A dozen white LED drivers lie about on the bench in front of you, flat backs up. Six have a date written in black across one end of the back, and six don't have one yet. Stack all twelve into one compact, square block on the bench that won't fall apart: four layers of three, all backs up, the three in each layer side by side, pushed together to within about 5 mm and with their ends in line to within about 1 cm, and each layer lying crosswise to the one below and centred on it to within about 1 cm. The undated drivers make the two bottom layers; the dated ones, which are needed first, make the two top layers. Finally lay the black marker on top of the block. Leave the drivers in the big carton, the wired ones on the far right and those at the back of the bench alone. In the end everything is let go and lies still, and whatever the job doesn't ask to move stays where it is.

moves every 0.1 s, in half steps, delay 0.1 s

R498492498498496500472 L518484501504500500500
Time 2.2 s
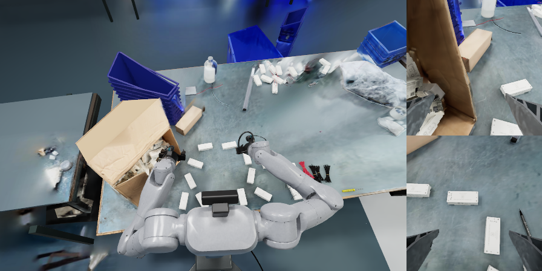C558 R554768394488582555598500522078e620723306 L458767391509558581599499490079e424752270

R496482494496490500472 L536466502508500499500
R495488488496488498484 L554454502510502497500e502502522
R491502479496488498500e512472501 L556450504510502499500e496498530
R486514471494486498500e514470501 L556448504512502501500
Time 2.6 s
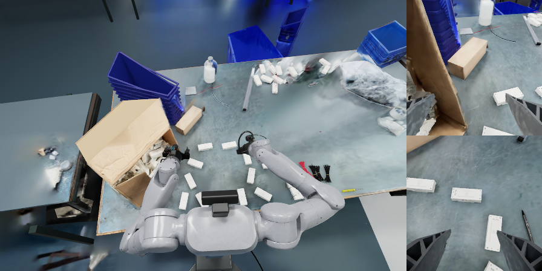C558 R553767392485584552596500528051e621722306 L465760391508554584600499491079e426753272

R497506484496490496500 L542464503508502499500
R491510479494486498500 L544464501508502497500e498498528
R484520469492482497500 L548454503510502499500e495496538
R485526463490480495500 L554446504512504501500
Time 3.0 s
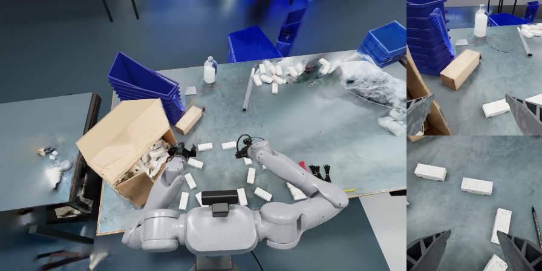C558 R550769387481587546592500538051e623718307 L474752392509548587600499490079e427754278

R488520471492486497500e508476505 L538462503508502499500
R490520473494486496500e508472507 L534456500508502497500e500494536
R490518471494482494500 L534442502510500499500e497490548
R482522465492478495500 L538432503512502501500
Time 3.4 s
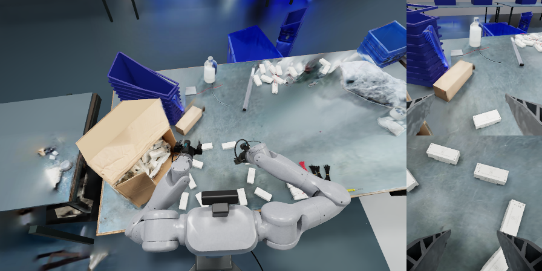C558 R547774380478590539587500549051e624715307 L482743392509542590599499490079e429754284

R488516475494486496500 L530454502508502499500
R486520471494486496500e499486512 L522450502508502497500e495486538
R480524465492480495500e499482514 L516436501510502499500e487480547
R484522467492480493500 L512422503514502501500
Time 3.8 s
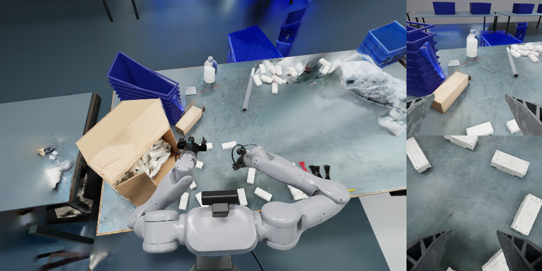C558 R544779373477592531580500560051e623714308 L487732392510537592599499489079e430753293

R489514479496486496500 L510448501508502501500
R484516473494484496500 L504446502510500499500e486476533
R482522465492480493500e494474526 L496432504512500497500e471466538
R480522467494478494500 L492424503514500501500
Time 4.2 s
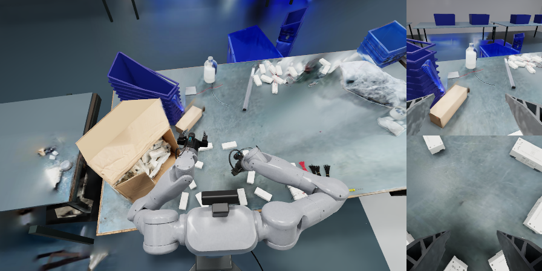C558 R542784367477595523572500569051e623712311 L488720393511530595599499488079e429750300

R485510481498486496500 L494448504512500501500
R482516471494482494500 L487450507510502499500e467464520
R477528458493474491500e483476539 L473442512510500499500e450450521
R480522469497478492500 L469444512510498501500
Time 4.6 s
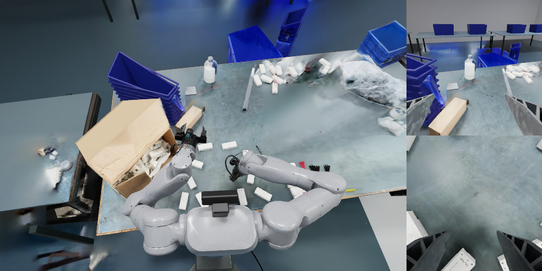C558 R538788360479596516562500579051e621709316 L486708394513523596599499487079e424744305

R480522467497478492500 L463454515510498501500
R475532452493472489500 L450456523512498499500e445454486
R479524462495478492500e471478544 L457468519508498499500e447454486
R482518475499480492500e471482538 L453472519508498503500
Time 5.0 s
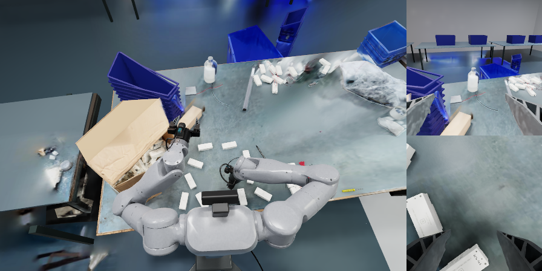C558 R534794352483598509548501588051e616707323 L479699397513516598599499487079e416736304

R482520473499478490500 L446466522510500501500
R481524463495478490500 L432466527510496501500
R486516473496484494500 L451478519506496500500
R484520471498482494500 L477494508e485484487
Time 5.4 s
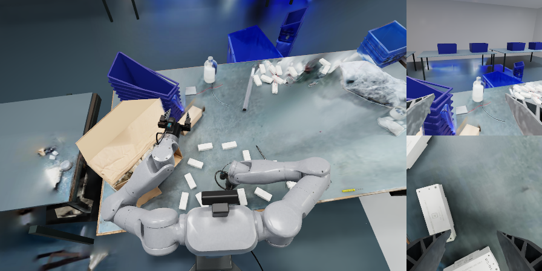C558 R531798346488599505535500594051e610705330 L469692401513509599599500487079e409730300

R480526465497478490500e451484545 L494500502e490488493
R481526461497478490500e445480548
R487512485500486494500
R491510485500488496500
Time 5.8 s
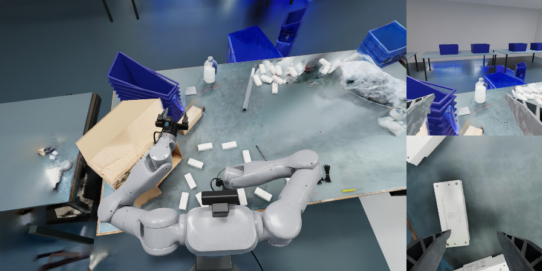C558 R528803339494600501523500597051e602703337 L467692402512509599599500488079e407728298

R491512483500488494500e462482527
R489514479498488494500e456476531
R491508491500488496500
R493506491500492496500
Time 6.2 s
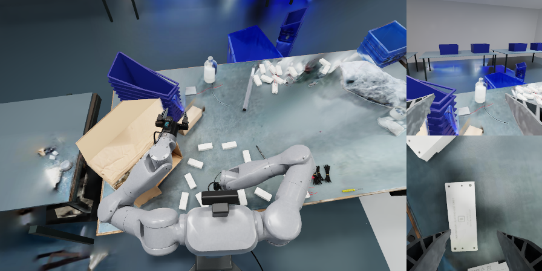C558 R527805336497600500516500599051e596701342 L467692402512509599599500488079e407728298

R495506492500494498500e467476520
R495508490498494498500e460468521
R498504498502494496500
R496504496502494498500
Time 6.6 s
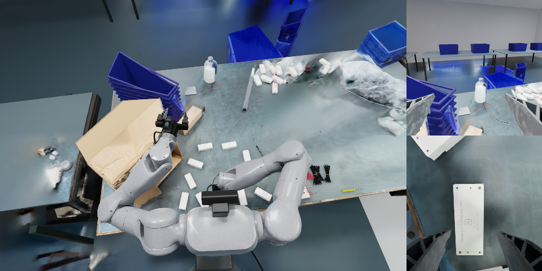C558 R526807334499600500512500599051e590697345 L467692402512509599599500488079e407728298

R497504490500494498500e463474515
R497504490e457464517
hold
hold
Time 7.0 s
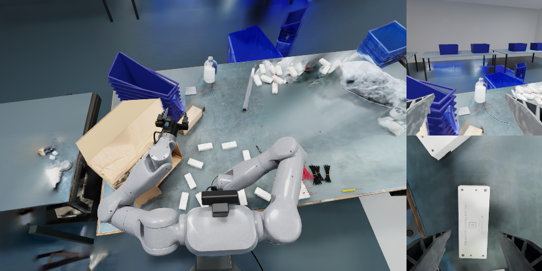C558 R525808332499600500509500600051e585694347 L467692402512509599599500488079e407728298

hold
hold
R498508500
R498514498
R498516496e473494508
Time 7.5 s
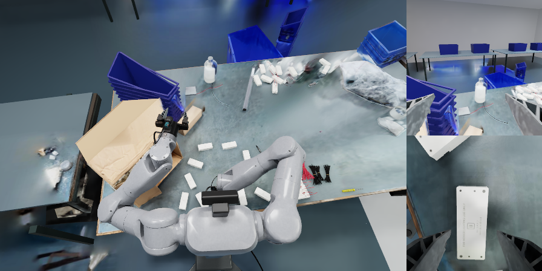C558 R525808333500600501509499600051e583693348 L467692402512509599599500488079e407728298

R498514496e469488508
R500510502
R500510500500500500500
R498510498
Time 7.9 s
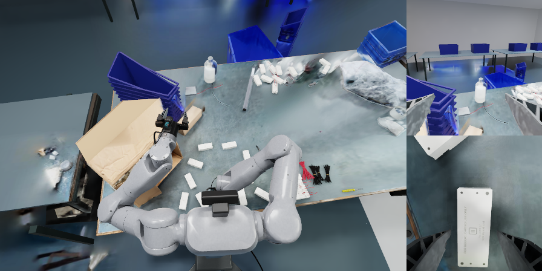C558 R524811332500600501509500600051e579692349 L467692402512509599599500488079e407728298

R498512496e480496505
R498508498e478492504
hold
hold
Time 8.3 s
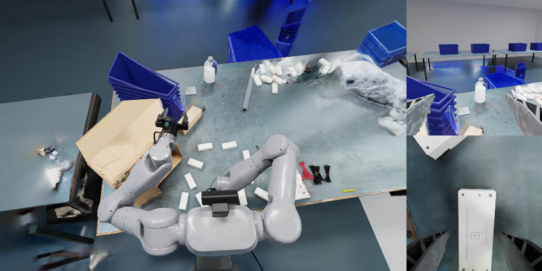C558 R524813332499600500509500600051e577692349 L467692402512509599599500488079e407728298

hold
hold
R500500500500502500482
R500500500500502500482
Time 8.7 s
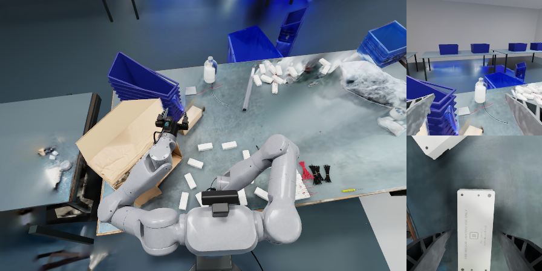C558 R524813332499600500510500600047e577692349 L467692402512509599599500488079e407728298

R500500500500500500490
hold
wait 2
R500492500500500500507
R500484500
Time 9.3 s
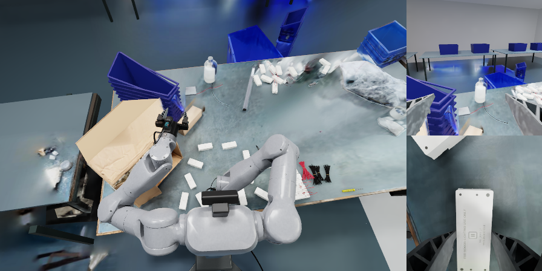C558 R524812332500600500510500600036e577691349 L467692402512509599599500488079e407728298

R500468506
R501458512
R504464528500498500500
R505474540e498456496
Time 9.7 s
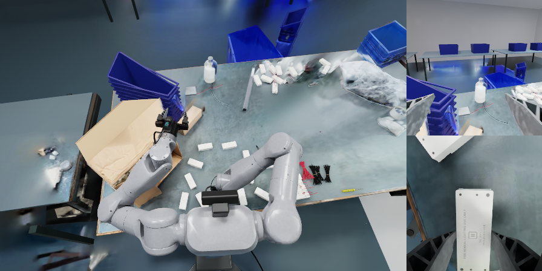C558 R524806333500600499509501600036e578687349 L467692402512509599599500488079e407728298

R510488563504496500500e492462497
R513498575504494500500
R515502577502496498500
R508502555
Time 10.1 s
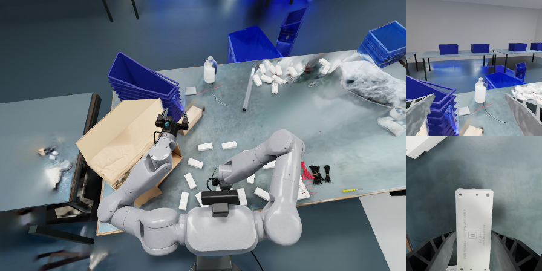C558 R526805344500600499506501600036e578681348 L467692402512509599599500488079e407728298

R508504555502498500500
R510508563500494500500
R515510577
R508506553502498500500
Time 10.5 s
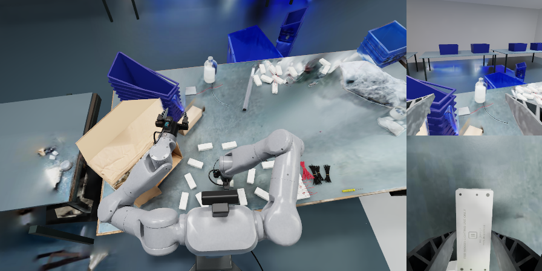C558 R528806357500600499503501600036e576680348 L467692402512509599599500488079e407728298

R509508551502496500500
R510510559500494500500
R513512569502496498500
R509510551
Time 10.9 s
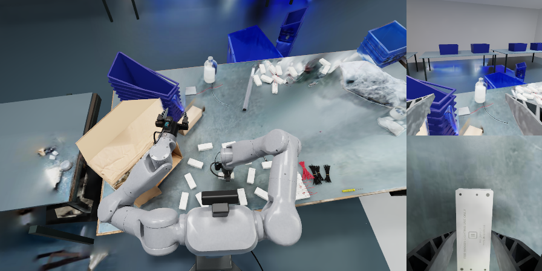C558 R530807369500600500499500600036e574681349 L467692402512509599599500488079e407728298

R507508539500496500500
R506508536
R508506537
R504506528500498500500
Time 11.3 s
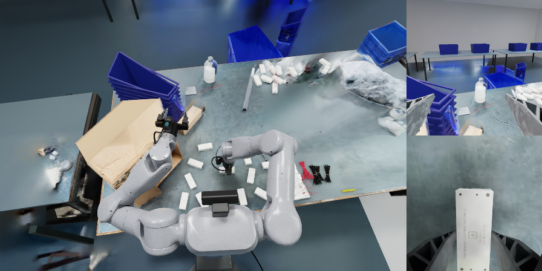C558 R532808378500600500497500600036e571682350 L467692402512509599599500488079e407728298

R505506520
R503506516
R503504512
R501504510500498500500
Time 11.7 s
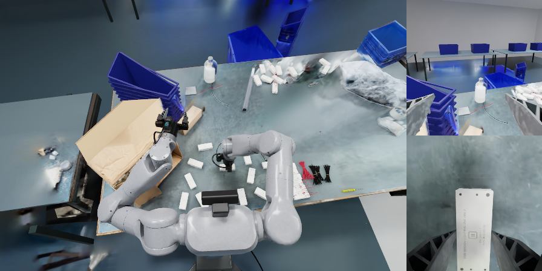C558 R533809382500600500497500600036e570684350 L467692402512509599599500488079e407728298

R501504510
R501504508
R501504508
R501504508
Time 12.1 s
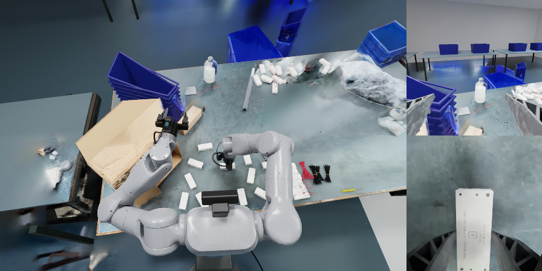C558 R533809384500600500496500600036e569685350 L467692402512509599599500488079e407728298

R502502504
hold
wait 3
R500506500
R500510500500498502500
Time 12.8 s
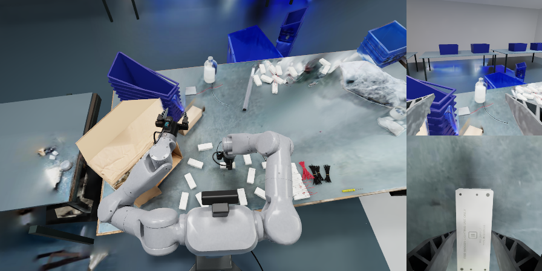C558 R533810385500600500496500600036e569685350 L467692402512509599599500488079e407728298

R500512500
R500510502
R502508502500500502500
R500506502
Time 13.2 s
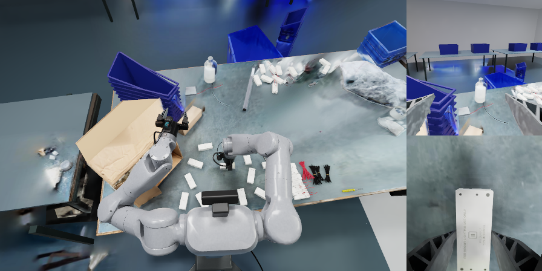C558 R533812385498600500495500600036e568687350 L467692402512509599599500488079e407728298

hold
hold
hold
hold
R502498500500502500515
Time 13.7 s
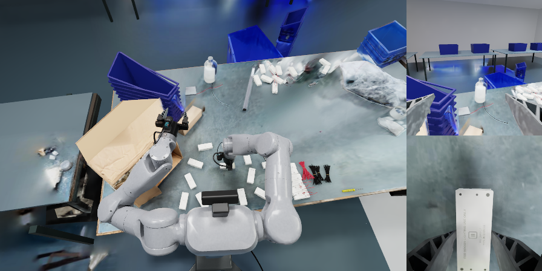C558 R533812385498600499494500600036e569687350 L467692402512509599599500488079e407728298

R502498500500502500515
R500480500502500500509
R500464500
R498468504
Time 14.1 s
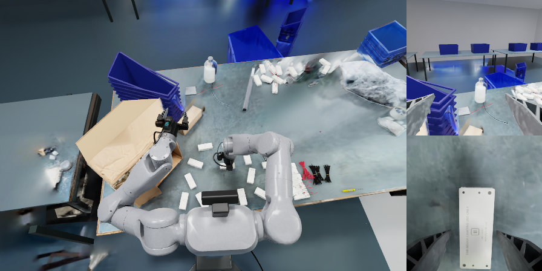C558 R533810385498600500495500600050e569686350 L467692402512509599599500488079e407728298

R498480504500502500500
R480484503500508502500
R460482505500512504500
R439490506500512504500
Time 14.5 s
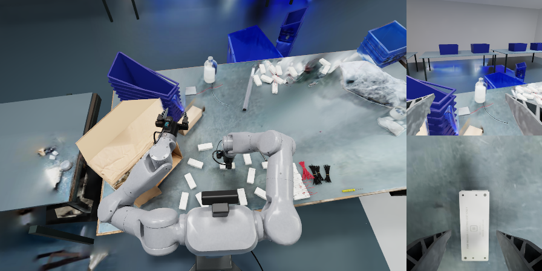C558 R531806385497600500499500600050e569683350 L467692402512509599599500488079e407728298

R427498507502514504500
R421504505502514506500
R450502501500508504500
R452504501500508502500
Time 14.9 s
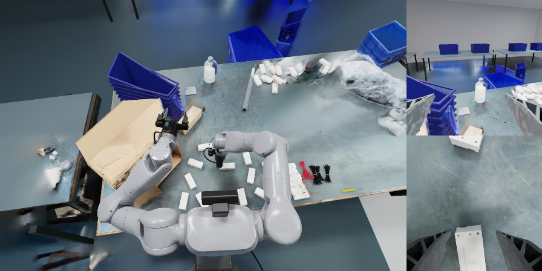C558 R518805387494600501509500600050e564686351 L467692402512509599599500488079e407728298

R438504504500514502500
R420504503500514506500
R448504500502508504500e482524501
R450504501502508502500
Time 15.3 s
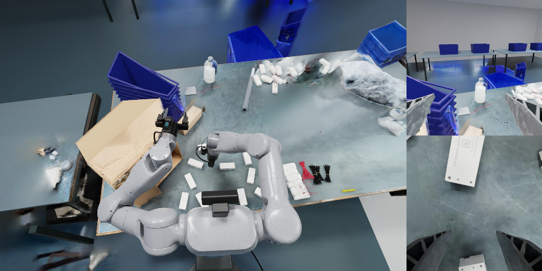C558 R507806388491600502518500598050e558691351 L467692402512509599599500488079e407728298

R436504502500514504500
R426504503500514506500
R448504498500508504500
R458504499502506502500
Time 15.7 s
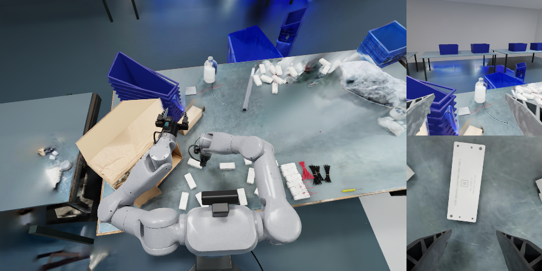C558 R495806389489599503527500596050e553696350 L467692402512509599599500488079e407728298

R460504501500508502500
R460502497500506502500
R468502498500506502500e468502494
R472502498e470498494
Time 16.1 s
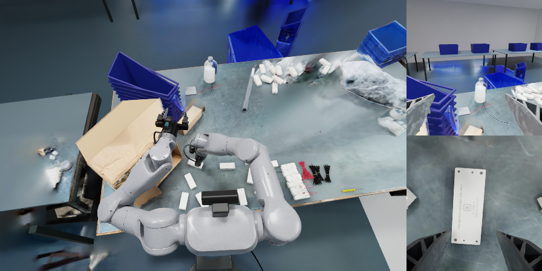C558 R488807389487599504532501595050e548699349 L467692402512509599599500488079e407728298

R482498505502502498500
R482498501
R486502497
R486502497500502502500
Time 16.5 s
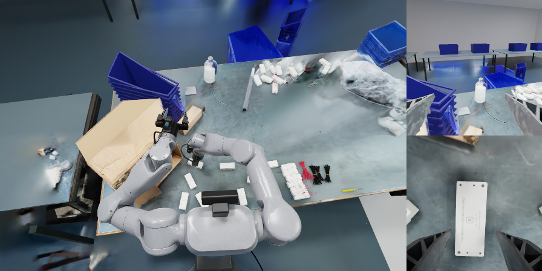C558 R485807390488599505534500594050e544699349 L467692402512509599599500488079e407728298

R486500497
R486500499
R486500499500502500500
R492500497
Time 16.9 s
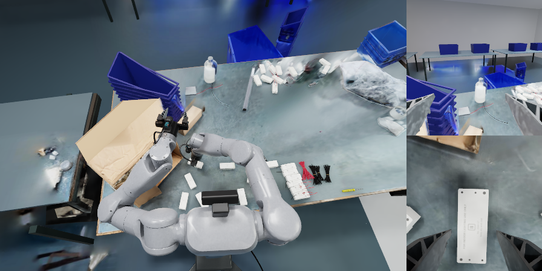C558 R483807390487599505535500594050e543700348 L467692402512509599599500488079e407728298

R496500496e492492499
R498500496e492492499
hold
R496498500
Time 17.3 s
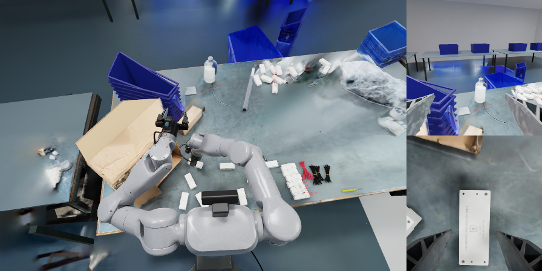C558 R482808390487599505536500593050e542699348 L467692402512509599599500488079e407728298

hold
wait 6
R502506500
R502514500
R502518498
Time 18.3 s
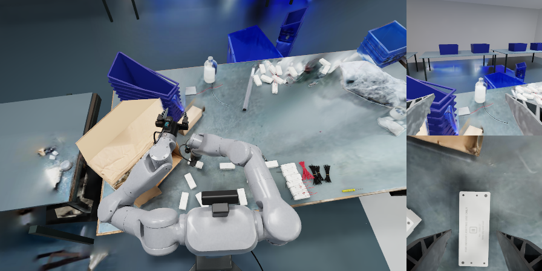C558 R482808390487599505536500593050e541700348 L467692402512509599599500488079e407728298

R500516496
R500512498
R500512498
R500512498
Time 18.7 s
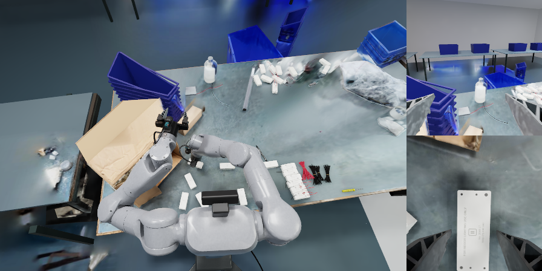C558 R482810390487599505536500593050e541702347 L467692402512509599599500488079e407728298

R500514496
R500510498
R500506498
hold
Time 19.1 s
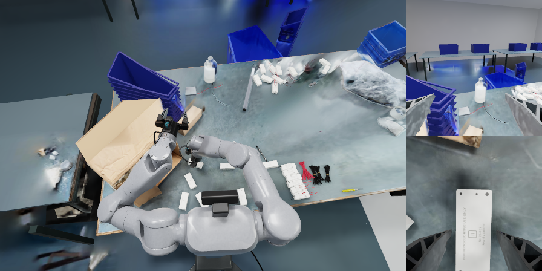C558 R482812390487599505536500593050e540703347 L467692402512509599599500488079e407728298

hold
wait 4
R500500500500500500485
R500500500500500500485
R500500500500500500491
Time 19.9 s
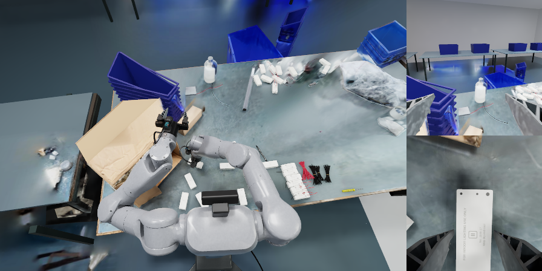C558 R482812390487599505536500593041e540703347 L467692402512509599599500488079e407728298

hold
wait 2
R500486500
R500472500
R514452499502498500500
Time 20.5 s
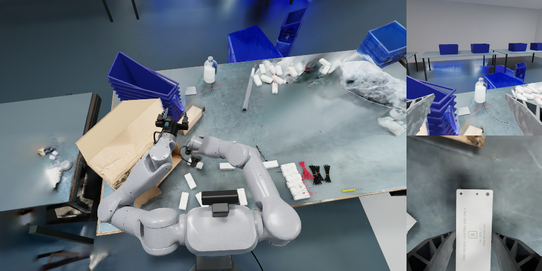C558 R482811389487599504535500594037e541702347 L467692402512509599599500488079e407728298

R528444496502494500500
R545450493500492500500
R553460494500490500500
R563476488500488500500
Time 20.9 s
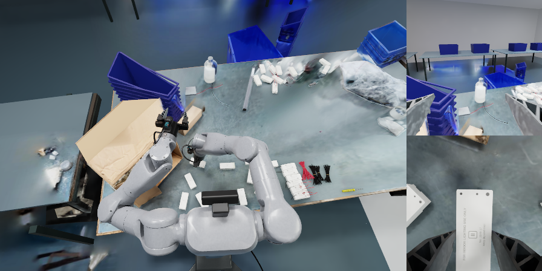C558 R488803387487599504530500595037e548692350 L467692402512509599599500488079e407728298

R571488483502488500500
R575494481500488500500
R573498481500488500500
R573502481500488500500
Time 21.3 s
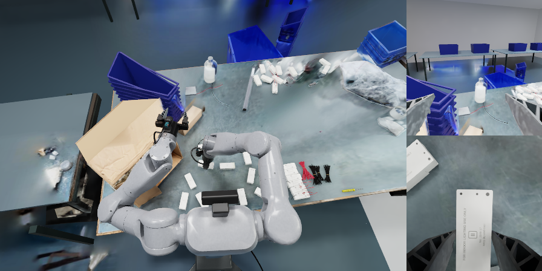C558 R501801382486599503520500598037e559685350 L467692402512509599599500488079e407728298

R574504479500488500500
R549502489500492500500
R547502487500492500500
R557502482500488500500
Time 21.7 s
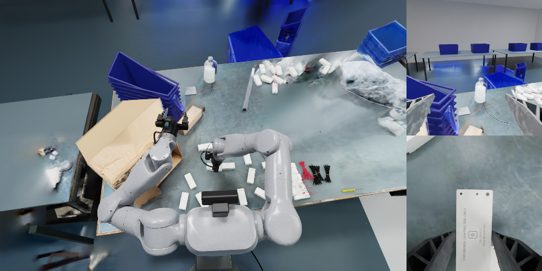C558 R513802379486599502511500599037e567681350 L467692402512509599599500488079e407728298

R574506477498488500500
R547502489
R541504489500496500500
R539506489500492500500
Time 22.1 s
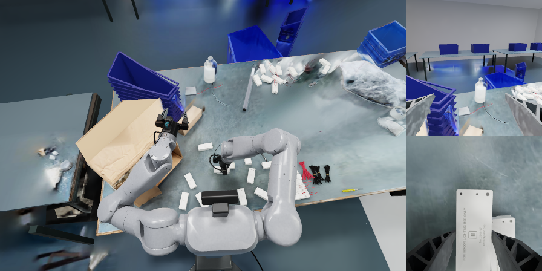C558 R524804375486599500503500600037e573679348 L467692402512509599599500488079e407728298

R543508487500494500500
R533504492500494500500
R526504494
R516508497500498500500e518508497
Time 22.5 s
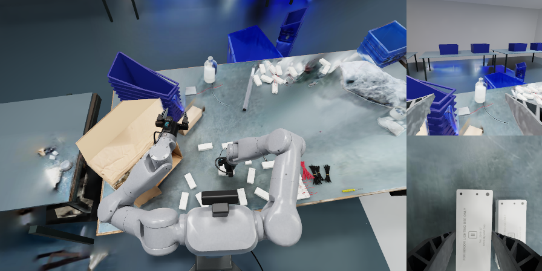C558 R531805372486599499497500600037e577678348 L467692402512509599599500488079e407728298

R510512499e514512499
R504512496
R502510498
R504508500500498500500
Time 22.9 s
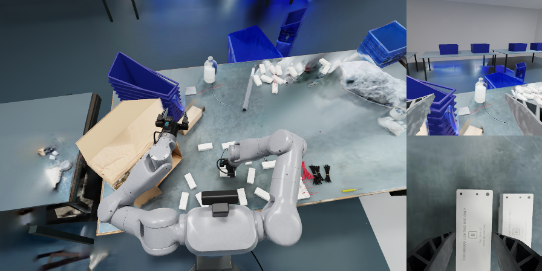C558 R533808372486599499496500600037e578680348 L467692402512509599599500488079e407728298

R506508500
R504510500
R502510500
R502504500
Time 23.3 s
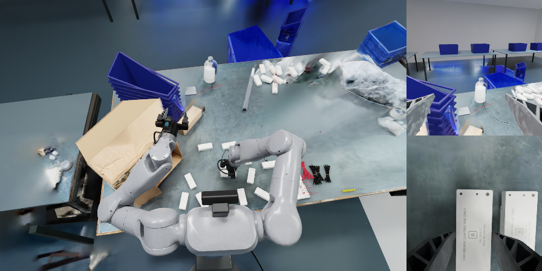C558 R533809372486599499495500600037e578681348 L467692402512509599599500488079e407728298

hold
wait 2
R500506504
R500510506
R500512506
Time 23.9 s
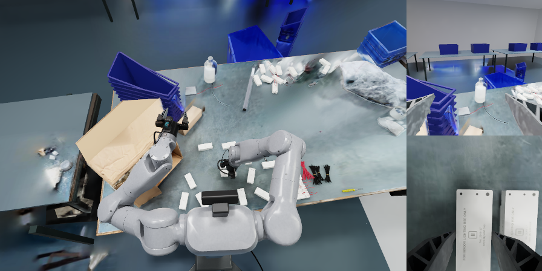C558 R534810372486599499495500600037e578682348 L467692402512509599599500488079e407728298

R498510504
R498508504
R498508504500498502500
R500510504
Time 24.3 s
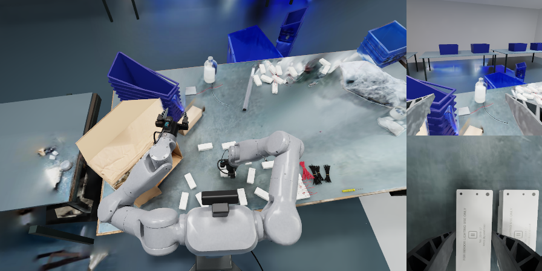C558 R533812373486599499495500600037e577683349 L467692402512509599599500488079e407728298

R502508502
R502504500
hold
hold
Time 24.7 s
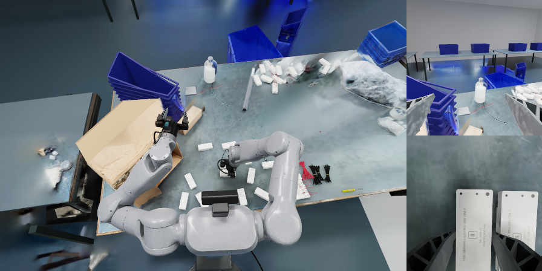C558 R533813374485599499495500600037e577684349 L467692402512509599599500488079e407728298

hold
R502502500500500498504
R502500500
R500474500
R500450500
R492450495502510500500
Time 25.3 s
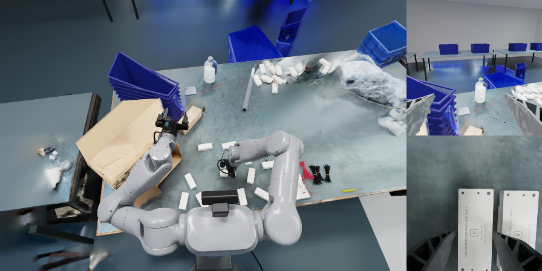C558 R534810373486599499494501600040e577682348 L467692402512509599599500488079e407728298

R483462489502520498500
R466482468500528498500
R453494455500532498500
R465500459498520500500
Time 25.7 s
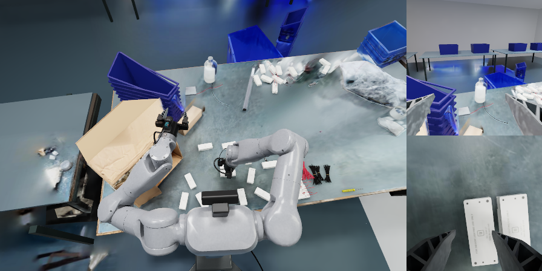C558 R529804370489599503512499599040e579678347 L467692402512509599599500488079e407728298

R465502457496520498500
R459502453498530496500
R463502457498518500500e502526504
R463504457496520500500e498530504
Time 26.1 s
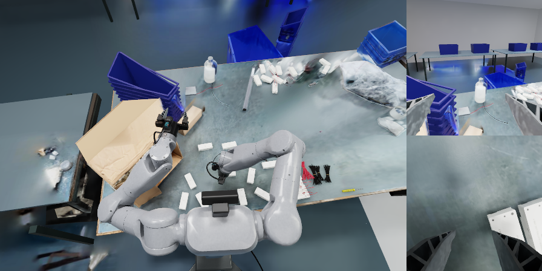C558 R522805362491600504529499596040e578682348 L467692402512509599599500488079e407728298

R457504451496532498500
R465504457496518498500
R461504457496518498500
R455502453498530498500
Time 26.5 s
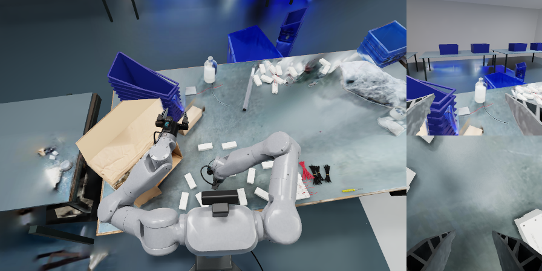C558 R515806354494600504546499589040e576687349 L467692402512509599599500488079e407728298

R461502457498518500500
R463504457496520498500
R453504453496530498500
R461502461498518500500e476528502
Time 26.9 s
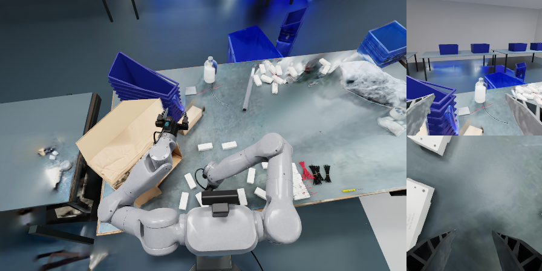C558 R508806346497600503564499577040e570691350 L467692402512509599599500488079e407728298

R466502464498516500500e480530501
R465502459496524500500
R461502459496520500500
R476502476498510500500
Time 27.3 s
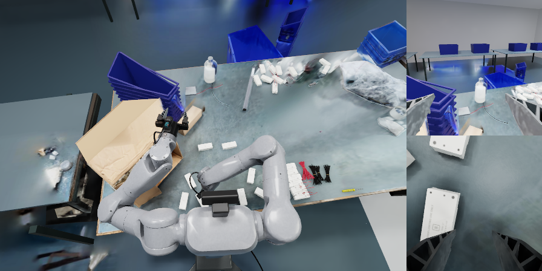C558 R501807338499600502575499566040e565696351 L467692402512509599599500488079e407728298

R481502481498508500500
R481500483498514500500
R479500481498512500500
R483500483498508500500
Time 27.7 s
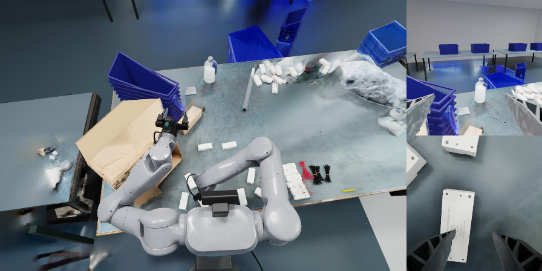C558 R498807334500600501581500559040e561699351 L467692402512509599599500488079e407728298

R485500487500506500500
R487500489500506500500
R489500489e500518498
R491500491498504500500e504518498
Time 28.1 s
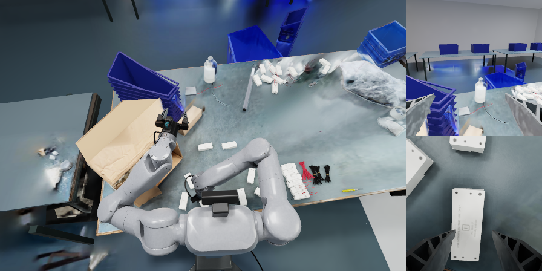C558 R495808332500600501583499555040e559701350 L467692402512509599599500488079e407728298

R493500491498506502500
R492500493500506502500
R494500496
R496498496
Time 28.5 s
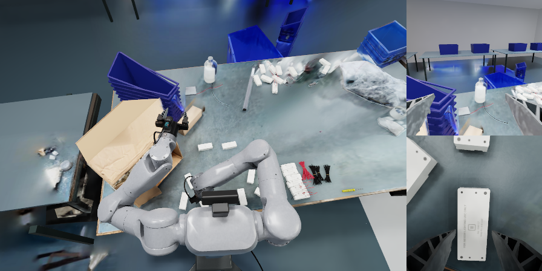C558 R494808331500600501585500553040e559704350 L467692402512509599599500488079e407728298

R496498498
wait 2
R498506500498502500510
R498512500498502500510
R498516500500502500506
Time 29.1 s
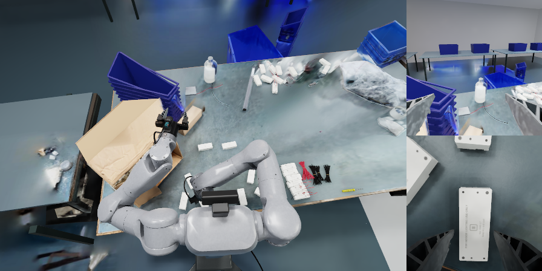C558 R494809330500600500585500552047e559704350 L467692402512509599599500488079e407728298

R500514498
R500512498
R500510500
R500510500e506516496
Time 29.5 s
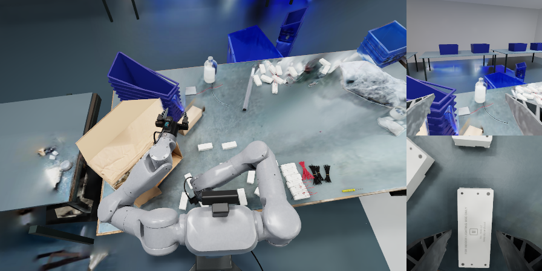C558 R494811330500600501586500551050e558706350 L467692402512509599599500488079e407728298

R500510500e506518496
R500506500
hold
hold
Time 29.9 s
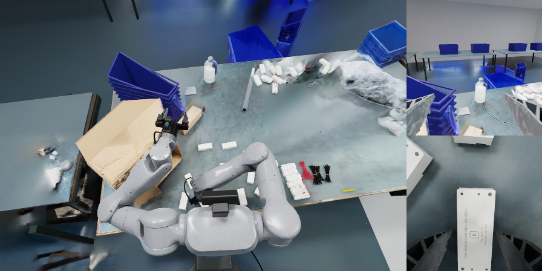C558 R493813330500600501586500552050e559708349 L467692402512509599599500488079e407728298

hold
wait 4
R500500500500500500485
R500500500500500500485
R500500500500500500491
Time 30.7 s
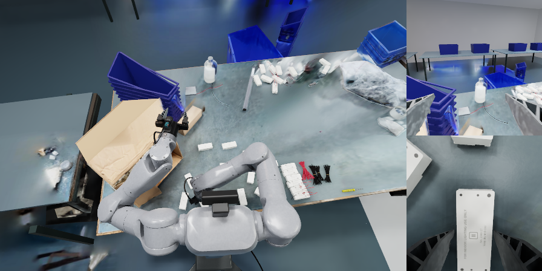C558 R494813331500600500586500551040e559708349 L467692402512509599599500488079e407728298

hold
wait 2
R500482500
R500464500
R509458511500492500500
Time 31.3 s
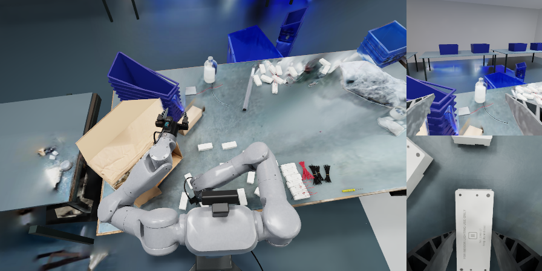C558 R494810330500600500586500551037e560707349 L467692402512509599599500488079e407728298

R521460519500482500500
R536472531502474500500
R545482539502468502500e552472502
R555492542500466500500e556480498
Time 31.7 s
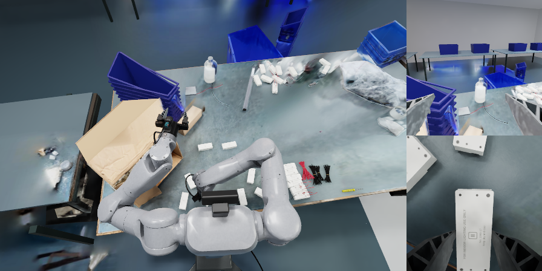C558 R498804334500600500576500565037e565701350 L467692402512509599599500488079e407728298

R557498542500468498500
R557500540502468498500
R555502540500468500500
R555502540500466500500
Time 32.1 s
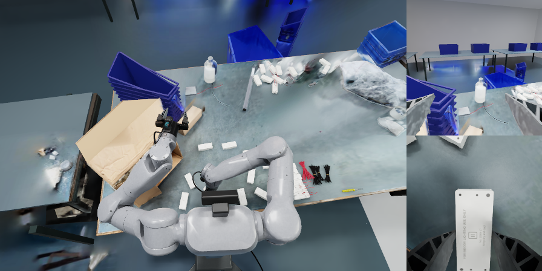C558 R509804342499600500556500583037e575697349 L467692402512509599599500488079e407728298

R557502542500468498500
R557502540500468498500
R555502542500468500500e519460493
R555502540500468500500e504446498
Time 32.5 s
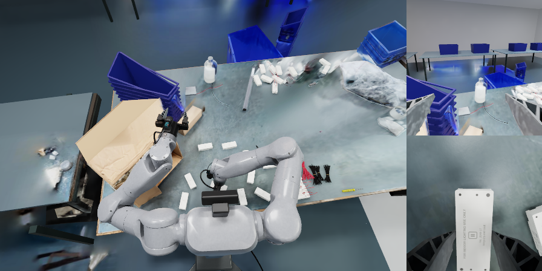C558 R519805349499600499532501595037e583694347 L467692402512509599599500488079e407728298

R555500546504468498500
R532498528502482498500
R529502522502486498500e484468501
R527506522502480500500e480466503
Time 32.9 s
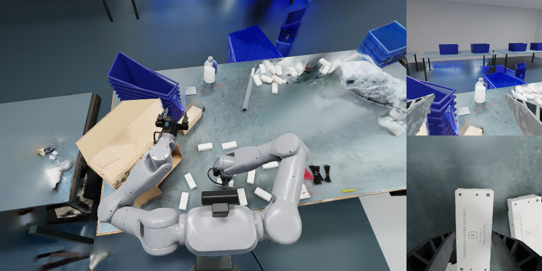C558 R528805356499600499513501599037e584686347 L467692402512509599599500488079e407728298

R528504526502480498500
R521504519500486498500
R513508513500490498500
R506512506502492500500
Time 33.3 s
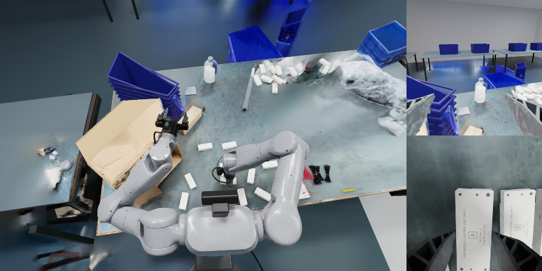C558 R533807359500600500501500600037e582682347 L467692402512509599599500488079e407728298

R504512502
R504512500498496500500
R502510502
R502510502500496500500
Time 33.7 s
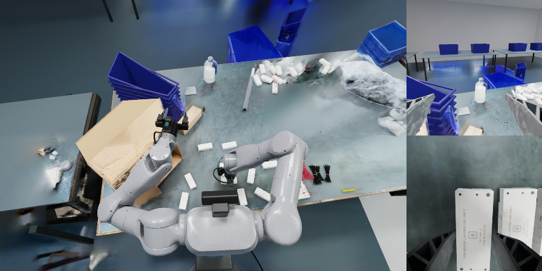C558 R534809360500600500498500600037e581683348 L467692402512509599599500488079e407728298

R502512500500494500500
R502510498
R500506498
hold
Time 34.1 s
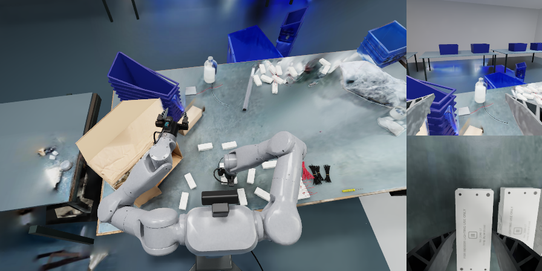C558 R534811361500600500496500600037e580684348 L467692402512509599599500488079e407728298

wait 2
R500506504
R499510510
R499512510
R499508508
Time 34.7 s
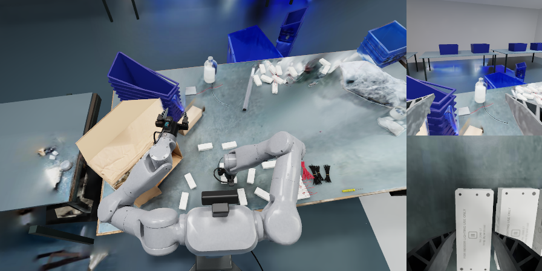C558 R534812362500600500495500600037e579685348 L467692402512509599599500488079e407728298

R499504508
R499500510
R499502510
R499502510
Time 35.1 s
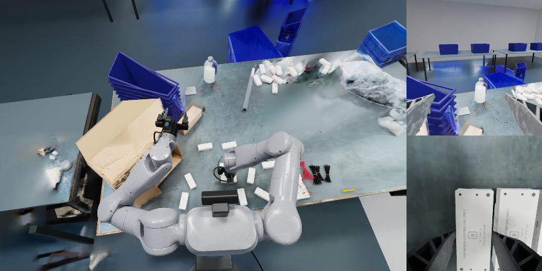C558 R534813364500600500495500600037e578685349 L467692402512509599599500488079e407728298

R499502508
R502502504
hold
hold
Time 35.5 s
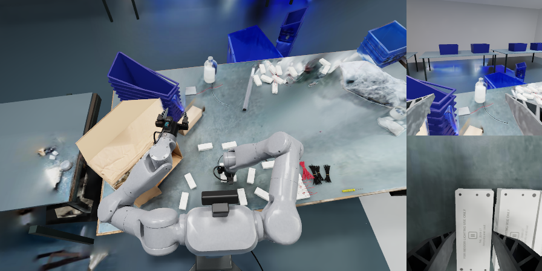C558 R534813365499600500495500600037e578685349 L467692402512509599599500488079e407728298

hold
R502500500502500498504
hold
R500478498
R498458498
R498470476
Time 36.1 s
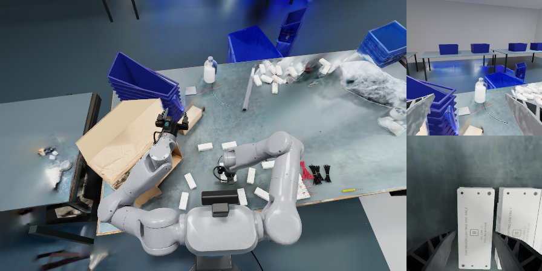C558 R534810364501600500495500600040e578684348 L467692402512509599599500488079e407728298

R498492448
R501506434
R502512438
R501522462
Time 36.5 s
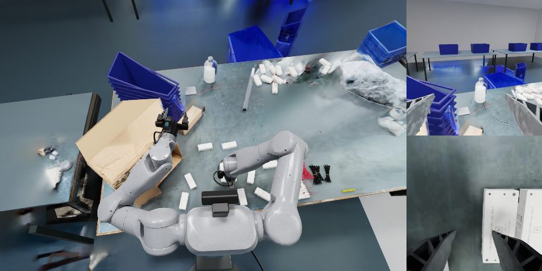C558 R534809356500600502495499600040e581683347 L467692402512509599599500488079e407728298

R499528486
R499518508
R499506518
R499500516
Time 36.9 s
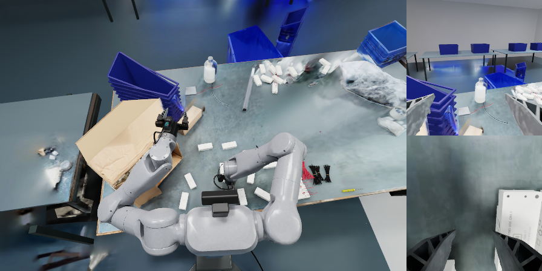C558 R534813354500600500495500600040e581686348 L467692402512509599599500488079e407728298

R499498512
R500482502
R498466500
R497442514
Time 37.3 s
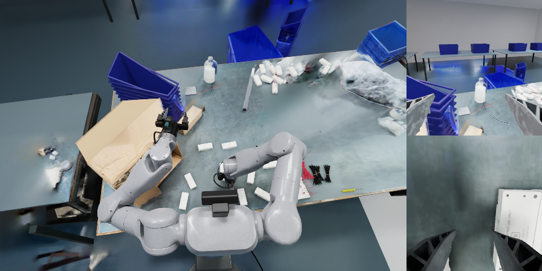C558 R534811355500600500495500600040e581684348 L467692402512509599599500488079e407728298

R496424532
R498448530
R499480514
hold
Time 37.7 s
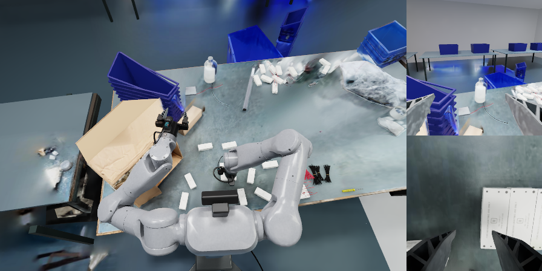C558 R534801359500600501495499600040e582677346 L467692402512509599599500488079e407728298

hold
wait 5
R498490504500500502514
R496482506502498502514
R480488533508496501508
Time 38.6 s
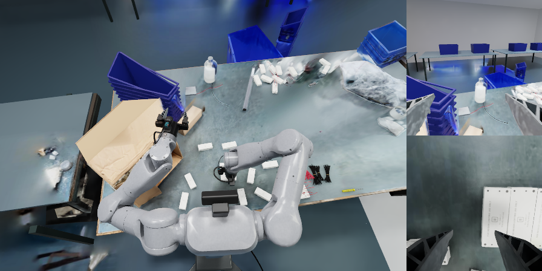C558 R534800359500600500495500600049e582676346 L467692402512509599599500488079e407728298

R466498556510496501500
R464502560510494501500
R464506558510494501500
R460510559510494501500
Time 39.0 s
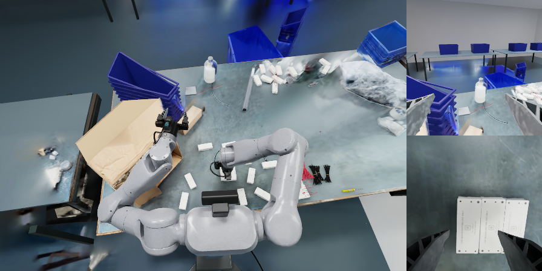C558 R529799369499600507492493599054e578676347 L467692402512509599599500488079e407728298

R458512559510494501500
R473508536506496500500
R473508536506496500500
R464510552508496501500
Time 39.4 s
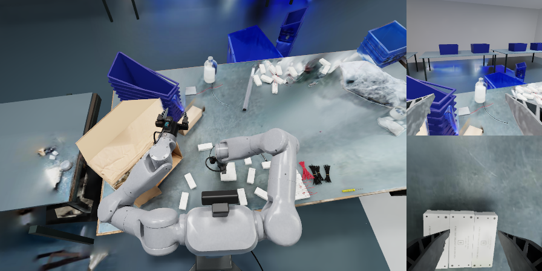C558 R522800380499599513490487599054e571679349 L467692402512509599599500488079e407728298

R458510561510494503500
R471508536506496502500
R473508536506496500500
R465510550508494501500
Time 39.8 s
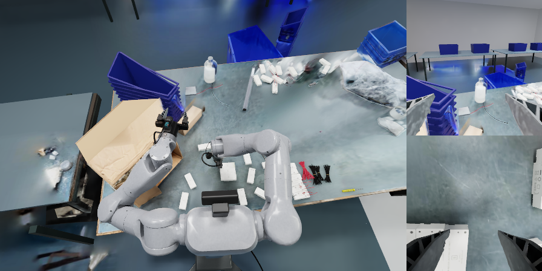C558 R516801390497598518488482597054e565682350 L467692402512509599599500488079e407728298

R458510561510494501500
R473510536506496500500
R473510536506496500500
R467512550508496501500
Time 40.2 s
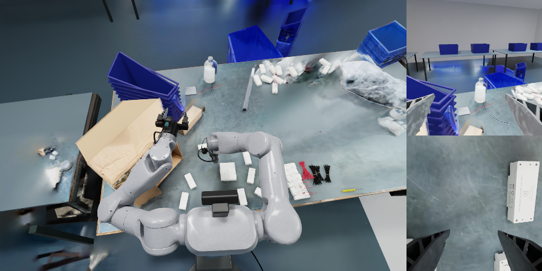C558 R510802400496597524485476596054e558687351 L467692402512509599599500488079e407728298

R462510556510496501500
R472510534506496500500
R476510528504496500500
R478508529504496500500
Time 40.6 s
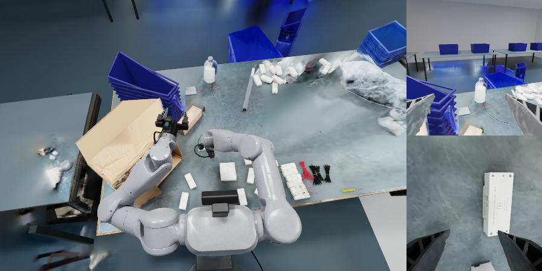C558 R505803410495596528483471594054e552692350 L467692402512509599599500488079e407728298

R480508527506496502500
R483508521
R487506517504498500500
R487504513
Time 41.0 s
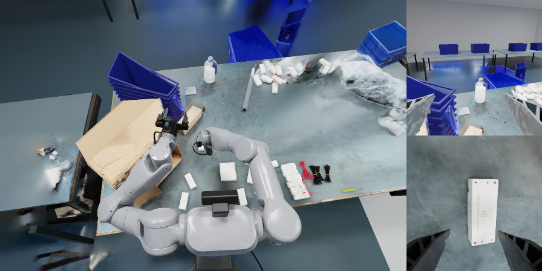C558 R501804415493595531482468593054e548696350 L467692402512509599599500488079e407728298

R489506509
R491506507
R491504507502498500500
R491504507
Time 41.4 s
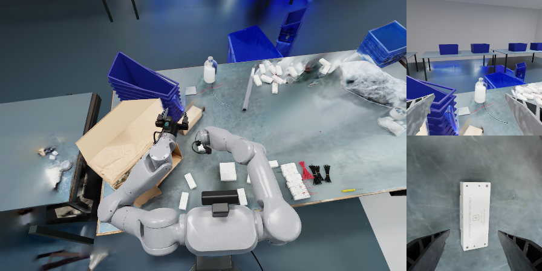C558 R500805418493594532482467593054e546699349 L467692402512509599599500488079e407728298

R492504505
R492504505
R494504502
R496504500
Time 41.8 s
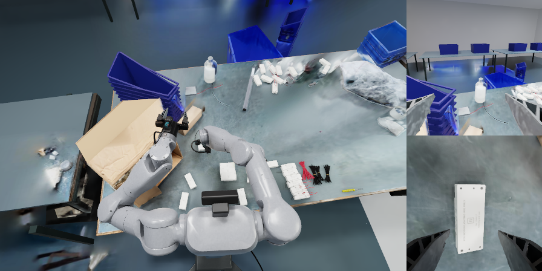C558 R499805419493594533482466592054e544700348 L467692402512509599599500488079e407728298

R496502498
R496502498
R496502498
R496502498
R496502498
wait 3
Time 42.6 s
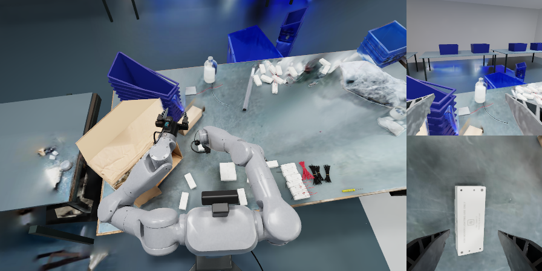C558 R498805419493594533481466592054e544701348 L467692402512509599599500488079e407728298

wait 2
R500514502
R498524504
R498526498
R498522498
R498518500
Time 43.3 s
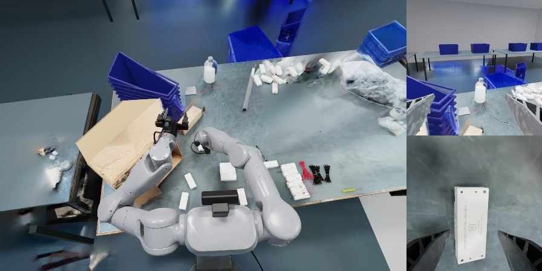C558 R498809420493594533481466592054e542705347 L467692402512509599599500488079e407728298

R498514500
R498512498
R500510500502502500500
R500510500
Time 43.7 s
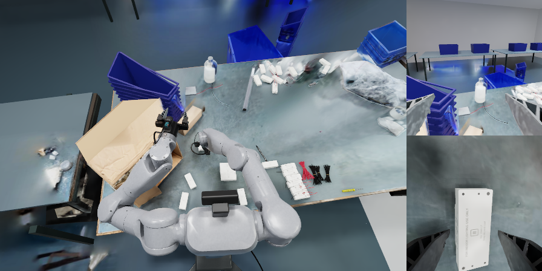C558 R498811420493594534481466592054e541708346 L467692402512509599599500488079e407728298

R498512498
R498508498
R500504498
hold
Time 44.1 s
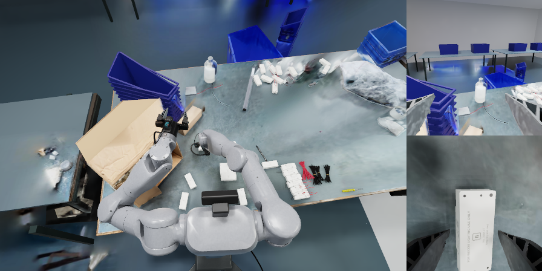C558 R498813420493594534482465592054e540710346 L467692402512509599599500488079e407728298

hold
hold
R500500500498500500482
R500500500498500500482
R498500500500500500490
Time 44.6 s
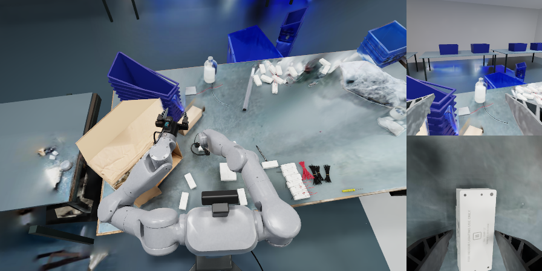C558 R498813420493594533482466592043e540710345 L467692402512509599599500488079e407728298

hold
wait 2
R498488498500500500506
R498476498
R508460499502508500500
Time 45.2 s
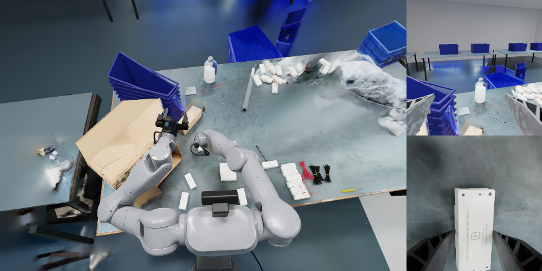C558 R497812419493594533481466592041e541708346 L467692402512509599599500488079e407728298

R514452495502518500500
R517462485500528500500
R519472479500534500500
R520484471500536502500
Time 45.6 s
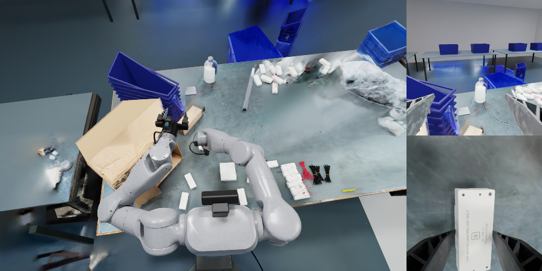C558 R500806416499594534496466594041e545700349 L467692402512509599599500488079e407728298

R520488471500536502500
R522492467500536502500
R520494467500536502500
R522500465498536502500
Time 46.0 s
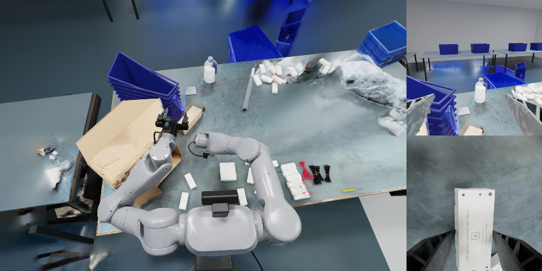C558 R504803410508594534522465591041e551698350 L467692402512509599599500488079e407728298

R522502465498536500500
R521504463498536502500e510502501
R519504463498536502500e504492500
R524496474502534498500
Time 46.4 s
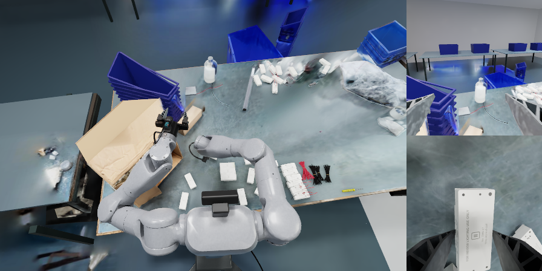C558 R508804402516594529546466582041e555701350 L467692402512509599599500488079e407728298

R518498469500536500500
R520502467498536500500e498488502
R520500467500536502500e496480502
R520494473504534498500
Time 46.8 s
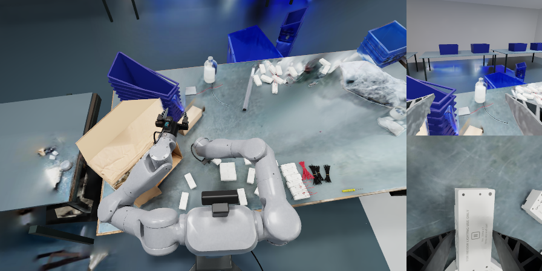C558 R513805394524594523567467566041e556700350 L467692402512509599599500488079e407728298

R520496471502534498500
R520498471500534500500
R522498471500536500500
R522498471500536500500
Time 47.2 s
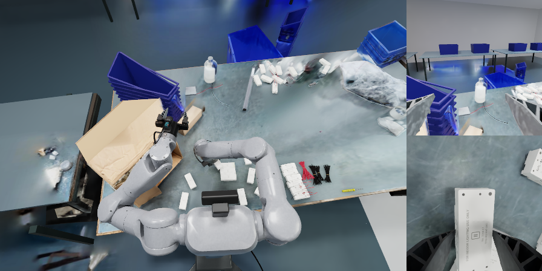C558 R517804387530594517582465546041e556699350 L467692402512509599599500488079e407728298

R520500469500536502500
R518500471500534502500e528518500
R518500475500528500500e528522498
R512504477498524502500
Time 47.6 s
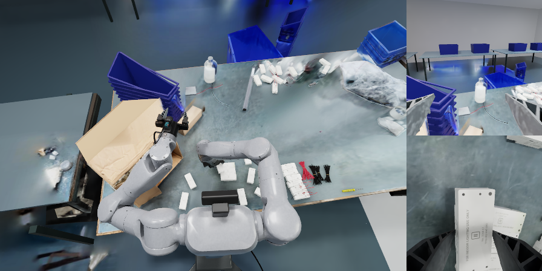C558 R521804382534594510590465524041e560700351 L467692402512509599599500488079e407728298

R507502486500512502500
R507500492500510500500
R507498490500512500500
R507498492500512500500e516516497
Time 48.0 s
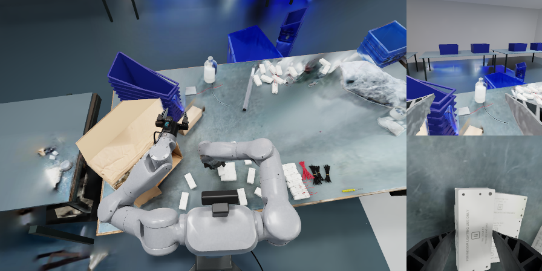C558 R522805378534594506593465515041e562702350 L467692402512509599599500488079e407728298

R507500492500512500500e518518497
R507504490500512502500
R507500490500510502500
R507498492500510502500
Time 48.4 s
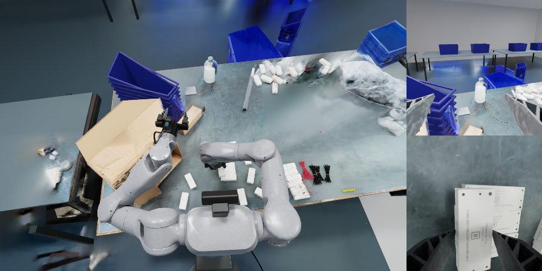C558 R523805376534594504594465508041e564704350 L467692402512509599599500488079e407728298

R504500496500506500500
hold
hold
hold
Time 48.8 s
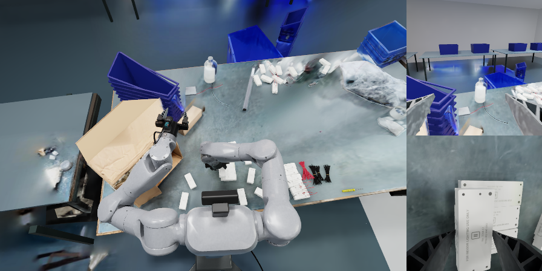C558 R524805375534594502594465505041e565704350 L467692402512509599599500488079e407728298

hold
R500502500
R500506500
R500510500
R500512500
R502512500
R502506500
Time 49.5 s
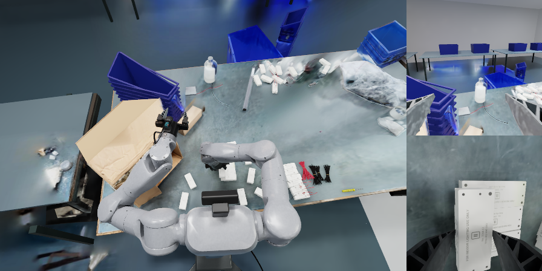C558 R524806375534594502594466504041e565705350 L467692402512509599599500488079e407728298

Re506510498
Re506510498
hold
hold
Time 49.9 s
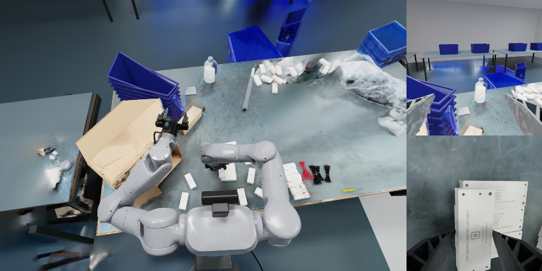C558 R524807375534594502594466504041e565707349 L467692402512509599599500488079e407728298

hold
R502500500498500500514
R502498500498500500510
R500482500500500500505
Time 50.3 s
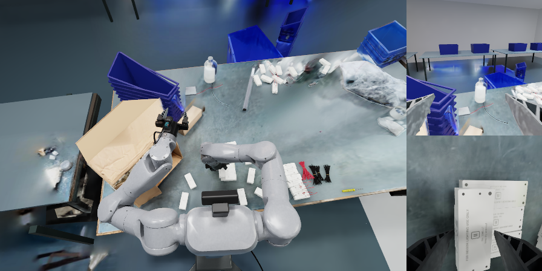C558 R524807375534594502594465505048e566706349 L467692402512509599599500488079e407728298

R500466500
R484464501502496506500
R470470498501490510500
R451488487499486512500
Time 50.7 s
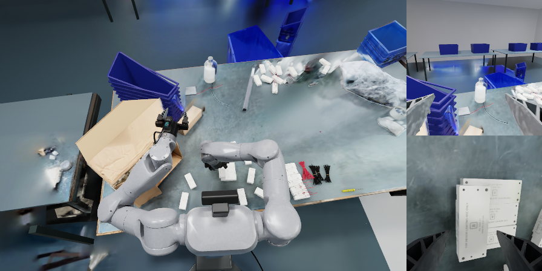C558 R522802374532595502594468507051e567704350 L467692402512509599599500488079e407728298

R435502484499484514500
R427508477497482514500
R451506481497488508500
R453506485499488508500
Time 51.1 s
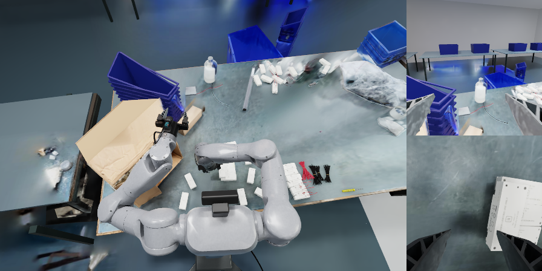C558 R511802371524597504596476517051e564704350 L467692402512509599599500488079e407728298

R437510482497486512500
R426512475495484514500e472526494
R453508485497488508500e484522495
R453510481497488510500
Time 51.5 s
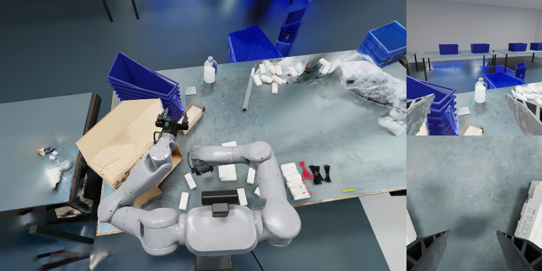C558 R499803368516599505595483527051e559707349 L467692402512509599599500488079e407728298

R437510480497486512500
R432510475495484512500
R451506483495488508500
R461506485497492508500
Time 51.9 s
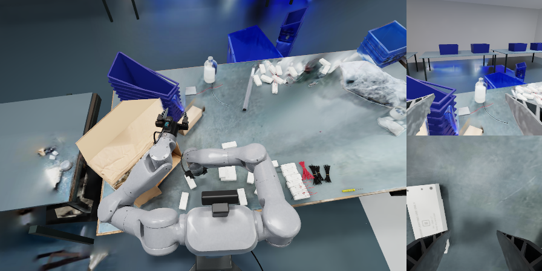C558 R488805365508600503593491536051e554710348 L467692402512509599599500488079e407728298

R461506487497492508500
R465506486496492506500
R469504490498494504500e486520493
R474502492500494504500e490520493
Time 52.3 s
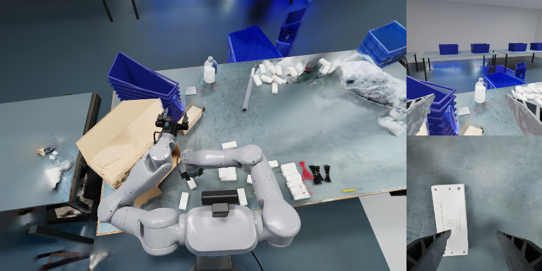C558 R482806363504600502591496541051e551712347 L467692402512509599599500488079e407728298

R479504489498496504500
R484502493498496504500
R486502495
R488502497498498502500
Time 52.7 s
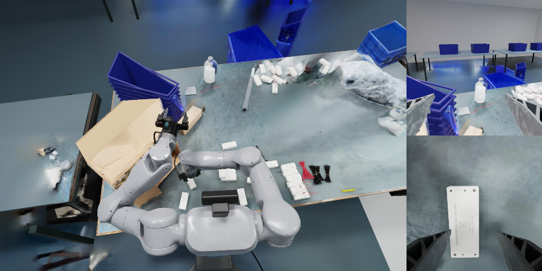C558 R478807361502600501590498544051e549714347 L467692402512509599599500488079e407728298

R486500495
R486500495500498502500
R486500495500496502500
R492500497
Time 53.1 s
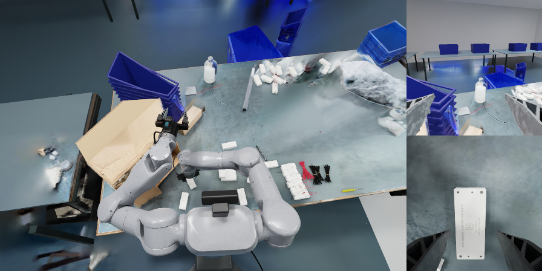C558 R476807361501600500589499545051e548715346 L467692402512509599599500488079e407728298

R496500498
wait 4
R498508498
R498516498
R500518500
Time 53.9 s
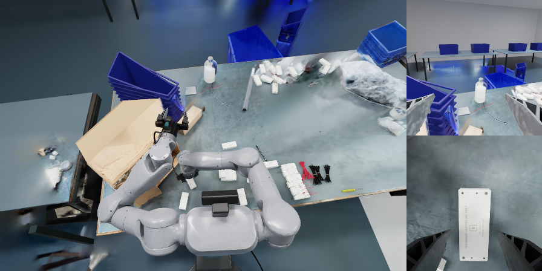C558 R475808360500600500589500546051e547715346 L467692402512509599599500488079e407728298

R500514500
R500510500
R500510498
R500510498
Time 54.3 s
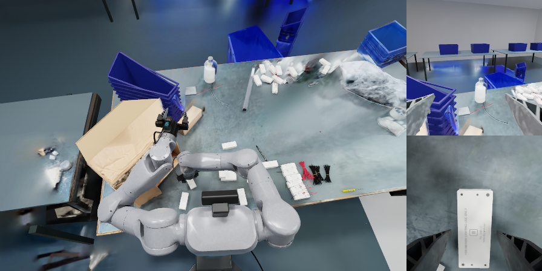C558 R475811360500600500589500546051e547717345 L467692402512509599599500488079e407728298

R500512500
R502508500
hold
hold
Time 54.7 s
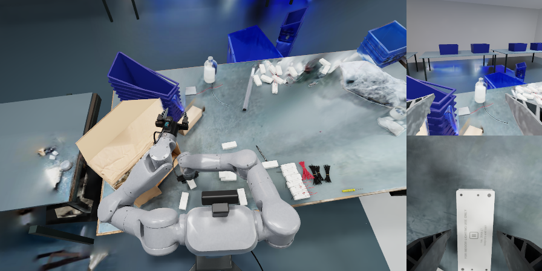C558 R475812360500600500589500546051e546717345 L467692402512509599599500488079e407728298

hold
hold
R500500502500500500484
R500500502500500500484
R502500502500500500491
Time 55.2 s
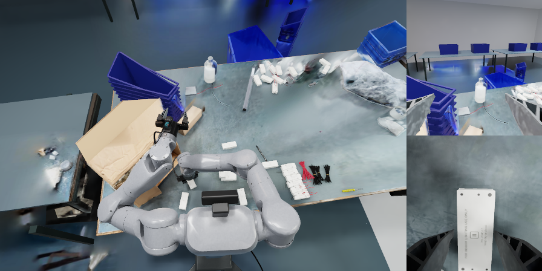C558 R475813360500600500589500546040e546717345 L467692402512509599599500488079e407728298

hold
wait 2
R500484500
R500468500
R521440511500506502500
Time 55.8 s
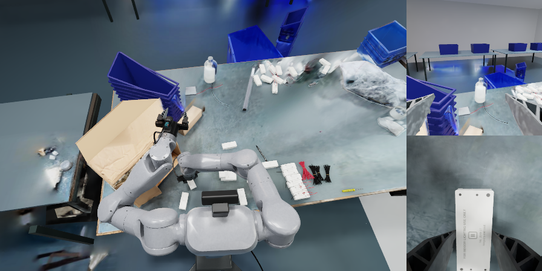C558 R476811360501600500589500546037e548716345 L467692402512509599599500488079e407728298

R545424519502512502500
R564430528504516500500
R570442527502516500500
R572462527500514500500
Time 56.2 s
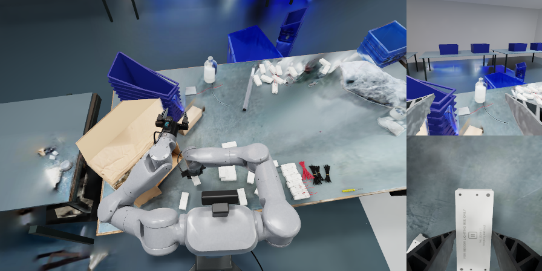C558 R485798362500600500592500539037e558710349 L467692402512509599599500488079e407728298

R572478527502514500500
R563486522502514500500e561496494
R563492520500512500500e559500492
R567500519500514502500
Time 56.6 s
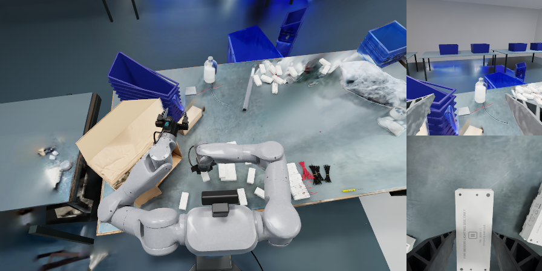C558 R498794366500600500595500531037e572707349 L467692402512509599599500488079e407728298

R573504521500514500500
R547502513500510500500
R547500513500510500500
R559500516500512500500
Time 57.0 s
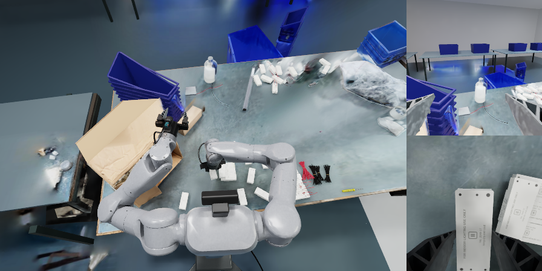C558 R510795369500600500597500523037e582706347 L467692402512509599599500488079e407728298

R575502523500514498500
R549500515500508500500
R547500515502508500500
R559502516502512500500
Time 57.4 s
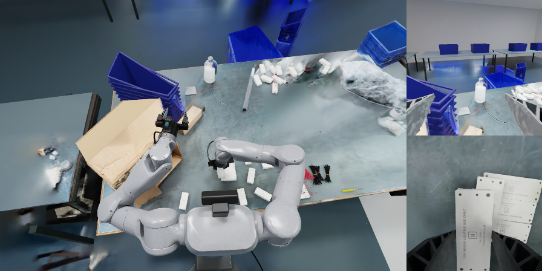C558 R521795372500600500599500516037e591705344 L467692402512509599599500488079e407728298

R569504519500514500500
R553502516500510500500
R539508513500508500500
R531514510500506500500
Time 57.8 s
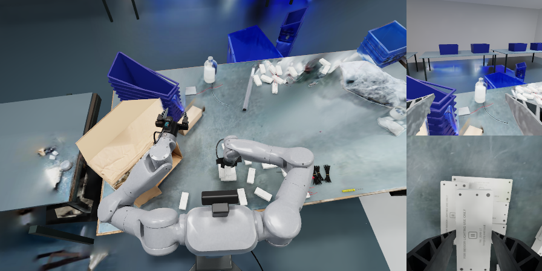C558 R532796375500600500600500509037e598705340 L467692402512509599599500488079e407728298

R528514508500506498500
R516518503
R506520502e502518494
R504518500e500520496
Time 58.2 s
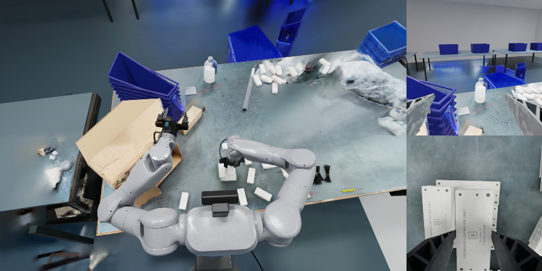C558 R536799376500600500600500506037e599706339 L467692402512509599599500488079e407728298

R500514498
R500512500
R500510502500502502500
R500510502
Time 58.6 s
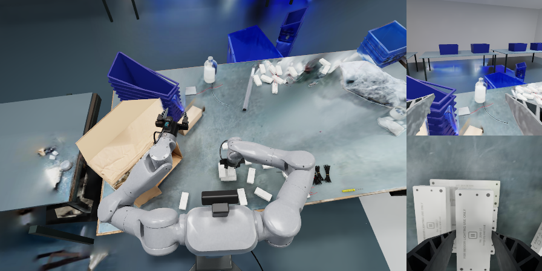C558 R537802376500600500600500506037e599708338 L467692402512509599599500488079e407728298

R500510502
R500510500
R498506500
hold
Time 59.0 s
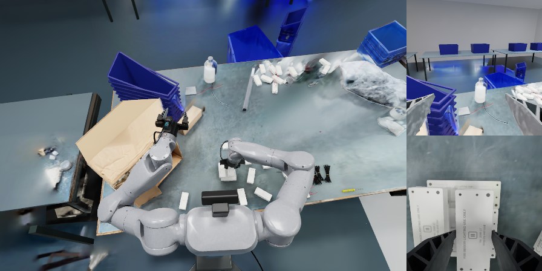C558 R537804376500600500600500505037e599709338 L467692402512509599599500488079e407728298

hold
hold
R496504502
R494506500
R494508500
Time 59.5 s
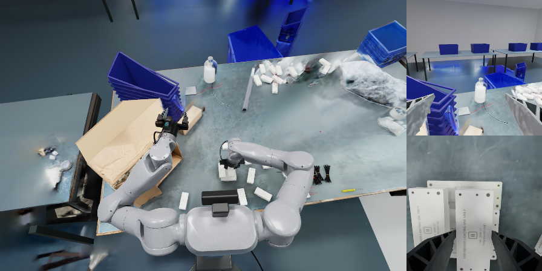C558 R537804376499600500600501505037e599709338 L467692402512509599599500488079e407728298

R494510500
R494510500
R496506500
hold
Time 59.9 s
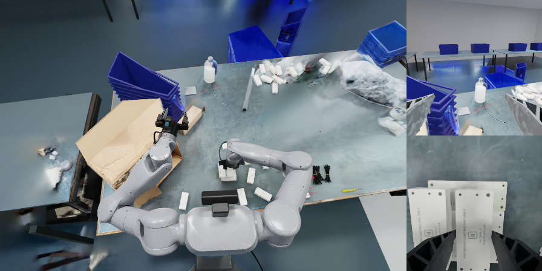C558 R536806376499600500600501505037e598710339 L467692402512509599599500488079e407728298

hold
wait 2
R500500500500502498504
R500498500
R498474498
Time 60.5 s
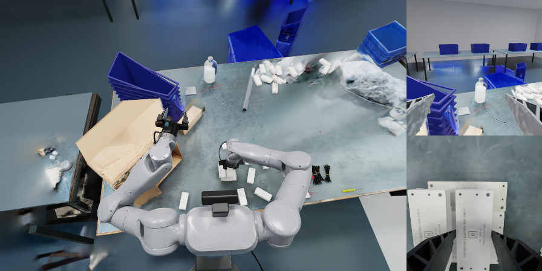C558 R536806376500600500600500505039e598710339 L467692402512509599599500488079e407728298

R500448500
R498450506
R496466504
R473486484500504502500
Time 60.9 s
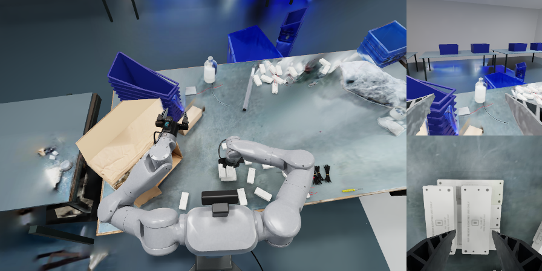C558 R535799376500600500600500505040e598708339 L467692402512509599599500488079e407728298

R450496469
R448500464500502500500
R446504462
R440506462500502500500
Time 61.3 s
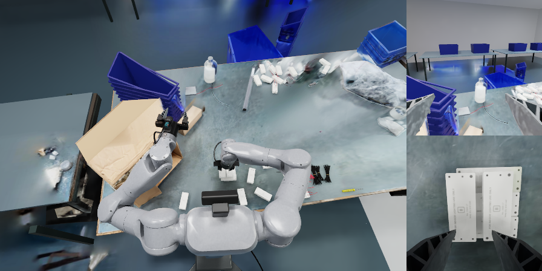C558 R527798370500600500600500501040e595708341 L467692402512509599599500488079e407728298

R435508455500502502500
R454506467
R456506467498502500500
R448506464
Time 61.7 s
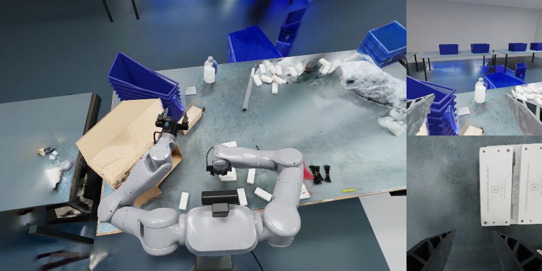C558 R517800363500600500600500498040e589711343 L467692402512509599599500488079e407728298

R435508457500502500500
R454506469
R454506469498500502500
R448508464500504500500
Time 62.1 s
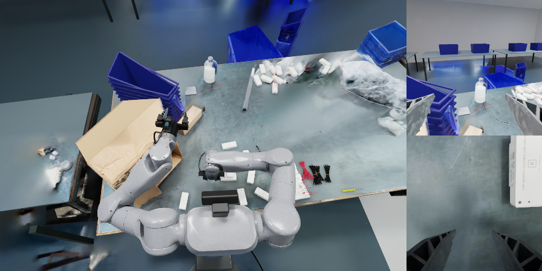C558 R506801357500600500600500496040e581715345 L467692402512509599599500488079e407728298

R439508456500504500500
R454506467
R456506469498502500500
R448508464
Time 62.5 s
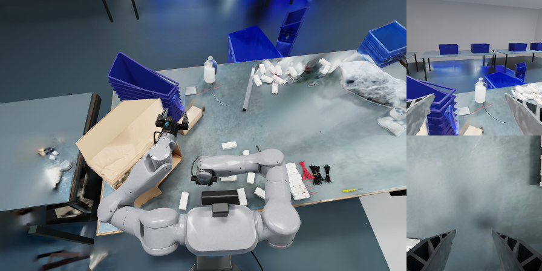C558 R497803350500600500600500493040e572718346 L467692402512509599599500488079e407728298

R437508456500502502500e440510502
R456506469e458502503
R458506471500502500500
R448506468
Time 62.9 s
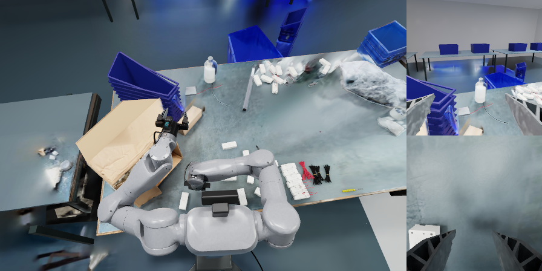C558 R487805343500600500600500490040e562720345 L467692402512509599599500488079e407728298

R441508456498502500500
R456506467
R466506472
R468506476500502498500
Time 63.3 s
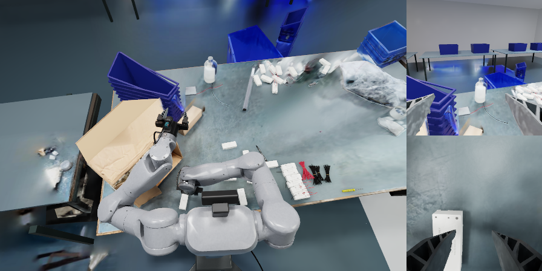C558 R477806337500600500599500488040e553722344 L467692402512509599599500488079e407728298

R470506476
R475504480500502500500
R481502485
R485502489
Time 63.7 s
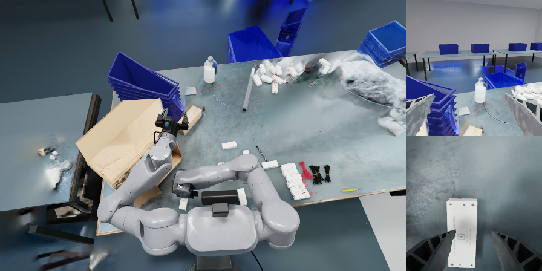C558 R471807333500600500599500486040e547724342 L467692402512509599599500488079e407728298

R489502491
R493502491
R492502493
R492502493
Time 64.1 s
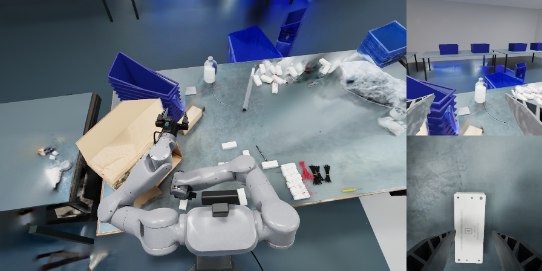C558 R469807332500600500599500486040e545724341 L467692402512509599599500488079e407728298

R492502493
R492502493500502500500
R496502496
hold
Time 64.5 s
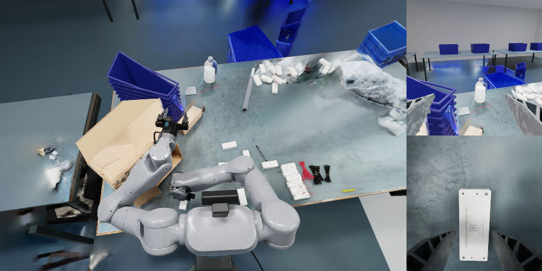C558 R467807330500600500599500486040e543725341 L467692402512509599599500488079e407728298

hold
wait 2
R500508500500500500510
R500514500500500500510
R500514500500500500506
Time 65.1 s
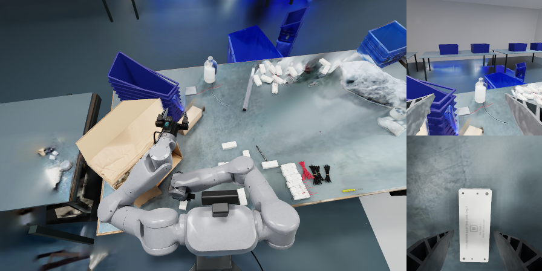C558 R467809330500600500599500485047e543725340 L467692402512509599599500488079e407728298

R500512498
R500510498
R500510498
R500510500
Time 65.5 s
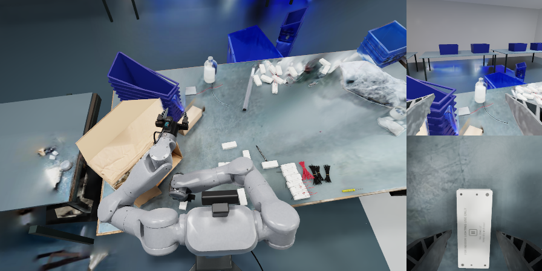C558 R467811330500600501599500485050e543726340 L467692402512509599599500488079e407728298

R500510500
R500506500
hold
hold
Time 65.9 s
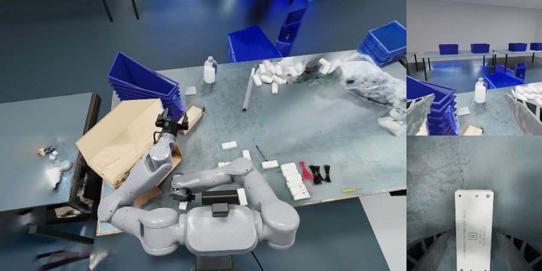C558 R467813330500600500599500485050e543727339 L467692402512509599599500488079e407728298

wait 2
R498500500500500500485
R498500500500500500485
R500500500500500500491
hold
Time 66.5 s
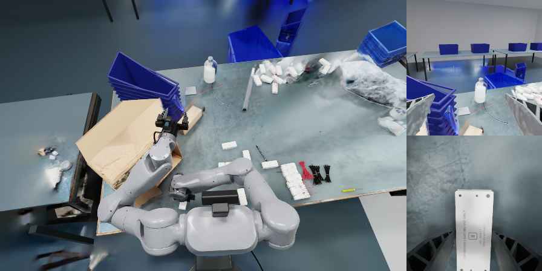C558 R467813330500600500599500485037e542727339 L467692402512509599599500488079e407728298

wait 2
R504478500
R506458502
R529430522500498500500
R556416538500496500500
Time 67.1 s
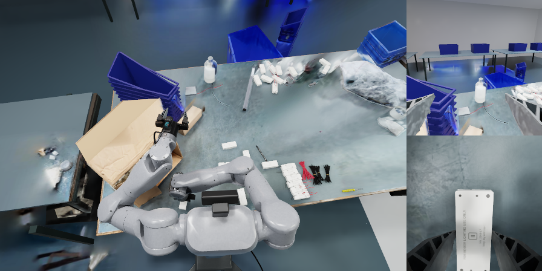C558 R469807330500600500599500486037e545724341 L467692402512509599599500488079e407728298

R563432550502496500500
R561454546
R546472533502500500500
R548484533500498500500
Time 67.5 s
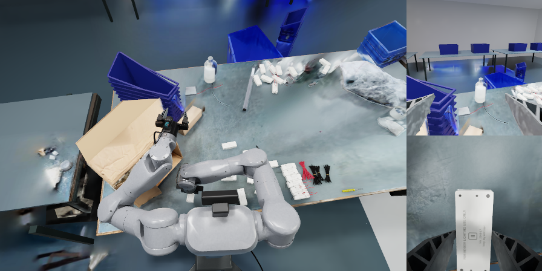C558 R480795337500600500599500489037e557717346 L467692402512509599599500488079e407728298

R558492536
R567494543502498500500e566472507
R546494531e546474505
R548496533
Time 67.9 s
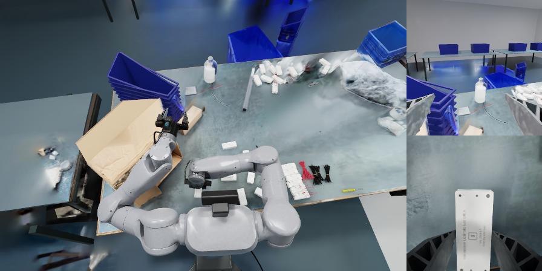C558 R490794343500600500600500492037e568714347 L467692402512509599599500488079e407728298

R556498534500498500500
R569500541500498500500
R550500529
R550500529500500500500
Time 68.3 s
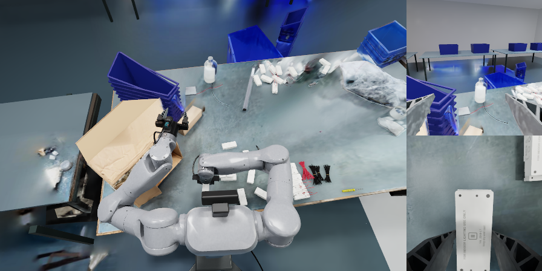C558 R501794349500600500600500494037e577711347 L467692402512509599599500488079e407728298

R556500534500496500500
R567500543
R548498529
R548498529502500500500
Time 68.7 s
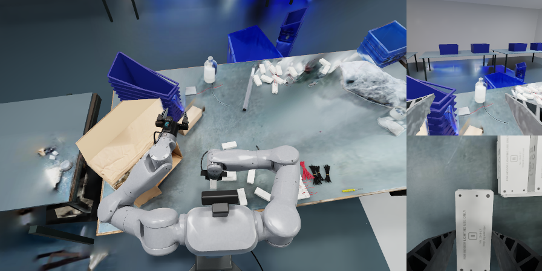C558 R511794355500600499600500496037e587709344 L467692402512509599599500488079e407728298

R556500534502496500500
R569500541
R548498531500500498500
R548498531
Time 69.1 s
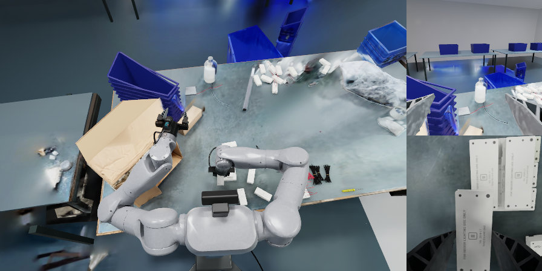C558 R522795361500600500600500499037e594707341 L467692402512509599599500488079e407728298

R556500534500498500500
R569500543502498500500
R550498531
R550500529
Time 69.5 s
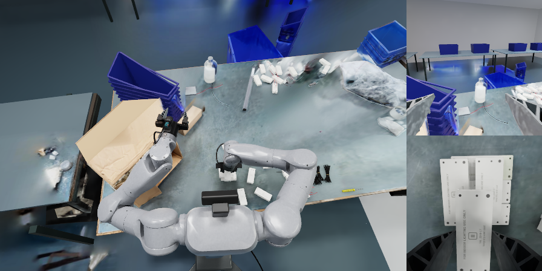C558 R532795367500600500600500502037e601705338 L467692402512509599599500488079e407728298

R558502534500498500500
R566502539
R548500529502500500500
R537506523
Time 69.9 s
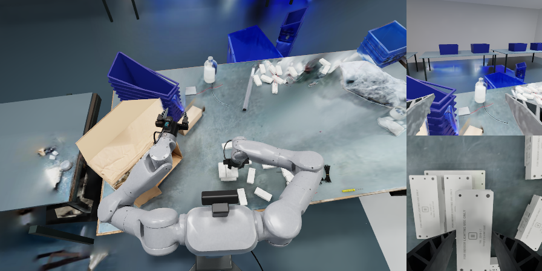C558 R542796373500600500600500504037e605703335 L467692402512509599599500488079e407728298

R533512520
R527512516500500498500
R516516507
R506518502
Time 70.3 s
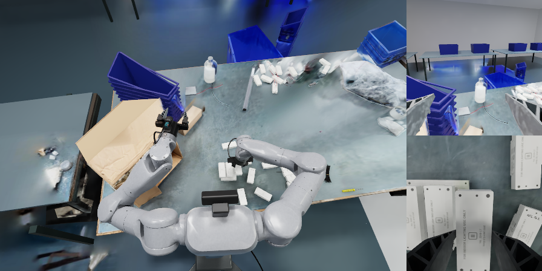C558 R548798377500600501600500505037e607704334 L467692402512509599599500488079e407728298

R502518498
R500514500
R500512502
R500510502
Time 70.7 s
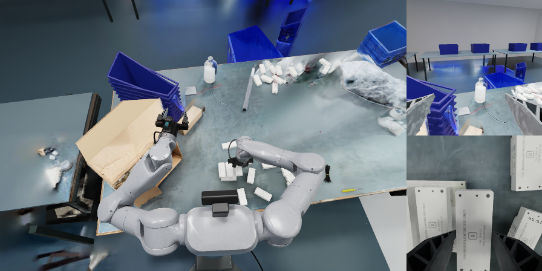C558 R549801377500600500600500505037e607705334 L467692402512509599599500488079e407728298

R500510500
R500510500
R500510500
R500506500
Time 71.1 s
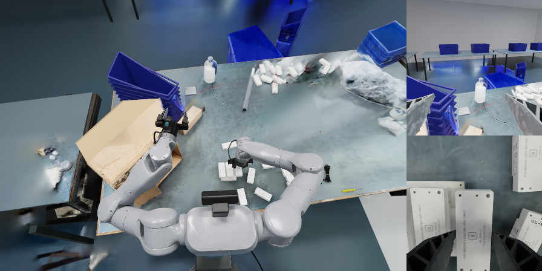C558 R549803377500600500600500505037e606706334 L467692402512509599599500488079e407728298

hold
hold
hold
R492506501
R488510499
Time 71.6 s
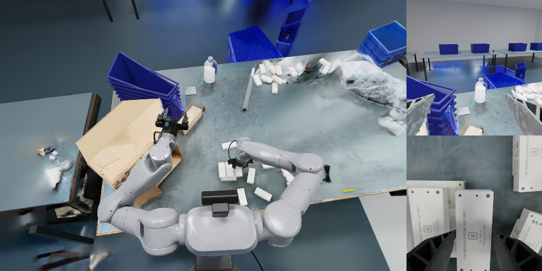C558 R549804377500600500600500504037e606706334 L467692402512509599599500488079e407728298

R486512497
R492508499
R492504499
R492502499
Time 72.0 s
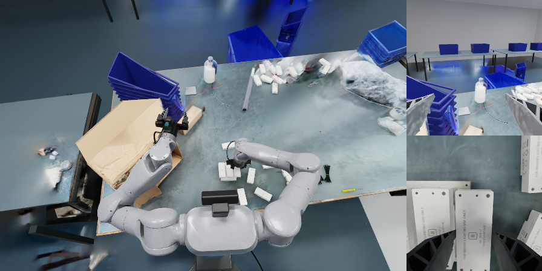C558 R546806377500600500600500505037e604707335 L467692402512509599599500488079e407728298

R490502499
R490502499
R488502499
R492500499
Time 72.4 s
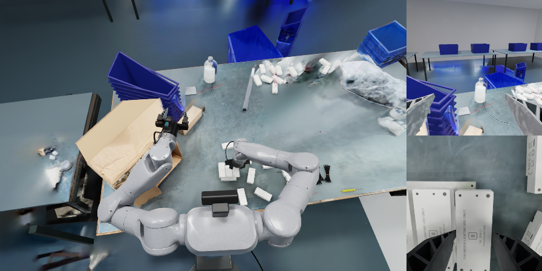C558 R545806377500600500600500505037e603708336 L467692402512509599599500488079e407728298

hold
hold
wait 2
R500498500500500500504
hold
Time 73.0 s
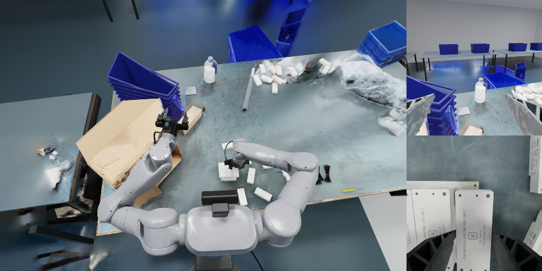C558 R544806377500600500600500505037e603708336 L467692402512509599599500488079e407728298

R500478500
R500458500
R528470506
R556492506
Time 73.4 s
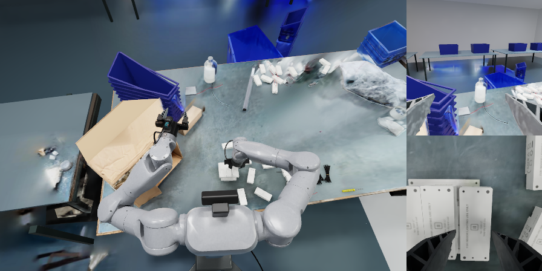C558 R544802376500600500600500505040e604706335 L467692402512509599599500488079e407728298

R568510503
R564516502
R538524499
R516530497
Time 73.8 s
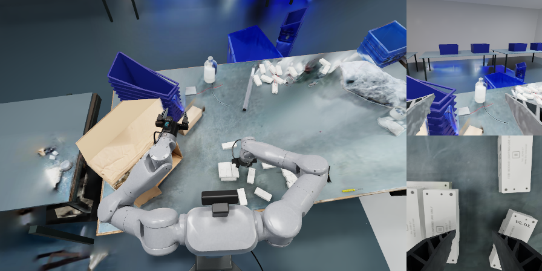C558 R555803378500600501600500505040e609705331 L467692402512509599599500488079e407728298

R494520496
R484508495
R484502497
R490502499
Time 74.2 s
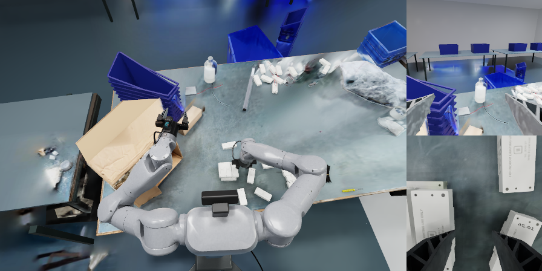C558 R554806377500600501600500504040e608706332 L467692402512509599599500488079e407728298

R498484500
R502468500
R488442503
R474426502
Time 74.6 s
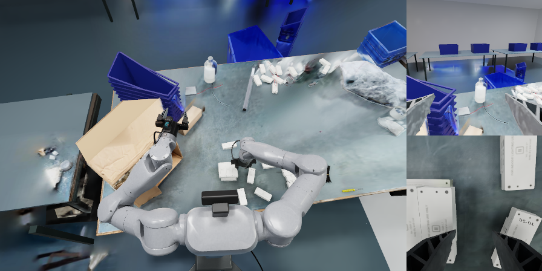C558 R553802376501600499600499504040e608705332 L467692402512509599599500488079e407728298

R480450505e502492500
R494482506e502504496
hold
hold
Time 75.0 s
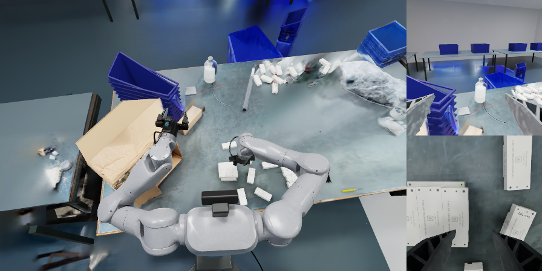C558 R550794377500600501600500504040e609703332 L467692402512509599599500488079e407728298

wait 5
R500492498500500500510
R500482494500500500510
R502492468500498502506
R504510444500496502500
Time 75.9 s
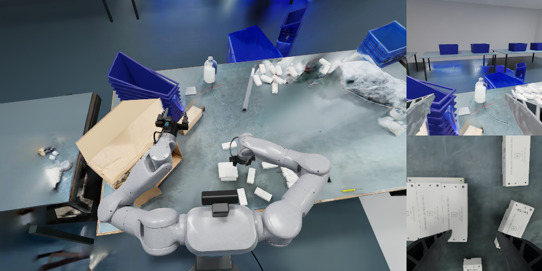C558 R550793375500600500600500505049e610703331 L467692402512509599599500488079e407728298

R505514456
R505518456498498500500
R504522444500496500500
R505530426
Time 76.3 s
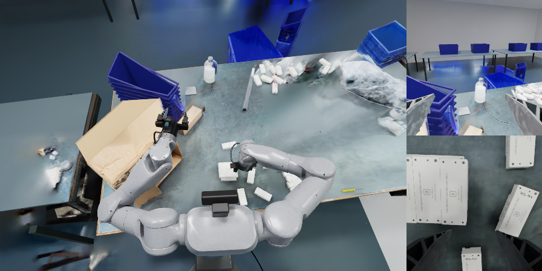C558 R551795366500600501600500508050e614703327 L467692402512509599599500488079e407728298

R503520452
R503520452498498500500
R504524444500496500500
R505528430498496500500
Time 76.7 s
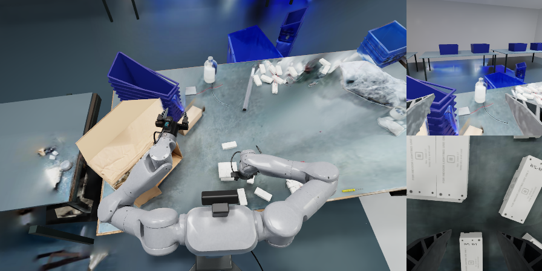C558 R551800355500600501599500510050e617705323 L467692402512509599599500488079e407728298

R505520452
R503516460498498500500
R502516464
R501516462498498502500
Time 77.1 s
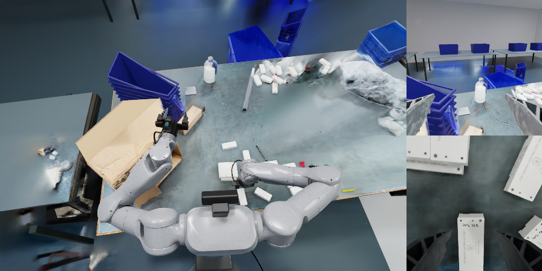C558 R552804346501600501599499512050e619706320 L467692402512509599599500488079e407728298

R502512470
R504510476
R501508480
R501506484500498500500
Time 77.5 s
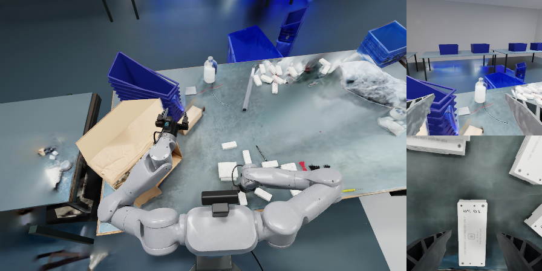C558 R552806340500600500599500513050e620707318 L467692402512509599599500488079e407728298

R501506488
R501506488
R501504488
R501504488
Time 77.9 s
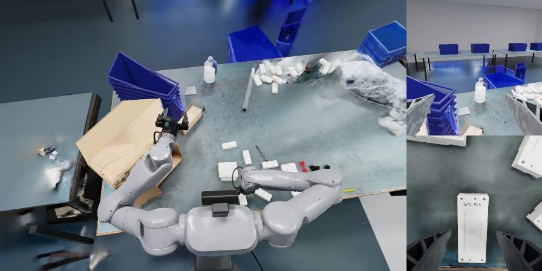C558 R553807338500600500599500514050e620707317 L467692402512509599599500488079e407728298

R501504490
R501504492
R498502496e500510494
hold
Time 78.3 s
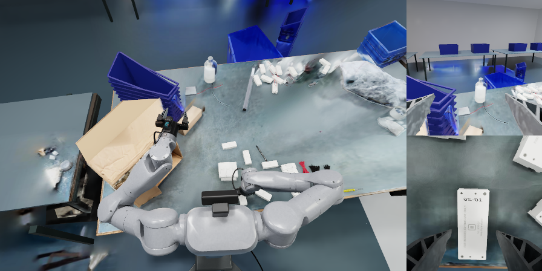C558 R553807337500600500599500514050e621708317 L467692402512509599599500488079e407728298

hold
hold
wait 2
R500508500
R500516500
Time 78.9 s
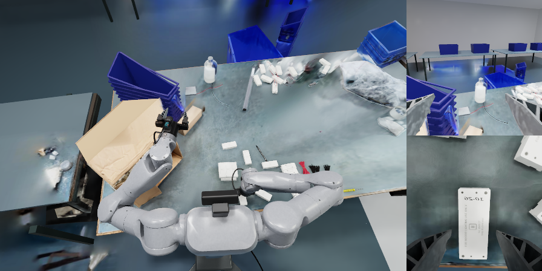C558 R553807337500600500599500514050e621709316 L467692402512509599599500488079e407728298

R498518500
R498514498
R498512498
R498512498
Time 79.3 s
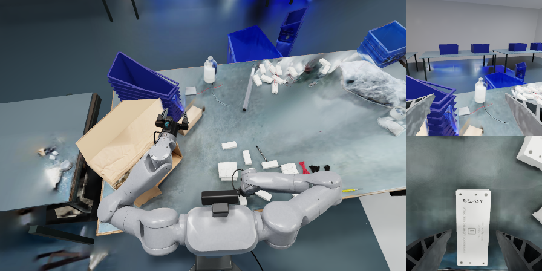C558 R553810337500600500599500514050e620710317 L467692402512509599599500488079e407728298

R496512500
R496512500
R498510498
R498506498
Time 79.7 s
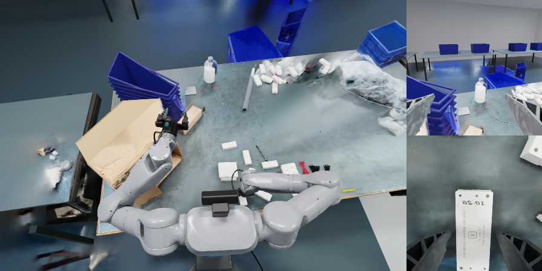C558 R552812337500600500599500514050e620711317 L467692402512509599599500488079e407728298

hold
hold
hold
R498502500500500500484
R500500500500500500484
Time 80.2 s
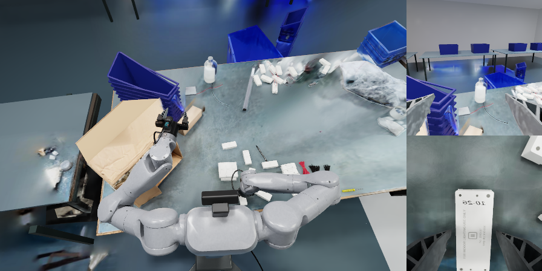C558 R552813337500600500599500514046e619711317 L467692402512509599599500488079e407728298

R500500500500500500491
hold
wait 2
R500490500500500500507
R500480500
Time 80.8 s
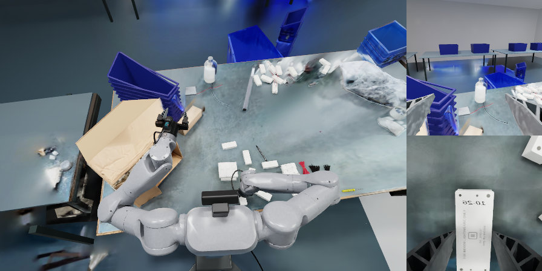C558 R552812336500600500599500514037e619711317 L467692402512509599599500488079e407728298

R497466510500496500500
R495456518500492500500
R490452529502478500500
R488454535502466500500
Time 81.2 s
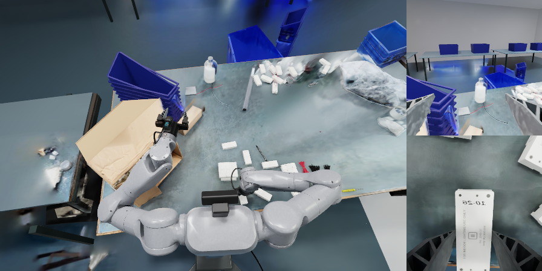C558 R552806337500600499598500520037e620708318 L467692402512509599599500488079e407728298

R485456543504462502500
R483458547504462502500
R483466549502462500500
R478470551502462500500
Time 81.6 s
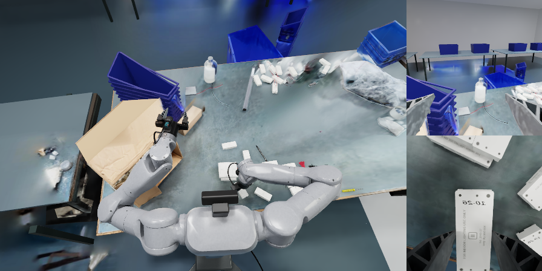C558 R549798344500600499589501546037e618705321 L467692402512509599599500488079e407728298

R478478555504462500500
R476484556504462500500
R476492554502462500500
R476496554500462502500e450428559
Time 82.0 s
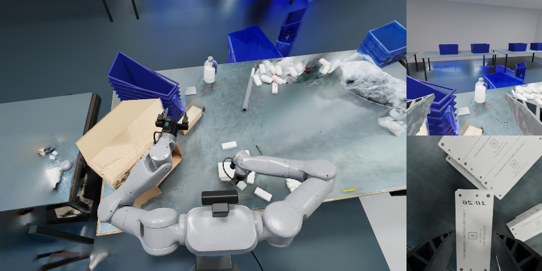C558 R545795354500600499572501570037e613703327 L467692402512509599599500488079e407728298

R482496557502462498500e442418560
R485494567506462496500
R480498561504462498500
R480502553500462498500e441462538
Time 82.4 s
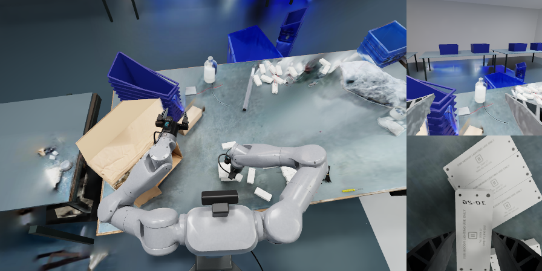C558 R540795365499600500549501587037e603691337 L467692402512509599599500488079e407728298

R480504551500462498500e431452537
R482500559504460498500
R489498537504478498500
R490500531502482498500
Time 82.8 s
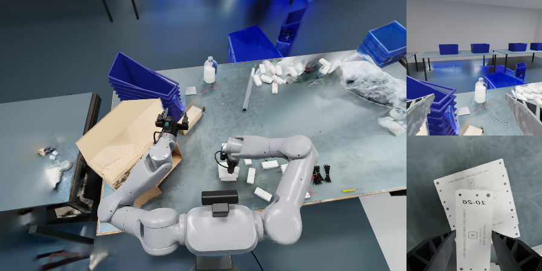C558 R537796374499600499524501597037e591685344 L467692402512509599599500488079e407728298

R488502531500476498500e443470518
R488500535502476498500e441470516
R494496526502486498500
R495498520502490498500
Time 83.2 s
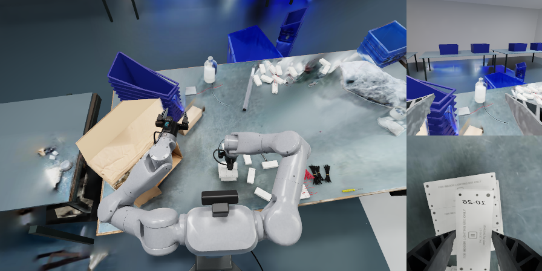C558 R534797380499600499510501599037e583681347 L467692402512509599599500488079e407728298

R493500518502488500500
R491500517502488500500
R495500516500490500500
R495500512500492500500
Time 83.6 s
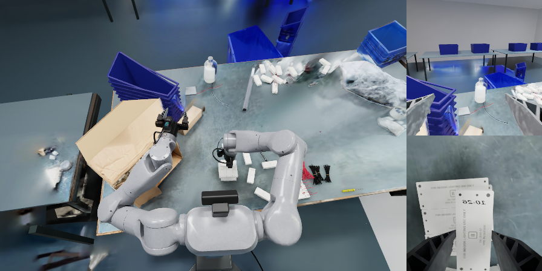C558 R533797383499600500502500600037e580681348 L467692402512509599599500488079e407728298

R497500512502494498500
R495502510500492500500
R495502510500492500500
R497502508
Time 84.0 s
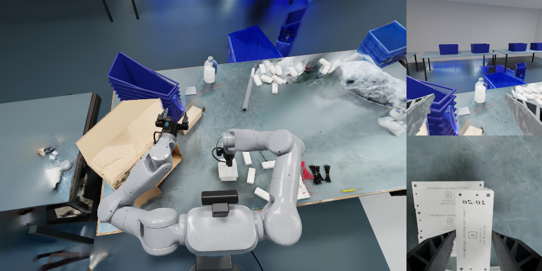C558 R533797385500600500497500600037e577681348 L467692402512509599599500488079e407728298

R498500502
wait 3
R500504500
R500508500
R500512500
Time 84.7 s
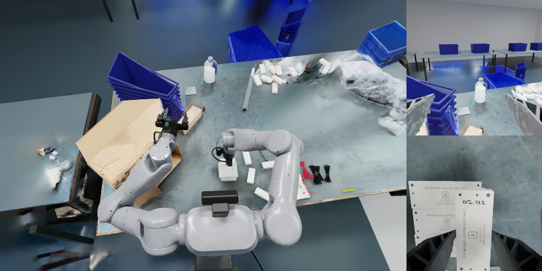C558 R532798386500600500496500600037e577681348 L467692402512509599599500488079e407728298

R500512500
R500510500
R500510500
R500506502
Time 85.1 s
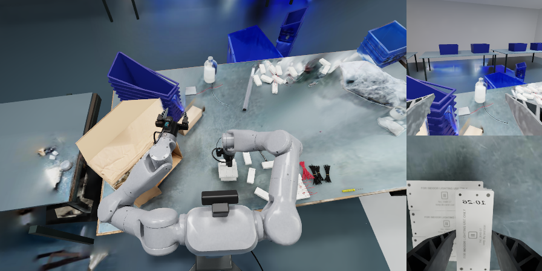C558 R532800385500600500496500600037e576682349 L467692402512509599599500488079e407728298

hold
hold
hold
hold
R500500500500498500514
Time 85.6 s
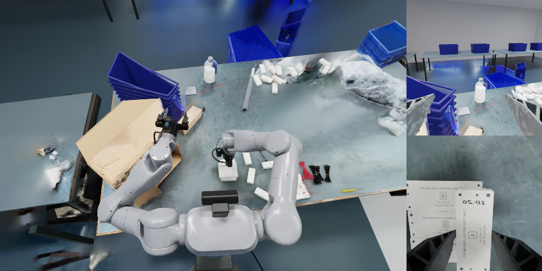C558 R532800386500600500496500600037e576683349 L467692402512509599599500488079e407728298

R500498500500498500513
R500482500500500500508
R500464500
R501458508502500500500
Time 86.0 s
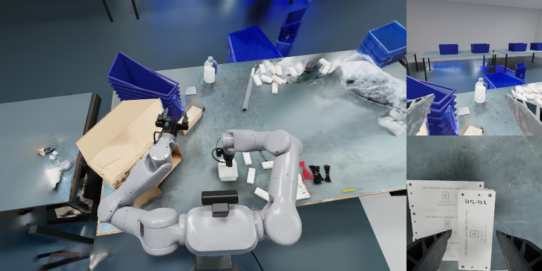C558 R532798385500600500494500600049e576682348 L467692402512509599599500488079e407728298

R501462516504498500500
R504472530506496500500
R505478542508494503500
R510500559510494501500
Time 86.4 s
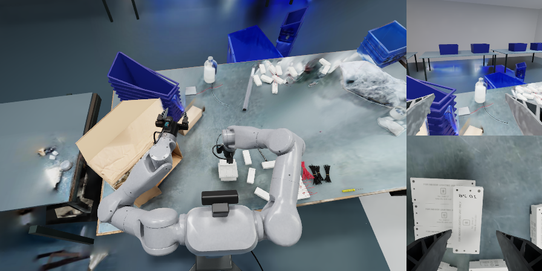C558 R533792389500600502492498600050e576678348 L467692402512509599599500488079e407728298

R510518565510494501500
R510528563508494501500
R510532563508494501500
R510534563510494501500
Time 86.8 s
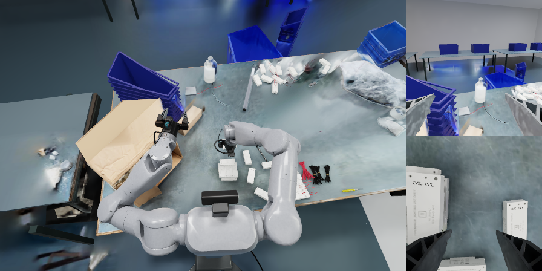C558 R535795403498600510487490599050e574682349 L467692402512509599599500488079e407728298

R508534557510494501500
R506526536506496500500
R504522530504496500500
R504520532504496500500
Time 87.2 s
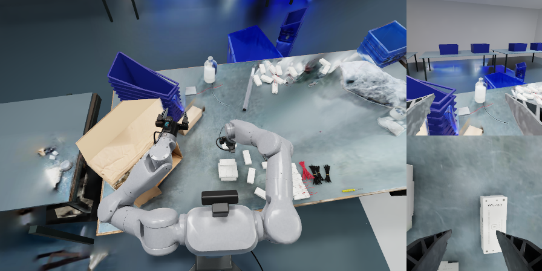C558 R536801413497599515483484597050e570690350 L467692402512509599599500488079e407728298

R504518528504498500500
R502514522504498500500
R503512518
R501510514502498500500
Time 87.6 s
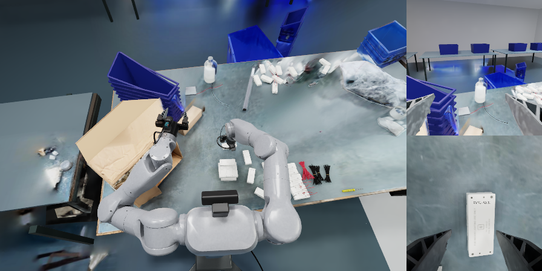C558 R537804419496598518481481596050e567695351 L467692402512509599599500488079e407728298

R501508512
R501506510
R501506508502498500500
R499506508
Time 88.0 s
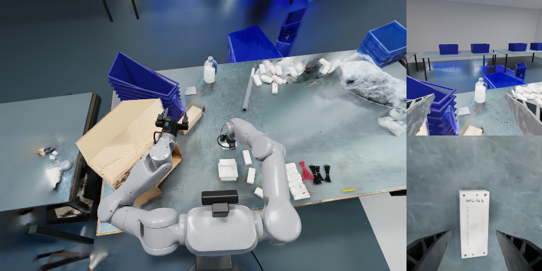C558 R537805421496598519479480596050e565698351 L467692402512509599599500488079e407728298

R501504508
R501504508
R500504504
hold
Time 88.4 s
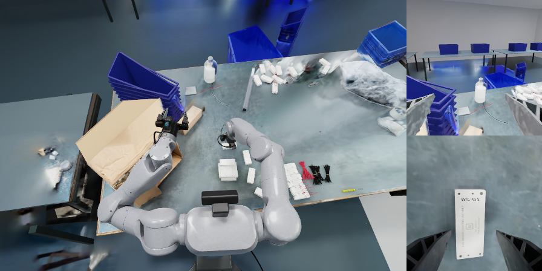C558 R538806423496598520479480596050e564700351 L467692402512509599599500488079e407728298

hold
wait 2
R502510498
R502520498
R502522498
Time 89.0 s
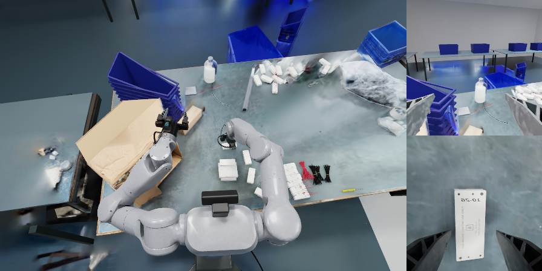C558 R538807423496598520479480596050e564701350 L467692402512509599599500488079e407728298

R500518500502498500500
R500514500
R500512498
R502510500
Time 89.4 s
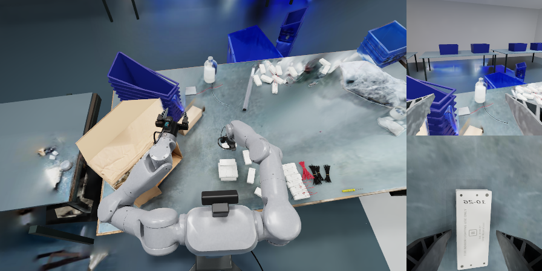C558 R538811423495598520478479595050e563704350 L467692402512509599599500488079e407728298

R502510500
R500510500
R500508500
R500504500
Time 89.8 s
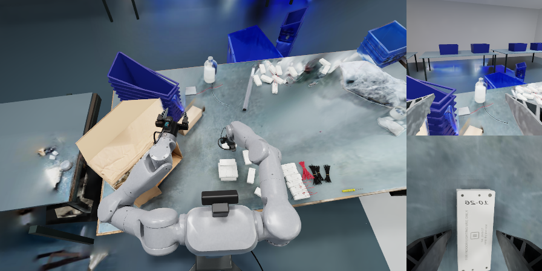C558 R538813423495598520478479595050e563705350 L467692402512509599599500488079e407728298

hold
hold
hold
R500500500500500500487
R500500500500500500487
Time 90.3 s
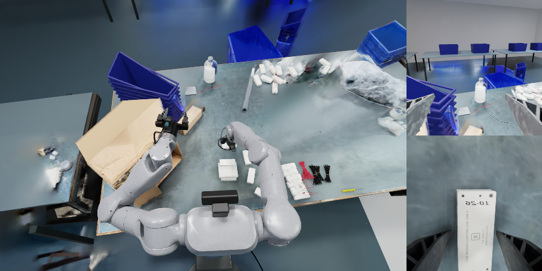C558 R538813423495598520478479595047e563706350 L467692402512509599599500488079e407728298

R500500500500500500492
hold
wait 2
R500486500
R500472500
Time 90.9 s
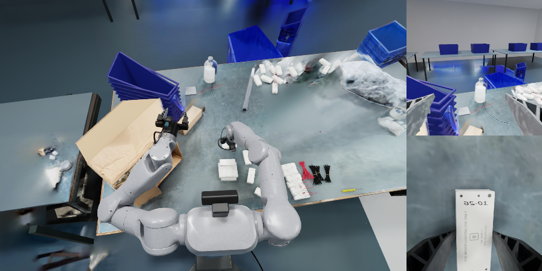C558 R538813422495598520478479595040e563704350 L467692402512509599599500488079e407728298

R501444484500504500500
R500424464502506500500
R496410444502508502500
R495406429500510502500
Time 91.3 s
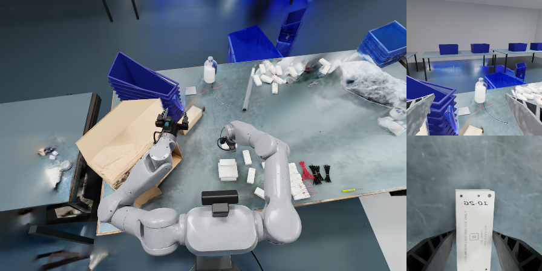C558 R537803416497598520480480596040e569692350 L467692402512509599599500488079e407728298

R493426431500508502500
R492448439502506502500
R496464446
R494478441500504502507
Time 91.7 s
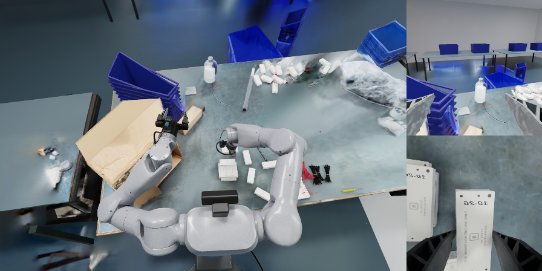C558 R536791402497598520485480597040e579677347 L467692402512509599599500488079e407728298

R494488435500508502500
R493492433500506502500
R492496435500504502500
R493500431500506502500
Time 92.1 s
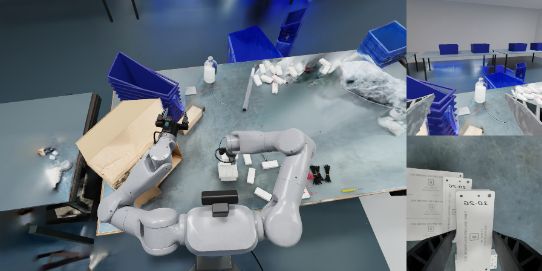C558 R535789389498598521489479597040e585674344 L467692402512509599599500488079e407728298

R493502431500506500500
R493502451
R495510462498502502500
R498514468
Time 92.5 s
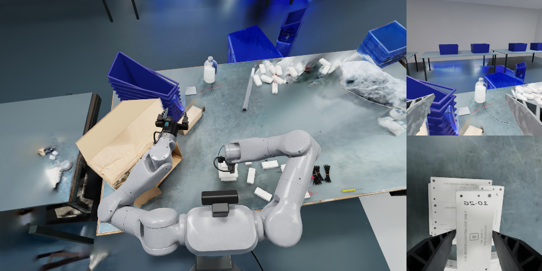C558 R533790378499598521492479597040e588675343 L467692402512509599599500488079e407728298

R498516468498504500500
R497516482e488500505
R497518492e481496507
R500516500
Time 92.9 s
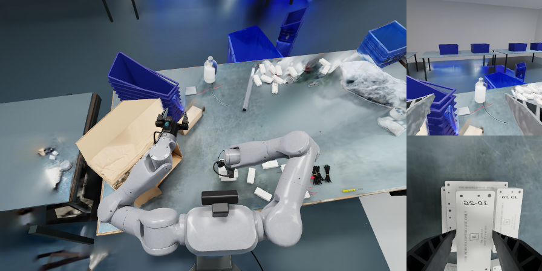C558 R533794372499598520495480598040e589676344 L467692402512509599599500488079e407728298

R500512502
R500512498
R500510500
R500510500e484492505
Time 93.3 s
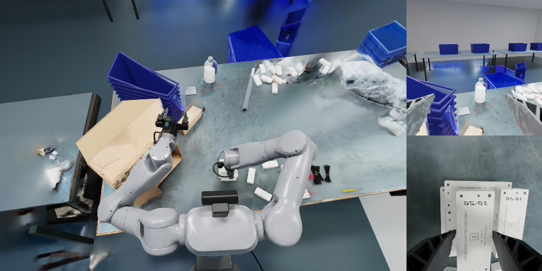C558 R533796372499598520494479598040e587677345 L467692402512509599599500488079e407728298

R500510500e482490505
R502506502
hold
hold
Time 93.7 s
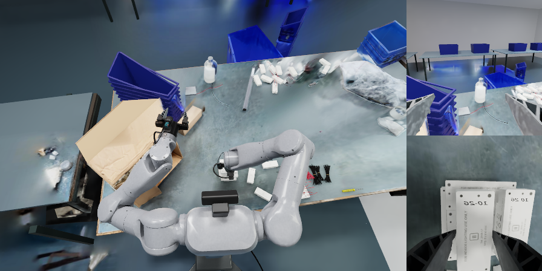C558 R533798372499598520494480598040e584677345 L467692402512509599599500488079e407728298

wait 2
R498504504
R498508506
R500508506
R500508506
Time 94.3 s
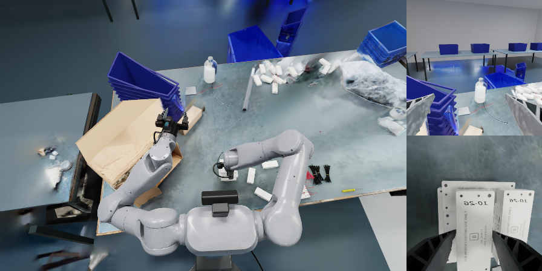C558 R533799373499598521494479598040e584677346 L467692402512509599599500488079e407728298

R500508506
R500510504
R500506502
hold
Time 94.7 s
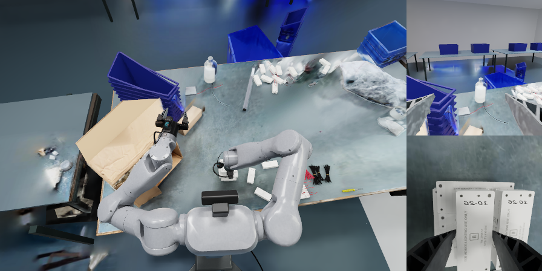C558 R533801374499598521494479598040e583679346 L467692402512509599599500488079e407728298

hold
hold
hold
R500500500500502500514
R500498500
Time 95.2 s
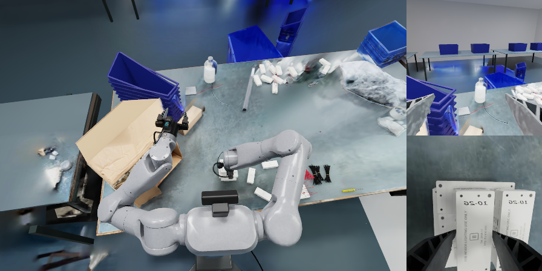C558 R533801374499598521494479598042e583678346 L467692402512509599599500488079e407728298

R500474500500500500496
R502448500500500500490
R504450506502500502495
R505466508
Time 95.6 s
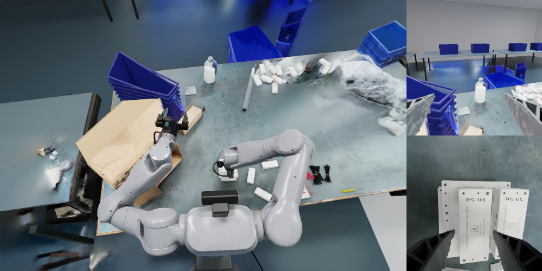C558 R533795374499598520494480598043e584675345 L467692402512509599599500488079e407728298

R535488510498500500500
R561502514494498500500e521482485
R563506516
R563508518498500498500
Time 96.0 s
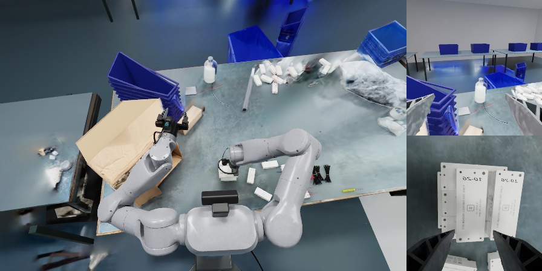C558 R540794375498598517493483598042e588671342 L467692402512509599599500488079e407728298

R567512515494500500500
R575514519494500500500
R553508516
R551508514498502500500
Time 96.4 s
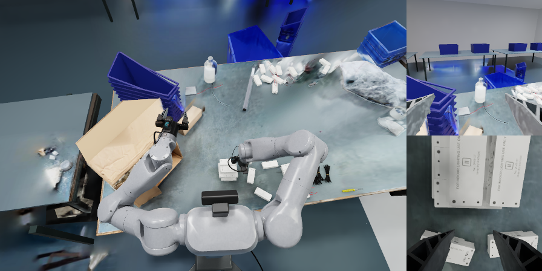C558 R553796378498599514491486599042e592671340 L467692402512509599599500488079e407728298

R561512514496500500500
R575516517496500498500
R551510512
R551512510496502500500
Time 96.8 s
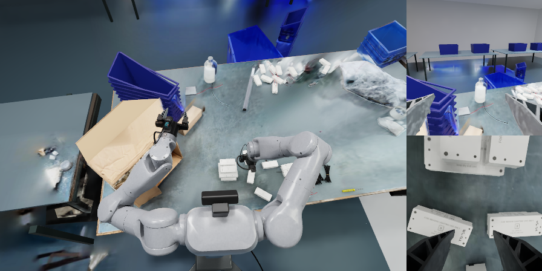C558 R564799381499599511489489599042e595672339 L467692402512509599599500488079e407728298

R561516512494498500500
R575518515494500498500
R551512510
R551514510496500500500
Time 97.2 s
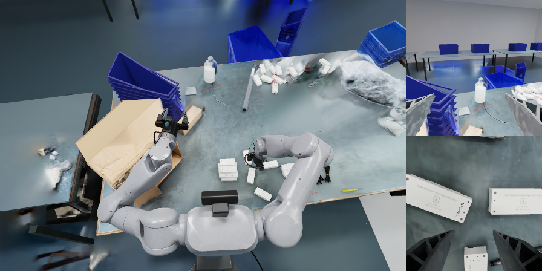C558 R576801383499600507488493599042e597674339 L467692402512509599599500488079e407728298

R561516510494498500500
R573518513494500498500
R551514510e516522495
R544512507e516520495
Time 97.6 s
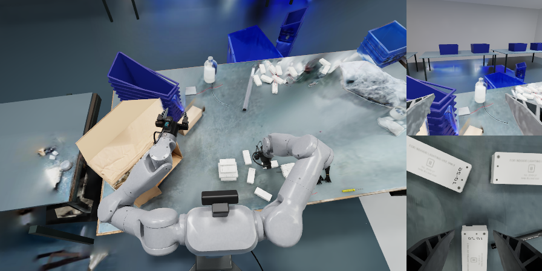C558 R587804385499600504486496599042e598677339 L467692402512509599599500488079e407728298

R538510507498502502500
R538510505496500500500
R532508504
R526508502
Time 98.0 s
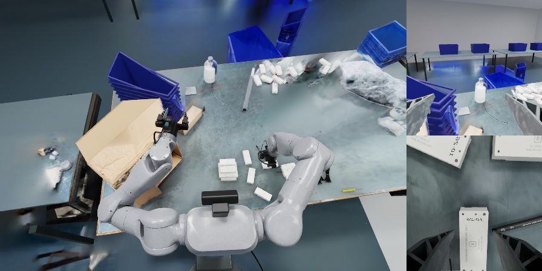C558 R594806387499600502486498599042e600680338 L467692402512509599599500488079e407728298

R522506502
R518506501498500500500
R514504501
R512504501
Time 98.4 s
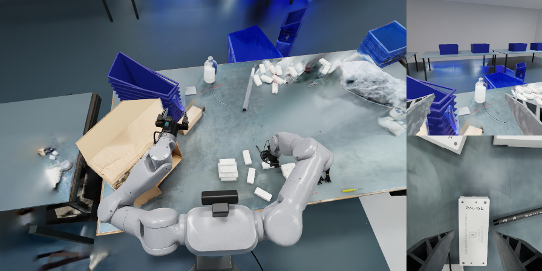C558 R598807388499600501485499599042e601682338 L467692402512509599599500488079e407728298

R512502501
R512502499
R514504499498500500500
R510504499
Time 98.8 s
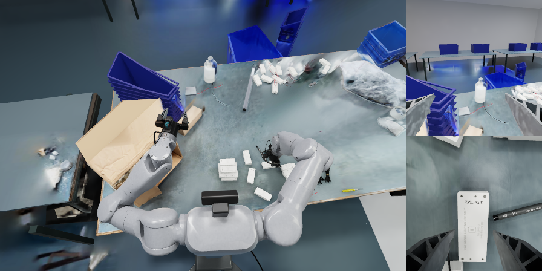C558 R600807388499600501485499599042e601683338 L467692402512509599599500488079e407728298

R504502500
hold
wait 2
R500508500500502500508
R500514500500500500508
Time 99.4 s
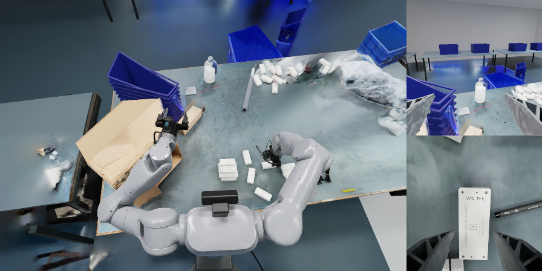C558 R601808388499600500485500599044e601684339 L467692402512509599599500488079e407728298

R500516500500500500505
R498514500
R498512500
R498510500
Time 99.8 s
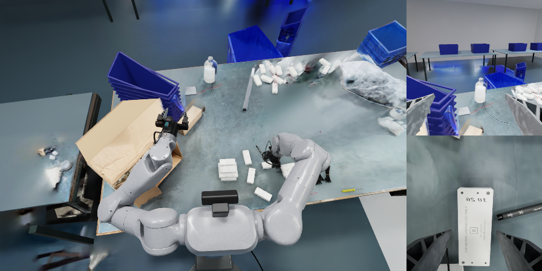C558 R601811388500600500485500599050e600686339 L467692402512509599599500488079e407728298

R498510502
R498510502
R498508502
hold
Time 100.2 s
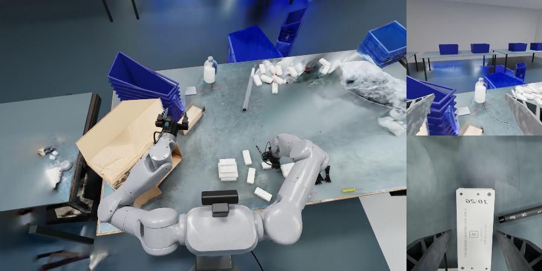C558 R601813388500600500485500599050e600687340 L467692402512509599599500488079e407728298

hold
hold
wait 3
R500500500500500500485
R500500500500500500485
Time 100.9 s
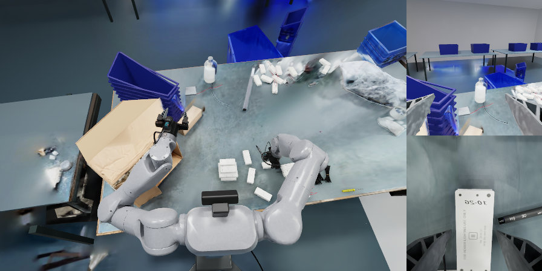C558 R601813388499600500485500599047e600688340 L467692402512509599599500488079e407728298

R500500500500500500491
hold
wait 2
R498478498
R494456498
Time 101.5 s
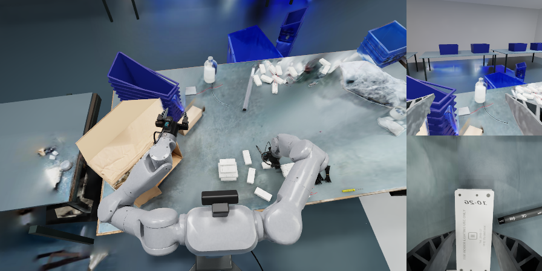C558 R600812388499600500485500599037e600686339 L467692402512509599599500488079e407728298

R473426490
R447410480502504498500
R428410475
R422418473502504502500
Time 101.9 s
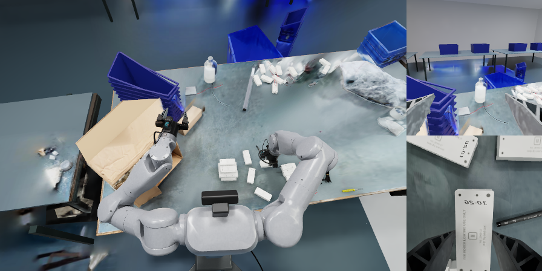C558 R592799384500600500487500599037e601675336 L467692402512509599599500488079e407728298

R428444473
R431464477
R449478482
R447490482500500500500
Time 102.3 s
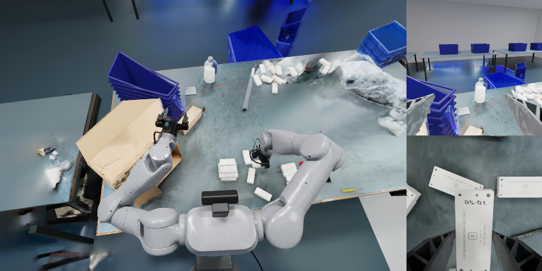C558 R578789379499600500489500599037e600666333 L467692402512509599599500488079e407728298

R439500478500504500500
R432504471
R453504477
R453506477
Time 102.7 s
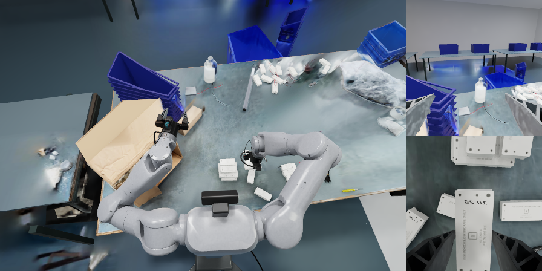C558 R567788375499600500491500600037e597665335 L467692402512509599599500488079e407728298

R444508476500502498500
R432508469e487516515
R457506479e495514510
R455508477498502502500
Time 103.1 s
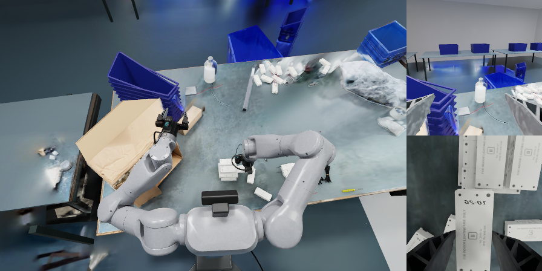C558 R556790370500600501491499600037e594666337 L467692402512509599599500488079e407728298

R444508474
R432508467
R457506479
R465508482498500500500
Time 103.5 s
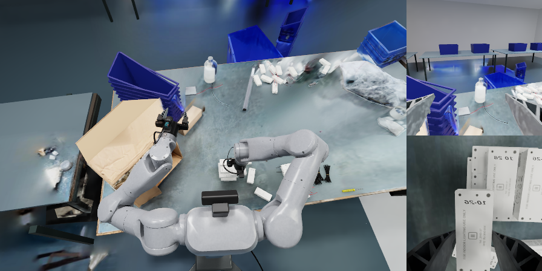C558 R545791366499600500493500600037e591669340 L467692402512509599599500488079e407728298

R463510483
R461512481
R469510484
R477508486500500500500
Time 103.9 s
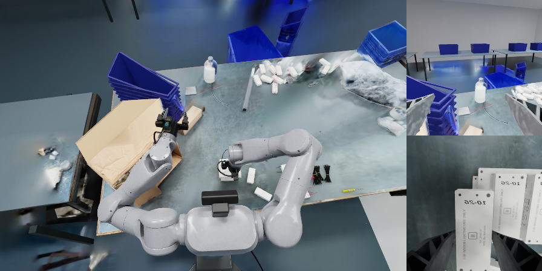C558 R538793363499600500494500600037e588671342 L467692402512509599599500488079e407728298

R485512491
R493514491
R496514496
R498510498
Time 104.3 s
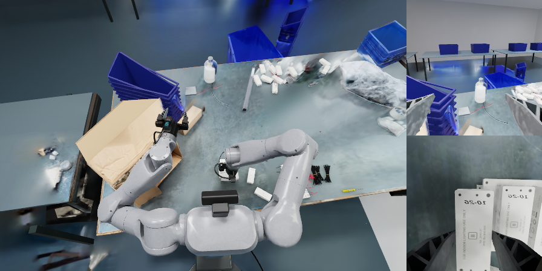C558 R535795361499600500494500600037e586674344 L467692402512509599599500488079e407728298

R498510498e484498505
R498510500e484498505
R500508502
R500508500
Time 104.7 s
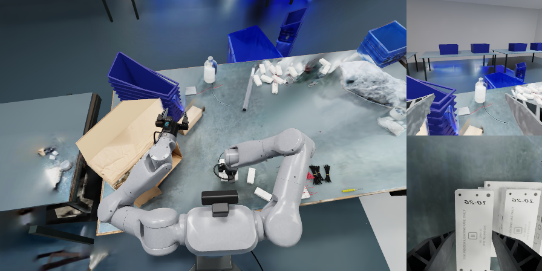C558 R534797361499600500494500600037e584674345 L467692402512509599599500488079e407728298

R500506498
hold
hold
hold
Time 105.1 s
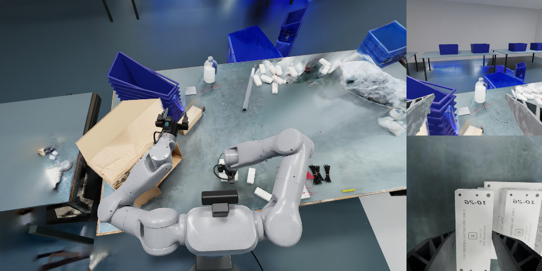C558 R534798361499600500494500600037e583675345 L467692402512509599599500488079e407728298

R502506506500502498500
R501512510
R499512510
R500508506
R500506506
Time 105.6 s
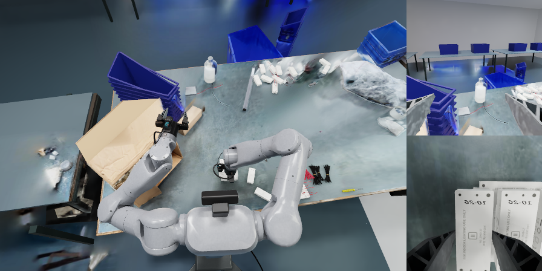C558 R534800363500600500495500600037e582676346 L467692402512509599599500488079e407728298

R501504508
R501502508
R501502510
R501502510
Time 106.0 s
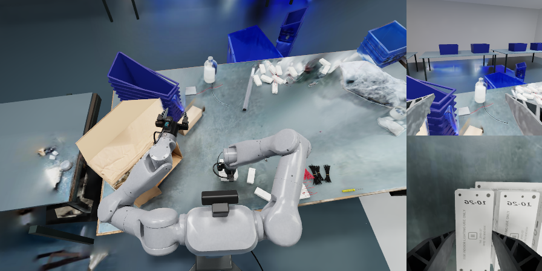C558 R533800364500600500495500600037e581677346 L467692402512509599599500488079e407728298

R504502504
R502500500
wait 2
R502500500500500500504
hold
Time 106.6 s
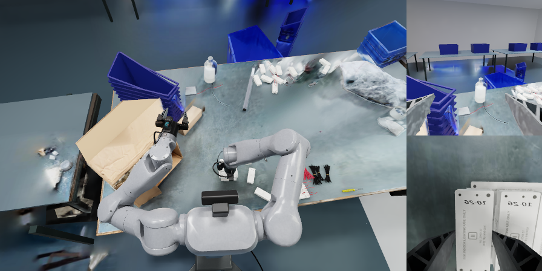C558 R533800365500600500495500600038e581677346 L467692402512509599599500488079e407728298

R502478500
R502458500
R502470476
R501490450
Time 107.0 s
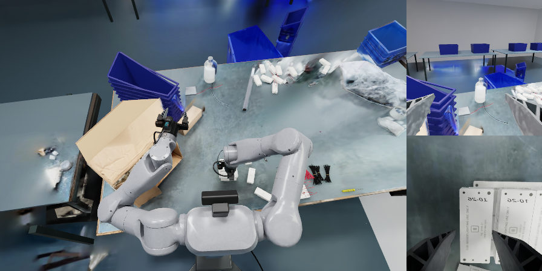C558 R533796364500600500495500600040e582674345 L467692402512509599599500488079e407728298

R502506436
R502512442
R502522464
R503528486
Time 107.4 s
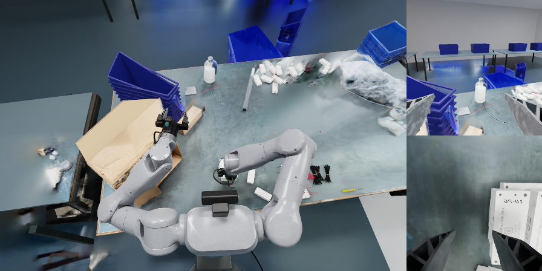C558 R534798354500600501495499600040e585675345 L467692402512509599599500488079e407728298

R501518510e481502507
R501506520e480492505
R500498522
R501498516
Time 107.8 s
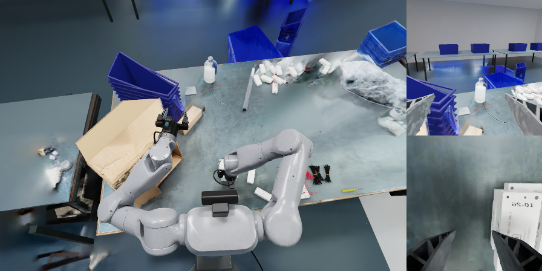C558 R534800355500600500495500600040e583676345 L467692402512509599599500488079e407728298

R502484504
R502466500
R501442514
R498426534
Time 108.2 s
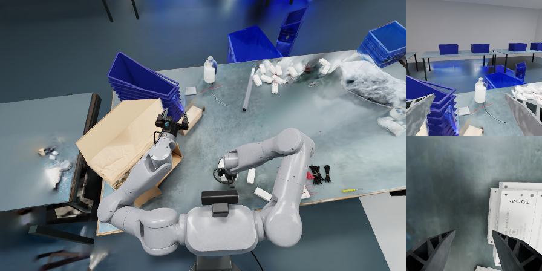C558 R534796356500600499495501600040e583673345 L467692402512509599599500488079e407728298

R498450532
R501482518
R504496502
R502498500
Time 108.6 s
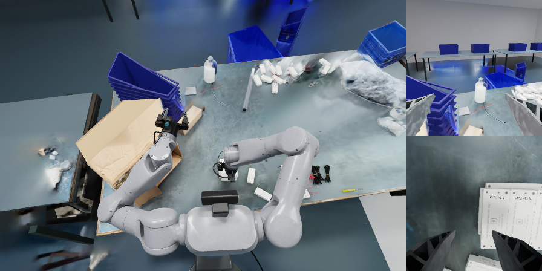C558 R533788360500600500495500600040e584667342 L467692402512509599599500488079e407728298

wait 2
R506490498500504500510
R508482499500506500510
R531494492500512500506
R553512482500518500500
R560518476500520500500
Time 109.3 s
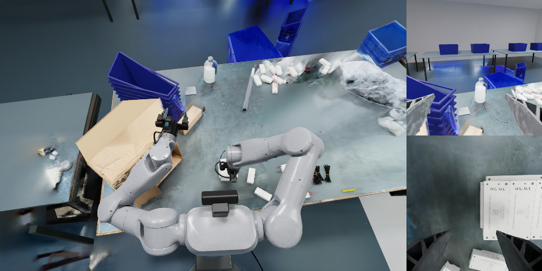C558 R537787358500600500501500600050e588666340 L467692402512509599599500488079e407728298

R558522476500520500500e539502481
R562526476498520500500e537504481
R566526476498520500500
R541516485500514502500
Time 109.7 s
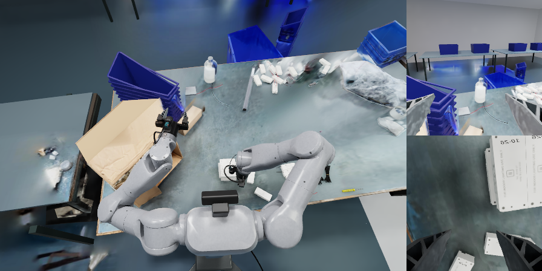C558 R550792354500600500515500599050e596668337 L467692402512509599599500488079e407728298

R539516485500514502500
R551522481500518500500
R564528474500522500500
R539518483500514502500
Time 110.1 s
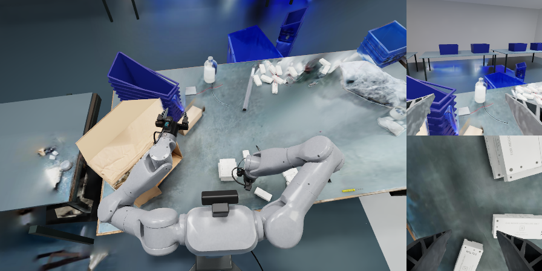C558 R560797350500600500526499597050e604670332 L467692402512509599599500488079e407728298

R539518483498514502500
R551524481500518500500
R560526478500522500500
R539518483500514500500
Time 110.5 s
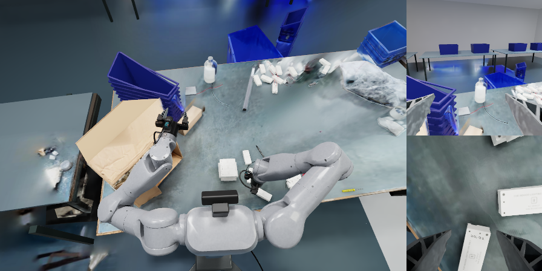C558 R570801346500600500537500593050e610673328 L467692402512509599599500488079e407728298

R533514488500512500500
R533514490500512500500
R533514490500510500500
R524510494502508500500
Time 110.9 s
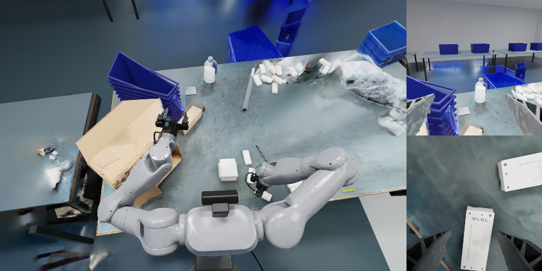C558 R577805343500600500545500589050e615675324 L467692402512509599599500488079e407728298

R521508493500508500500
R514506495500506502500
R512506497
R512504499500504500500
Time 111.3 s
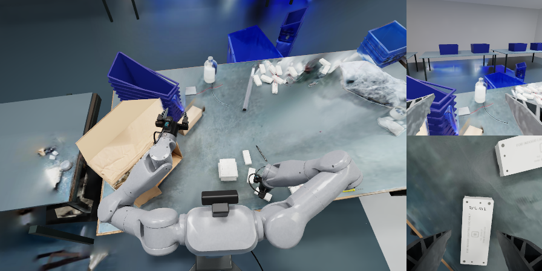C558 R580806342500600500548500588050e617676321 L467692402512509599599500488079e407728298

R510504499
R510504499500504500500
R510504497
R508504497502504500500
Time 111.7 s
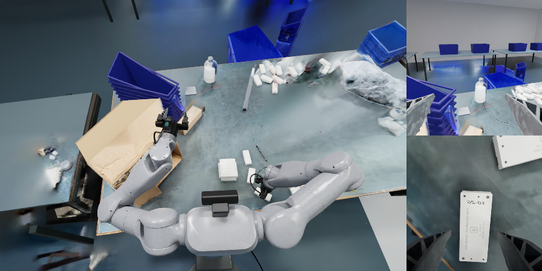C558 R582807341500600500550500586050e618676320 L467692402512509599599500488079e407728298

R504502500
hold
hold
hold
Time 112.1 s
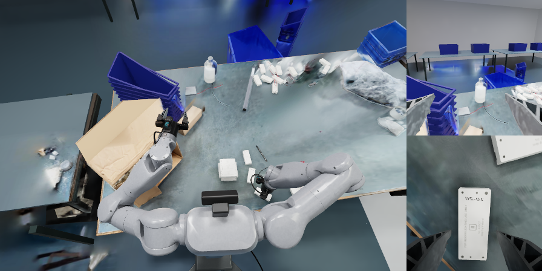C558 R583808341500600500551500586050e619677320 L467692402512509599599500488079e407728298

R500506500
R500514500
R500516498498502500500
R500514496
R500512500
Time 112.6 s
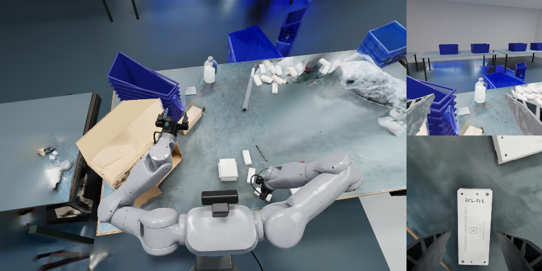C558 R583810341500600500552500585050e618678320 L467692402512509599599500488079e407728298

R500510500
R500510500
R500510498
R500508500
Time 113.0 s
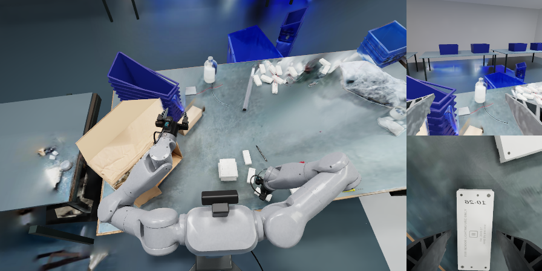C558 R583812341500600500552500585050e618680322 L467692402512509599599500488079e407728298

R500504500
hold
hold
hold
R502500500500502500484
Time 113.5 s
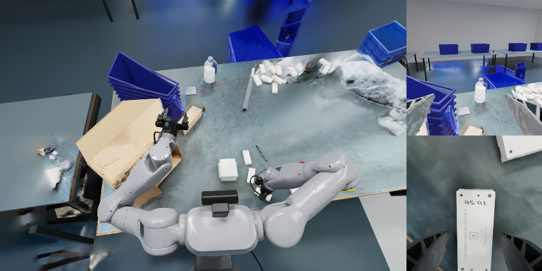C558 R583813340500600500552500585050e618680322 L467692402512509599599500488079e407728298

R502500500500502500484
R502500500502500500490
R500500500
hold
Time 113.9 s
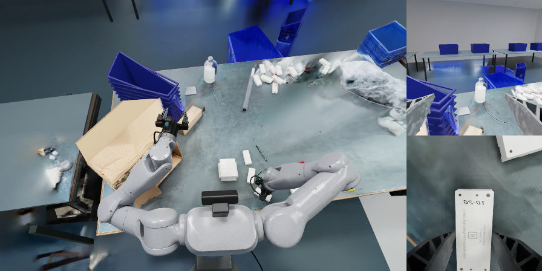C558 R583813340500600500553500585037e618680322 L467692402512509599599500488079e407728298

hold
R500480502500500500506
R498460502
R471432520500518500500
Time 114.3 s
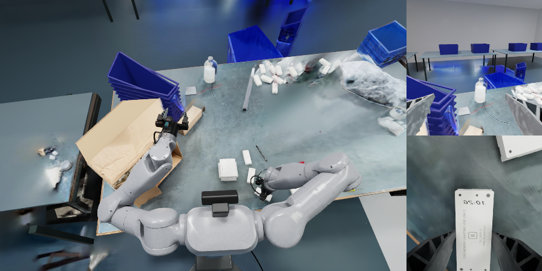C558 R583810340500600500553500585037e618679321 L467692402512509599599500488079e407728298

R447412536502534500500
R430414551504534502500
R426424549504534502500
R433448546504528500500
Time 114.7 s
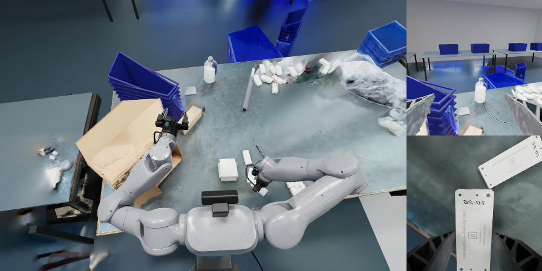C558 R573795346500600499572501569037e619674318 L467692402512509599599500488079e407728298

R437466540502522500500
R454480531500516498500e455476543
R452492533500516498500e449482547
R445500536500522498500
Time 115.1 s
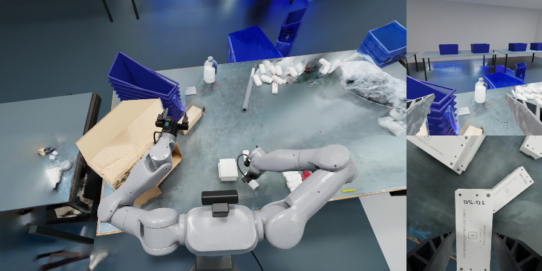C558 R561788354499600500584501555037e611670325 L467692402512509599599500488079e407728298

R439504538502522498500
R439508536502520498500
R437508536500520500500
R437508536500522500500
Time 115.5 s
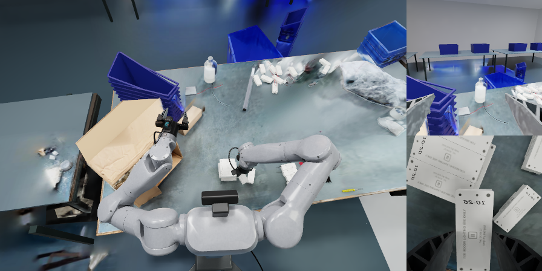C558 R549788361500600500592500538037e600670335 L467692402512509599599500488079e407728298

R437508538500522500500
R437510536500522500500e456530533
R442508534500520498500e464536528
R461508517500512500500
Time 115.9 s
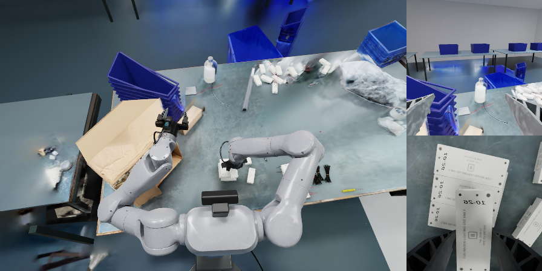C558 R537790369500600500598500521037e590673342 L467692402512509599599500488079e407728298

R467506516500510500500
R469504516498512500500
R467502518500510500500e495536510
R475504512500508500500e506542506
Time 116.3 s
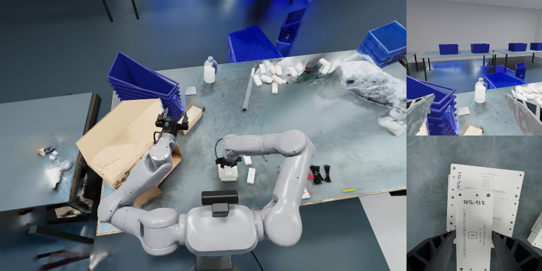C558 R530790373501600500599499512037e585677345 L467692402512509599599500488079e407728298

R478506506500508504500
R485504507500506502500
R487502507500504500500e506530502
R487502507500504500500e510536501
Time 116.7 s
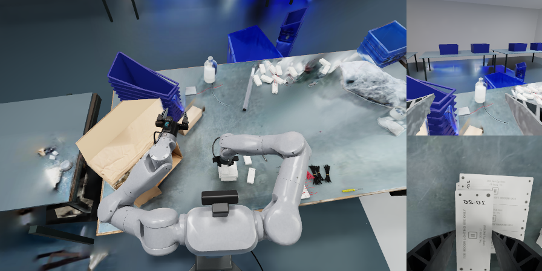C558 R526791375500600501600500508037e585683346 L467692402512509599599500488079e407728298

R488504501498506502500
R492502503
R490500505500504500500e506528498
R490500505e510536499
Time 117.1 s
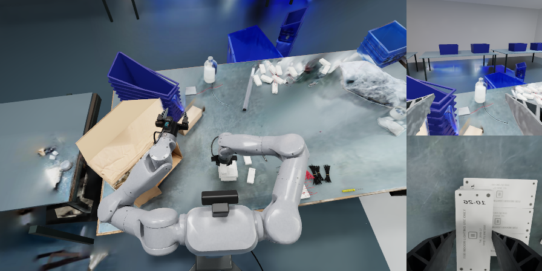C558 R524791376501600500600499505037e586687346 L467692402512509599599500488079e407728298

R494504500
hold
hold
hold
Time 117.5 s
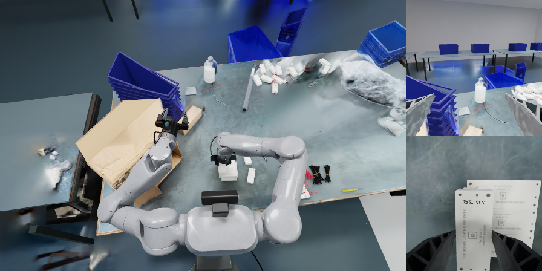C558 R523791376500600500600500504037e587692346 L467692402512509599599500488079e407728298

hold
R500504502
R500508502
R498512500e508528497
R498512498e510534495
R498514496
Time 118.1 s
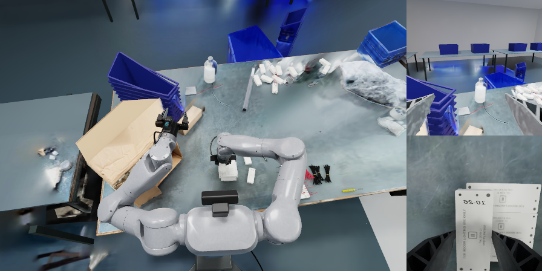C558 R524793377501600501600499504037e587694346 L467692402512509599599500488079e407728298

R498510498
R498504500
Re506512496
Re506512496
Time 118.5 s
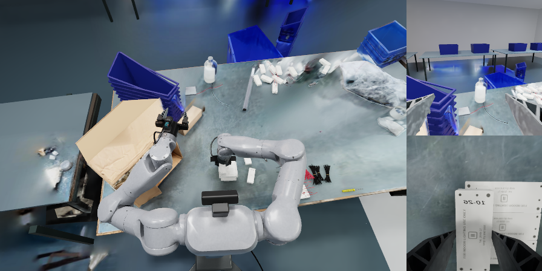C558 R524794377501600500600499504037e588697346 L467692402512509599599500488079e407728298

R498502496
hold
hold
R500500500500500500514
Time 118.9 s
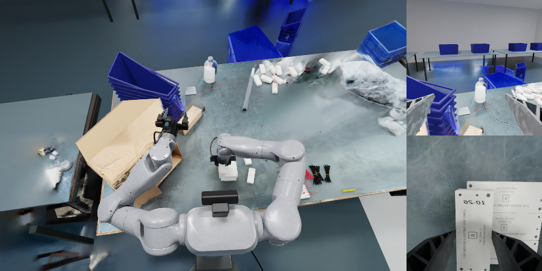C558 R523794377500600500600500504037e588698345 L467692402512509599599500488079e407728298

R500498500500500500513
R500482500500500500508
R500466500e517504493
R502464502e521508491
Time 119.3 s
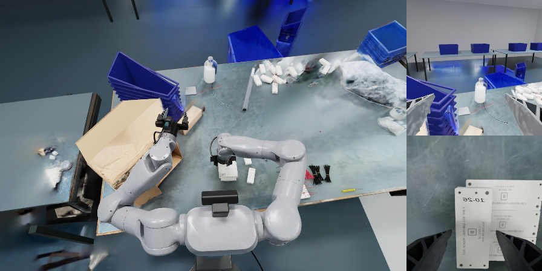C558 R524792376501600500600499504049e589698345 L467692402512509599599500488079e407728298

R504474496500504504500
R521478493500506502500
R534476496500508500500
R553492494500510500500
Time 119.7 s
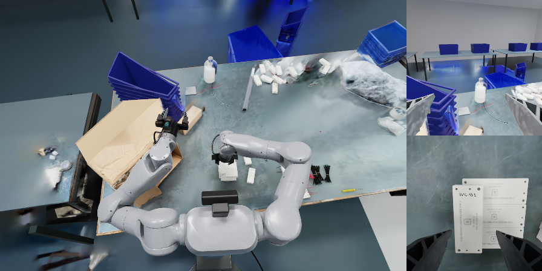C558 R526786376500600500600500501049e594698343 L467692402512509599599500488079e407728298

R565508492502510500500
R565516490500510500500e550516465
R563524488498512500500e546520465
R563530486498512500500
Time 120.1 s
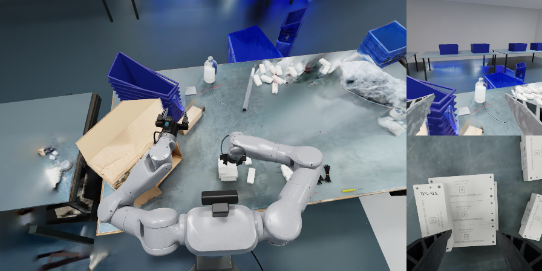C558 R538788375500600501600500494049e603698337 L467692402512509599599500488079e407728298

R567532485500512500500
R545522489500508500500
R545522487498508500500
R553526488498510502500
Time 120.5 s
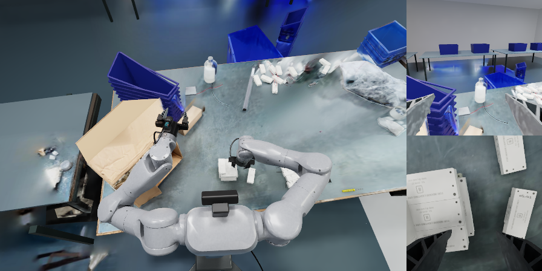C558 R549793373500600501599500488049e611700331 L467692402512509599599500488079e407728298

R569532485498512500500
R547522489500508500500
R539522489498506500500e520514475
R539524491498506500500e518516475
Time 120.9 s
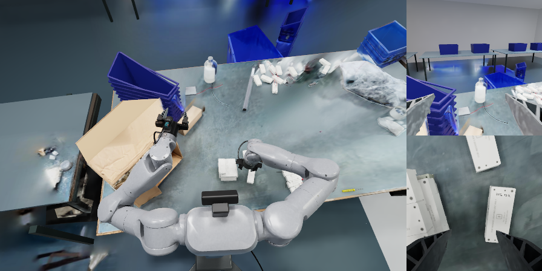C558 R559797371500600501598500482049e616701325 L467692402512509599599500488079e407728298

R541526489498508500500
R533522492500506500500
R526518494500506500500
R517512493
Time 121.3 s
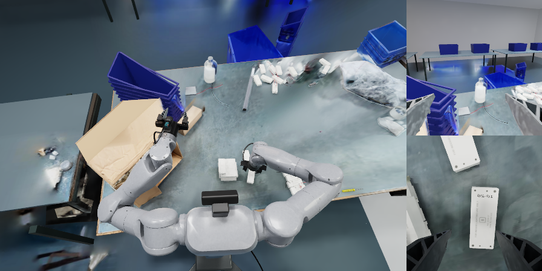C558 R566802370500600501597500478049e619703321 L467692402512509599599500488079e407728298

R508512497
R504516498
R504516498
R502514498
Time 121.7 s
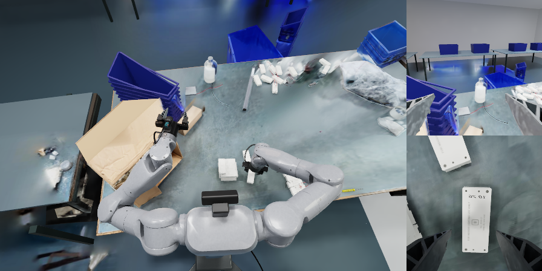C558 R569804369500600501597500476049e619704320 L467692402512509599599500488079e407728298

R500512498500502500500
R500512498
R500512498
R500512498
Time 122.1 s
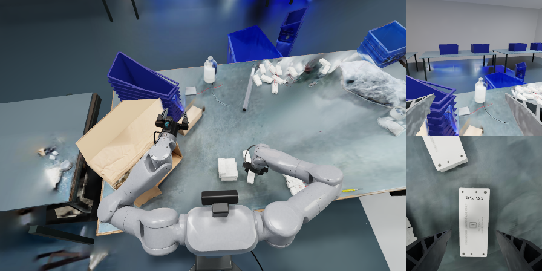C558 R569806369500600501597500475049e619705320 L467692402512509599599500488079e407728298

R498508498
R498502500
R498502500
hold
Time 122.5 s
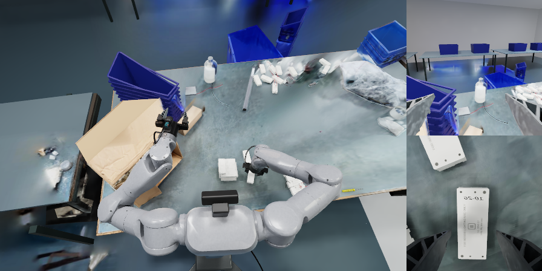C558 R569807369500600501597500475049e619705321 L467692402512509599599500488079e407728298

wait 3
R498508500
R498514500
R498516500
R498514500
R498512500
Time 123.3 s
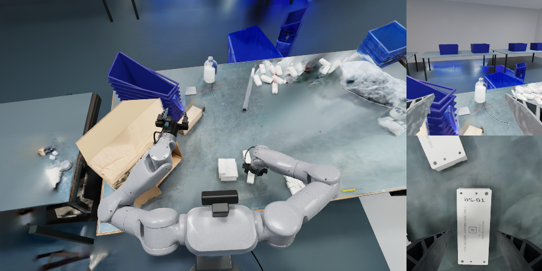C558 R569810369500600501597500475049e618706321 L467692402512509599599500488079e407728298

R500510500
R500510500
R500510500
R498506500
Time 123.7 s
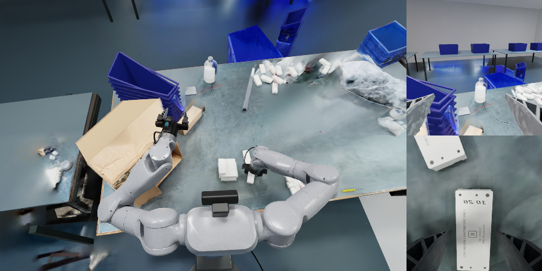C558 R569812369500600501597500475049e618707322 L467692402512509599599500488079e407728298

hold
hold
hold
hold
R500502500500500500485
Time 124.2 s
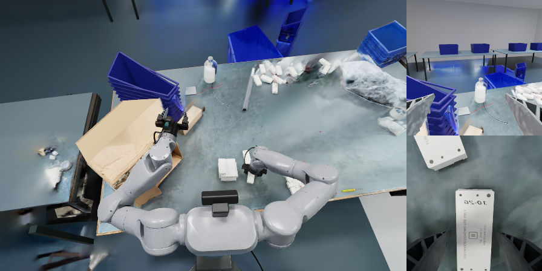C558 R569812369500600501597500475049e617707322 L467692402512509599599500488079e407728298

R500500500500500500485
R500500500500500500492
hold
hold
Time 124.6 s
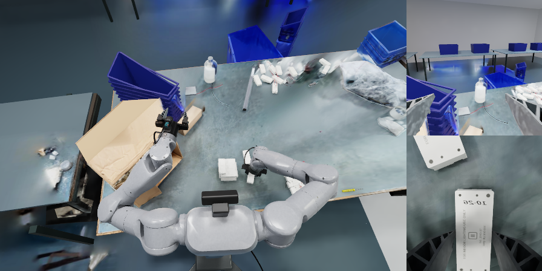C558 R569813369500600501597500475037e617707322 L467692402512509599599500488079e407728298

hold
R500486500
R500472500
R477436508500494500500
R453410517500486500500
R430402527504480502500
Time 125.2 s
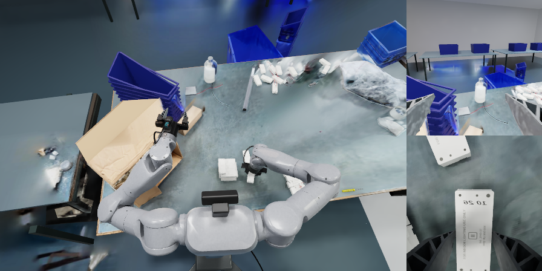C558 R567805369501600498597499478037e617705323 L467692402512509599599500488079e407728298

R422408527504478502500
R424432523502480502500
R428454523504482502500
R451474517502488500500
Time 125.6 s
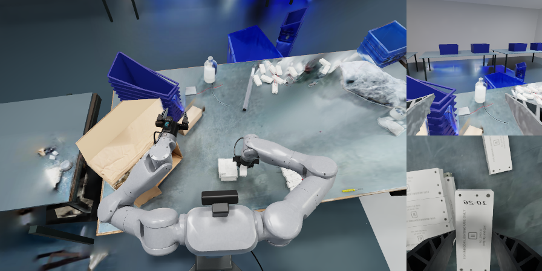C558 R552790373500600499600500491037e613701329 L467692402512509599599500488079e407728298

R455486515502490500500
R455494515502490500500
R455494513500490500500
R463496510500492500500
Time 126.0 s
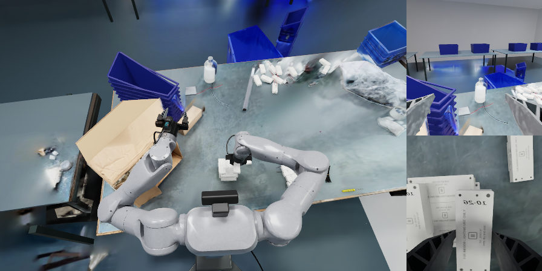C558 R543787375500600500600500498037e607700334 L467692402512509599599500488079e407728298

R471496510502494500500
R481504507
R488510505500496500500
R492512501
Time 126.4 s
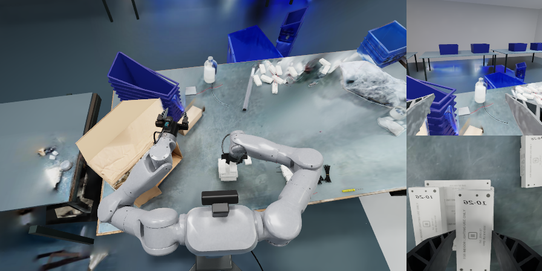C558 R538788377500600500600500501037e603701337 L467692402512509599599500488079e407728298

R494510500
R496510500
R494510502
R494508502500498500500
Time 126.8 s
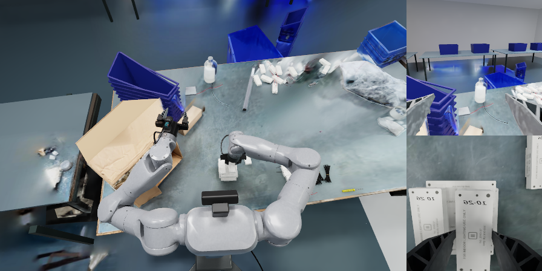C558 R537790377500600500600500502037e602702338 L467692402512509599599500488079e407728298

R494508500
R498506500
hold
hold
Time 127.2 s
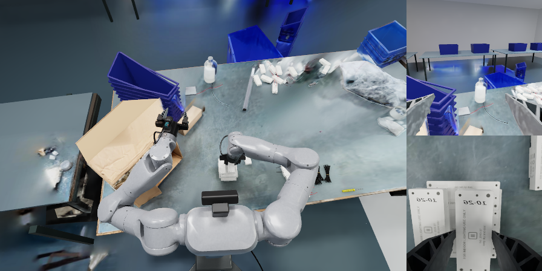C558 R536791377500600500600500503037e601703339 L467692402512509599599500488079e407728298

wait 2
R498504500
R496508500
R494508498
R496508498
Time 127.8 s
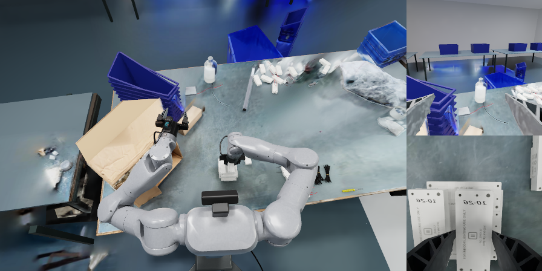C558 R536792377500600500600500503037e600703339 L467692402512509599599500488079e407728298

R496510500
R498508500
hold
hold
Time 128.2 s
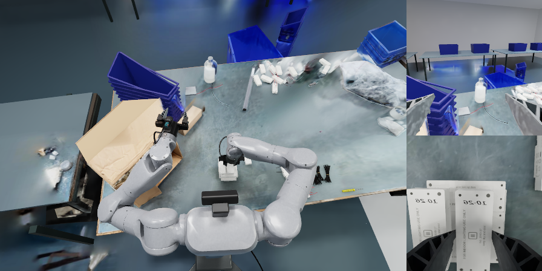C558 R535794377500600500600500503037e600704339 L467692402512509599599500488079e407728298

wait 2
R498498500500500500504
hold
R500472500
R500448500
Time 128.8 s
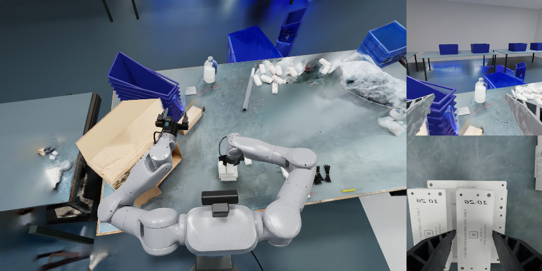C558 R535793376500600499600500503040e600704339 L467692402512509599599500488079e407728298

R501454508
R503472508
R517476513500498500500
R527468520
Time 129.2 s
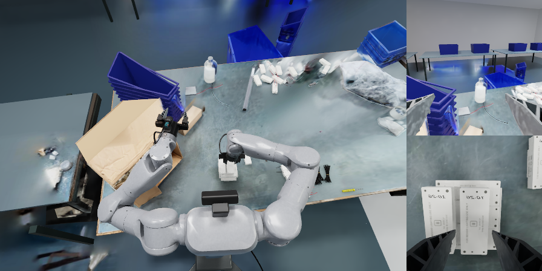C558 R535786377500600499600500504040e601701339 L467692402512509599599500488079e407728298

R542490535502498500500
R551514544
R536516525
R535526518500500500500
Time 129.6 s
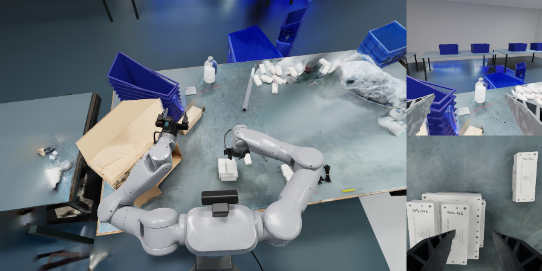C558 R543785383500600500600500506040e603700337 L467692402512509599599500488079e407728298

R540538527500496500500
R554546532498498498500
R533530518
R531530518498500500500
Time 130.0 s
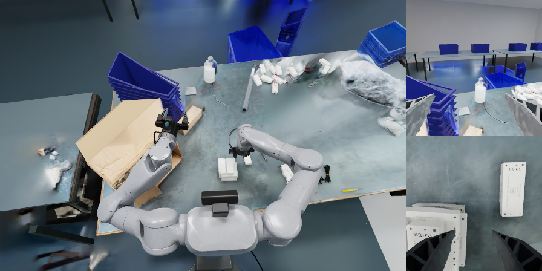C558 R550792389500600501600500508040e604703336 L467692402512509599599500488079e407728298

R538540529500496502500
R544544529
R529530516498500500500
R521522515e489498509
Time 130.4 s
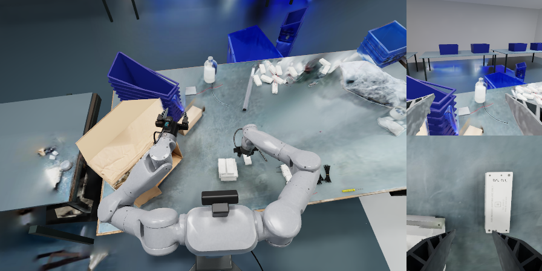C558 R558800394500600501600500510040e603705336 L467692402512509599599500488079e407728298

R521522517500496500500e487494511
R525518520
R519514515
R513514509
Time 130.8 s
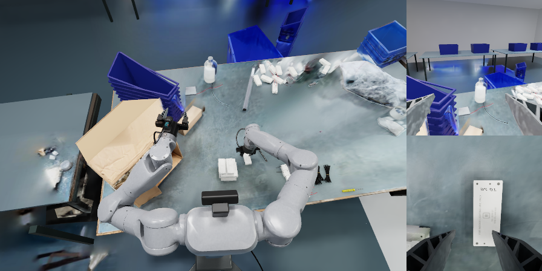C558 R562804398500600501599500512040e601706338 L467692402512509599599500488079e407728298

R510512505
R508508505e489490509
R506506504e489484509
R509500511
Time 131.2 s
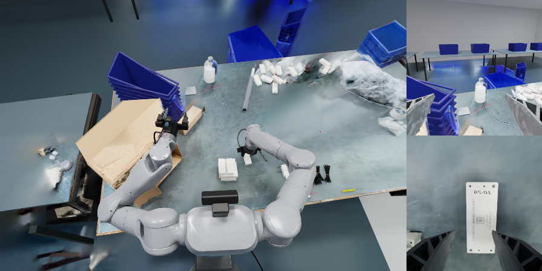C558 R564807399499600500599501512040e600706338 L467692402512509599599500488079e407728298

R507502511
R508504507500498500500
R506506502
R502504500e491488507
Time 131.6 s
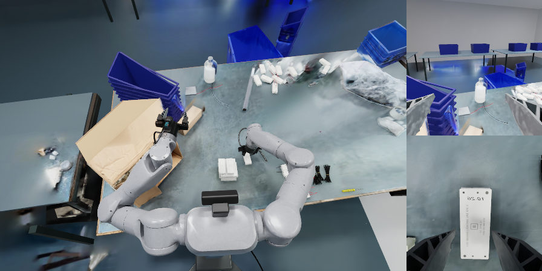C558 R566807401500600501599500512040e599705339 L467692402512509599599500488079e407728298

Re493486508
R502494504
R500496504
hold
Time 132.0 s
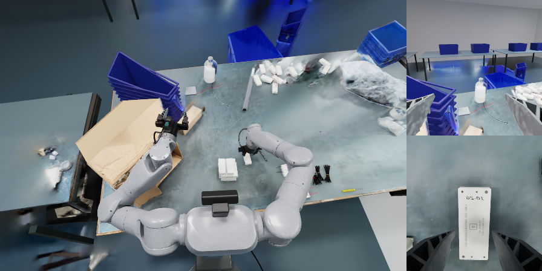C558 R566808400500600500599500513040e598704340 L467692402512509599599500488079e407728298

hold
R500506502500500500510
R500512502500500500510
R500516498500500500506
R500514498
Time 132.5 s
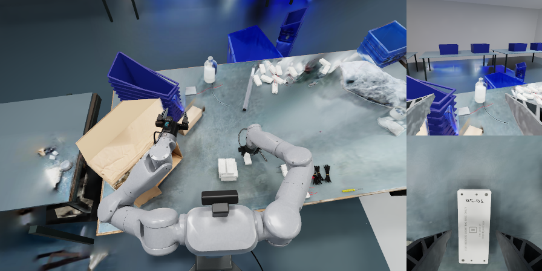C558 R566809401500600501599500513049e597704340 L467692402512509599599500488079e407728298

R500512498e487492509
R498512498e485488511
R502506504
R500506504
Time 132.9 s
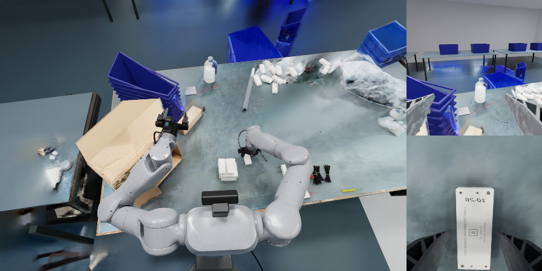C558 R566812400499600500599501512050e595704341 L467692402512509599599500488079e407728298

R500504502
hold
Re494494504
Re494494504
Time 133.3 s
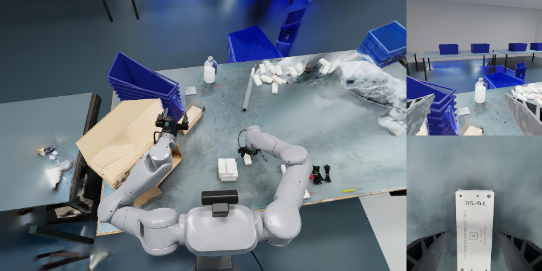C558 R565813400499600500599501512050e595704342 L467692402512509599599500488079e407728298

R502496502
R500496502
hold
hold
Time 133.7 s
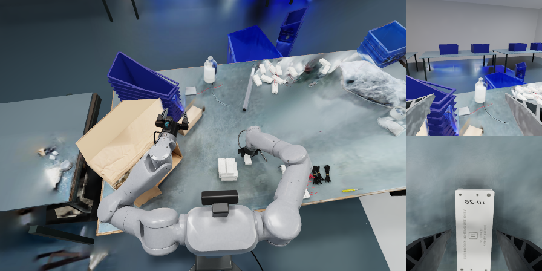C558 R566813400500600500599500513050e594703342 L467692402512509599599500488079e407728298

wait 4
R500500500500500500485
R500500500500500500485
R500500500500500500491
hold
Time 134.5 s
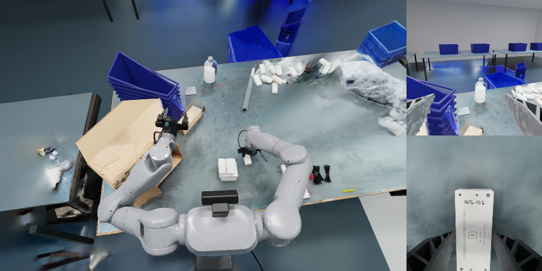C558 R566813400499600500599500513037e594703342 L467692402512509599599500488079e407728298

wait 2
R500486500
R500472500
R491444489
R480424475500502500500
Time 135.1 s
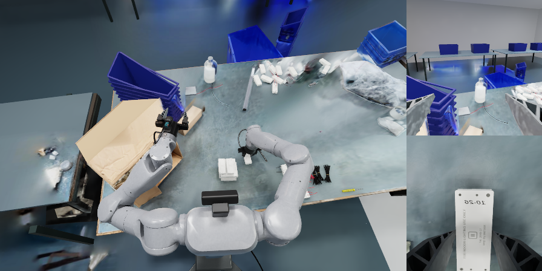C558 R565809399500600500599500512037e596700341 L467692402512509599599500488079e407728298

R466410464502506500500
R463406455502506500500e531432480
R461424451502504500500
R463444455502504500500
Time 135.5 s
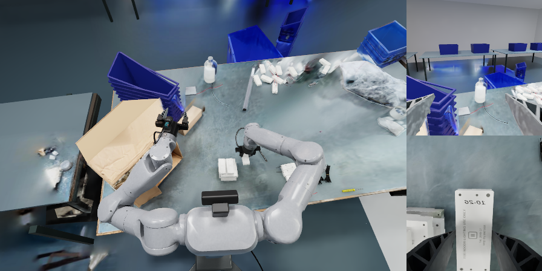C558 R558792391500600500600500508037e602690338 L467692402512509599599500488079e407728298

R465472455
R473488462500502500500
R476498466
R480498475
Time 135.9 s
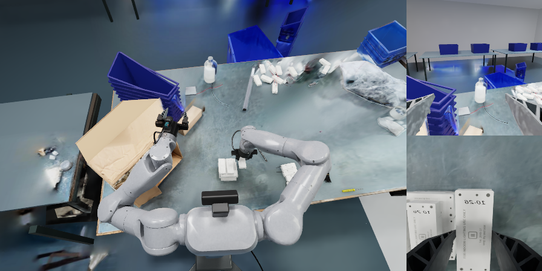C558 R552787382500600500600500505037e604685336 L467692402512509599599500488079e407728298

R487498483e508512495
R493506491e508520497
R495516492500502502500
R497516492
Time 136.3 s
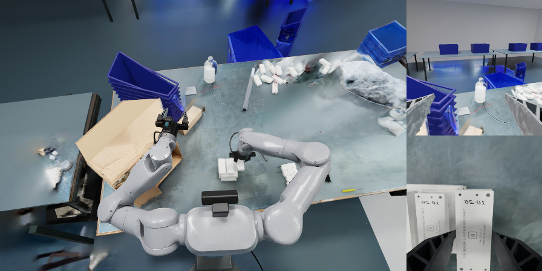C558 R550787379500600500600500505037e605687336 L467692402512509599599500488079e407728298

R494512494
R494510496
R494510496
R494510496
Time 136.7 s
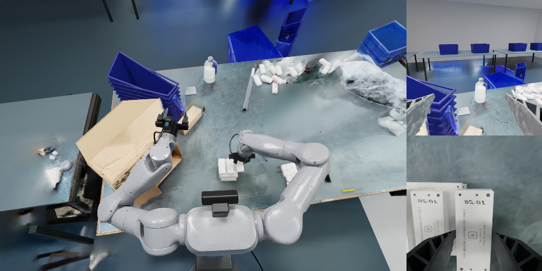C558 R549789378500600500600500504037e605688336 L467692402512509599599500488079e407728298

R494512494
R496508496e504518498
R496504496e504516498
R498502498
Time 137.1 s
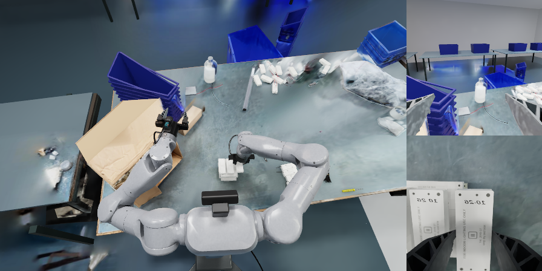C558 R548791378500600500600500504037e605690336 L467692402512509599599500488079e407728298

hold
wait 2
R494508500500502500500
R488514499
R486514497
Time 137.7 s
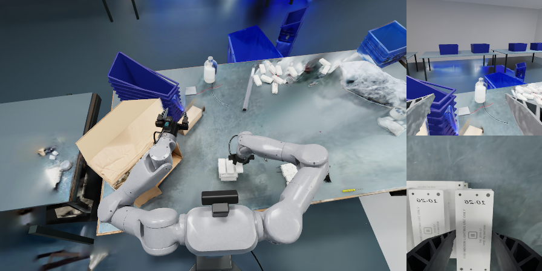C558 R548792378500600500600500503037e605691336 L467692402512509599599500488079e407728298

R484508499
R486502501
R486500501
R488502499e498516502
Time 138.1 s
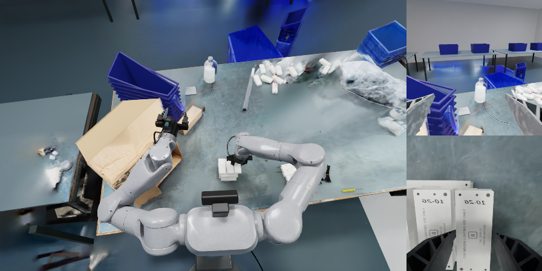C558 R546793377500600500600500503037e603692338 L467692402512509599599500488079e407728298

R486502499e498518502
R486504497
R492502499
R494500500
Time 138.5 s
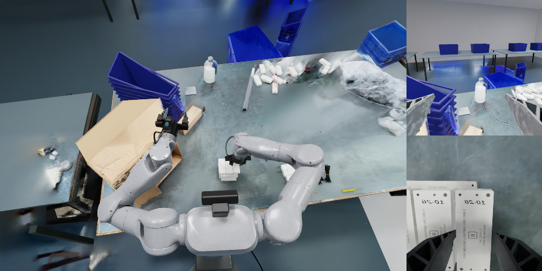C558 R544794377500600500600500503037e603694338 L467692402512509599599500488079e407728298

hold
hold
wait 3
R500500500500500500504
hold
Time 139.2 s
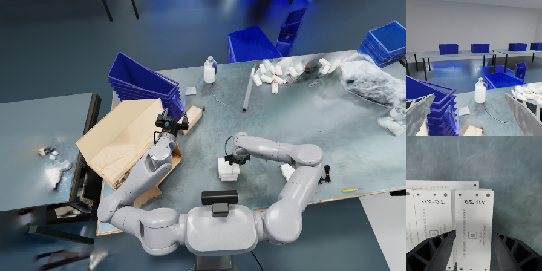C558 R543793377500600500600500503038e602694338 L467692402512509599599500488079e407728298

R500480500
R500458500
R528470506
R556492508e540508469
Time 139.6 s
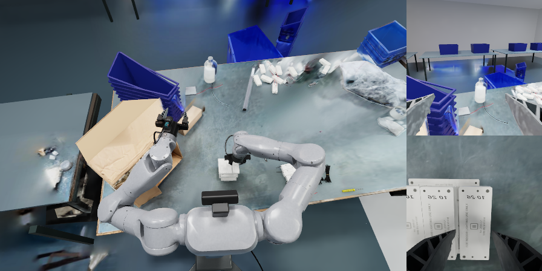C558 R544789377500600500600500504040e604693337 L467692402512509599599500488079e407728298

R568510503e543518465
R560518498
R534524496
R514530497
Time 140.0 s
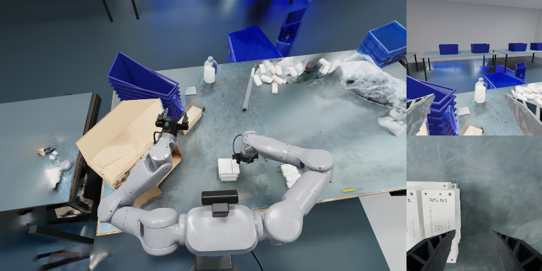C558 R554791378500600501600500504040e610694332 L467692402512509599599500488079e407728298

R494520496
R484508495
R484502499
R490500499
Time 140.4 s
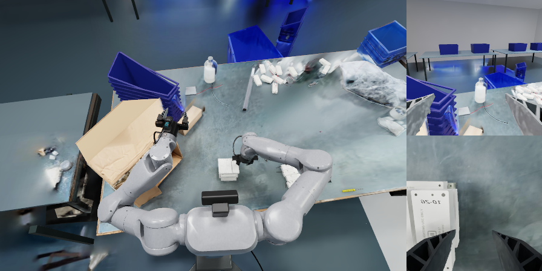C558 R554794378500600500600500503040e609696333 L467692402512509599599500488079e407728298

R498484500
R502468500
R488442503
R472424502e502482500
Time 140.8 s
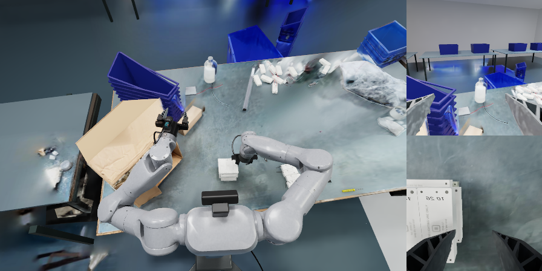C558 R552790377500600499600500503040e609694333 L467692402512509599599500488079e407728298

R478450504e500494500
R490484503
hold
hold
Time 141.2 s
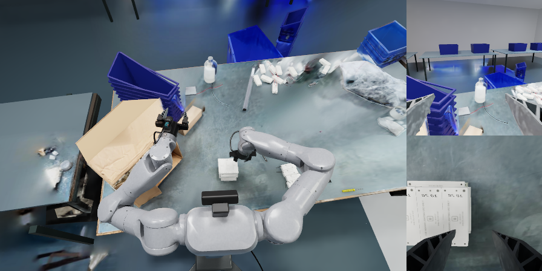C558 R549782378500600500600500503040e609692333 L467692402512509599599500488079e407728298

R504492502500498500483
R508482505502496500483
R527500522504492500490
R546522535504488500500
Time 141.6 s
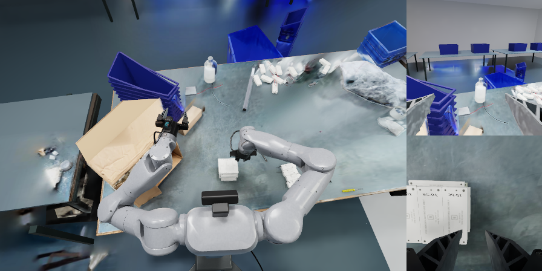C558 R550780379500600501600500506025e610692332 L467692402512509599599500488079e407728298

R556534536502490500500
R554538534502490500500
R554542534504490500500
R552542534504490500500
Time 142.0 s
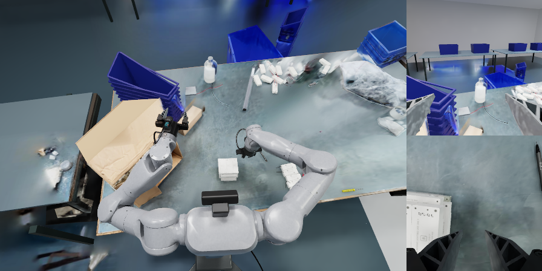C558 R560786387499600505599500516024e611695331 L467692402512509599599500488079e407728298

R539530519
R537528521500494500500
R544534531504488500500
R552542534504490500500
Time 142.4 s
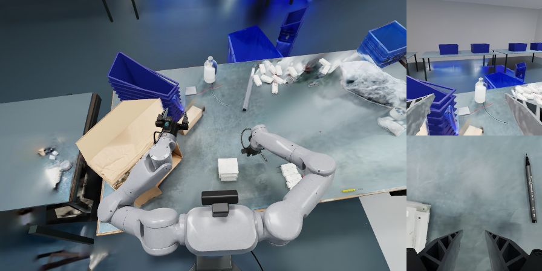C558 R568793393498600508597500524024e612698330 L467692402512509599599500488079e407728298

R535532518500494500500e491494509
R535530518500492500500e487488515
R544528537504486500500
R552534538504490500500
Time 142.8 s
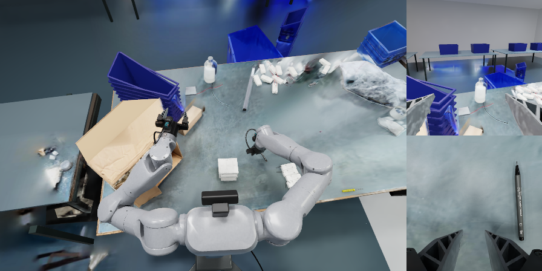C558 R576800399496599509595501531024e610699331 L467692402512509599599500488079e407728298

R537530523502494498500
R529526516500494498500e481494517
R525524518502492500500e479492521
R529516522502494498500
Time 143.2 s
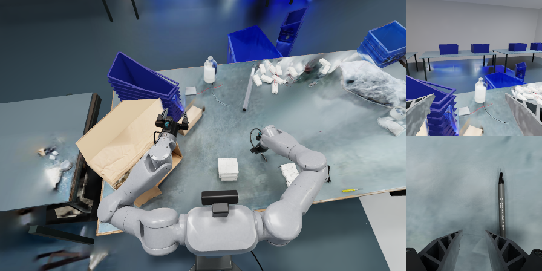C558 R583806404495599511593501537024e607701334 L467692402512509599599500488079e407728298

R521512517502496500500
R517512513
R516512505500496498500
R512510505
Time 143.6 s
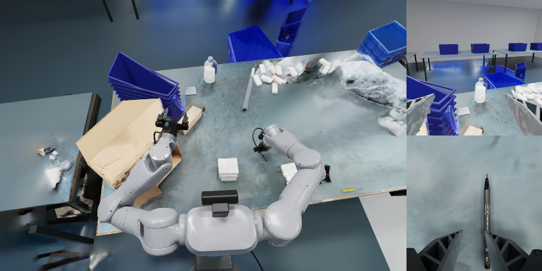C558 R587808408494599512592500540024e604701336 L467692402512509599599500488079e407728298

R508510505e485494511
R508508505500498500500e485492511
R510502507
R510502507
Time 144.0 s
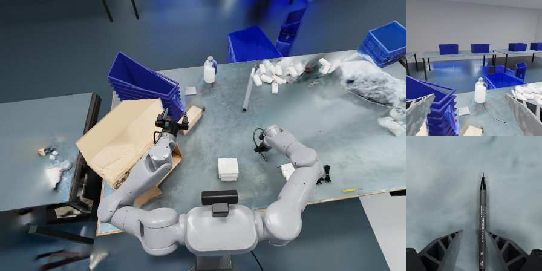C558 R588810408494599512591500541024e602701338 L467692402512509599599500488079e407728298

R510504507500498500500
R506506502
R504504500
hold
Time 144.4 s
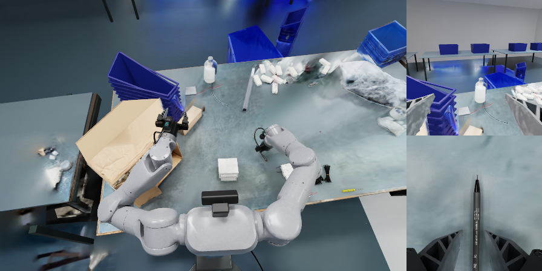C558 R590810410494599513591500542024e601702338 L467692402512509599599500488079e407728298

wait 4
R502508498
R504516498
R504518498
R502514498
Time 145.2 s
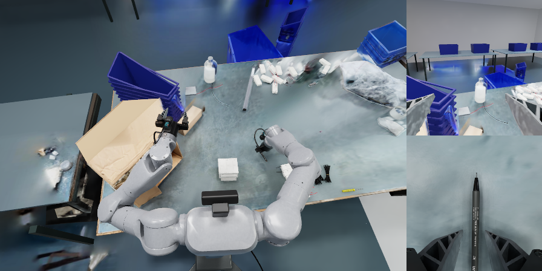C558 R590813410494599513591500542024e601703338 L467692402512509599599500488079e407728298

R502512498
R502510498
R502510498
R502510500
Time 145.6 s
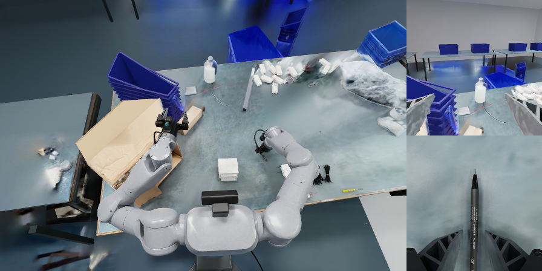C558 R591815409494599512591500542024e600704339 L467692402512509599599500488079e407728298

R502508500
R500504500
hold
hold
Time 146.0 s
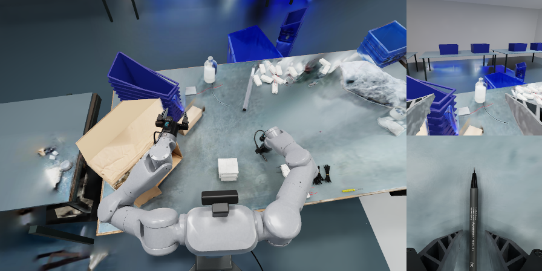C558 R591816409494599512591500542024e599705339 L467692402512509599599500488079e407728298

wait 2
R500500500502500500476
R500500500502500500476
R500500498500500500489
R502500498500500500492
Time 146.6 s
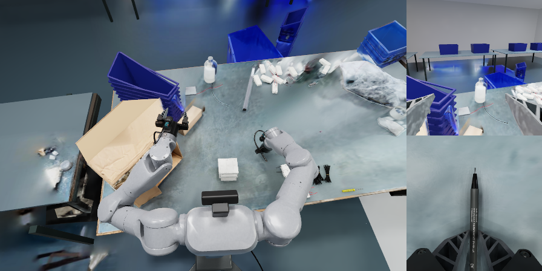C558 R591816409494599513591500542008e599705339 L467692402512509599599500488079e407728298

R500500498500500500492
R500500498500500500492
R502486498
R502470498
R488446493500504500492
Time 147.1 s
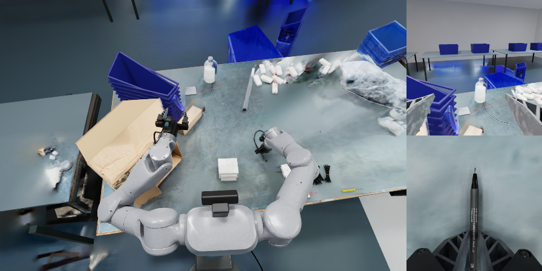C558 R590815409494599513590500543008e601704338 L467692402512509599599500488079e407728298

R471432486500508500492
R447416478502512502492
R438408470502516502492
R426410463502514504492
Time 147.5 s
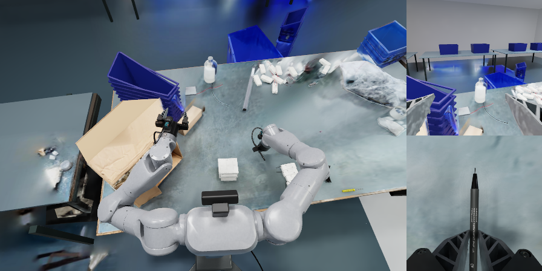C558 R583802404496599513594499535008e607695335 L467692402512509599599500488079e407728298

R422414463502514502492e517446483
R428438465502512502492e502450494
R440456472502508500492
R452472475500506500492
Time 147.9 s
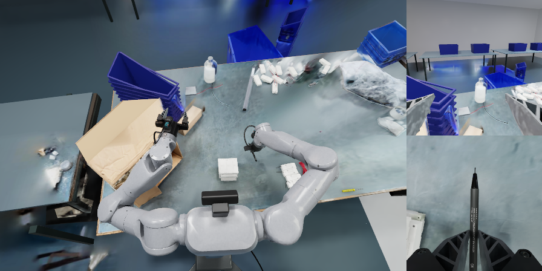C558 R569788397496599513597500524008e610687331 L467692402512509599599500488079e407728298

R448486474502506500492
R440498470502508500492
R432502463500506500492
R454500475
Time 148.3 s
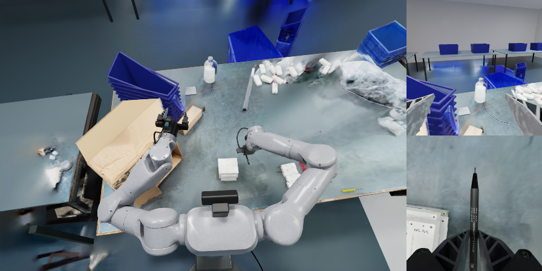C558 R558786391498599514599500517008e608685333 L467692402512509599599500488079e407728298

R454502475500504500492
R444504470500510500492
R432506463498506500492
R452506473
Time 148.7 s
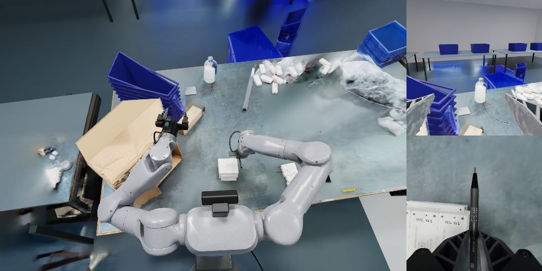C558 R547787385499599514599500511008e605684336 L467692402512509599599500488079e407728298

R459504477500502500492
R463504479500506500492
R465504480e489516509
R471502484500502500492e494518506
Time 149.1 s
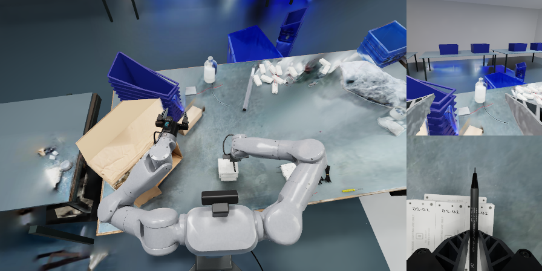C558 R539788381500599514600499508008e600685339 L467692402512509599599500488079e407728298

R477504486
R481502489500502502492
R485500491
R487500491
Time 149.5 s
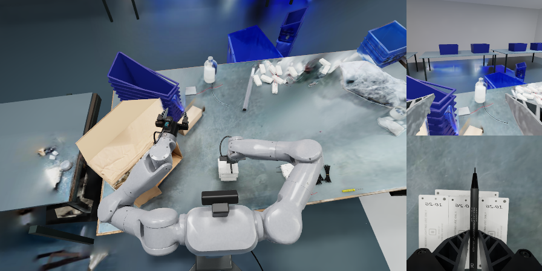C558 R536788379499599515600500506008e599688340 L467692402512509599599500488079e407728298

R488500493
R488500493498502500492
R488500493e500518500
R488500495e502520500
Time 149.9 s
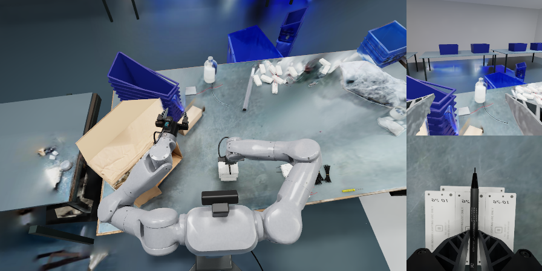C558 R533788378500599514600500505008e598688341 L467692402512509599599500488079e407728298

R494502496
hold
hold
hold
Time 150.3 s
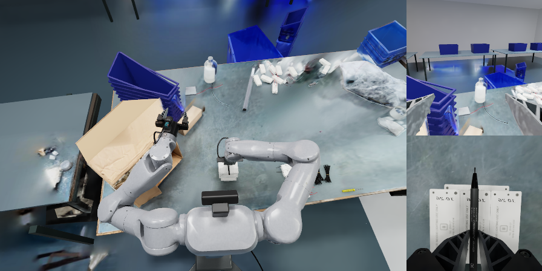C558 R532789377500599514600500505008e598690341 L467692402512509599599500488079e407728298

hold
R502504500
R502508500
R500510500
R502510500
R500510498
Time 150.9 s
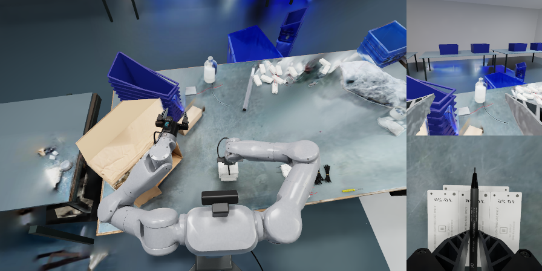C558 R533790377499599514600500505008e598691341 L467692402512509599599500488079e407728298

R500508498
R498504500e502512498
Re502510498
hold
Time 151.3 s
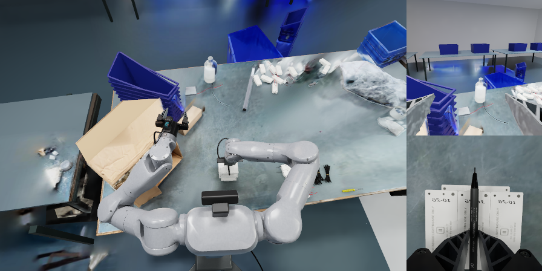C558 R532791377500599514600500505008e598692341 L467692402512509599599500488079e407728298

hold
hold
R502500500500500500540
R500500500500500500540
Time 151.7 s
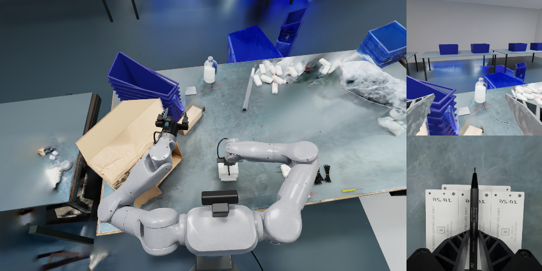C558 R532791377500599514600500505013e598693341 L467692402512509599599500488079e407728298

R500500498500500500533
R500500498500500500514
hold
hold
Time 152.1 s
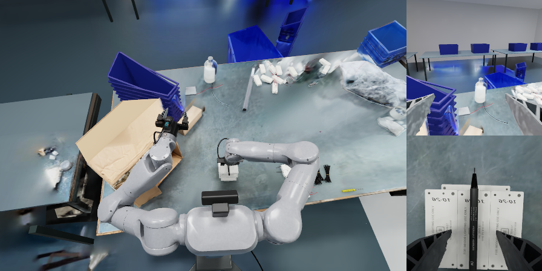C558 R533791377500599514600500505050e598693341 L467692402512509599599500488079e407728298

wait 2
R500478500
R500456500
R518426495498500502500
R539408487494500502500
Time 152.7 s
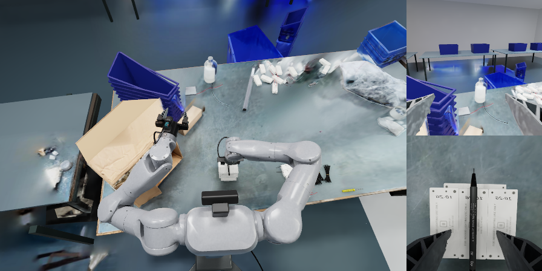C558 R533785376500599512600500505050e600690339 L467692402512509599599500488079e407728298

R549400489494502500500e557472454
R549400489494500500500e553476454
R526442494
R510478505
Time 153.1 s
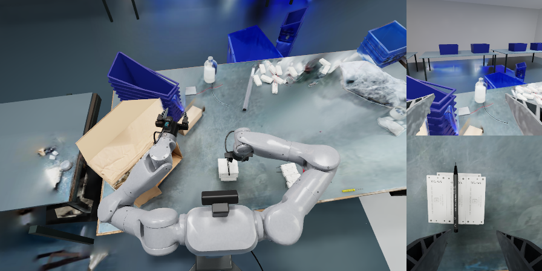C558 R542768372500600506600499505050e609685332 L467692402512509599599500488079e407728298

hold
hold
hold
hold
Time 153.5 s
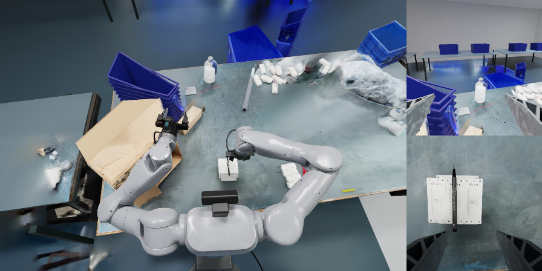C558 R543766372500600507600500505050e610684331 L467692402512509599599500488079e407728298

hold
hold
hold
hold
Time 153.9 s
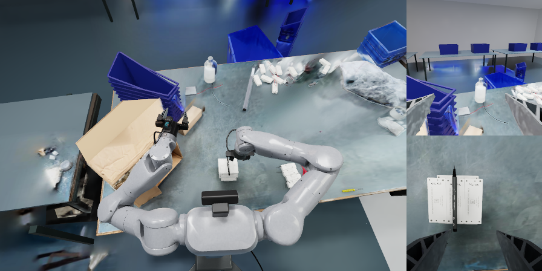C558 R543766372500600507600500505050e610684331 L467692402512509599599500488079e407728298

hold
hold
hold
hold
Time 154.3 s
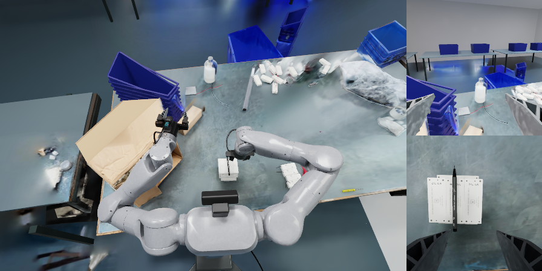C558 R543766372500600507600500505050e610684331 L467692402512509599599500488079e407728298

hold
hold
hold
hold
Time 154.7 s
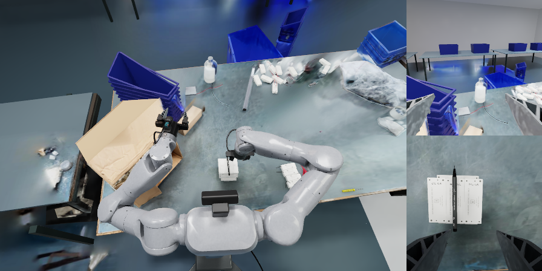C558 R543766372500600507600500505050e610684331 L467692402512509599599500488079e407728298

done
